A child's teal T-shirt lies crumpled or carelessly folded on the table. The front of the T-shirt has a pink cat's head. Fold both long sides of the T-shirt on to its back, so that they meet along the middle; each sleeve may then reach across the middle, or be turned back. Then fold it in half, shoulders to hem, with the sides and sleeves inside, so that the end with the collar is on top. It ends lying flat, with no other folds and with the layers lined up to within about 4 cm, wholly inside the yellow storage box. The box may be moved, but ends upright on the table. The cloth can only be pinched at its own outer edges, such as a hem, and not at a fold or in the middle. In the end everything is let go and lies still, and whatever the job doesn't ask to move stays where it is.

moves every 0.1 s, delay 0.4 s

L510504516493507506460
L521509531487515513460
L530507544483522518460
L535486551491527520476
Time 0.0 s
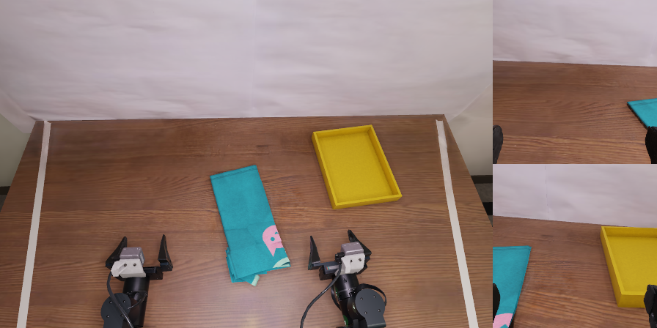C561 R553687303486510598599496515097 L435690302497511599600498503096

L538467556499530520485
L538468558499531520500
L538483553494530521500
L537498548488530521500
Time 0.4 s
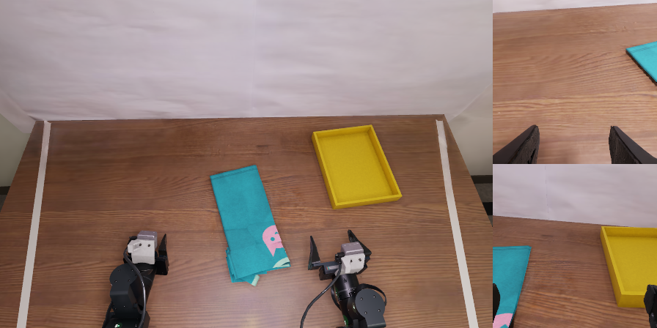C561 R553687303486510598599496515097 L439704308506543590599505491042

L536507543483529522500
L534512540480529522500
L533515536478529522500
L532519533476529522500
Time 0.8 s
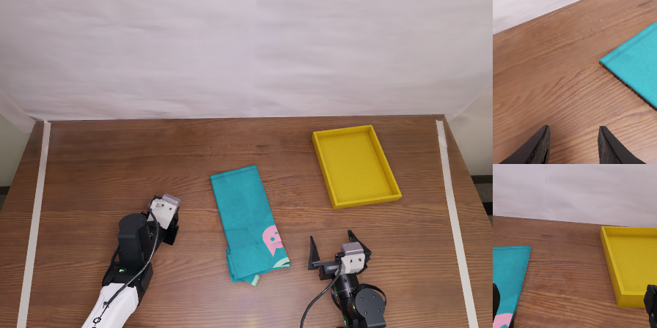C561 R553687303486510598599496515097 L449698328522554582590521462033

L531522529474528522500
L529523526473528523500
L526527523472527524500
L523530520471527525500
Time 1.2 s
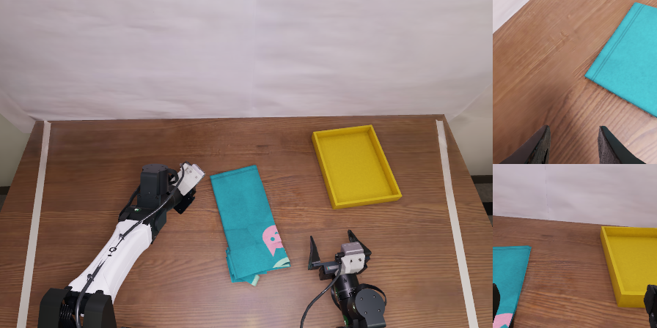C561 R553687303486510598599496515097 L459699347528572563571529436033

L515549507471522522500
L506567493470518519500
L496557476474511514500
L492535474481507509500
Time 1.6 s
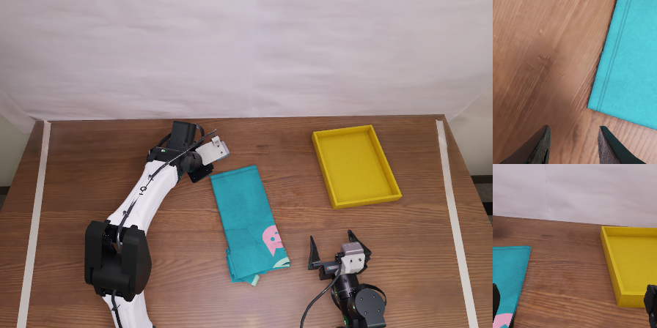C561 R553687303486510598599496515097 L471703366526588540545526415033

L492510476488504505500
L495495486495503502500
L497493493
L498494494
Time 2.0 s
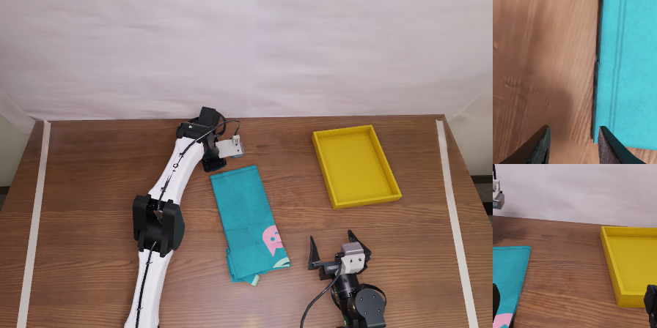C561 R553687303486510598599496515097 L476720371516597517527512405033

L499494495
L499494498
L500494500
L500494502
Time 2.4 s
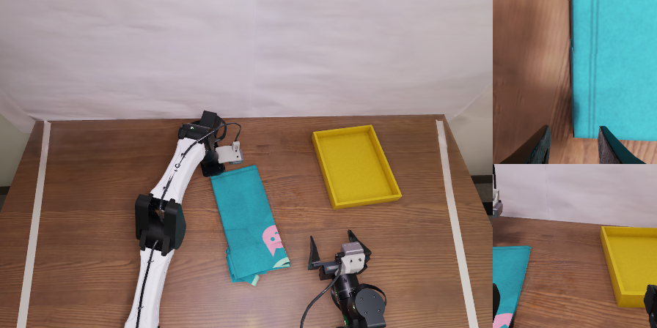C561 R553687303486510598599496515097 L475722367514598510525507403033

L500494502
L500495502
L500496501
L500496501
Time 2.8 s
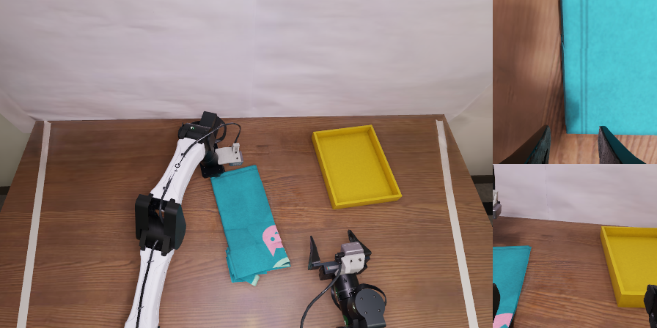C561 R553687303486510598599496515097 L475722366513599508524505403033

L500496501
L500497501
hold
hold
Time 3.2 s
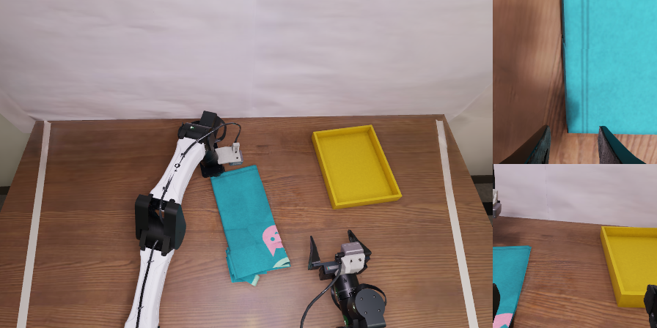C561 R553687303486510598599496515097 L475722366514599509524505403033

hold
L499517503500498500500
L499533507
L499538505
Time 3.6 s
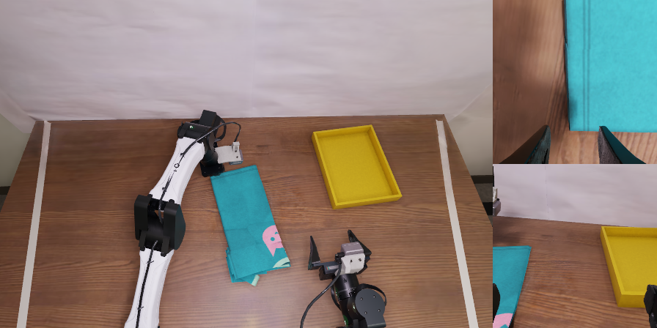C561 R553687303486510598599496515097 L475721366514599510524506403033

L499536504
L499536502
L500535500
L499530500498498501467
L499527498497498501467
L499524497497498501487
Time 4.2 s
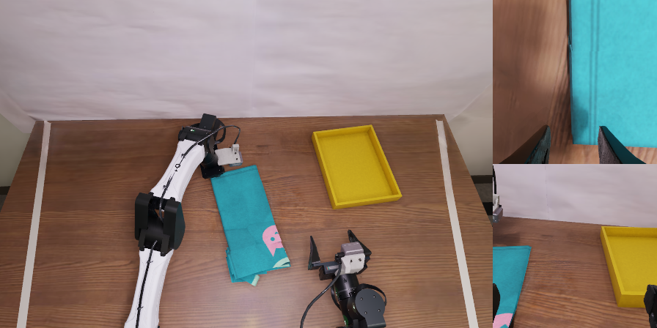C561 R553687303486510598599496515097 L474726368514598511524508403033

L498524496496498501500
L498524495495498501500
L498522495496498501500
L498522495496498501500
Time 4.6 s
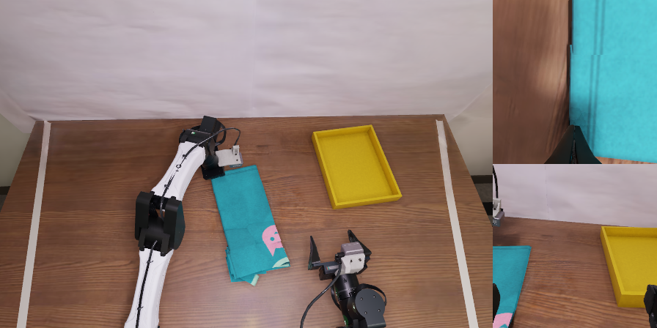C561 R553687303486510598599496515097 L475728369515598513524509403000

L498520495496499501500
L498515496497499501500
L499511496497500501500
L498511496497500501500
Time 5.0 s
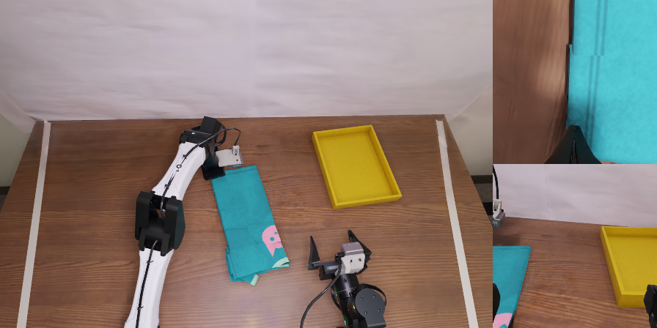C561 R553687303486510598599496515097 L475730369514598513525509404000

L498510496497500501500
L498510494497500501500
L499508494497500501500
L499508493497501501500
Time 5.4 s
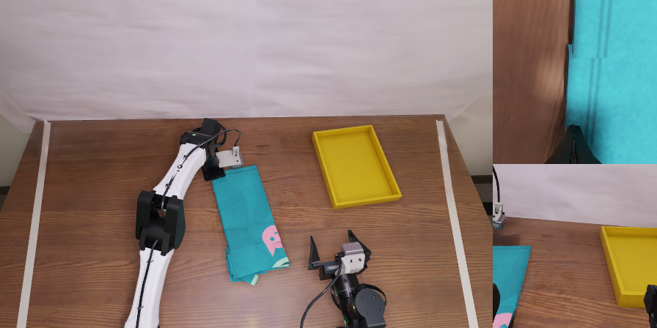C561 R553687303486510598599496515097 L475731369515598513526509404000

L499507493496501501500
L499507493496501501500
L499507493497501501500
L499507492496501501500
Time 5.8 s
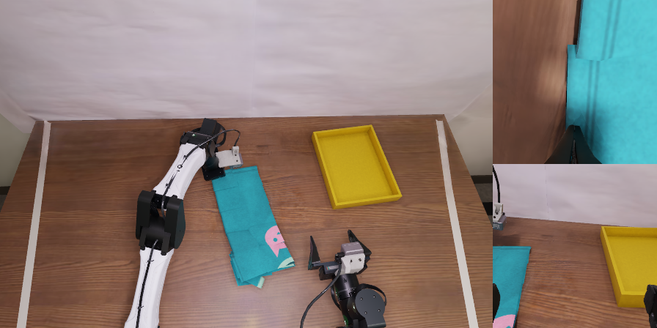C561 R553687303486510598599496515097 L474732370515598514526509404000

L499507492496501501500
L499507492496501501500
L498507492496501501500
L499507492496501501500
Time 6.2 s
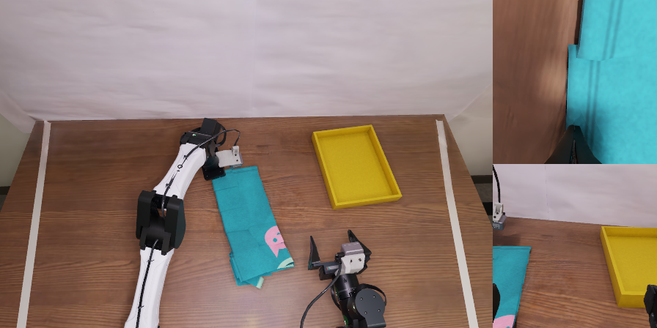C561 R553687303486510598599496515097 L475732370515598514526510404000

L499507492496501501500
L499507492496501501500
L499507492496501501500
L499501492494501498500
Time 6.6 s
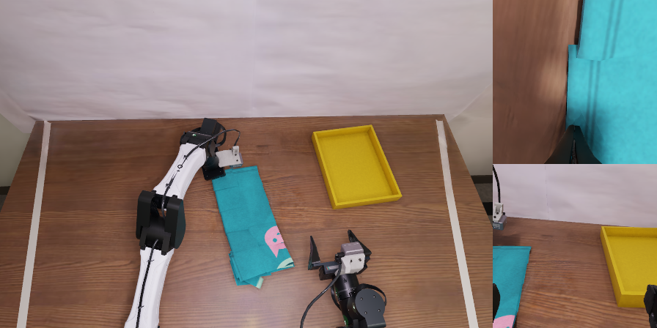C561 R553687303486510598599496515097 L475732370515598514526510404000

L499495491492501494500
L499489491490501491500
L499484490489502488500
L501475491495502490535
L504467491501503492535
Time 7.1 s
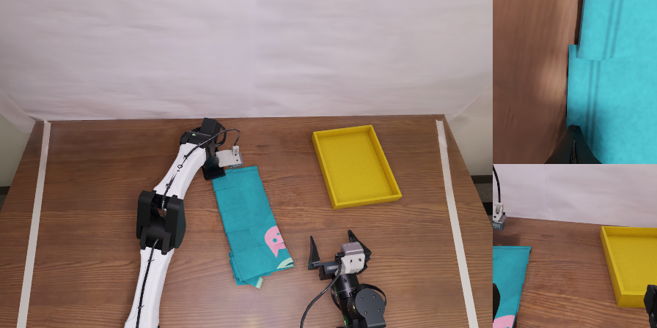C561 R553687303486510598599496515097 L475732370515598513527509404000

L506468492503503494522
L507471498505504496500
L508469506508504496500
L508469507508504496500
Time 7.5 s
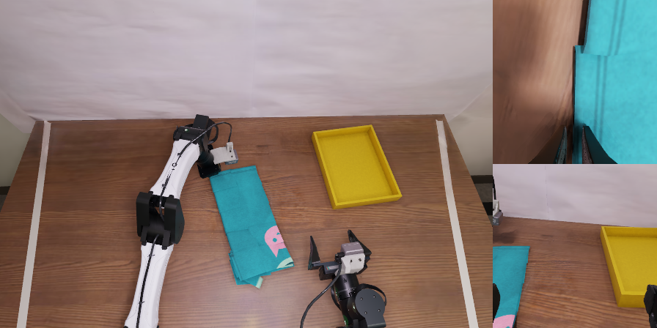C561 R553687303486510598599496515097 L472732369523597505529498404023

L507469506507503497500
L507469506507503497500
L506470506507503497500
L506472506506502497500
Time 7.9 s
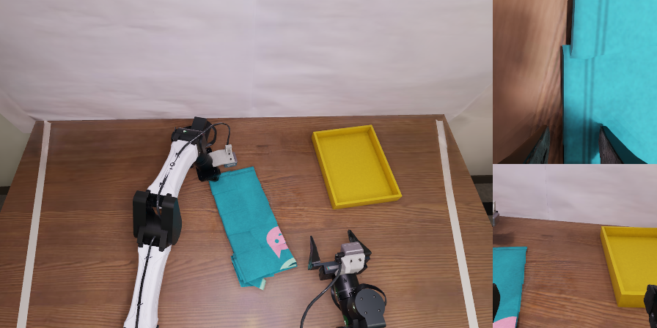C561 R553687303486510598599496515097 L472732366525597502529495404034

L504478504505501498500
L503489502
hold
L500505499
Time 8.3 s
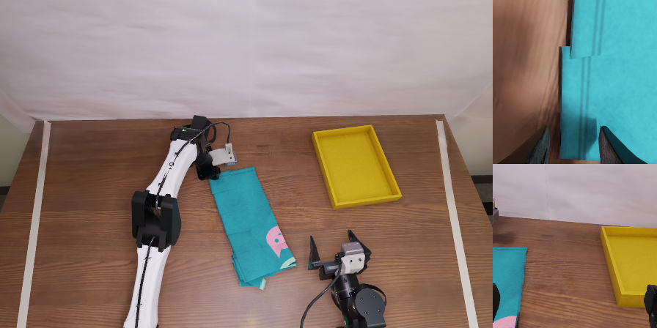C561 R553687303486510598599496515097 L473728367526596505527497404034

L500506499
L500506499
L500506499
L499506499
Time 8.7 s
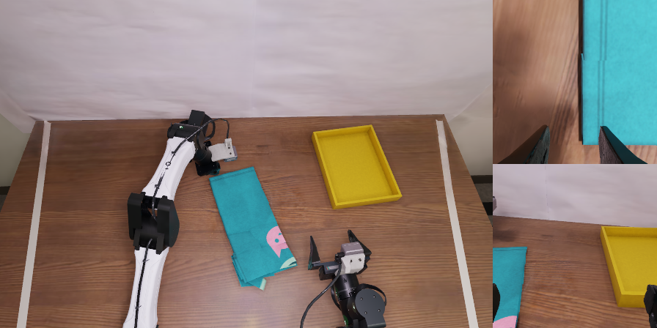C561 R553687303486510598599496515097 L473723368528596509527501404034

L499505499
L499505499
L500505499
L500505499
L500505499
L500505499
L500505499
L499505499
L499504499
L501516494496500501500
L502528489492499502500
L501530490493499502500
L501527493495499502500
L501519498
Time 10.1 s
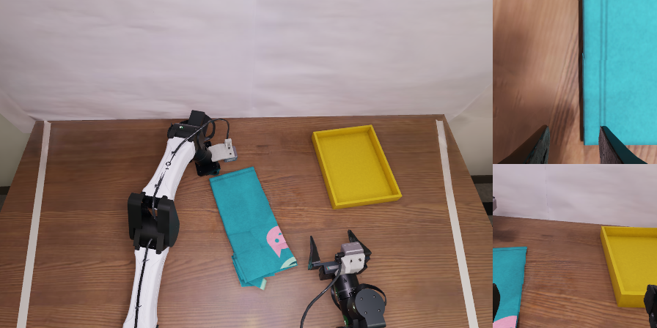C561 R553687303486510598599496515097 L473723368527596508527501404034

L501515502
L499515500500499501466
L497515497499499502466
L494515495498500504486
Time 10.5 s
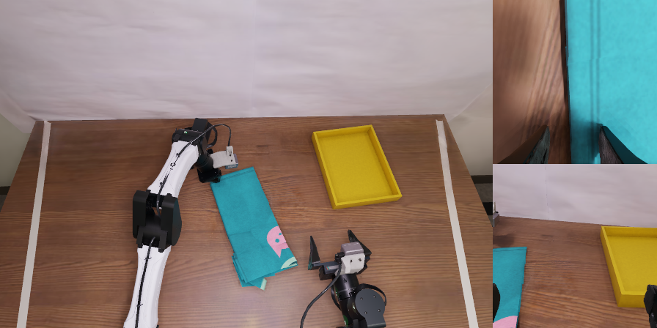C561 R553687303486510598599496515097 L474732365527596502527494404034

L494514494497500505489
L493514493497499505489
L493514493497499505489
L493514493497499505490
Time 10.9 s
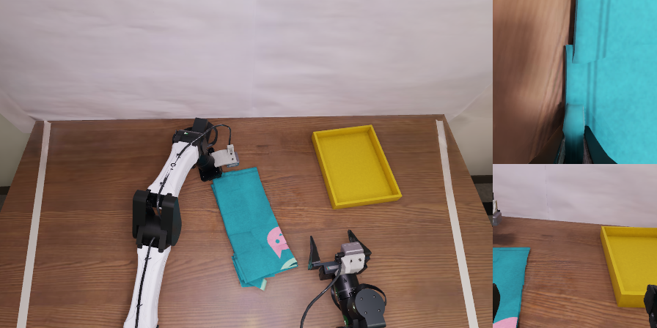C561 R553687303486510598599496515097 L475732367530595505527497404012

L493514492496500505490
L493514492496499505490
L493514492496500505490
L493514492496500505490
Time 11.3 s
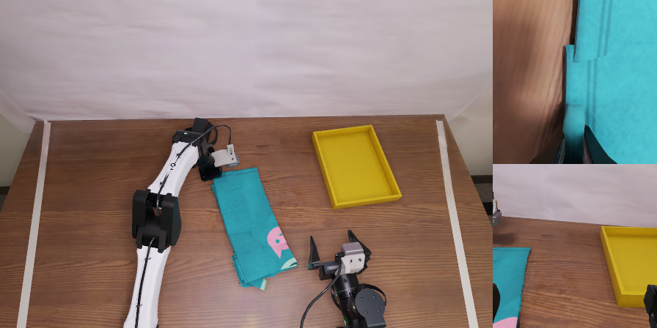C561 R553687303486510598599496515097 L476732368530595506527498404012

L493514492496499505490
L493514492496499505490
L493514492496500505490
L493498490496500505490
L494481489496499505490
L494466488496499505490
L496451490498500505490
L497457495500500503490
L497472495
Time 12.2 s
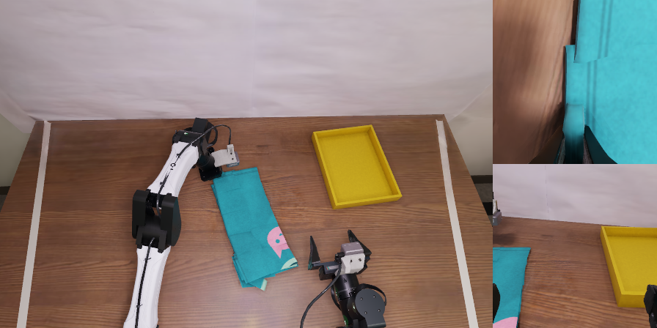C561 R553687303486510598599496515097 L475732367530595505527497404012

L495488493498499503490
L496492495499499503490
L497491499
L497491500
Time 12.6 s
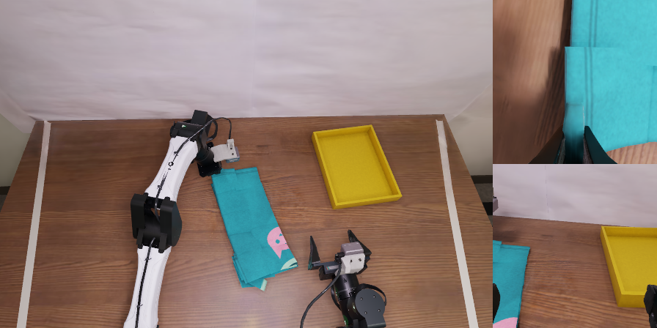C561 R553687303486510598599496515097 L475722366528596504527496404012

L498491501
L499491502
L499491503
L500491503
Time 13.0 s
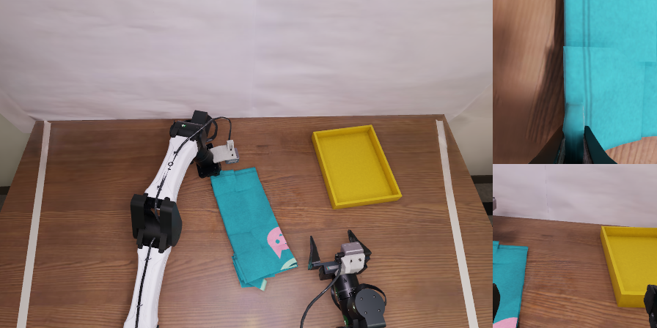C561 R553687303486510598599496515097 L475722364527596501527493404012

L500492503
L500493502
L500494501
L500495501
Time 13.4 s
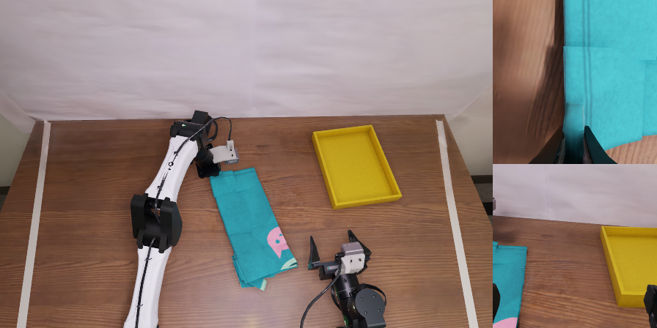C561 R553687303486510598599496515097 L474721364525597501528494404012

L500495501
L500496501
L500497500
L500498500
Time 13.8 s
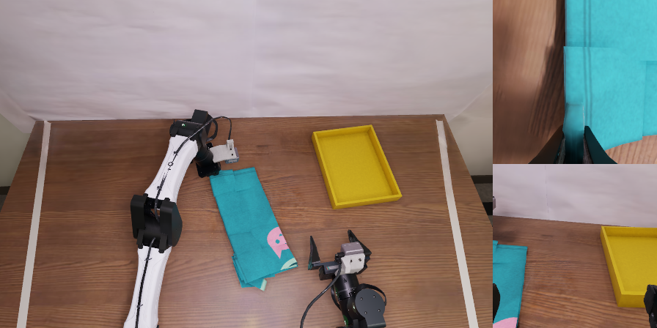C561 R553687303486510598599496515097 L474721364525597502528494404012

hold
hold
L500504499
L501504499
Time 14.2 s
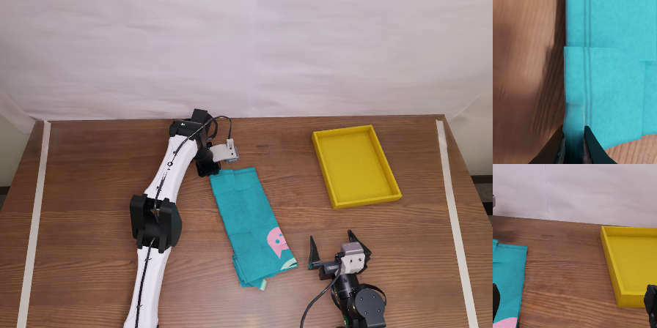C561 R553687303486510598599496515097 L474719364525597503528495404012

L501504499
L500504499
L500504499
L500503500
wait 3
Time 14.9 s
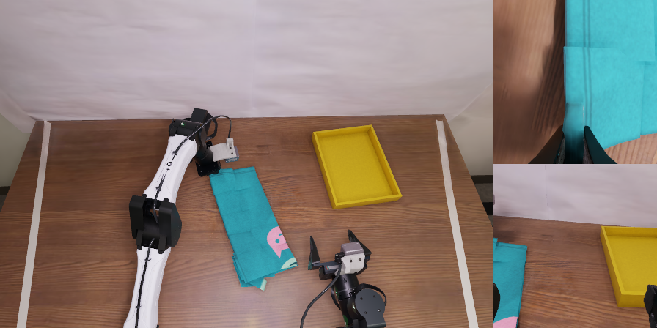C561 R553687303486510598599496515097 L474719364525597503528495404012

L499487502503501499490
R500499500 L498474503506501499490
R498495500500497499462 L493450495510503500490
R497491501499496498462 L489429486514505501490
R495487501499494498479 L484416479517508503490
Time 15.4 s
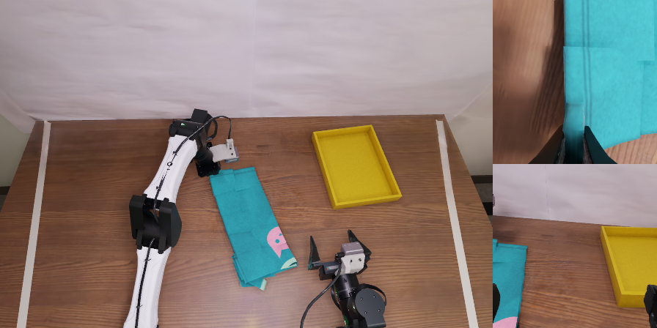C561 R553687303486510598599496515097 L474719364525597502528495404012

R494479500501492497500 L482414479518509504490
R493472500503491497500 L480421478517509506490
R491471500503489497500 L478432475514509507490
R487467500501485495500 L475440469513509509490
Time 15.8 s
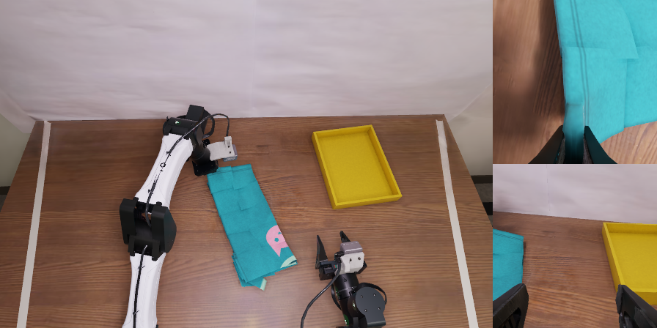C561 R553688304484513598599496516059 L473706360526596508526501403012

R485462500501482494500 L472440466514509510490
R481453500500477492500 L470437463516510511490
R477449500499472491500 L470435464519510511490
R474446499498469489500 L469436463520510512490
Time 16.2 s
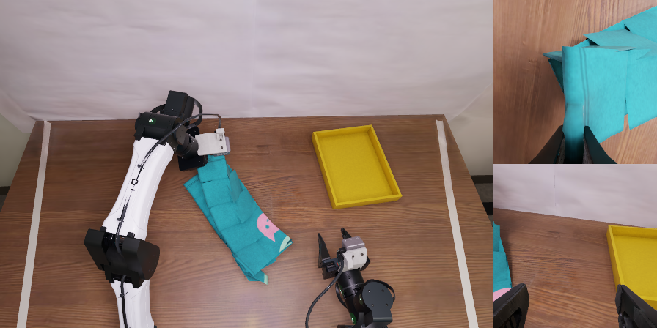C561 R552683304479515597597494522059 L469677354525593526517522404012

R472447497498467489500 L469439463521510512490
R470448494499465488500 L470439466522511513490
R470448493501464488500 L471439468524511513490
R470447492504464488500 L474436471527512513490
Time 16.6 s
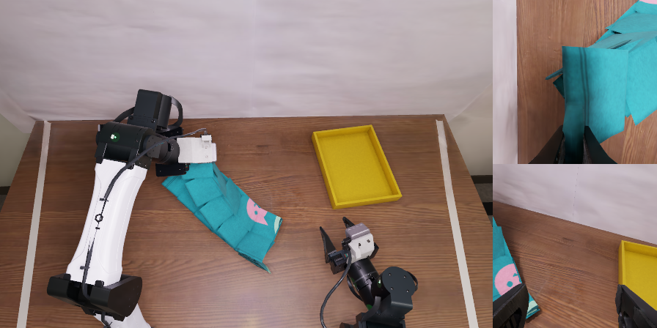C561 R550670306464519591592488538059 L462654342521588542506541409012

R471445490507463488500 L476431473530512512490
R472445488509464489500 L478428476533512511490
R472446487511464489500 L482427479534513510490
R474454485510468491500 L487433484532513509490
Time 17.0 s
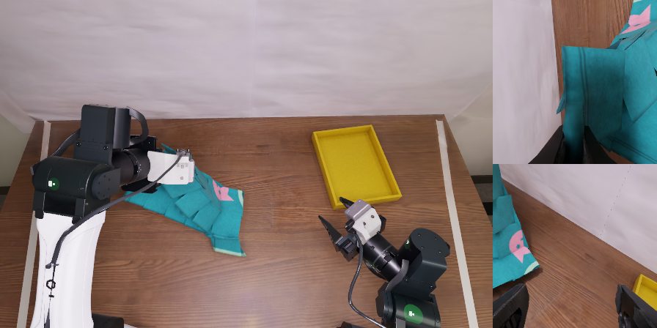C561 R544650309442525577574477563059 L454633329519578560493562422012

R475460482508470493500 L492438489530513508490
R478469481505475496500 L496449495525512507490
R482475482503478497500 L498456497521511506490
R485486482500484499500 L501464501517509504490
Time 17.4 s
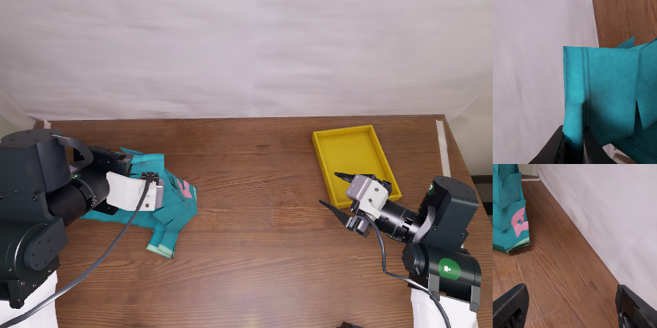C561 R539631312424528559546460579059 L446613318518559579480580444012

R487490482499487501500 L502471502514508503490
R490496483497491503500 L503481506510506502490
R492496486497494504500 L502486507508504502490
R493496489497496504500 L502487507507503502490
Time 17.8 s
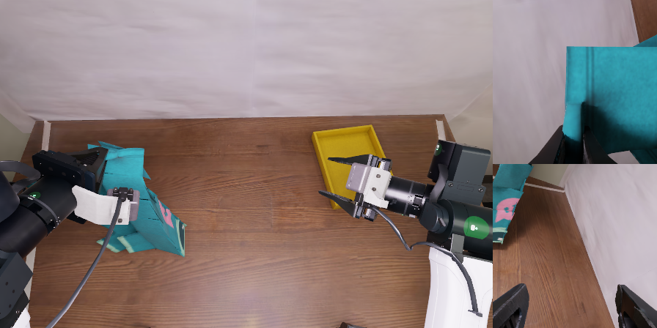C561 R535620312416531544524448582059 L443600313521543588471589464012

R494496490497496504500 L501488507506502502490
R494496491497497504500 L500489507506501501490
R494495491497497504500 L500489507505501501490
R495496494498497504500 L499492507504501501490
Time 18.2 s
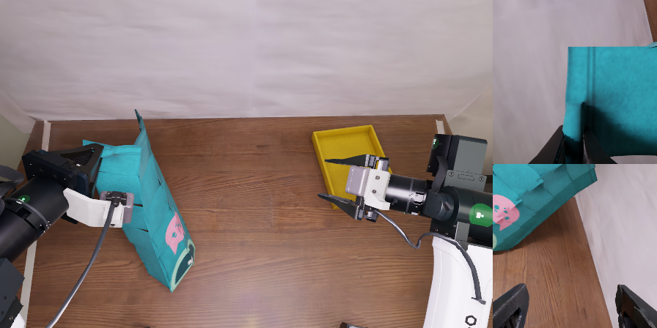C561 R533619310414532539518447583059 L443596312525538589469590470012

R496496496499498503500 L499495506503500501490
R498498498 L499498505
L499501504
L499503503
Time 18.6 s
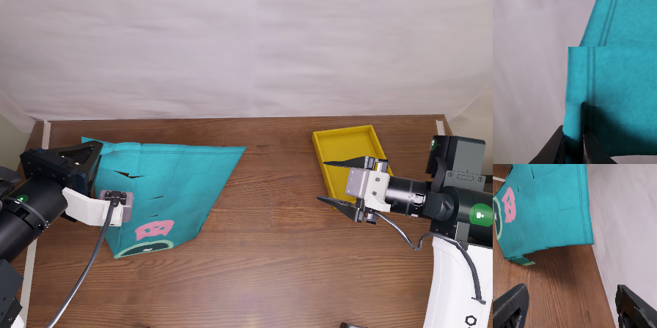C561 R532619308412531537517449584059 L443594313526536590468591473012

L499504502
L499504502
L500503501
L500502500
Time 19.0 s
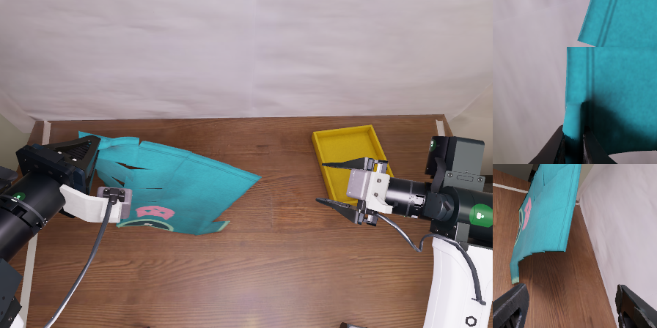C561 R532618307411530535517449585059 L443592314526533591467591477012

hold
L498501500
hold
hold
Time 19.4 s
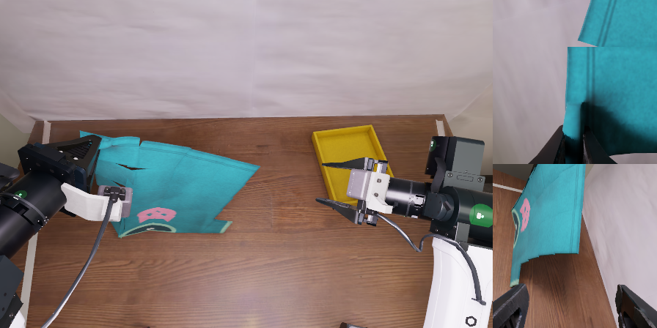C561 R532618307411529535517449585059 L443593314526533591467591476012

hold
hold
hold
hold
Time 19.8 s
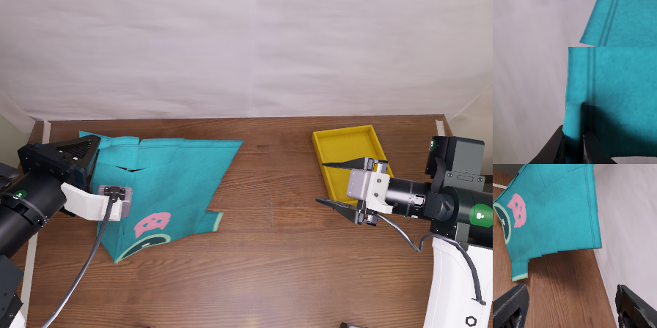C561 R532618307411529535517450585059 L443593314525533591467591476012

hold
hold
hold
hold
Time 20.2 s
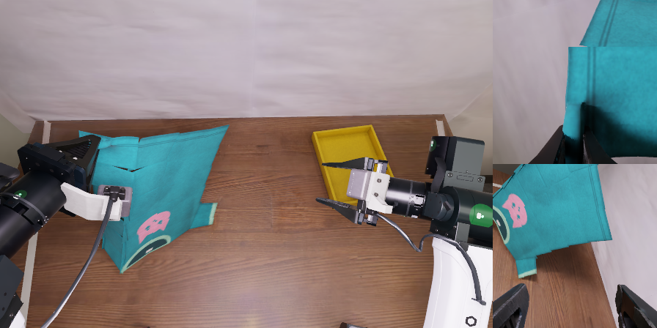C561 R532618307411529535517449585059 L443593314525534591467591475012

hold
hold
hold
hold
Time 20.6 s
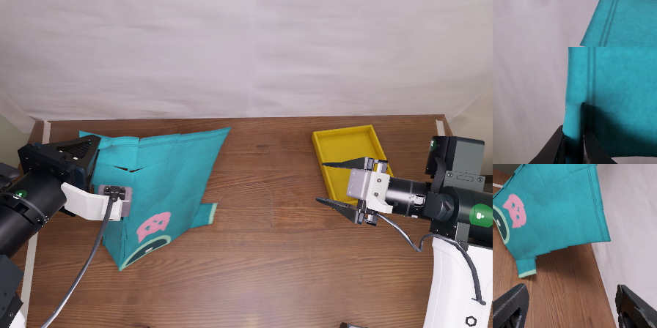C561 R532618307411529535517449585059 L443593314525534591467591475012

hold
hold
hold
hold
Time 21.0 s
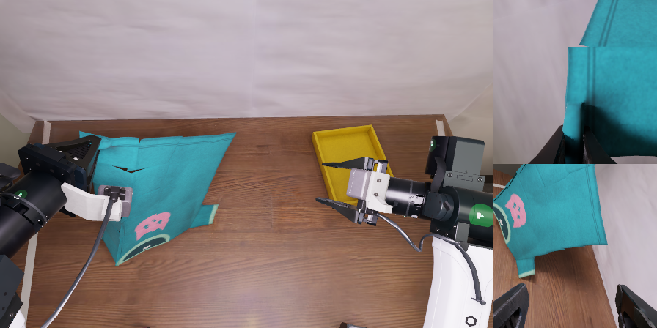C561 R532618307411529535517449585059 L443594314525534591467591475012

hold
hold
hold
hold
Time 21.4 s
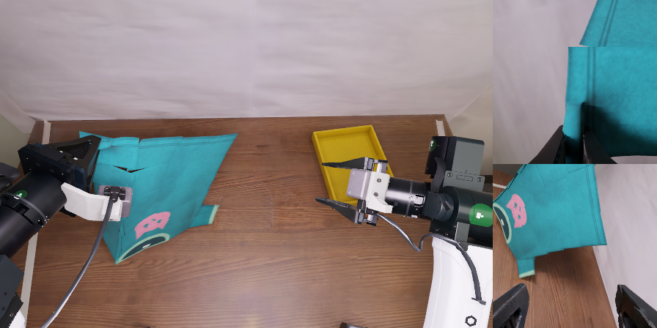C561 R532618307411529535517450585059 L443594314525534591467591475012

hold
hold
hold
hold
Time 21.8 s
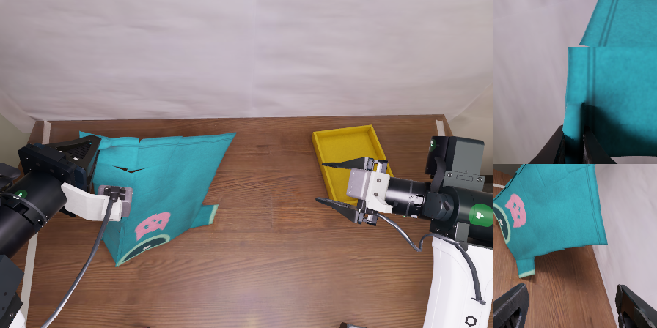C561 R532618307411529535517450585059 L443594314525534591467591475012

hold
hold
hold
hold
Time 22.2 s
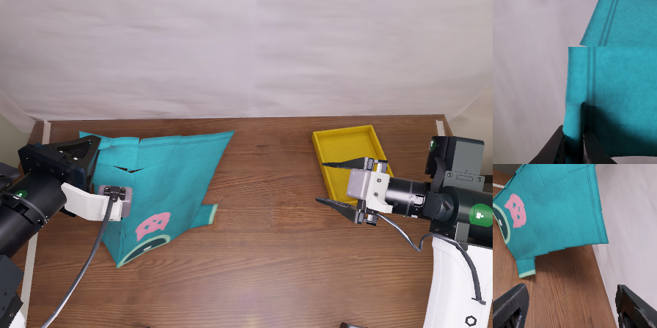C561 R532618307411529535517450585059 L443594314525534591467591475012

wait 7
R484508520502496499500
R468516541503492498500
R455522559505489497500
R454521571508491496500
R456520575510492496500
R455515572512492496500
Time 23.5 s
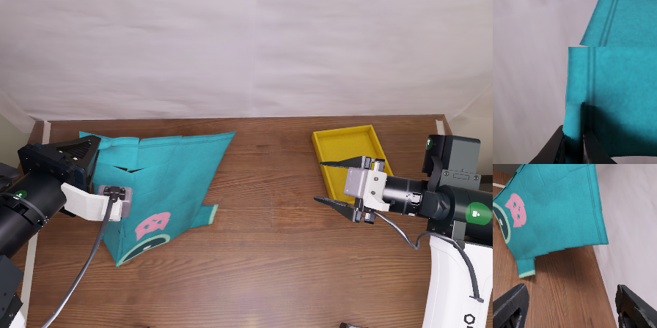C561 R529619309410530532514450585059 L443593314525534591467591475012

R454509562513492497500
R453508551512493498500
R454507533509496499500
R455506521507499500500
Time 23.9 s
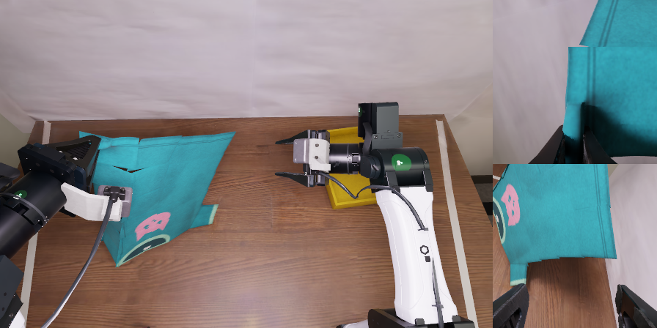C561 R513631329408533519500450587059 L443593314525534591467591475012

R456504514506501501500
R455506514505502501500
R470504514504502501500
R484501513504503501500
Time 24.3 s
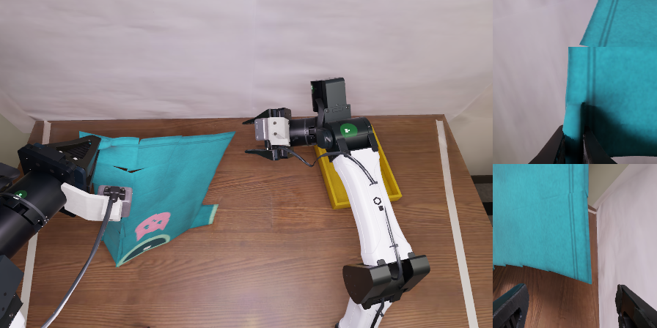C561 R497637344407535514491445583059 L443593314525534591467591475012

R496500512503503501500
R500498509503502501500
R500497506
R500498505
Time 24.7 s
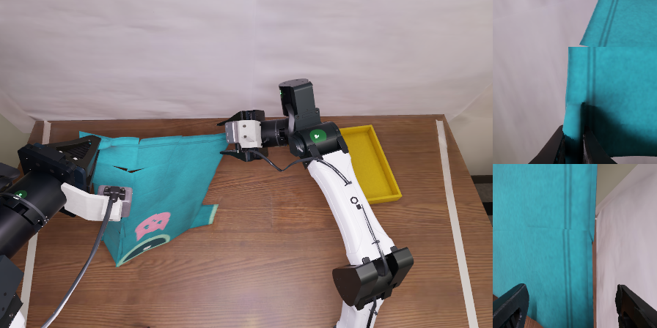C561 R484640344407534513490442581059 L443593314525534591467591475012

R500498504
R500499504
R500500503
hold
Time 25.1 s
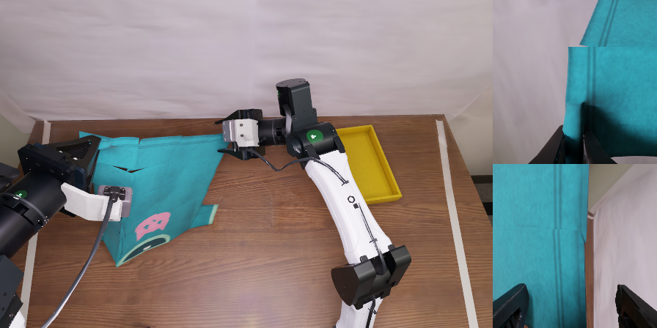C561 R483640346407534515491441580059 L443593314525534591467591475012

hold
R501496500
R501496499
R501496499
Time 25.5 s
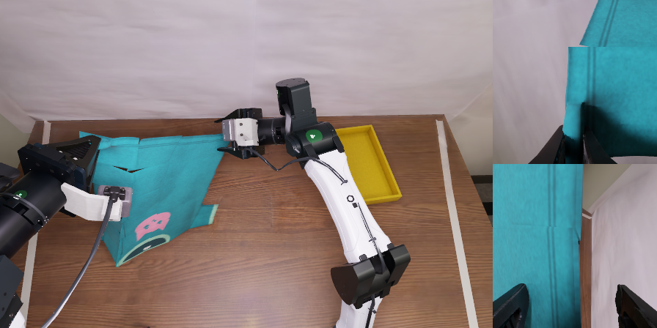C561 R483640347407533515492441580059 L443593314525534591467591475012

R501496499
R501497499
R500497499
hold
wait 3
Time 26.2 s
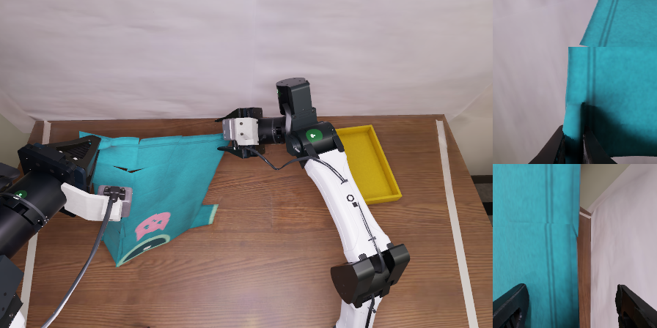C561 R483640347407533516492441580059 L443593314525534591467591475012

R500499499500500500460
R500499499500500500460
R500499499500500500460
R500499499500500500481
R500499499500500500486
R500499499500500500486
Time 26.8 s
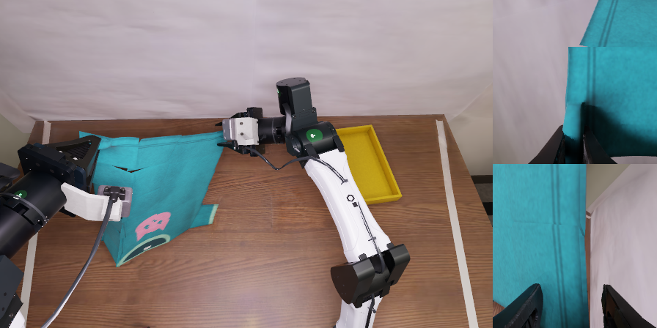C561 R483640347407533516492440580030 L443593314525534591467591475012

R500499499500500500486
hold
hold
hold
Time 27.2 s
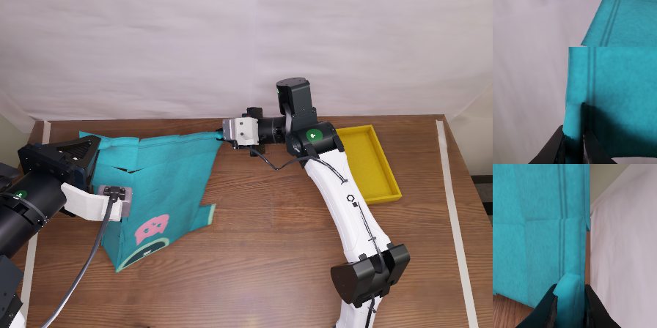C561 R483640347407533516492440580015 L443593314525534591467591475012

hold
hold
hold
hold
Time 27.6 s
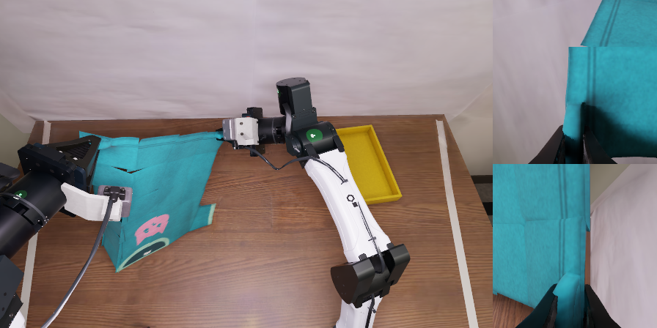C561 R483640347407533516492440580015 L443593314525534591467591475012

hold
hold
hold
hold
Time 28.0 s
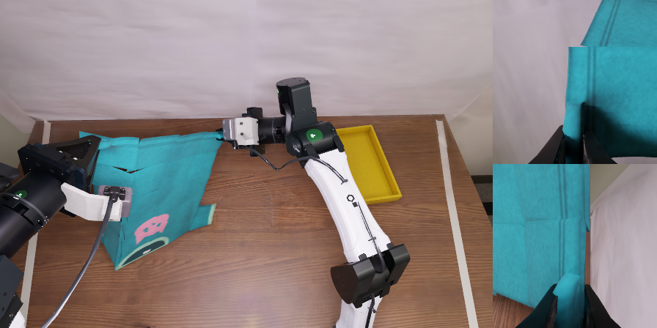C561 R483640347407533516492440580015 L443593314525534591467591475012

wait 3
R502498501501501499490 L500500503
R503497502501502499490 L500500505500500499490
R508493506504505497490 L500499513500499498490
R512491510505507496490 L499499520501497497490
R519485516508511494490 L499497531502496496490
R525482520511514492490 L497496539503494495490
R530481526513518489490 L495498551503491493490
R534481529514521487490 L495500559503490492490
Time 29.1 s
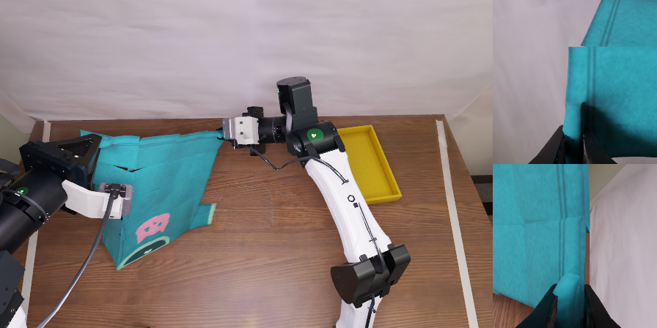C561 R484639348408535518493440580015 L443594316525535590468591474012

R537480532516524486490 L496503567504488491490
R539484536516526484490 L496506572504487491490
R539490538516527483490 L497511575505487490490
R538488539517528483490 L498513575505486490490
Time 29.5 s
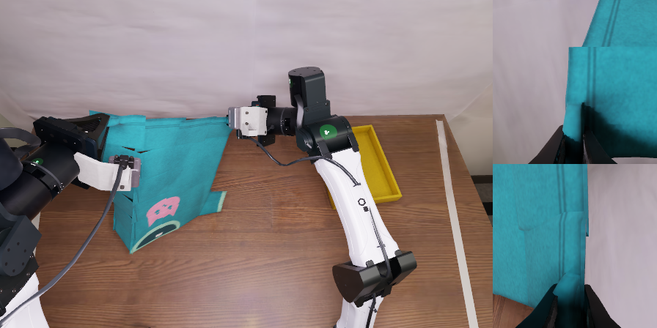C561 R491632354414537535500432573015 L444595327524533591473593474012

R534496540516527483490 L500514570506487490490
R531497539516525484490 L501513565506487491490
R526496537516523486490 L501512556507488492490
R520495534516520487490 L501511550506489493490
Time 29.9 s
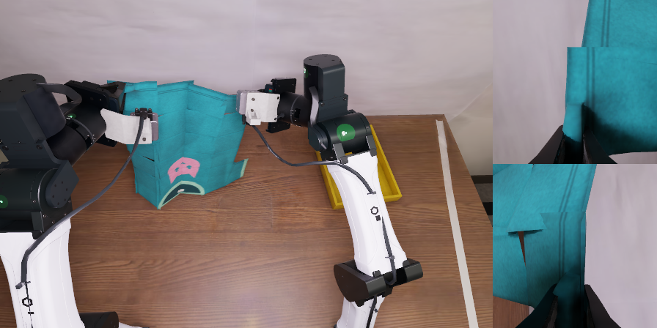C561 R501623361431539561507420559015 L444600349519531593484594472012

R514497531514517489490 L501509542506490493490
R512497527513515490490 L501508538505491494490
R510497524511513492490 L499503530505492495490
R508500522510511493490 L499499524506493496490
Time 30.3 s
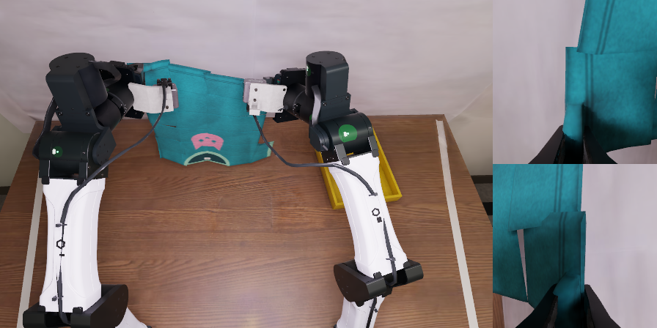C561 R511621370453538580508412546015 L447608369513529595493596472012

R504500519508508494490 L497495516506494497490
R501502517507506495490 L497493512505494498490
R499501513506503497490 L496494508504495499490
R498502512504502498490 L496496506503496499490
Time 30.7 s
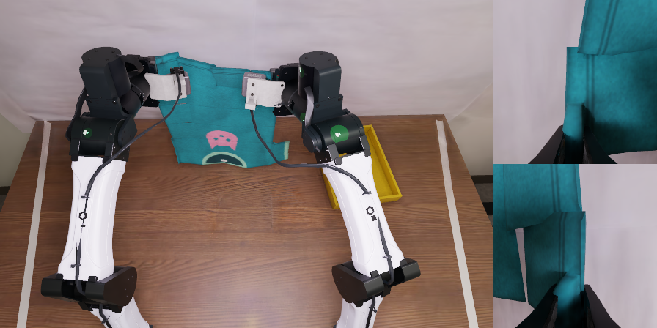C561 R515620375468533589507407537015 L449615380509527596500596472012

R497504511503501498490 L496498504502497499490
R497502510503501498490 L496498504502497500490
R497502510503501498490 L496499504501497500490
R497502509503500498490 L496499504501497500490
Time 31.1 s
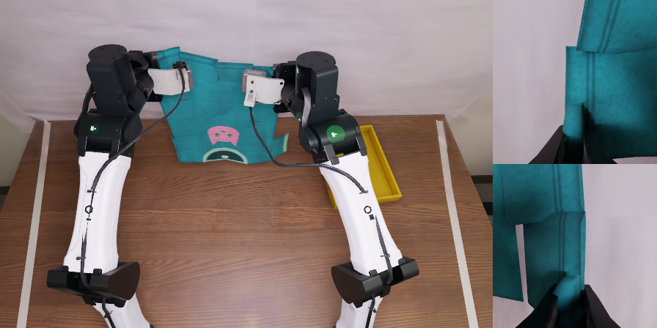C561 R516619377473531591506406533015 L449614383507524597502597475012

R497503507 L496500503
R498502504 L497499502
R499502502 L498498501
R499504501
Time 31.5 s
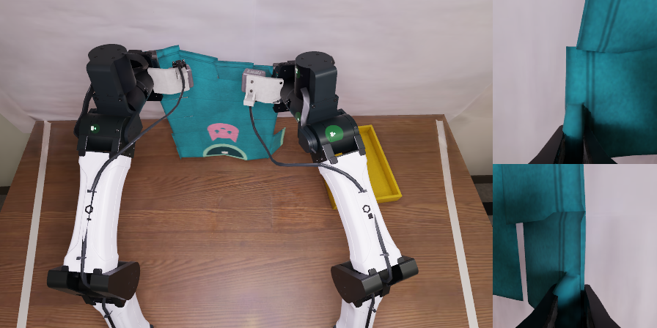C561 R516619378474529592505405532015 L449614383507524597503597476012

R499505501
R499505501
R500504500
R500502500
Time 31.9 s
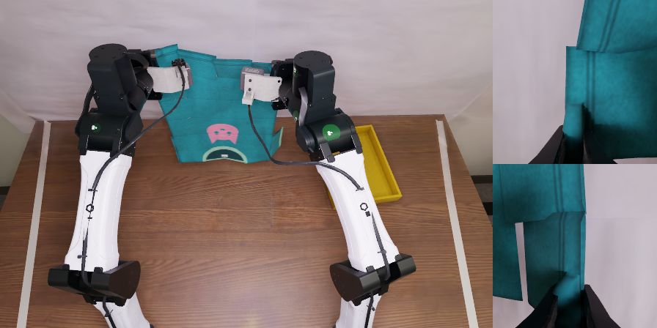C561 R516618380474527593504404529015 L448614384505523597503597477012

hold
hold
hold
hold
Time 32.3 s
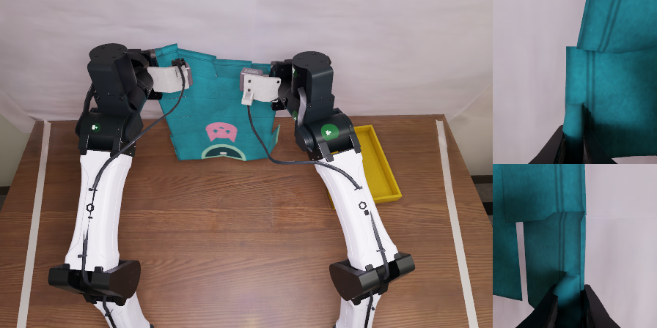C561 R515620380474528593504405530015 L448613384505523597503597477012

hold
hold
hold
hold
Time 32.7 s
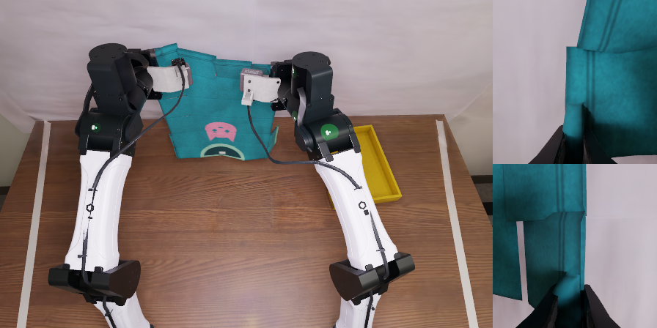C561 R515620380474528592504405530015 L448613384505523597503597477012

R500498499
R500498499
R500498499
hold
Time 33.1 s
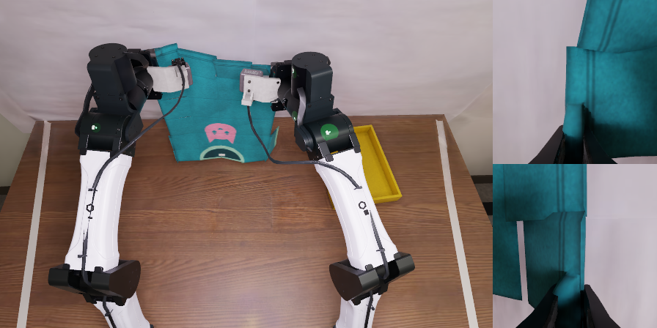C561 R515620380474529592504405530015 L448613384505523597503597477012

hold
hold
hold
hold
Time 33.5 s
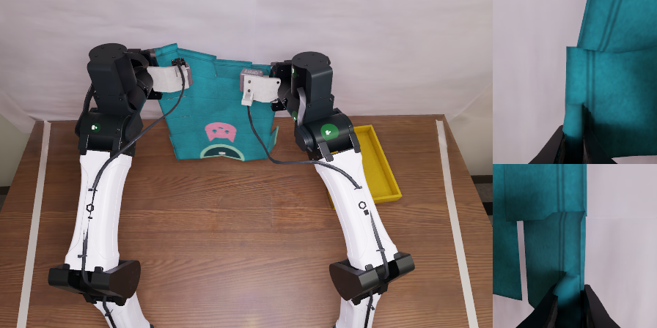C561 R515620380474529592504405530015 L448613384505523597503597477012

hold
hold
hold
hold
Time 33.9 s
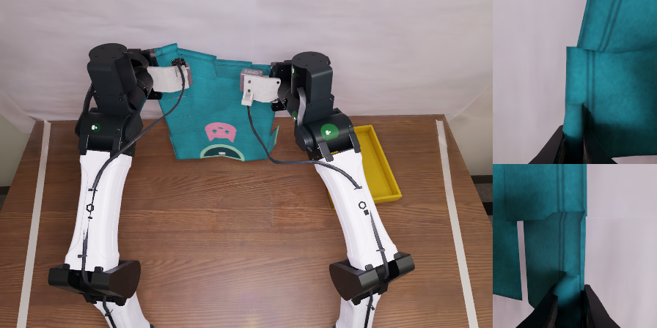C561 R515620380474529592504405530015 L448613384505523597503597477012

hold
hold
hold
hold
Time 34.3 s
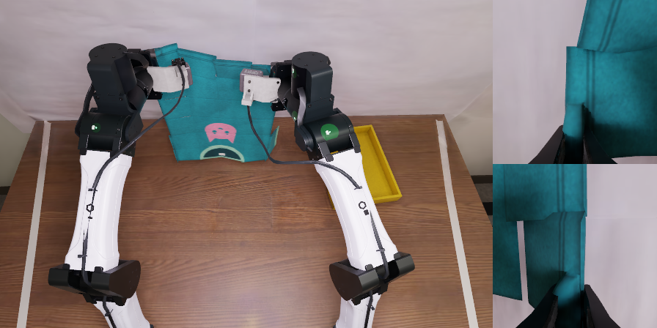C561 R515620380474529592504405530015 L448613384505523597503597477012

hold
hold
hold
hold
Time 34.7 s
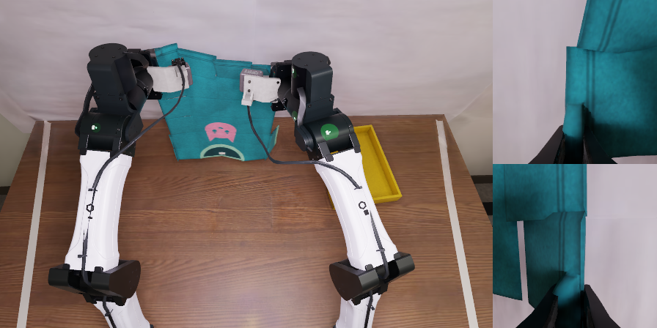C561 R515620380474529592504405530015 L448613384505523597503597477012

hold
hold
hold
hold
hold
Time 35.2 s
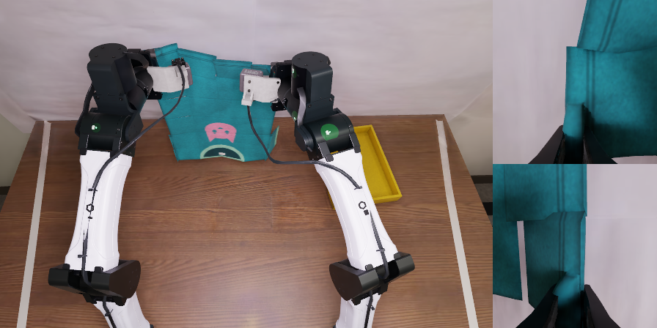C561 R515620380474529592504405530015 L448613384505523597503597477012

hold
hold
hold
hold
hold
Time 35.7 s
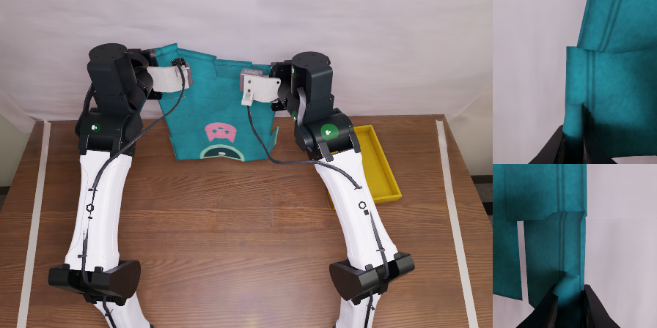C561 R515620380474529592504405530015 L448613384505523597503597477012

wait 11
R500502499498500501490 L501502499499500500490
R500504498497500501490 L501505498497500500490
R500510495493500502490 L501511494493500499490
R500517492489501502490 L501515490490500498490
R500518487486500502490 L501516484489500497490
R500519483486500502490 L501516480488500497490
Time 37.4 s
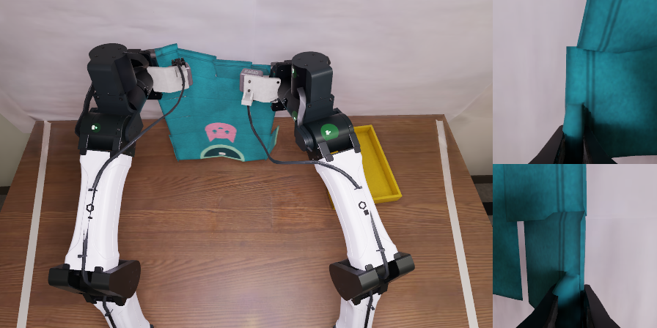C561 R515620380474529592504405531015 L448614384505523597503597477012

R499522482485500502490 L501513475488500497490
R498527481484500501490 L501508470489500497490
R498522477485499501490 L501502465491500497490
R499514474487499502490 L500496462492501497490
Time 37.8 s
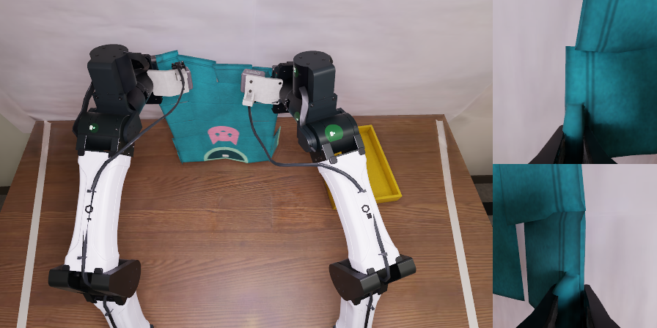C561 R516619376474533591507407536015 L448617382505531595505595469012

R501508472488499502490 L500495460492501497490
R501505471489499502490 L500498462491501497490
R500508471488499502490 L501504464490501497490
R500513472487498502490 L502506465489501496490
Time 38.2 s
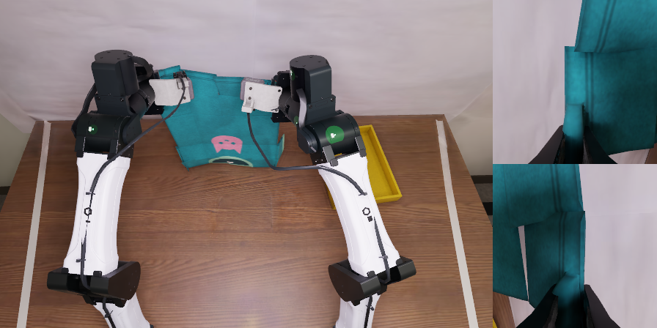C561 R516625372475544586508412548015 L448623377505542591507590458012

R500517473487498502490 L502507464488502496490
R500519473487498502490 L502510464488502496490
R500521474486498502490 L502510463487503496490
R498524475485497502490 L502510463487503495490
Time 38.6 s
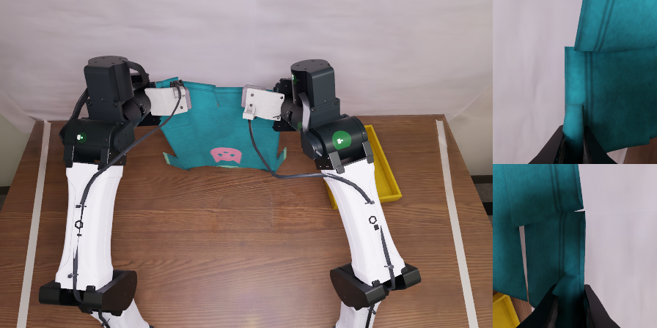C561 R516626365474551582510417555015 L448624369505550586509586450012

R498527477485497502490 L503513463486503495490
R498530476484497502490 L503514464486503495490
R499529475484497502490 L501512464487502496490
R499526475485497502490 L500512463487502496490
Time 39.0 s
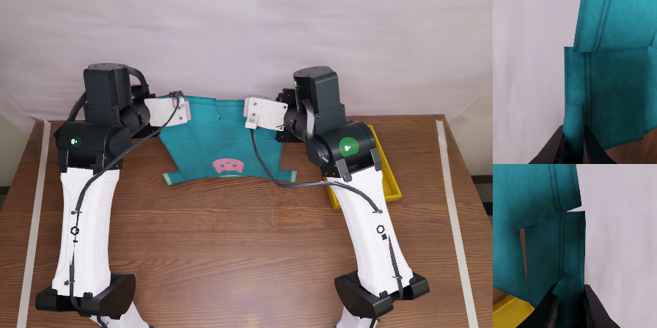C561 R517628358472558577511422562015 L448629362507560580511579439012

R499525475486497502490 L499513463487502496490
R499526475486497502490 L499516463487502496490
R499527474486497502490 L500519464487502496490
R499527474486496502490 L500519465487503496490
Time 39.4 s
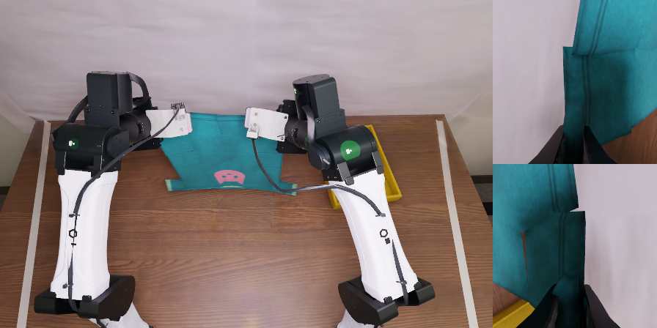C561 R516634352470566569511430571015 L450634355511570571512570429012

R499530470485496502490 L500521462487504496490
R499533467485495502490 L500524458486504496490
R499536464484495502490 L501528454486505496490
R498536463485495502490 L502528453488506496490
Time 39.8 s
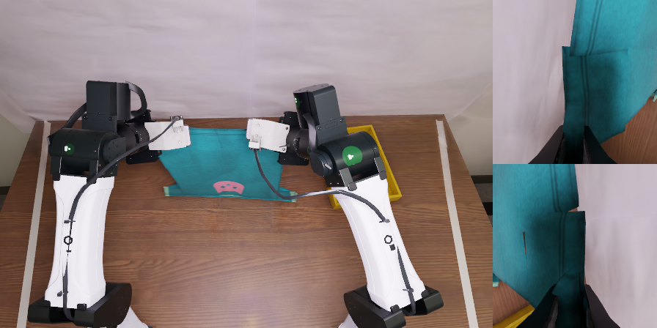C561 R517639346468571562511438577015 L449640347513577562512561421012

R497535463487495502490 L502528454490507497490
R497536463487495502490 L502527457492507497490
R496535464488495502490 L503526460493507497490
R496535465489495502490 L503528461493506498490
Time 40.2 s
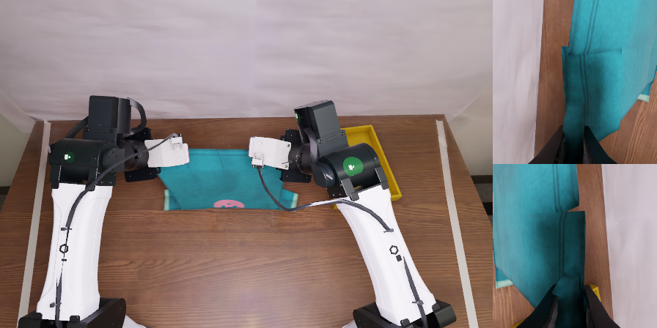C561 R517647337465578552509447584015 L449648338516585550513549414012

R496541460487495500490 L503534457492506499490
R496547455486495499490 L502539452490506499490
R496551451485496498490 L503542448489506500490
R497553450484497497490 L504543447489506500490
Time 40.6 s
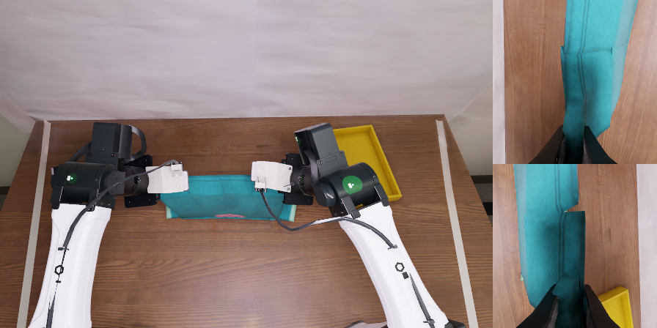C561 R518657326464583543506456590015 L449659325519590540510539408012

R498553450484499496490 L504544447489505501490
R499553451484499495490 L504545447489505502490
R501554451485500493490 L503546448489504503490
R503555451486501492490 L501547448490503504490
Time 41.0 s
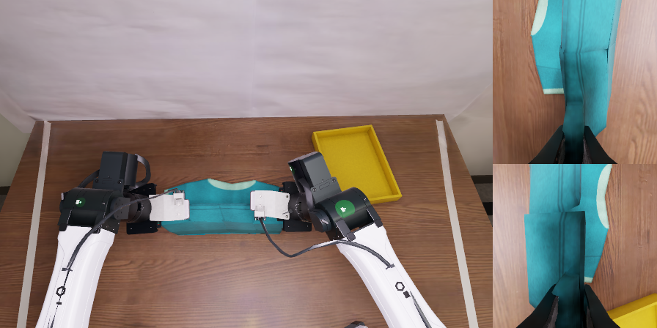C561 R518670312464588532501466594015 L449672312519594529508528404012

R505555452488502490490 L499548448491501505490
R506555452490503489490 L498548449493500506490
R507555454492504487490 L498549450495499507490
R507556454494505486490 L497550451496498507490
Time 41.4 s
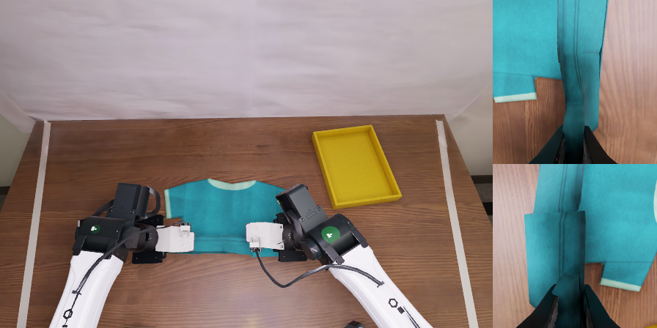C561 R516685297468593519497479598015 L450686297518597517503517402012

R509556456496506485490 L496550452497497508490
R510556456497507484490 L495550453497496508490
R511539472498507488490 L495534468498496506490
R511523486498507491490 L494519482498495504490
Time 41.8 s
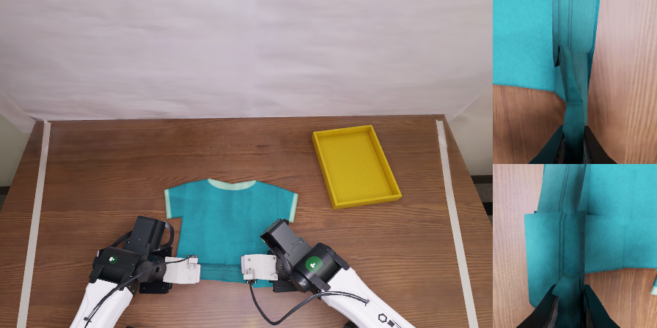C561 R516700282476596512494486599015 L451702282513599511499511401012

R512512497498506493490 L492510490497494504490
R514511496496504493490 L492509488496497503490
R515512494496502492490 L492509487495498503490
R515512493495501492490 L492509486495499503490
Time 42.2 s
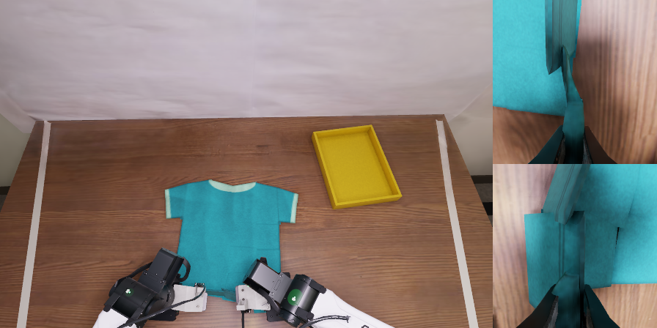C561 R515713270485598511493488599015 L453713271508599512497512401012

R514511493495500493490 L493509486494500503490
R512508493496500494490 L493509487495500503490
R509504495497500496490 L494506489495500503490
R506502496498499497490 L497502494
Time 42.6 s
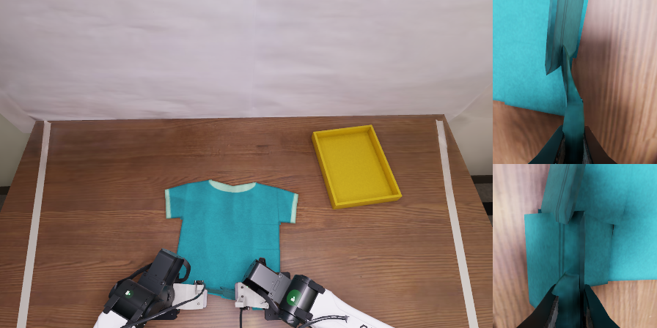C561 R515714271486598513497486599015 L452714272507599514501514401012

R504502497 L497501495
R503501498 L498501496
R502501499 L498501496
L498501496
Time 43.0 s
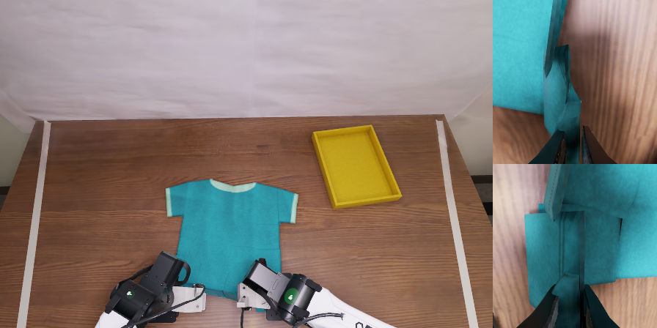C561 R517716270490599511497489599015 L451716269505599511501511401012

L498500497
L499500497
L499500499
hold
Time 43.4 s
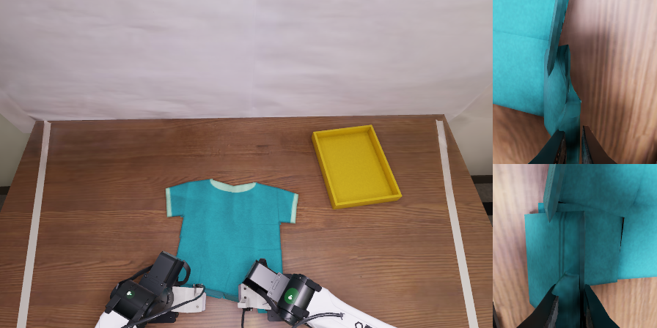C561 R518716269492599510497490599015 L451716269505599510502510401012

hold
hold
R499506497496500501514 L501503496496501500520
R499512494492500501514 L500506492491501500520
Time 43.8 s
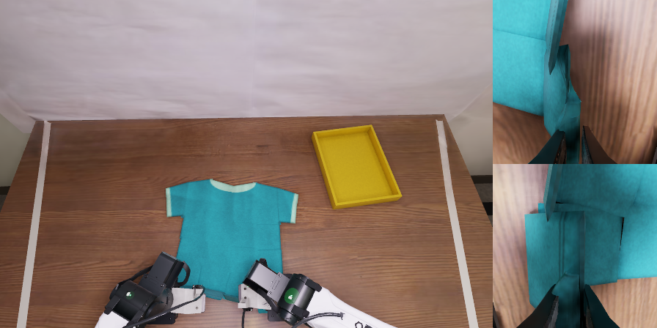C561 R518716269492599510497490599015 L451716268505599510501510400012

R499514486483500501512 L501507489486501500516
R494511481476500503500 L505504493486500497500
R491507477471500504500 L508501496488501495500
R488503475469499506500 L510498499489501493500
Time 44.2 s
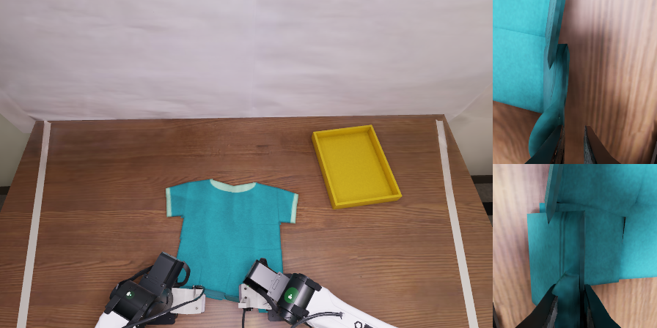C561 R519717269493599508497492600021 L450716267503600507501507400022

R485474485482499507510 L512476506498502493506
R486448493496498507510 L512457511506502493506
R491443509505508505505 L512454524513493492500
R495449521509518503500 L509462532514484492500
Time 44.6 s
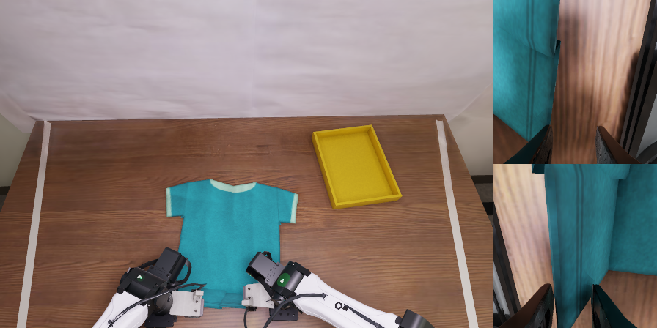C561 R522723263498599484500516599027 L448720261498599485503485401030

R503473531507530499500 L506482539511473492500
R506491540506537496500 L507494548511467491500
R504498547508541497500 L509499557514463490500
R500500552509542498500 L512499565517462489500
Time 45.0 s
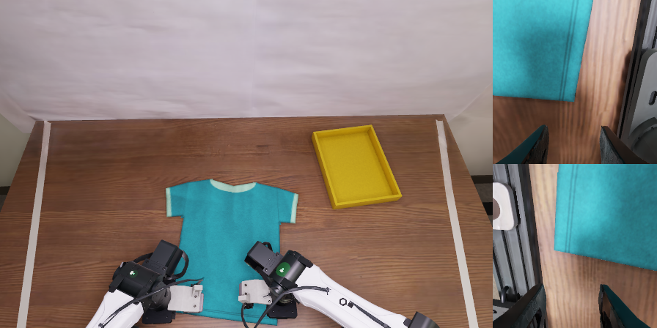C561 R518712263492597478501522598037 L449710264502599490505490401035

R497500556511543499500 L512498570519461488500
R496500560512543499500 L512497573520460488500
R495500561513544499500 L511495576521459488500
R496499562514544499500 L511494578522459489500
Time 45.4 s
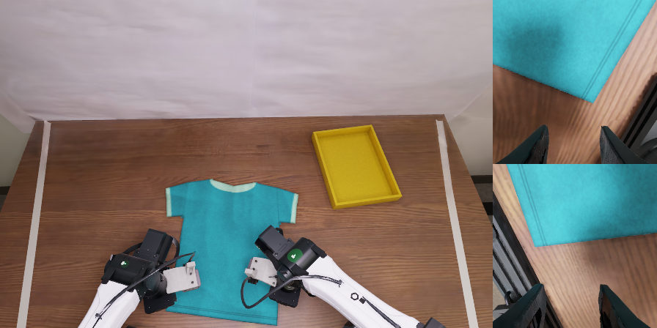C561 R522710272491598484535518592037 L448710272506600495536493407035

R496498563514545500500 L509492579523458489500
R497498564515545500500 L507491580523458490500
R498499565515546499500 L505491581523457490500
R499500565515546499500 L504490582523457491500
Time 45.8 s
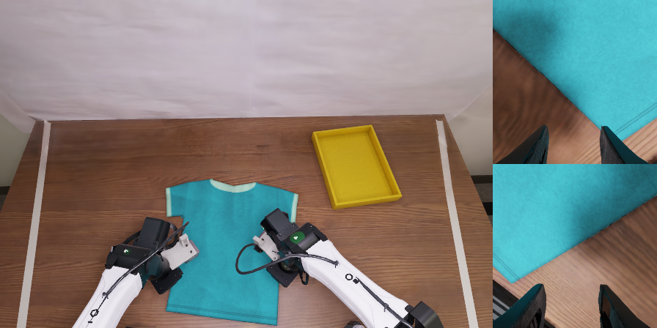C561 R524712286492599493570511571037 L448714285509599507568499427035

R499511561514543499500 L504502578523460492500
R499523557514539499500 L503513573523463492500
R498518543512527500500 L504508558520474494500
R496506533512517501500 L504498544517484495500
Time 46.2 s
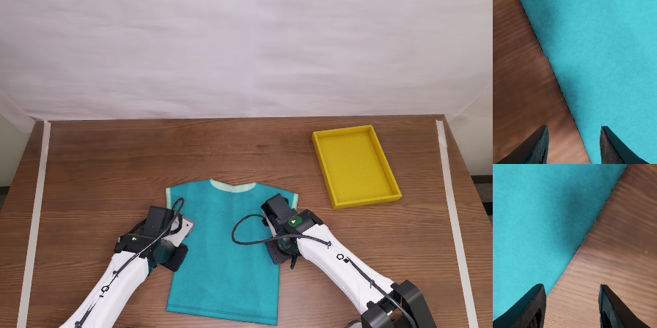C561 R524715299495600502593504536037 L449718300507598519591501459035

R495493526511510502500 L504487534515492496500
R495491521510506502500 L504485529514496497500
R496491518508505501500 L504487524512498498500
R496491518508504501500 L503487523511498498500
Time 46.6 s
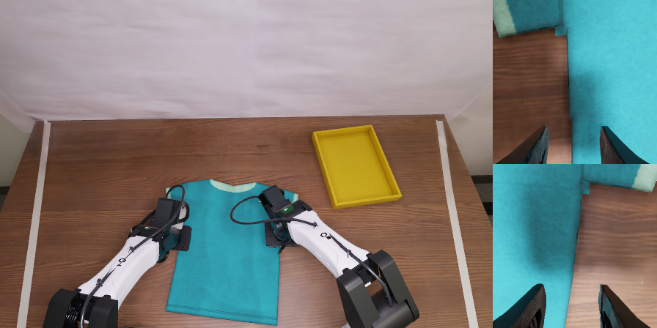C561 R526723310501600507600498505037 L449725312501596529600502490036

R496492516507503501500 L503489519509499498500
R496493512506501501500 L503490515507500499500
R497495507504500501500 L502492511505500499500
R498497503 L502494508503500499500
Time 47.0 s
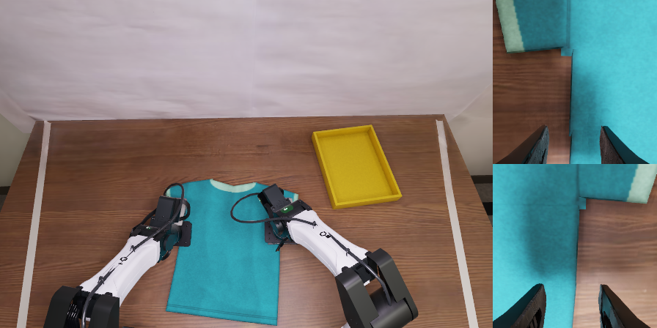C561 R525723312501599510600499500037 L449724315501594535600501495036

R499497501 L501495505
R499497500 L501496503
R499497500 L501498501
R499498500
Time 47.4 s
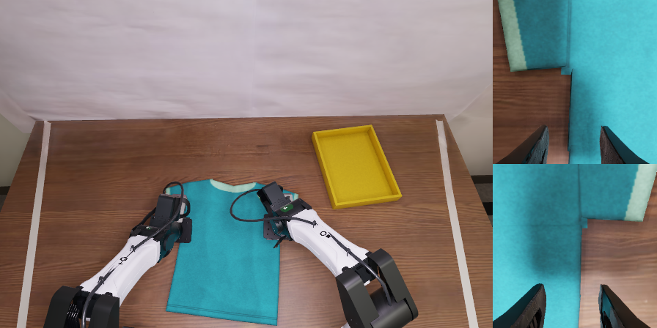C561 R524722315501599516600499498037 L449723318501592539600500496036

R500498500
hold
hold
hold
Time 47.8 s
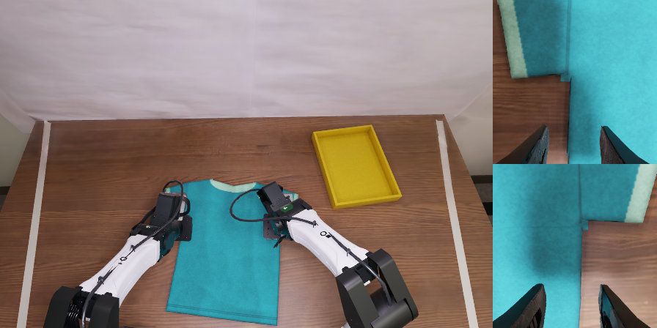C561 R524722316501599516600500498037 L450722320502591541600500496036

hold
hold
R500514499499501500500 L499513499500503500500
R500528499499503500500 L499528499500505500500
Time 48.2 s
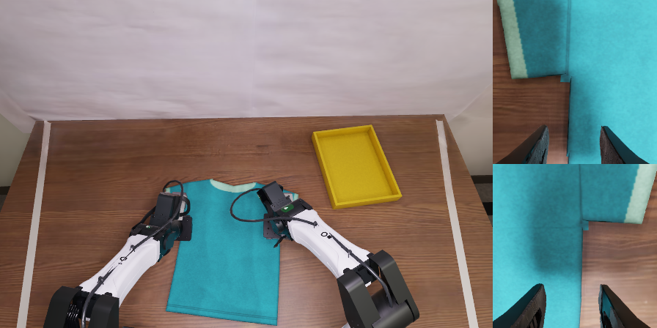C561 R524721316500599517600500498037 L450722320502591541600500496036

R500534498499503500500 L499533498500505500500
R503538494497503499500 L499537495498504501500
R504535494496502498500 L498530496498503501500
R503531496497502499500 L499525500
R502525495498502499464 L499520498500502500464
R504521493497502499464 L498517495499502501464
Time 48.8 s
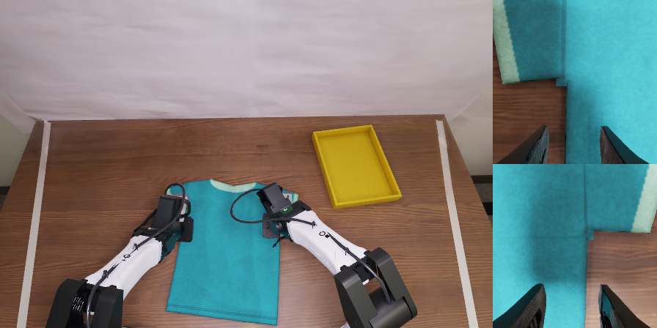C561 R524725317499598519600501497037 L450727320503591542600500494036

R504517492497501498485 L497513493498502501486
R504516492496501498500 L497512494498502501489
R504516491496501498500 L497512493497501501489
R505516490495502498500 L498512493497501501489
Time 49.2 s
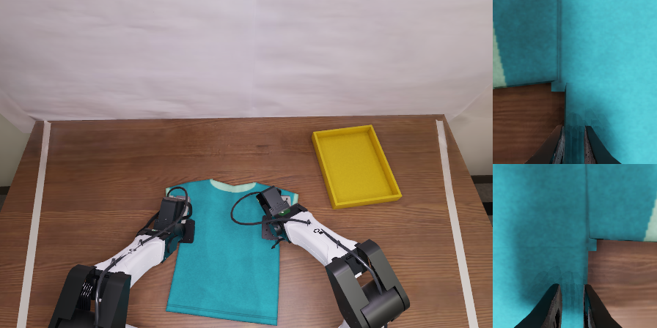C561 R523730317499598519600501496008 L450731321503590543600500493013

R505514491496501498500 L498511493497501501490
R503509494497501499500 L498510493497501501490
R502506495 L498510491496501501490
R502506494 L498509490495500501490
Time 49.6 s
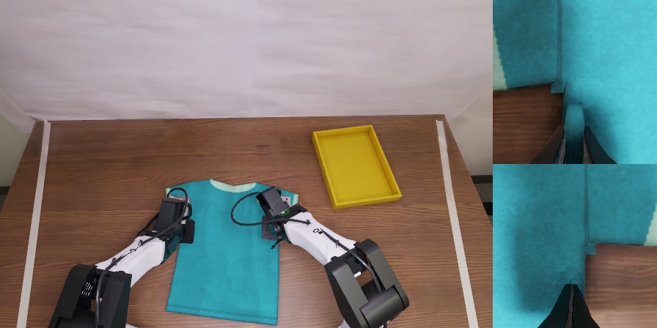C561 R523731317499598519600501496000 L450732321504590544600500492012

R502506494 L498509489495500501490
R502505494 L498509488494500501490
R502506494497500499500 L498509488494500501490
R502505494497500499500 L498509488494500501490
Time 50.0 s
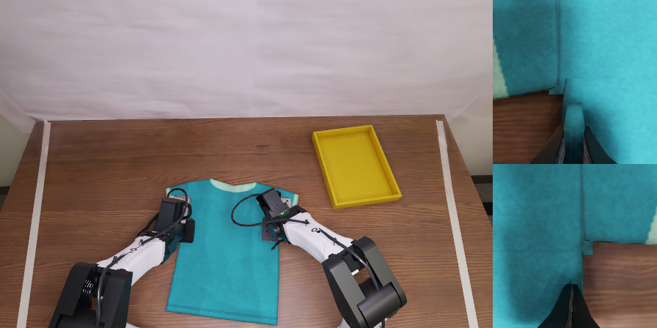C561 R524732317500598519600501495000 L450732322504589546600500491012

R502495494500500500500 L497509488494500501490
R503485494503500501500 L497509488494500501490
R503479494503500500537 L497509488494500501490
R502472496503500500537 L498509488494500501490
R499474502503499501524 L498509489495500501490
R497477505504499501500 L498509489495500501490
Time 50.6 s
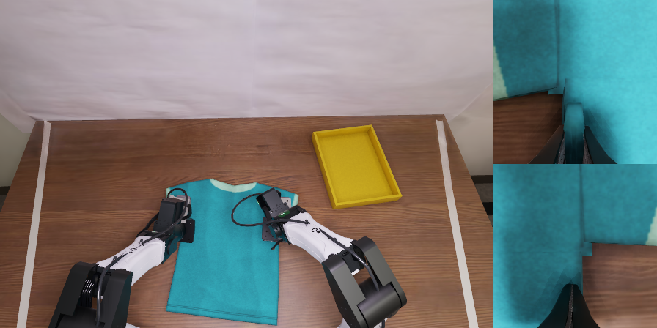C561 R524732317500598519600501495000 L450732323504589546600500491012

R496481507504499501500 L498509489495500501490
R495481508505499502500 L498509488495500501490
R494481510505499502500 L498509489495500501490
R494481510506499502500 L498509489495500501490
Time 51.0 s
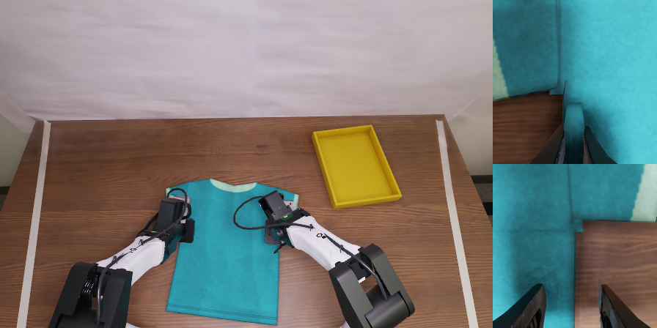C561 R526730314501598517600500494037 L450732323504589546600500491012

R494483510505499502500 L498509488494500501490
R496488507504499501500 L498509489494500501490
R498495503 L498509489494500501490
L498508489495500501490
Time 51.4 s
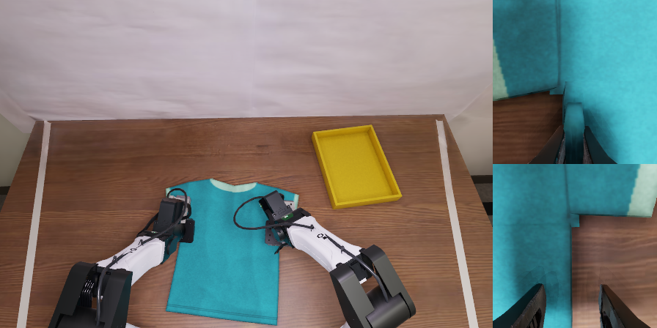C561 R526729313501599517600500494037 L450732323504589546600500491012

L498508490495500501490
L498508490495500501490
L498508489495500501490
R502507500 L498508489495500501490
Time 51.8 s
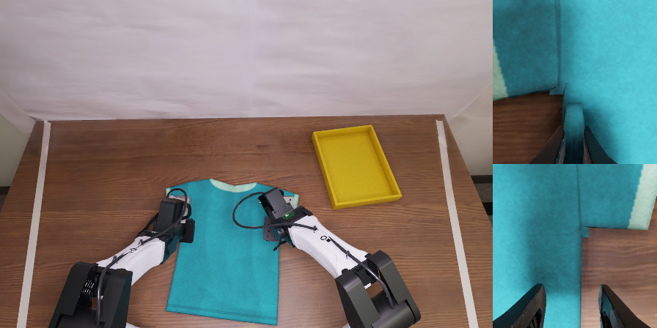C561 R525725316499598521600502494037 L450732323505589546600500491012

R503513500500501500500 L498508489495500501490
R503518500 L498508489495500501490
R504524498 L498509489494500501490
R504528497 L498509489494500501490
R504530497 L498508489495500501490
R504524497498501499464 L498508489495500501490
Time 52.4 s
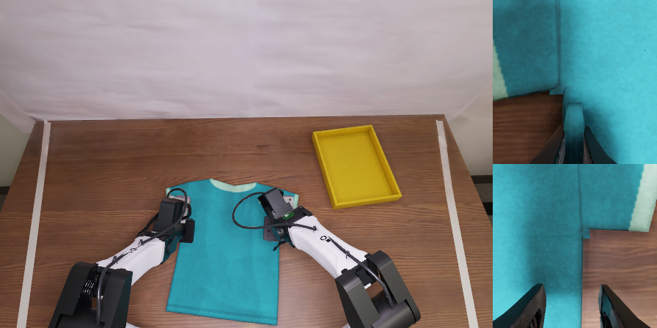C561 R524725316499597522600502494037 L450732323505589546600500491012

R504518497498501499464 L498508489495499501490
R504513497498501499484 L498508489495500501490
R504512497498501499490 L498509489495500501490
R505513496498501499490 L498508489495500501490
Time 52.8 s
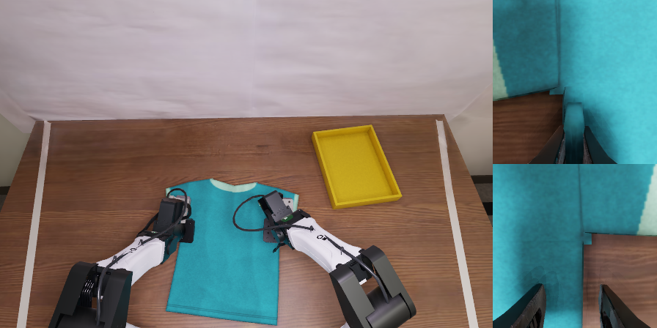C561 R524730316499597523600502494027 L450732323505589546600500491012

R505513496498501499490 L498508488494499501490
R505511495 L498508489494499501490
R503507497 L498508489495500501490
R503506496 L498508490495499501490
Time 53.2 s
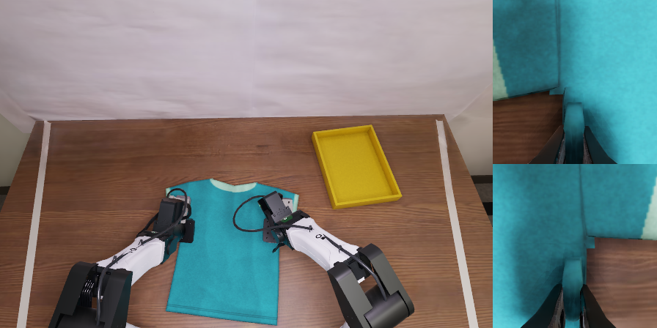C561 R524731317499597523600503494012 L450732323505589546600500491012

R503506495 L498508490495499501490
R503506494497500499490 L498508489495499501490
R503506494497500499490 L498508489495499501490
R504506494497500499490 L498508489495499501490
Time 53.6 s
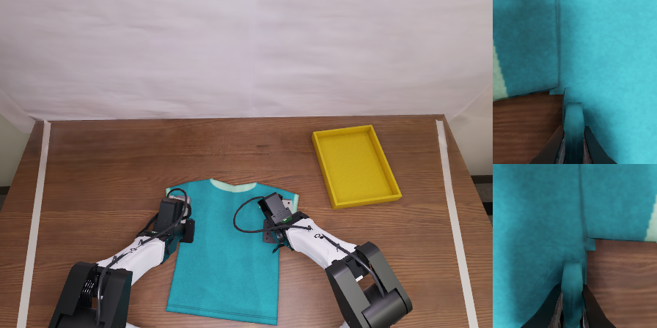C561 R524732317499597524600503494012 L450732323505589546600500491012

R504506493497500499490 L498508489495499501490
R504506493496500499490 L498508489494499501490
R504506493496500499490 L498508488494499501490
R504506492496500499490 L498508489495499501490
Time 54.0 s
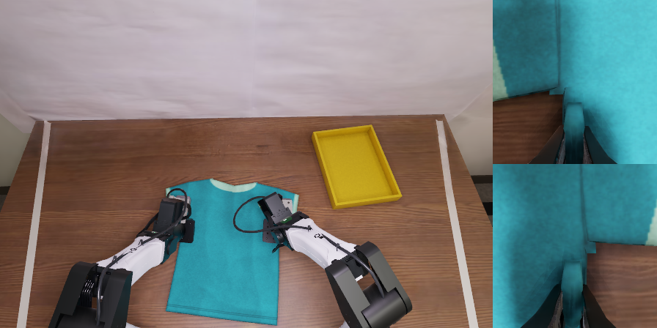C561 R524732317498597524600503494012 L450732323505589546600500491012

R504505492496500499490 L498508490495499501490
R504505492496500499490 L498508490495499501490
R502500487496497499490 L496502476495496501490
R501495483496493498490 L494495462495493501490
R501496482496493499490 L495490460495492508490
R502496483497493500490 L497485468496492515490
R500496487497495503490 L501480485499494521490
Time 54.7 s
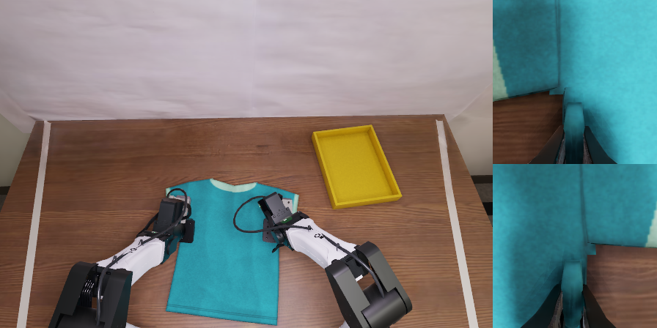C561 R524732317498597525600503494012 L450732322505589546600499491012

R499496489497496504490 L499475496501494524490
R498497492497497509490 L502464502503494525490
R498497492498497515490 L506455506505494525490
R497497493498498521490 L513453505505495523490
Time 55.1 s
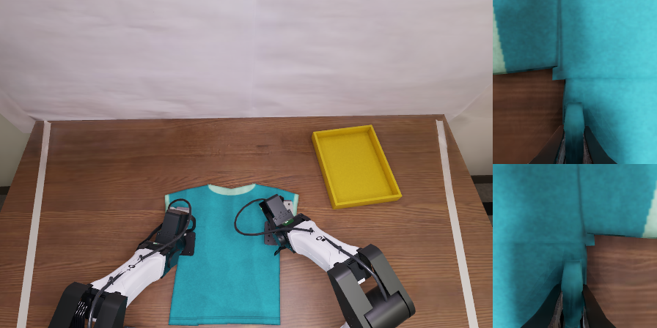C561 R525732315499597524600502498012 L451731311496591541600507494012

R494496493498497525490 L516453502504494520490
R490496494498496527490 L523459500504494518490
R489496493498495528490 L529464499504494516490
R488497492499495529490 L535475498504494516490
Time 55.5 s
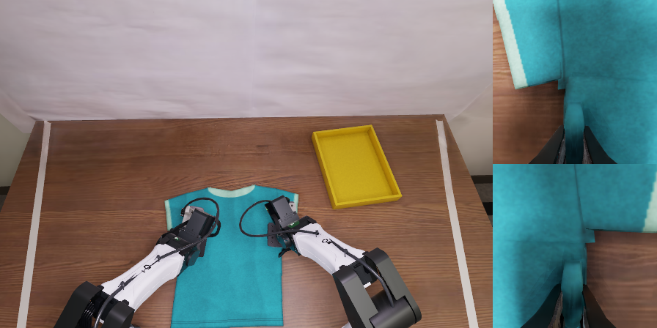C561 R527732314493597524600508499012 L455723311476588540595529492012

R489497490499495529490 L537482498505494516490
R489496490499495527490 L542493498505494517490
R490496491499495525490 L547501497505494517490
R490497491498495517490 L532502496504495511490
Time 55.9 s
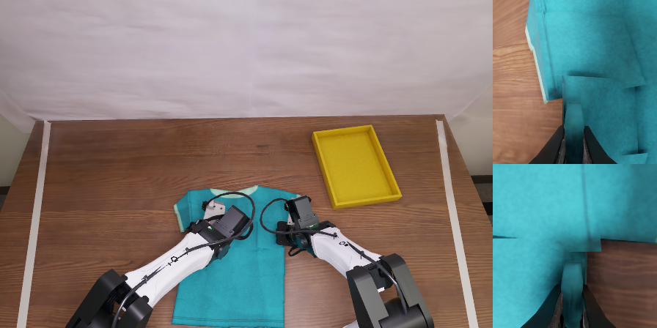C561 R527732315470592525595532498012 L467715312463583541589544492012

R490497492498495511490 L512500493502495505490
R491498492498495506490 L498501489499495500538
R493498493498496504490 L495499493499495500538
R494498494499497503490 L496496497501496501527
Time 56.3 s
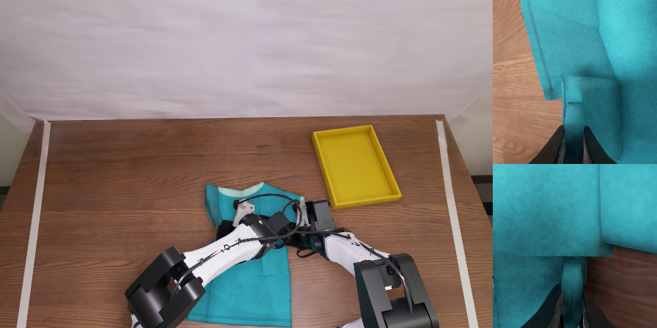C561 R527732315449582525584554498012 L483714314448573545579561494012

R495498494499497503490 L496494499501497501500
R496498495499498502490 L498494500
R497498497 L500494501
R498498498 L504487499502500488460
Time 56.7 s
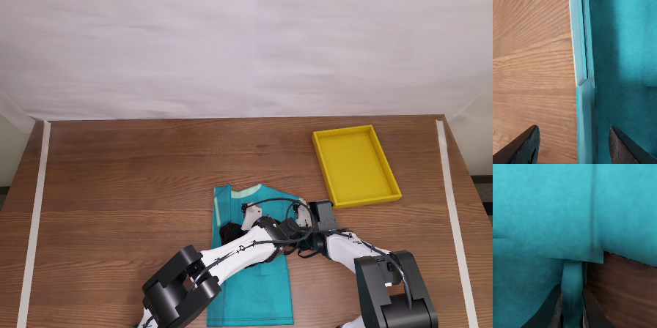C561 R526732314444579524581558499012 L485716312446572543579562495048

R499498499500499499490 L506480497502500476460
R499499500500499493490 L498484494501500466472
R500499500500500487490 L493489494502501460493
R502498503500501482490 L490500496502503458500
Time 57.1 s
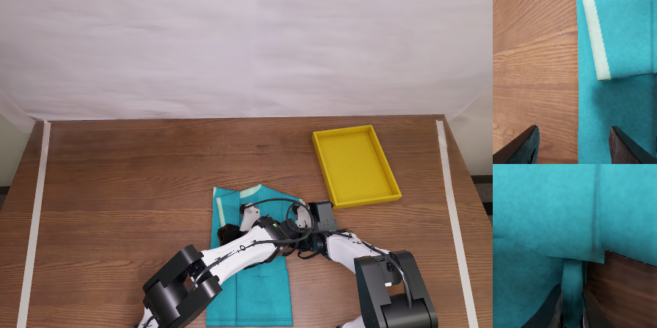C561 R525732313442578522580560500012 L484715311444572541578562497038

R506498505501503478490 L493509497502505457500
R509498507501504477490 L499510500503506456500
R511498507501505476490 L504507502505507454500
R512498507501506475490 L511504503507507454500
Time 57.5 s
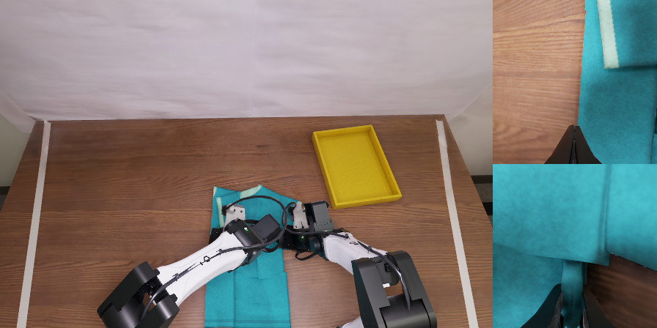C561 R523732311444581519582556503012 L478712306463585539592539502000

R512498506501506475490 L515503504508508455500
R511498506501506474490 L521503504509509456500
R511498507502505474490 L525502505511509457500
R510498508502505473490 L529502504512509457500
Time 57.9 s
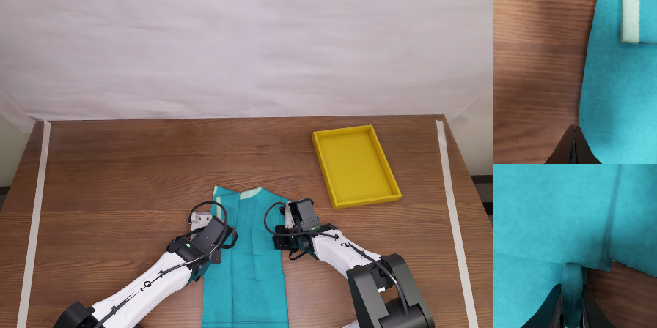C561 R522732311461590518592539505012 L467718301495594535600502507000

R510497508503505472490 L531499505514509457500
R510497508503506479490 L530493509515509467500
R510497507503506487490 L527490512515508478500
R511497507502506493490 L525485515516508486500
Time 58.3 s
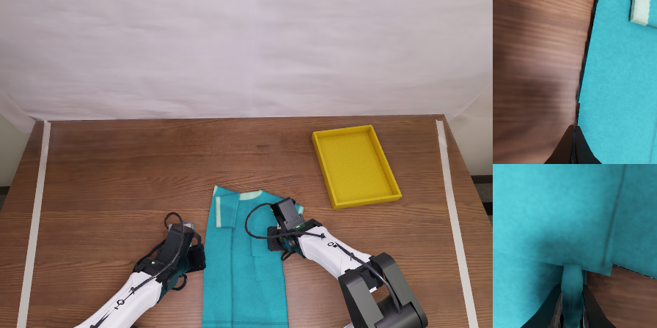C561 R523732311483597518599516506012 L465727297528590534593466513000

R507497508502505496490 L519488513515506490500
R504497508502504497490 L515494508512505493500
R503497509503503498490 L514497505511504494500
R502497508503503499490 L512501503509504496500
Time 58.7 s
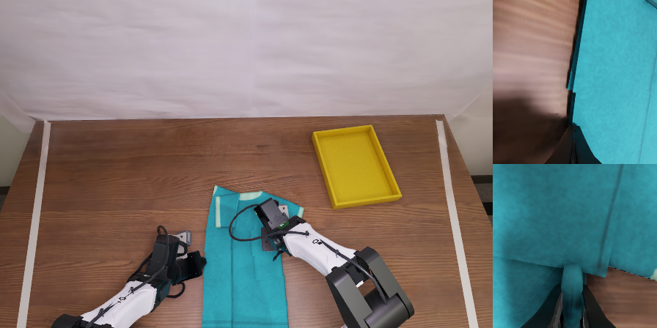C561 R523732311501598520600498505012 L469732295551578536581443511000

R501498506502502500490 L510505499507503497500
R499498505 L506504498505503499500
R498498504 L502504495503502500500
R498498503 L500504494
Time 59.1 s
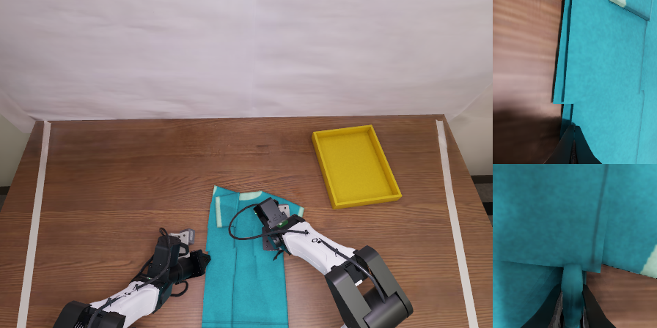C561 R525732311505598519600495503012 L472732297555573540578438506000

R498498503 L500504493
R498498503 L500504493
R498498502 L500504493
R499499502 L499504494
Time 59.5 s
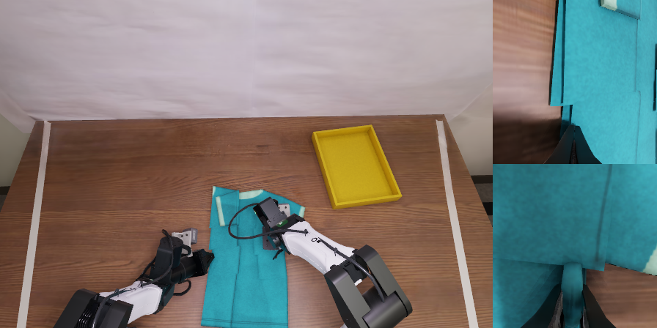C561 R525732312506598520600494502012 L475732298558569542576435502000

R499499501 L499504495
L498504495
R498499501 L498504495
R498499501 L498504496
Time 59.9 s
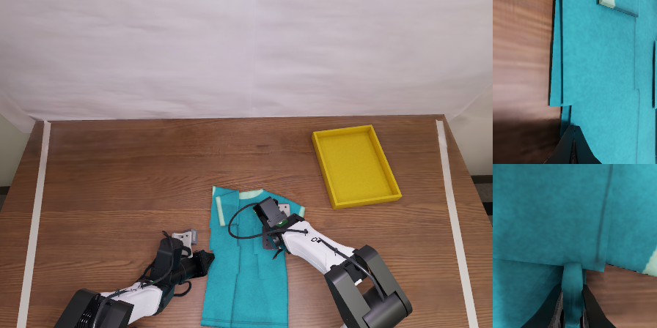C561 R525732312505598520600494502012 L475732298559569543576435501000

L498504496
L498504496
R501493500501499493490 L498505496
R503486500500500486490 L498506496
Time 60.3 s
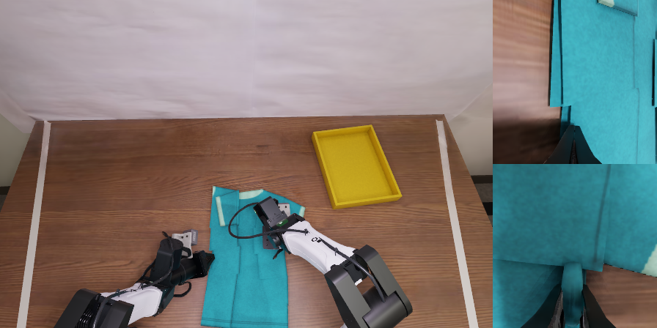C561 R525732312505598521600494502012 L475732297559568543576434501000

R505479500500500480490 L498507496
R506478497499500476490 L498507496
R502472492498501473490 L498507495
R497465490497502472490 L498507494
R483463489497502474490 L498507494
R475465488497503477490 L498507494498501502500
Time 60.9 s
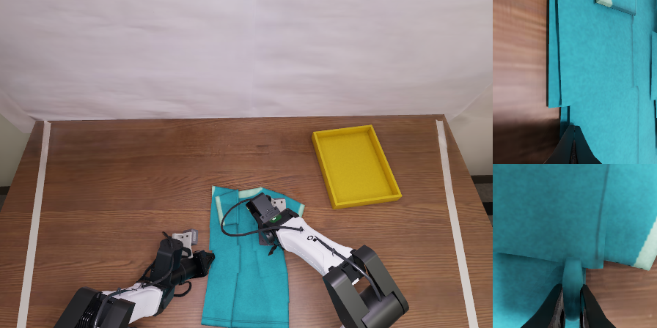C561 R523726315513596524599486502012 L475732298559568544575434500000

R470479486497504478490 L497507494497501502500
R469490485497504477490 L497507494497501502500
R468504486499504477490 L497507493497501502500
R468512487501504477490 L498507493497501502500
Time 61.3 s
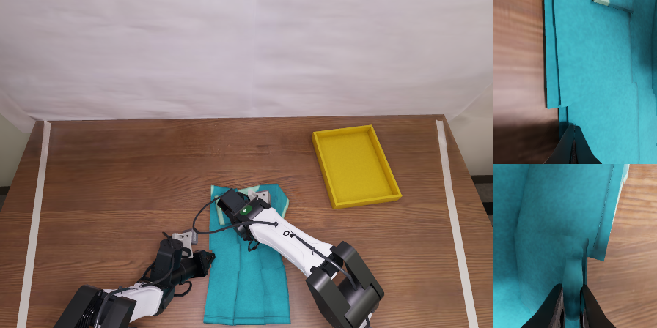C561 R514715317530592526595468503012 L475732298559567544575434499000

R487508488501504481490 L498507493497501502500
R506501490501503484490 L497507493497500502500
R520493492500503487538 L497507493497500502500
R519490497501502490538 L497507493497500502500
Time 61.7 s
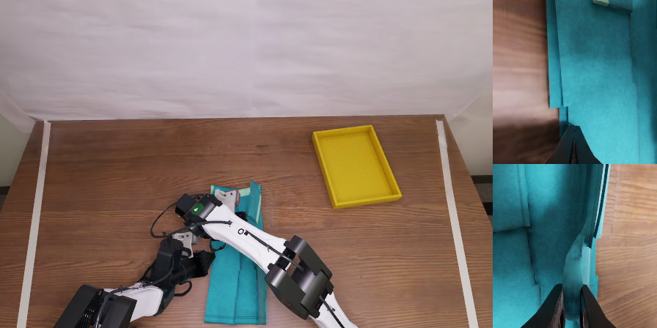C561 R495714316541588525590457502012 L475732298559567545575434498000

R515492499501501492528 L497507493497500502500
R513494499501500492500 L497507494497500502500
R511495499501500493500 L497507494497500502500
R508497500500500495500 L497507494497500502500
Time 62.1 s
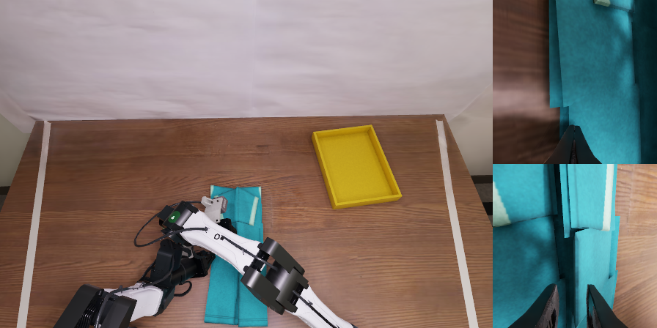C561 R490717313549584524587450501034 L475732298559567545575434498000

R504499500 L497507494497500502500
R500484501498499511500 L488496494497500502500
R498468502496499523500 L479486494497500502500
R514459514494498528505 L480485493496501502500
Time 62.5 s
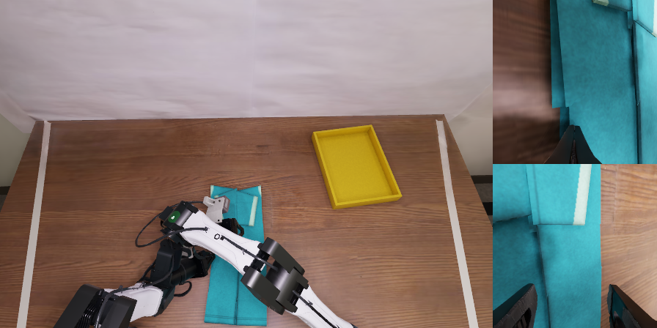C561 R493715312553581525584445499048 L475732298559567545575434498000

R527452527495497531505 L488484497
R540463537494495526500 L498485504501507500500
R546479540493492521500 L500481513504508500500
R544495541493489518500 L493472530509514503537
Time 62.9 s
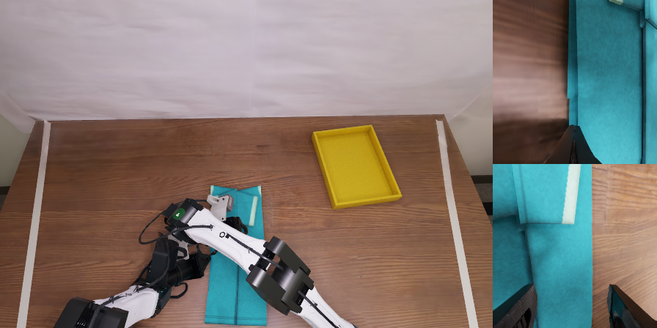C561 R496711313549584523586450500049 L471732296556570544577437503000

R543503541493487517500 L487467541511520507537
R540507541496486516500 L478463550512528512523
R537509542498487516500 L474463550510534516500
R534513541499487515500 L471464546509537518500
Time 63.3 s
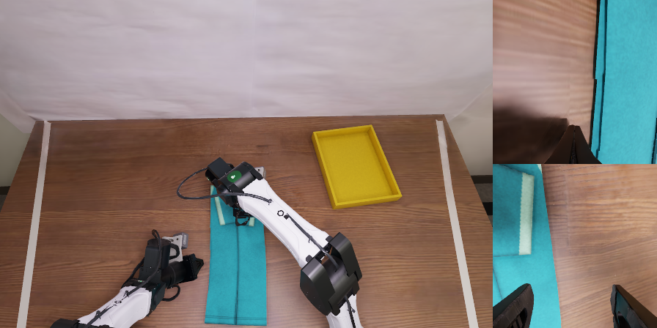C561 R514698326531593517595469497053 L466731294554576537580441505006

R533517542499487514500 L469466542508539520500
R533521545499488514500 L467468539507539521500
R533522548500488514500 L464469539507538522500
R534520548501489514500 L462469540506537523500
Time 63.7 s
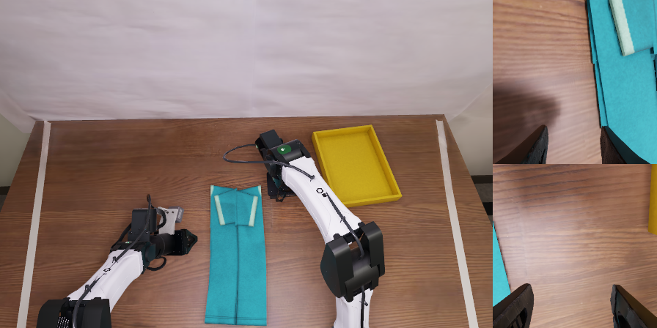C561 R534701339522597511598478501053 L457722311550581532587453485036

R535518548502489514500 L461469540506537523500
R535517546501489513500 L460468541506537523500
R536518543500489513500 L459468541506536523500
R518514527499490511500 L471477525504526516500
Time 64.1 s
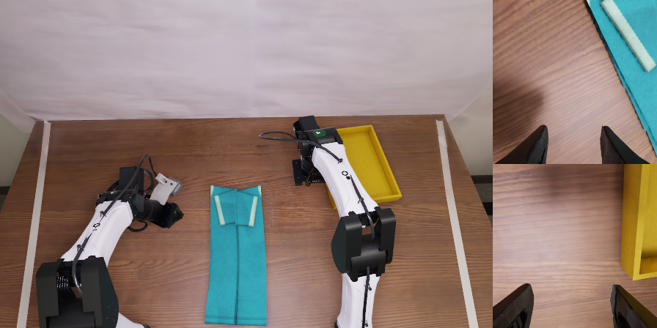C561 R551707351514599507599486505053 L446713327541589520584473452036

R501509510499491509500 L484486509502516509500
R488503498498492508500 L494493497500509503500
R480499502501492508500 L497493500501505501500
R482498506503493507500 L498492506503502499500
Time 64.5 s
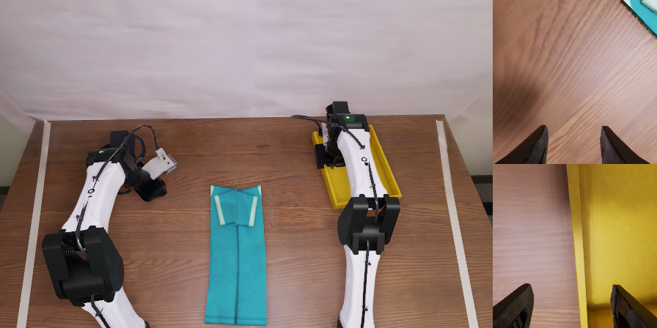C561 R568712367507599509599492507053 L434705343524596514567494426036

R483498508504494506500 L499492509505501499500
R486498507503496505500 L499492509505500499500
R490498506503497504500 L500494508504500499500
R496498505502499502500 L500494507504500499500
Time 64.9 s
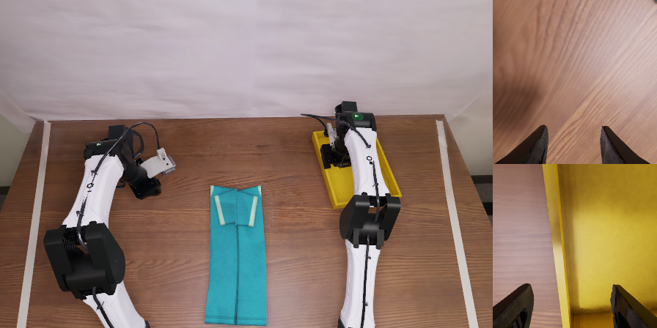C561 R571714366504600504599495510053 L431704342520598509559495419036

R500499504 L501495506503500498500
R502499503 L502497503
R502501501 L502498502
R502501501 L502499501
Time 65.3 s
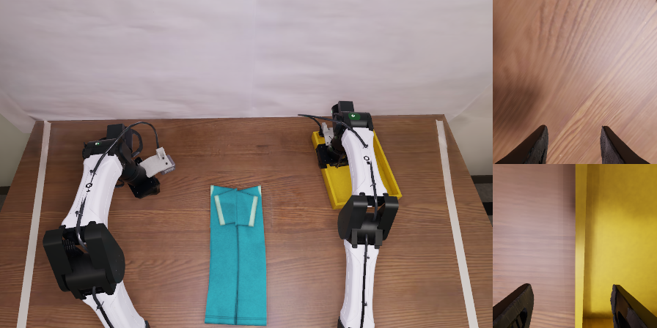C561 R566714366499600505599500515053 L431703343520598510558497419036

R502502500
R502502500
R502504498
R502504498
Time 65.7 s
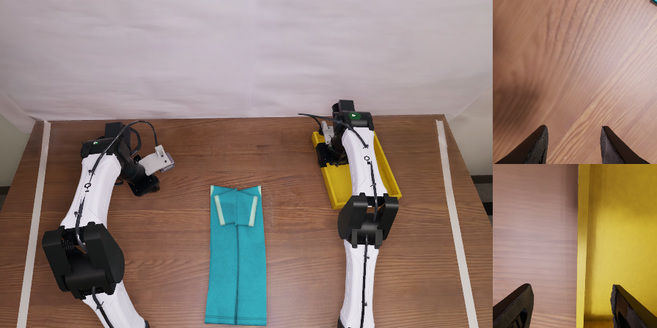C561 R566713367498600507599500515053 L431702344521597512558498419036

R501503498
R501503498
R501503498
R501501498
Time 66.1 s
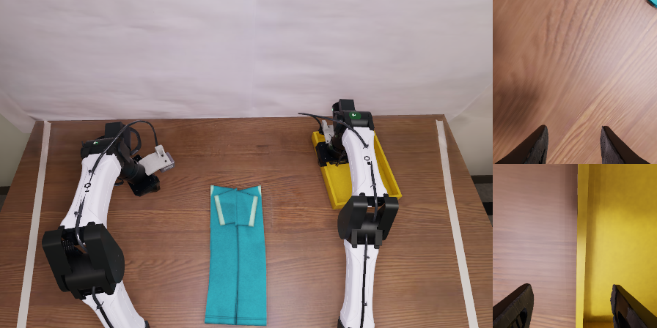C561 R566713368499600508599500515053 L431702344521597512558498418036

R501500498
hold
R502511499500500500496
R502522499
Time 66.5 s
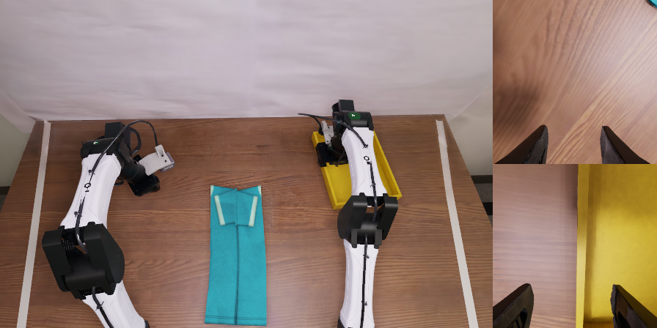C561 R566713368498600507599500515053 L431702344521597512558498418036

R502529500
R502521507505500500500
R503515514509500500500
R504514515509500500500
R504503514509500499460
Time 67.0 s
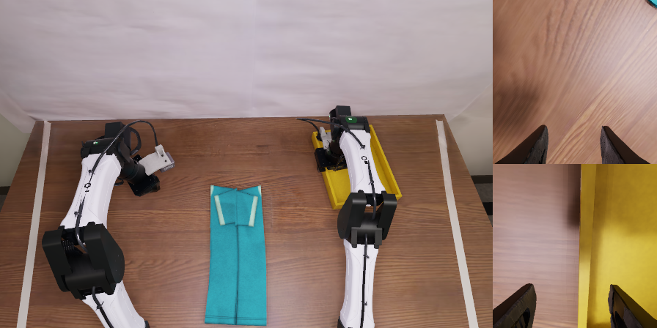C561 R566721365498600501599502515049 L431702344521597512558498418036

R504493513508500499460
R501491510507500500470
R498490507505499501491
R498490507505499501493
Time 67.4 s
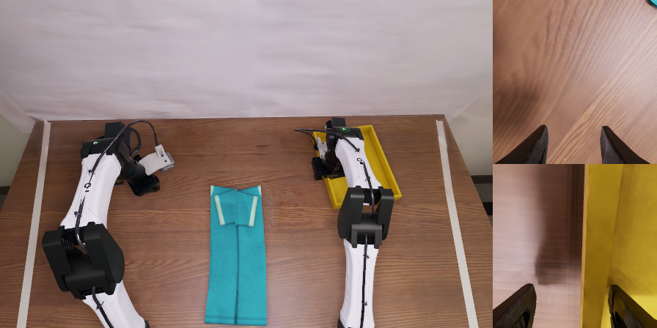C561 R566732364499600500599501515040 L431702344521597512558498418036

R498491507505499501493
R498491507505500501493
R498491507504500501493
R499491507504500501493
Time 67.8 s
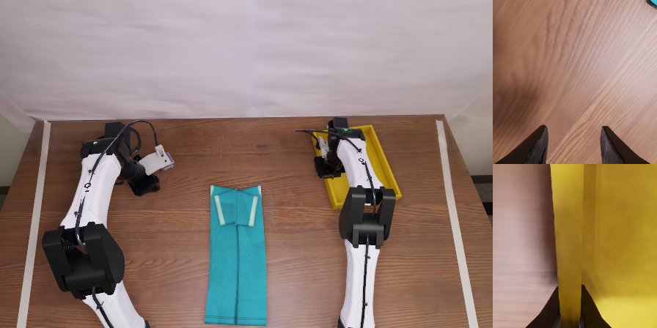C561 R568732365500600503599500514008 L431702344521597512558498418036

R499491506503500501493
R499491506503500501493
R499492506503500501493
R499492506503500501493
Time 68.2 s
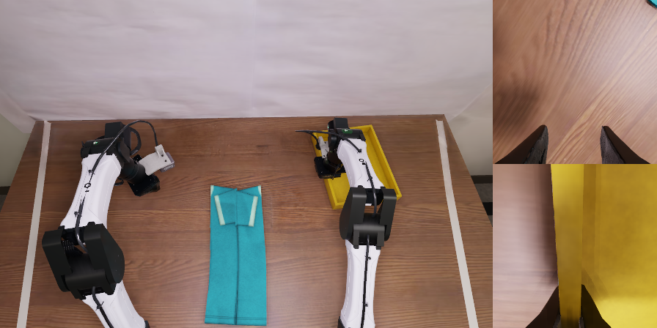C561 R568732365499600504599500514008 L431702344521597512558498418036

R499492506503500501493
R499492506503500501493
R499492506503500501493
R499492506503500501493
R499493505503500500493
R499494505
R500495504
R501497503
R501497503
R501498503
R502499502
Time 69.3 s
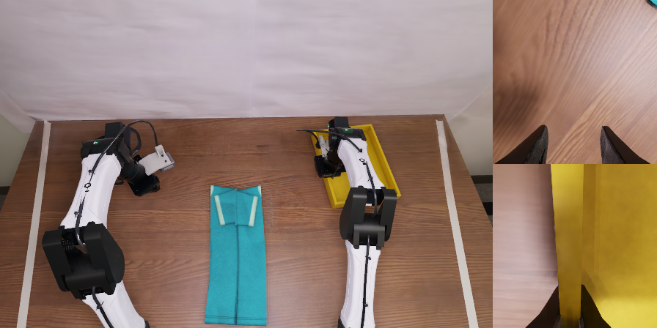C561 R567731366498600505599501514008 L431702344521597512558498418036

R502499501
R502499501
R502499501
hold
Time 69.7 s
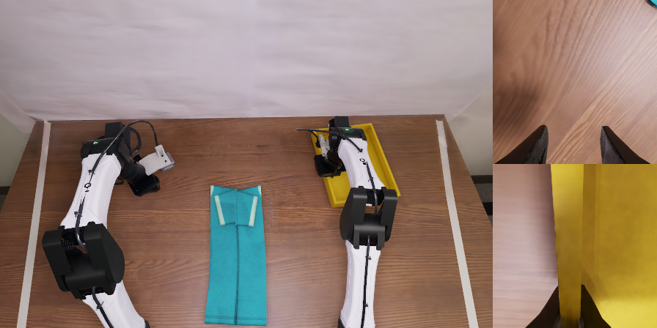C561 R567731367497600506599502514008 L431702344521597512558498418036

hold
R487487491500501499493
R473474482500504499493
R455476468499506499493
R445483457498509499493
R443497453497512499493
R447509452495515498493
R452515453495517497493
R455515454495517496493
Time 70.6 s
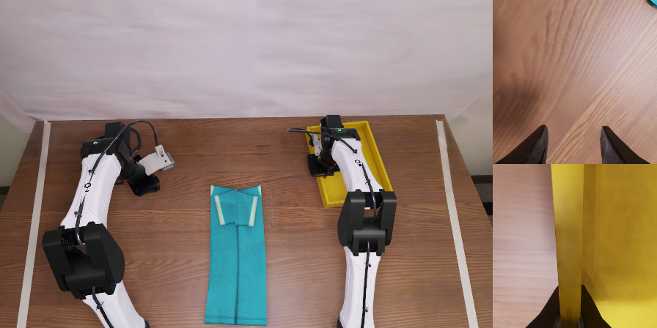C561 R557723363496599510599502514008 L431702344521597512558498418036

R464516458496516495493
R472517464496515494493
R491524474496513494493
R506531481495512492493
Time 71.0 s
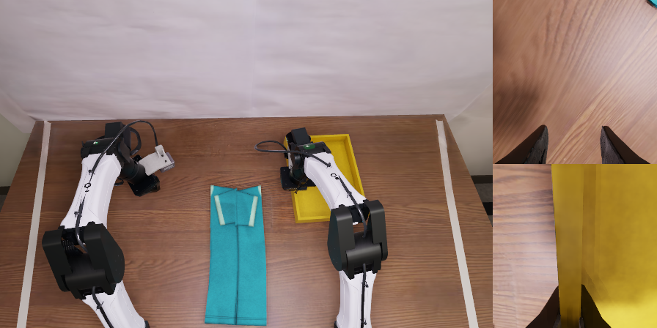C561 R534722349494599510600505507008 L431702344521597512558498418036

R517528485495509491493
R521523487494507491493
R522520486494505490526
R523520485493504490526
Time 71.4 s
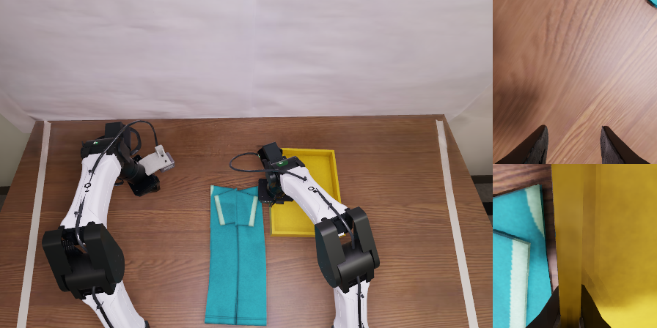C561 R519724341492599511600508500008 L431702344521597512558498418036

R522520483492503491520
R519525478489503493500
R516527476487503494500
R513524478488502495500
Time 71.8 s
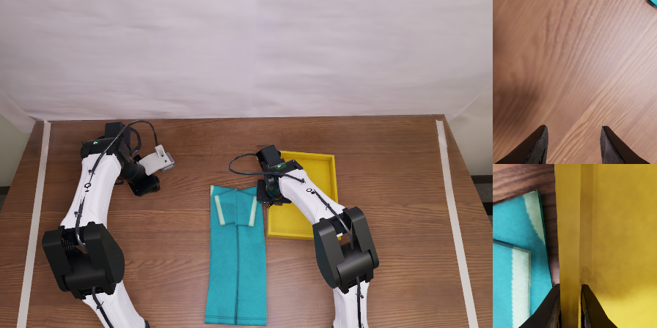C561 R519724343493599515600508496023 L431702344521597512558498418036

R509501483490502497500
R508481485491501497500
R508456488493501497500
R505435494496501498500
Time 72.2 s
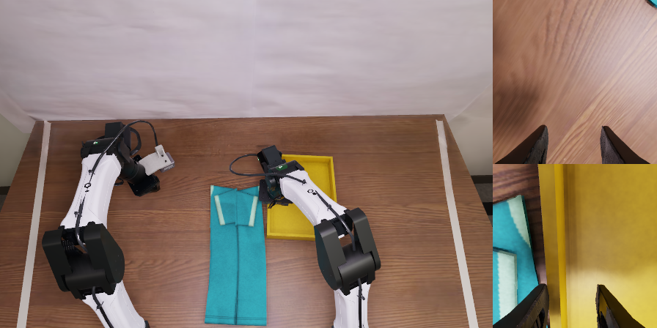C561 R521725342497599516600504494033 L431702344521597512558498418036

R497445502497512502500 L515503503501508498492
R488462507496523506500 L530505506501516495492
R483481508494532509500 L543507509502522492500
R479498508491537510500 L552508509502527489500
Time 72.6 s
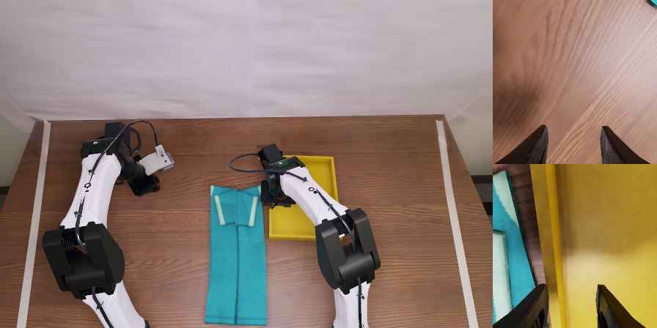C561 R523720339501600507600500493033 L431702344521597512558498418036

R477507507488540511500 L553507507502528487500
R475505509489541512500 L552505507502528487500
R474500511491542513500 L551505506502528487500
R474498512491542513500 L553504505502529487500
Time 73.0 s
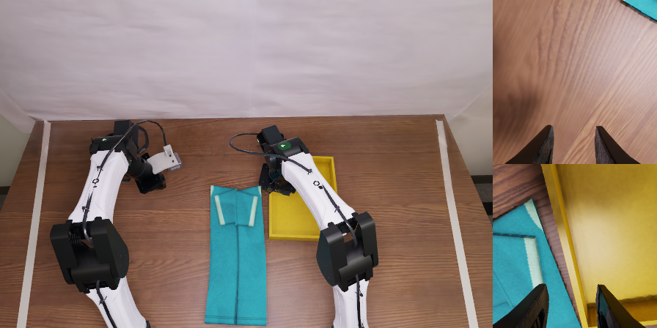C561 R521707343499600508596503473033 L438705347525596510547497412029

R474499512491542513500 L553505503501529487500
R474501512491542513500 L553505502500529486500
R475506510490541513500 L551509499499528487500
R475508511490540512500 L549513497499527487500
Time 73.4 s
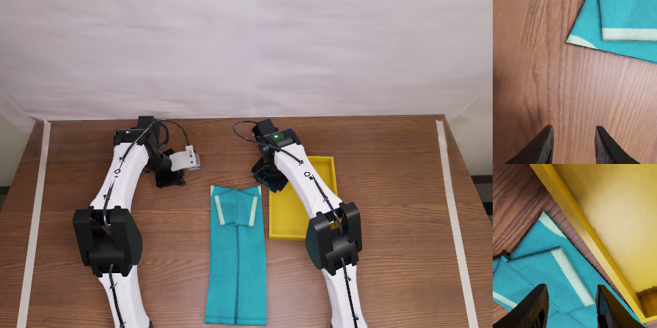C561 R516710347492600501578507438033 L452708352536593504521496402029

R479524510490532509500 L538528492498522489500
R483538508489524506500 L527540491497516491500
R487533503492514505500 L515531490497510494500
R489519504496508504500 L509518495498506495500
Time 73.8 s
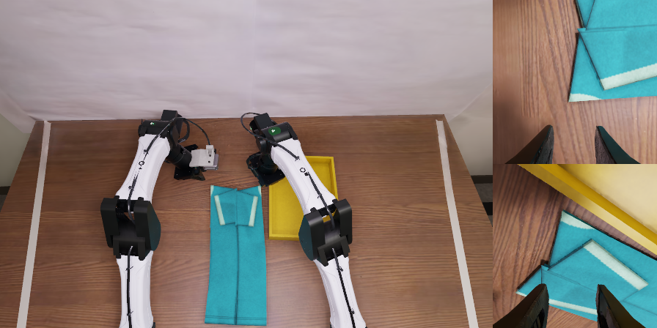C561 R510711352483599499546507412033 L468711357545589496493499400029

R490502504500504505500 L506506497500503496500
R491496504501502505500 L506500498500502496500
R491497504501501505500 L505499498500501496500
R492497503501500504500 L505499497499501496500
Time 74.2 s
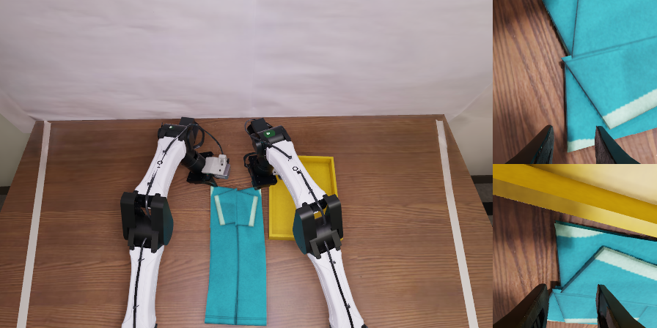C561 R508721353481598493524498403033 L476721355549586486477497403029

R493497503501500503500 L504499496499501497500
R495497503 L503499497
R496498502 L502500498
R498501500 L501498499
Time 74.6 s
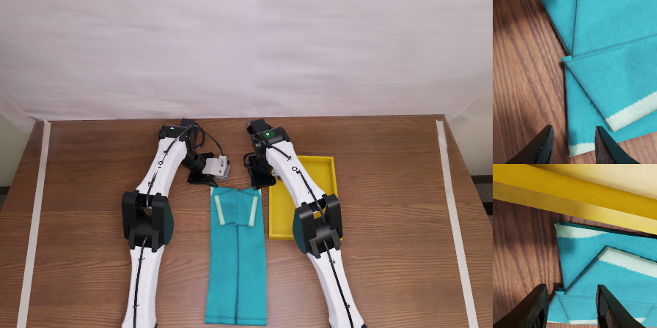C561 R507722353479598493522498402033 L476722356550586486476498403029

R499503499
R500503499
R500503499 L500498501
R500502499 L500498501
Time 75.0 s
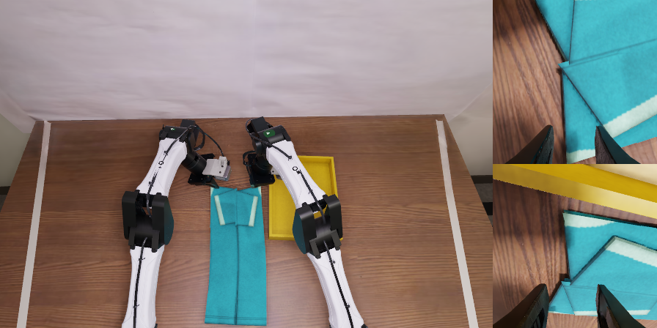C561 R505720354477597495521500402033 L477722355551584485475498403029

L500498501
L500498501
L499498501
L499498501
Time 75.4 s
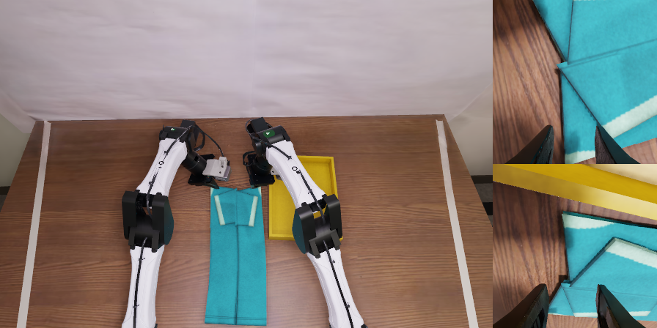C561 R505721354477597495521500402033 L477723355552584484475497403029

L500498501
L500498501
L500498501
L499498501
L500498501
L500498501
L500498501
R500514500500498500500 L500512504501496500500
R500528501500496500500 L501526506501493500500
R501532501500496500500 L501530505500494500500
R500527503501497501500 L502525506501495500500
R499521504502497501500 L502518508502497499500
R498517504502497501500 L501521503
R498512504502498501467 L500518501499498500471
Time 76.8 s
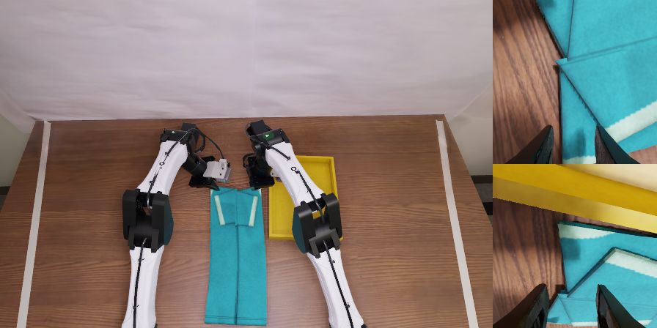C561 R506725354477597493522498402033 L477727354552584485477496403029

R499508502501498501467 L501516498498499500471
R500508499500498500486 L500514497497499500489
R501508498499498500489 L500514497497499500488
R501508497499498499489 L500514497497499500488
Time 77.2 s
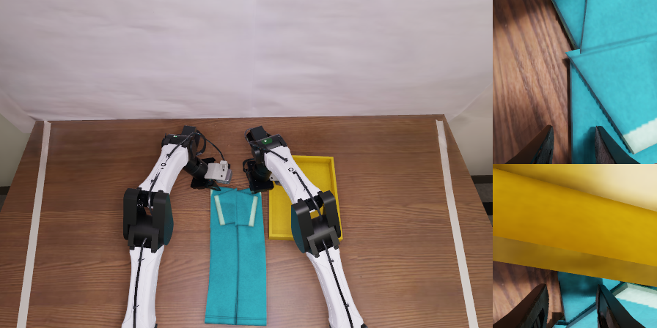C561 R505731354477597493523499403024 L477731357552585489479500402021

R501508497499498499489 L500514497497499500490
R501508497 L500514497497499500490
R501507497 L500513497497499500490
R501507497 L501513497
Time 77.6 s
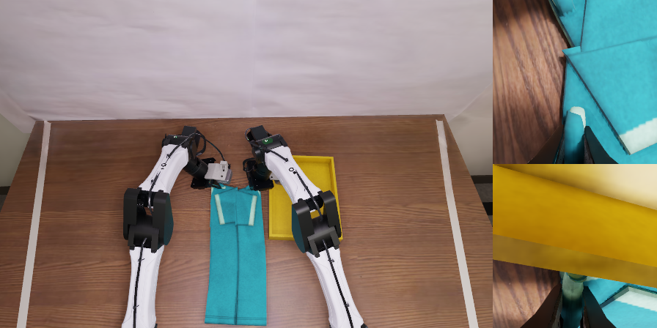C561 R505731355476597495523500403012 L477731357552585489479500402012

R501507496 L500512497
R501507497 L499512496
R501507497 L498512496497499501490
R501507497 L498512496497500501490
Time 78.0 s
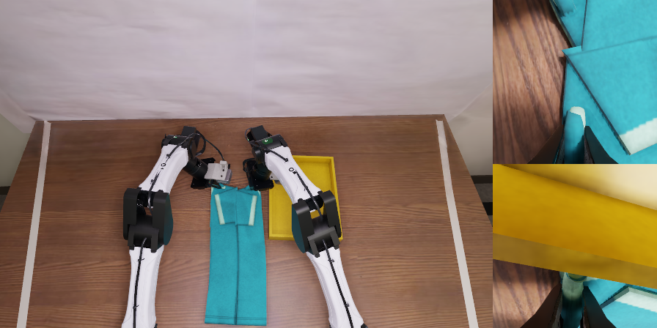C561 R505731355476597495524501403012 L477731357553584490480500402012

R501507497 L498512495497500502490
R501507497 L499512495497500502490
R501507497 L499512495497500502490
R501495493500501498490 L499500490500499504490
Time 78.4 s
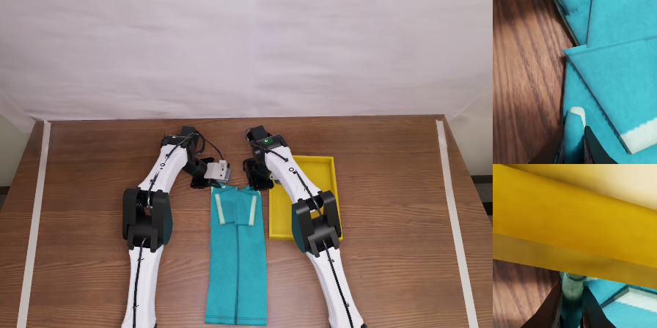C561 R505732355476597495524501403012 L477731358554584490481501402012

R502483489503502497490 L499488486502498505490
R502460482508504494490 L499465478507496509490
R502437475511505490490 L500442477512495512490
R500416475516506489490 L499420477517494513490
R497399484522507490490 L499403484522493512490
R500395484525508492490 L497400485524492510490
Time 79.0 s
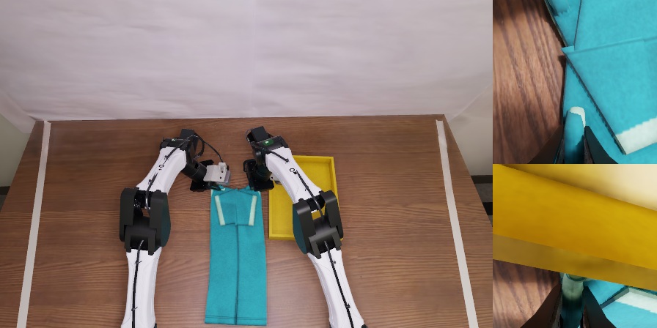C561 R506731354476597496524502403012 L477731354554584490483500401012

R503401481524508493490 L496406480522492510490
R505409473524506495490 L497414474520494508490
R505412470526505497490 L496417469518495506490
R505412466528503499490 L495419464517497504490
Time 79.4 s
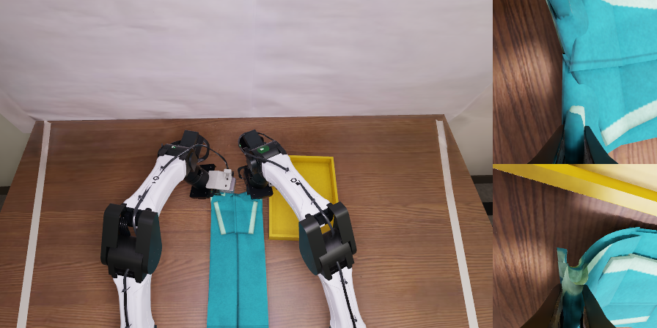C561 R505713345487599507522510403012 L478713344544590502486509401012

R504408468531502501490 L494417462518498503490
R504407469533501503490 L493418460518499502490
R505408469534501504490 L493418458518499502490
R506410468533501504490 L494417458518499501490
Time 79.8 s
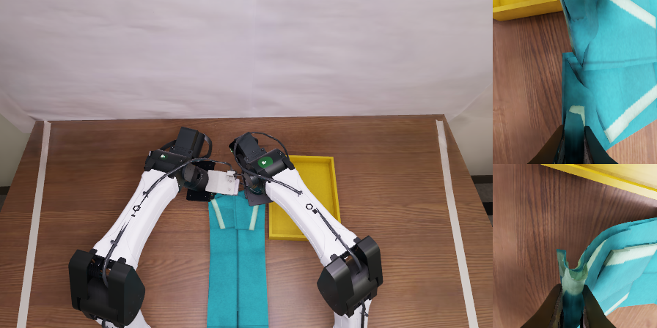C561 R506690334493596527521527406012 L480688336537591520489526404012

R507409468533501504490 L495413459519499501490
R513410469531502504490 L499412459521500500490
R518411466528502504490 L503414460523500500490
R527412466523502504490 L513417462526502498490
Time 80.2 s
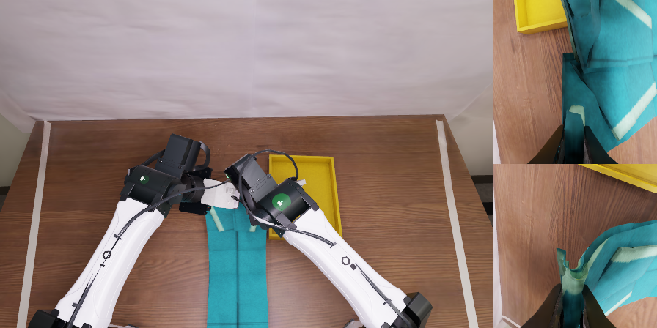C561 R506667322491586551524551418012 L480667324536587533487539409012

R534413466519502504490 L520418464528503498490
R546420469515503504490 L531426468529504497490
R556428470512503504490 L538432474529503497490
R570444476510504503490 L548448485525502497490
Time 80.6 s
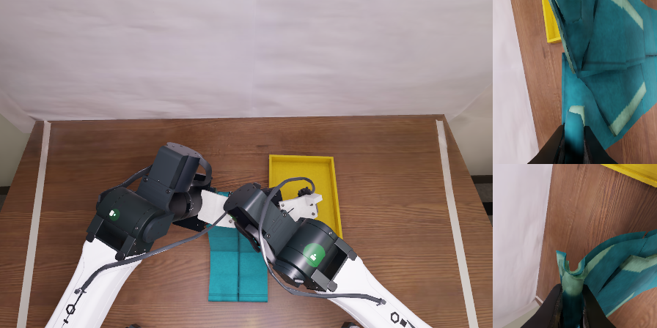C561 R508645311489570571525571434012 L483644313536581546483555418012

R579455482510504503490 L558458495522502496490
R579468488509503504490 L560471502518501495490
R571476490509500504490 L556476505515500494490
R554486493509497503490 L544484506511498495490
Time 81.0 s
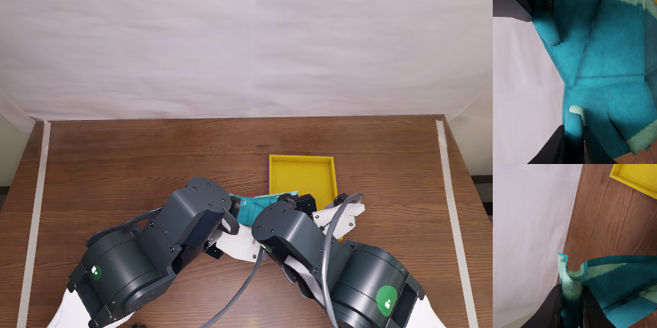C561 R520625303489562578524577441012 L497625301541567562474574438012

R540489496510494503490 L535489506508497495490
R522495499511490503490 L521496506504495496490
R512498500511489502490 L513499505501494495490
R501496500512488501490 L505496505500493494490
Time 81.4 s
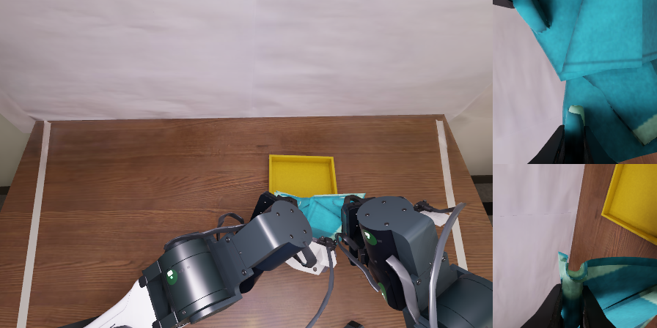C561 R548621300498562578516577439012 L522622300547558567470581450012

R498491500513489500490 L502494504500493493490
R497485500514492499490 L499491504501494493490
R497482499513494499490 L498489503501495494490
R496477499513495498490 L497486504503496494490
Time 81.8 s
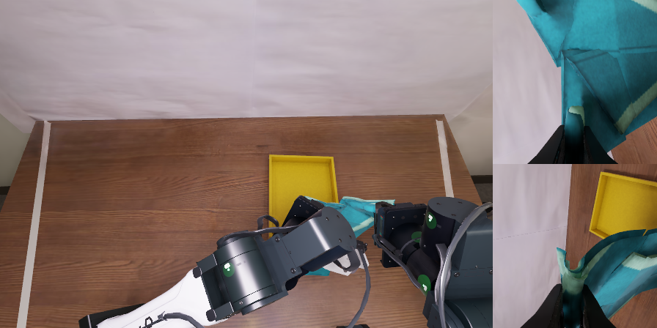C561 R560629300498565576512575435012 L533629301545560565468580449012

R497476498513496499490 L497482503503496494490
R497476498513497499490 L496481503504497494490
R497476498513497499490 L496480503504497494490
R496475498513497499490 L495480503504497495490
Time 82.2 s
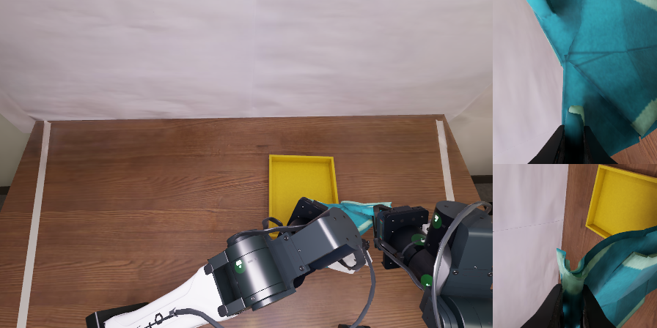C561 R561633300494565575514575436012 L534633301544563565470578445012

R497474497512498499490 L495479503505497495490
R498477498511498499490 L495480502504498495490
R498483499508499499490 L496485501503498496490
R499489500505499499490 L497489500502499497490
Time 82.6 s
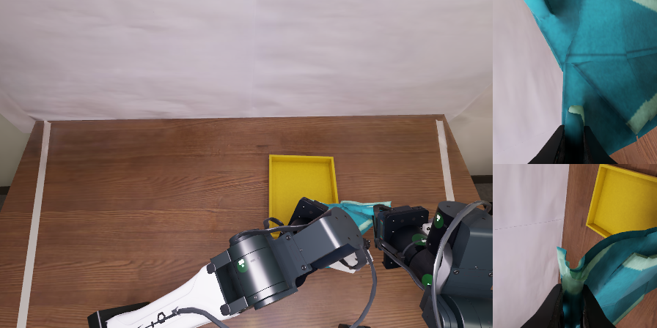C561 R561633301493564576515576437012 L534633301543563565470578444012

R500493501 L497491500502499498490
R501496500 L497494500
L497495499
L497496499
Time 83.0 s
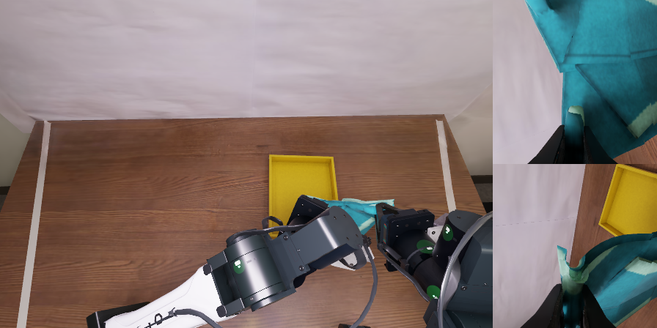C561 R560628300491558581517581444012 L534630302544560567473580446012

L497497498
L498497498
L498498499
hold
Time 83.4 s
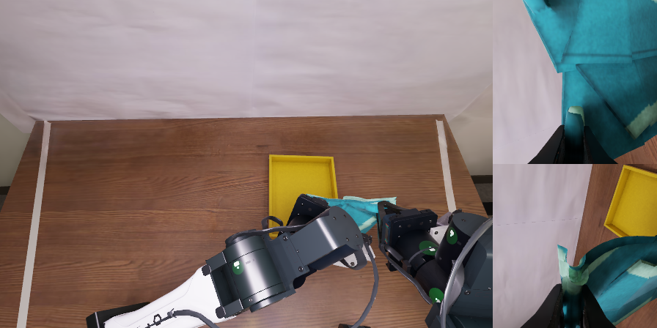C561 R560627300491556583517582446012 L534629303544559568475581447012

hold
hold
hold
hold
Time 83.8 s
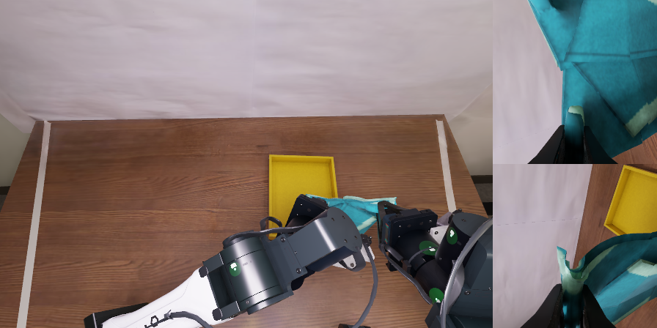C561 R560626300491556583517582446012 L533628302545558568475581447012

hold
hold
hold
hold
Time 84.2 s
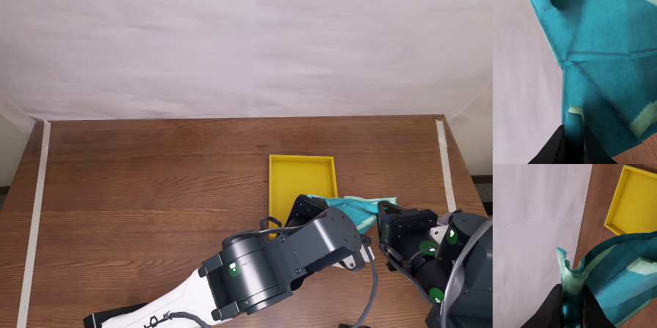C561 R560626300491556583517582446012 L533628302545558568475581447012

hold
R500502505 L501502505
R501503511498500501490 L501504510
R502506526496500501490 L503507525501502500490
R503509541495500501490 L504510540502503500490
R504513558493500501490 L507513556502504500490
R504513567494500501490 L510512562503505499490
R504511569495500500490 L515518567504506499490
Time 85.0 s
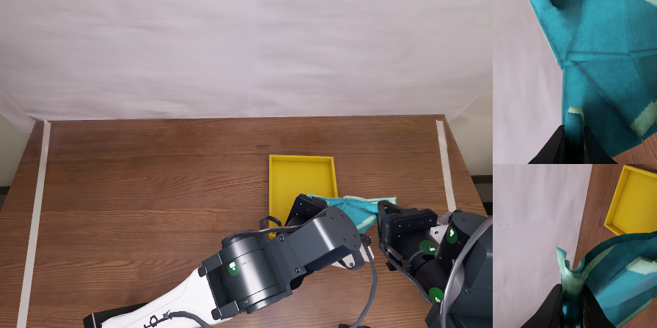C561 R560627301491556582517582446012 L533628303545558568475581447012

R505513568495501500490 L519523569504507500490
R505513564496501500490 L519525568505508500490
R506515565496502500490 L518524568506508499490
R506521565495502500490 L517525566507508498490
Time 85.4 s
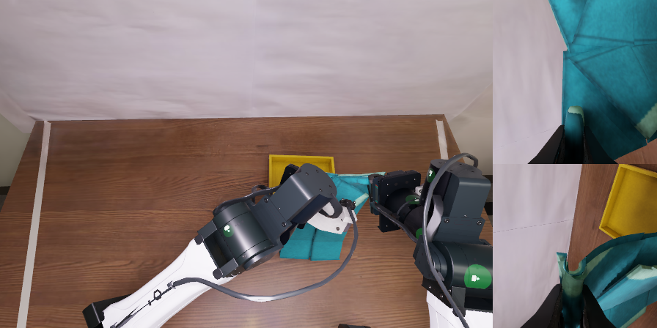C561 R561632319490565575517576437012 L531631320545557569476582448012

R505524565494502500490 L516525566508508498490
R505526563494502500490 L516527566509508498490
R505528561493502500490 L516528567509508498490
R504538550491503500490 L514536558506506499490
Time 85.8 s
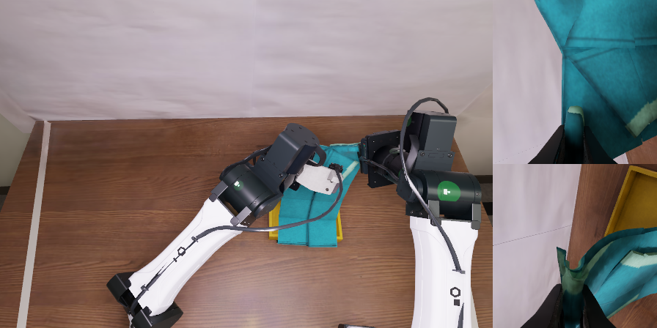C561 R562638340489570570517571432012 L532639341547555569475583451012

R502548539489505500490 L511544550502504499490
R500558525487507499490 L509555536497501500490
R500561519488508499490 L508559529495499501490
R500562518489509499490 L506562525494496501490
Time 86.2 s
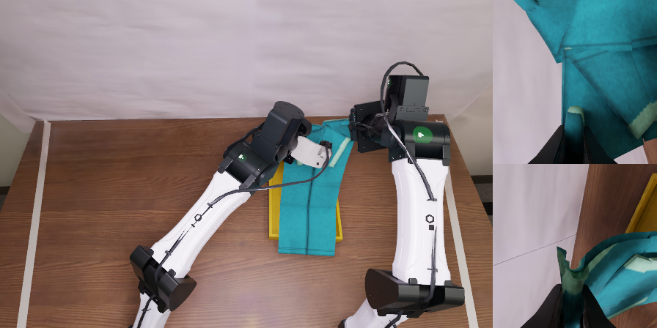C561 R563645362488573567517568429012 L534648361550550571474587458012

R501567519489510499490 L505569524492495501490
R501552516492508499490 L503556520493495500490
R501536509494506499490 L501541515494496500490
R501518503497504499490 L500525510497497499490
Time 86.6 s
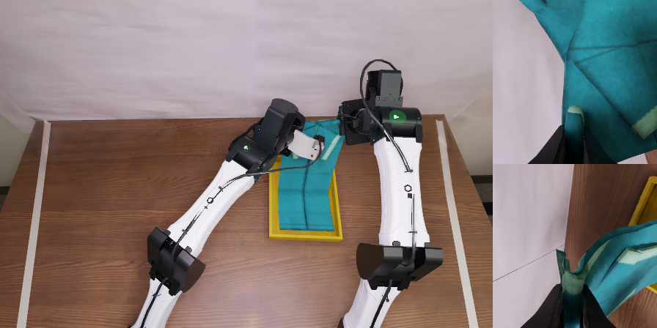C561 R562660371490580559515560422012 L534661372550551570473586456012

R501510501498504499490 L501515508
R501511500497503499490 L501515507
R500512498497503499490 L500515506
R500511498497502499490 L500515506
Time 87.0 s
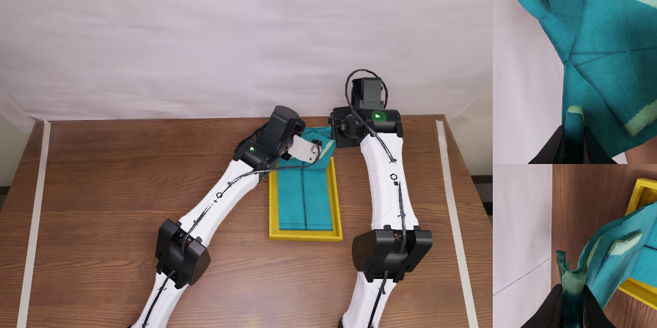C561 R562673375494584555511555417012 L535673375547556569473583451012

R500511498497501500490 L500516505
R500505499 L500513503
R500503499 L500505501
R500503499 L500498499
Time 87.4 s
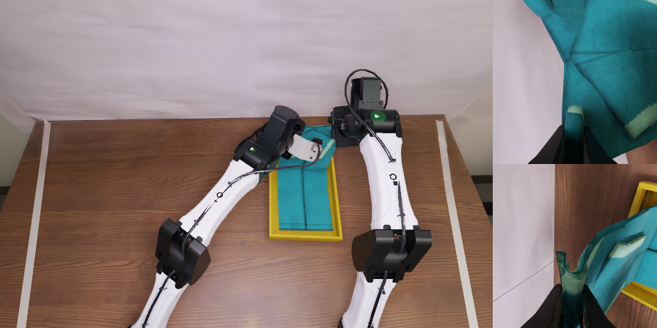C561 R563673376496584555510555417012 L535673376547554569476584451012

R500503499 L500496499
R500503499 L499497499
R500502499 L500497499
L499497499
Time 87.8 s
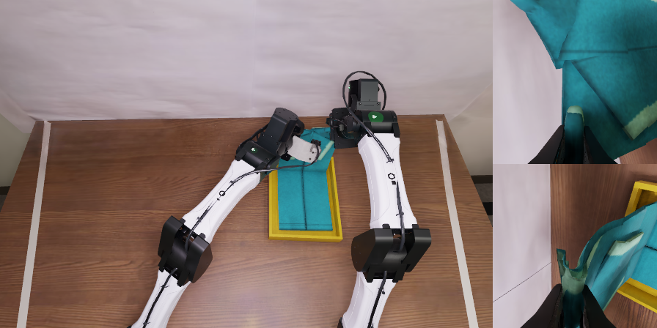C561 R563674375496584554509554416012 L535678377546556569475582449012

L499496499
L500497499
L499497499
L499497499
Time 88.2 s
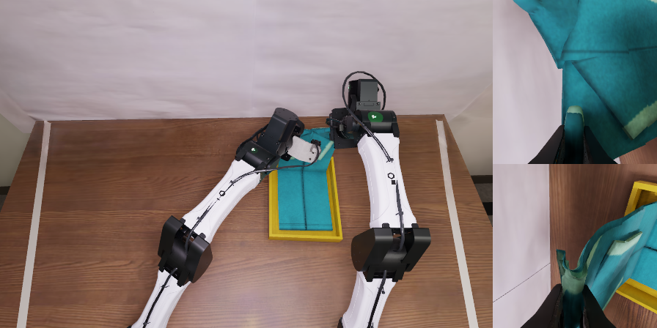C561 R563675375496584554509554416012 L535678377546556569475582449012

L500496499
L500494500
L500494500
L500494500
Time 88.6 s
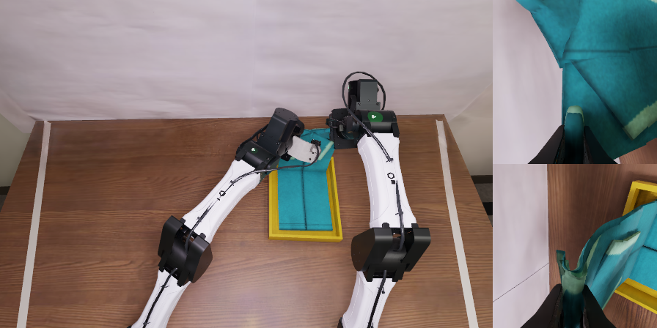C561 R563675375496585553509553416012 L535678377546556568475582449012

L500494500
L500494500
R500499483 L499492482493498500490
R500499466501501500490 L499489465486496501490
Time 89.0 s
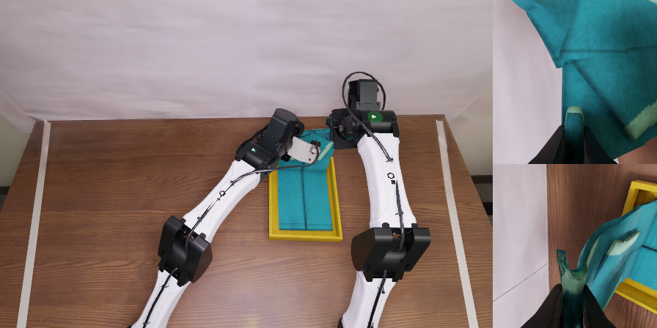C561 R563675375496585553509553416012 L535679377546557568475582449012

R499499455501502500490 L498491453481494501490
R499483458507503500490 L498490449478492500490
R499483465510504499490 L496496450478491499490
R499494467509504499490 L493505454476489499490
R497510463508504499490 L490525449478490500490
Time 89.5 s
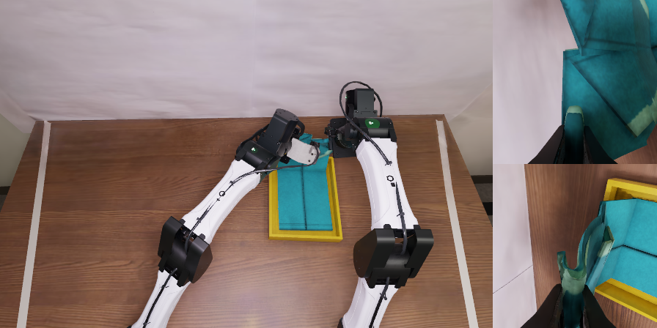C561 R562682368496588547509547412012 L534680373543563565475577442012

R497520459508505500490 L491536444482490500490
R497526459510505500490 L492543444490492499490
R499526464513505499490 L499536453501493496490
R501523476516505498490 L504531467508495494490
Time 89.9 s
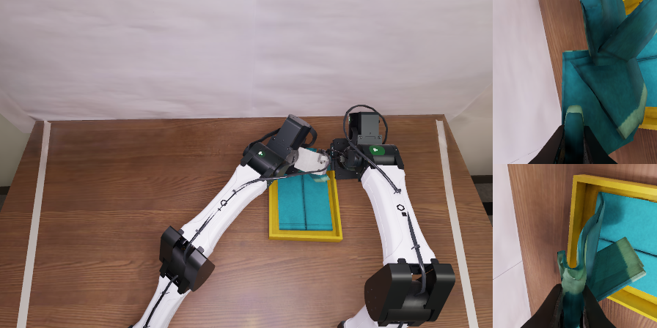C561 R562683354497587549506549413012 L535679359540574554480565426012

R502521484518504498490 L505528478512495493490
R503518491520504498490 L506527487514496493490
R503518493521503498490 L506526489515496493490
R503514497521503498490 L506521492516497493490
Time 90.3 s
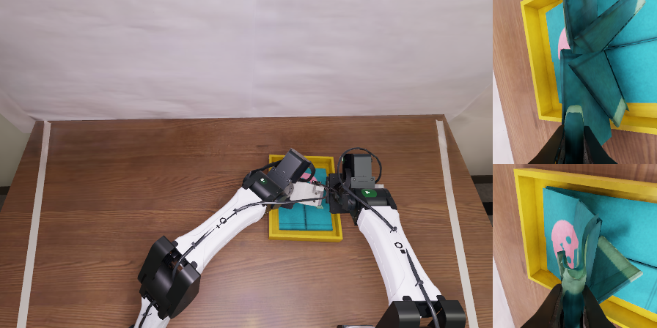C561 R560697336497587550503550413012 L531695339533583545483552416012

R502509501522502498490 L505516494516497493490
R503505505523503498490 L505513496517497494490
R502508502522502498490 L503515495517497495490
R502504502516502499490 L502513496512498497490
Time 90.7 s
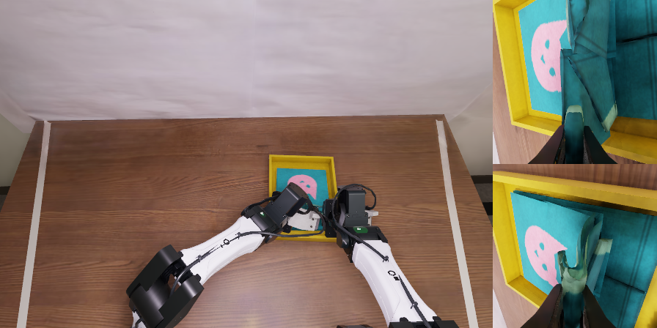C561 R560711327499582557501557418012 L531709331534578553485560421012

R503500500509502498490 L500510497507499499490
R504498501504502498538 L500507500503500501537
R503499500502502498538 L499508499501500501537
R502500499502501499527 L499510498500501502527
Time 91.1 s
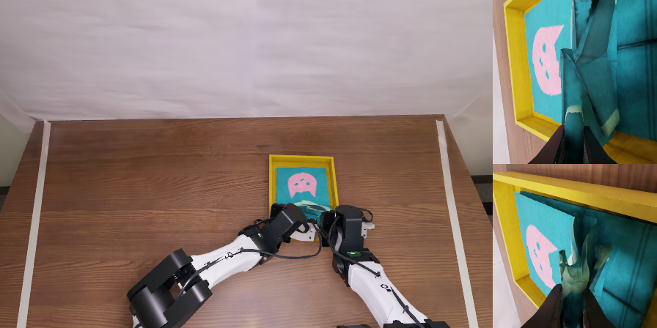C561 R560715326499570572500572430012 L532713328537566565490572432012

L498512497
L498512497499501503500
R501497501 L497511497499500503500
R500496501 L498510498
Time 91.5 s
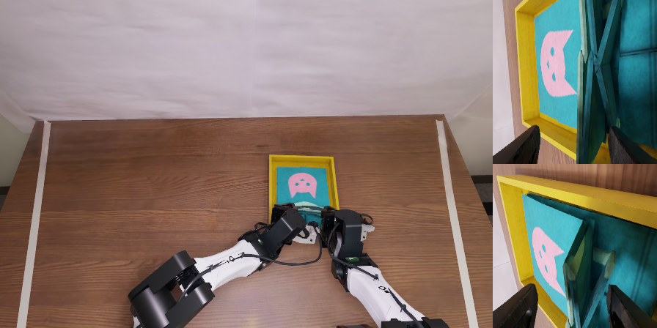C561 R560716327501567574500574433048 L533713328538562568493576435047

R500497501 L498508499
R500498500 L499505499
L499502500
R500479489 L493482490
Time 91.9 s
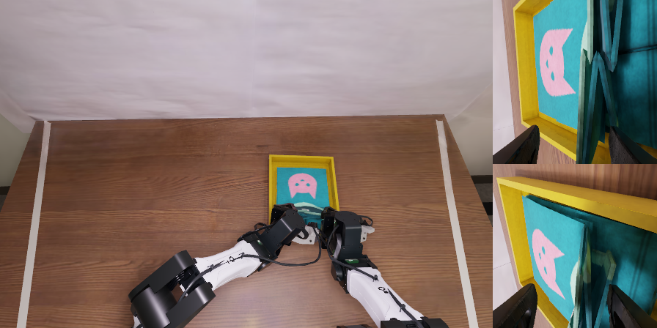C561 R561716326501566575500575434048 L532714328538563568492576435047

R501460479 L486463481
R506443480 L481441483
R510441486496500500500 L483419490
R513454491491499500500 L472421499501500497500
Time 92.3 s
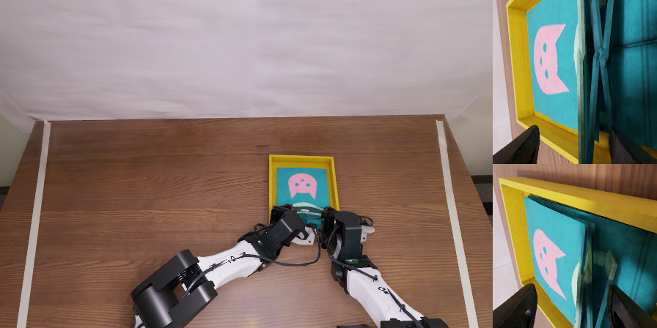C561 R561715326501565576500576435048 L532716328536564568491575435047

R513466489489498500500 L460434501
R511480487489497500500 L442454502
R510485488491496501500 L435466500
R509486491494496501500 L433477496497503502500
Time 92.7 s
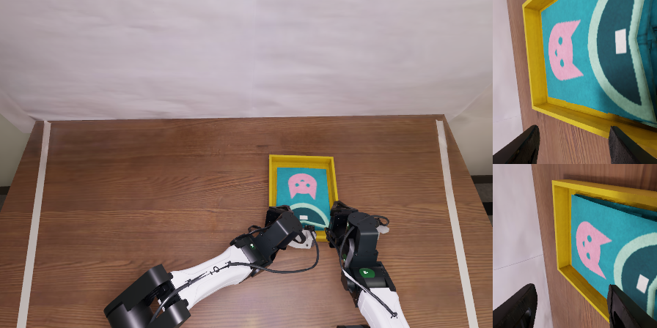C561 R563694324503558581499581442048 L527701323537563568490575435047

R509484493496496501500 L435481495497504501500
R503487496497495501500 L459486493498505500500
R499490498498495501500 L483491491498506500500
R496494499499495501500 L501495490498506499500
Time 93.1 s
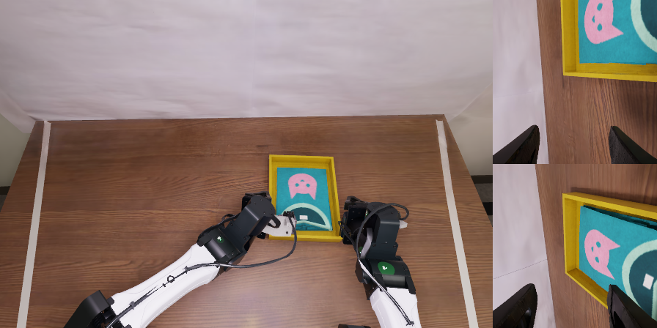C561 R568685322504563578498578437048 L509686327534562571494577436047

R497496499499496501500 L505498490498505499500
R498495500 L503496492499504499500
R499494501 L503496493499503499500
R499495501 L502495494499503499500
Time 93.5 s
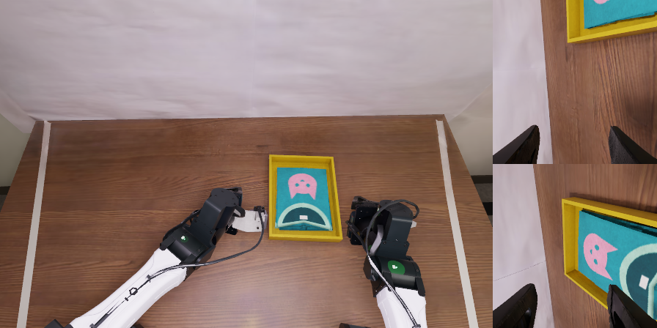C561 R571683321504565576499576435048 L494682328533563570493576435047

L501495496
L500494498
L500495500
L500497501
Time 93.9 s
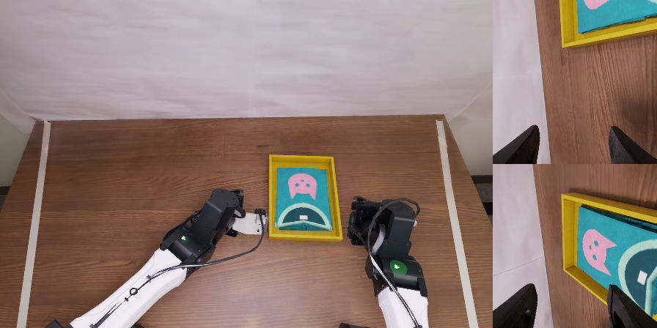C561 R570682321501565576500576435048 L495683326535564568491575434047

L500499501
L500498502
L500498502
L500498501
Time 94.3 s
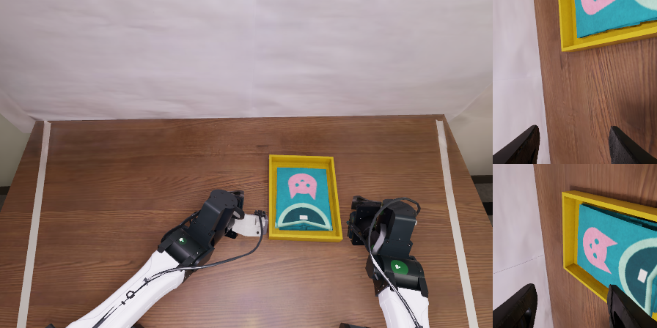C561 R570682321501565576500576435048 L496682325537564567491575434047

L500498501
L500498501
L500498501
L500498501
L500498501
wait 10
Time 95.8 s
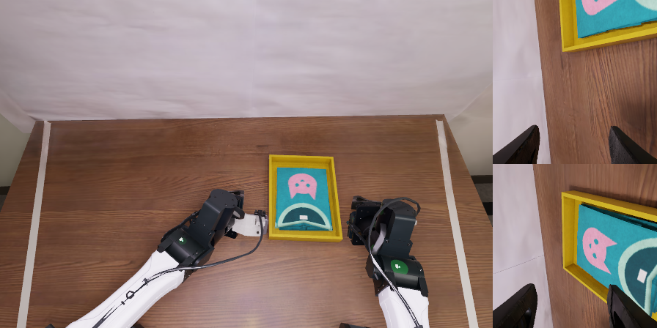C561 R570682321501566576500576434048 L496682325537564567491575434047

hold
hold
hold
hold
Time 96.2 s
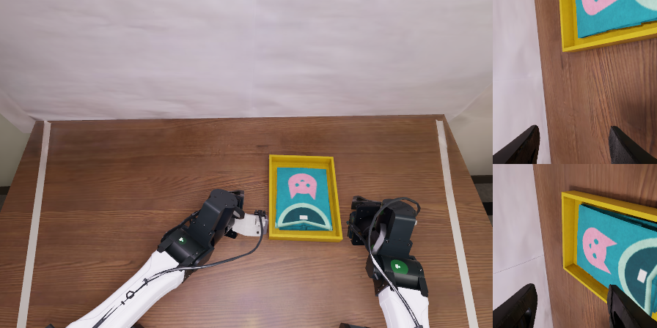C561 R570682321501566576500576434048 L496682325537564568491575434047

done
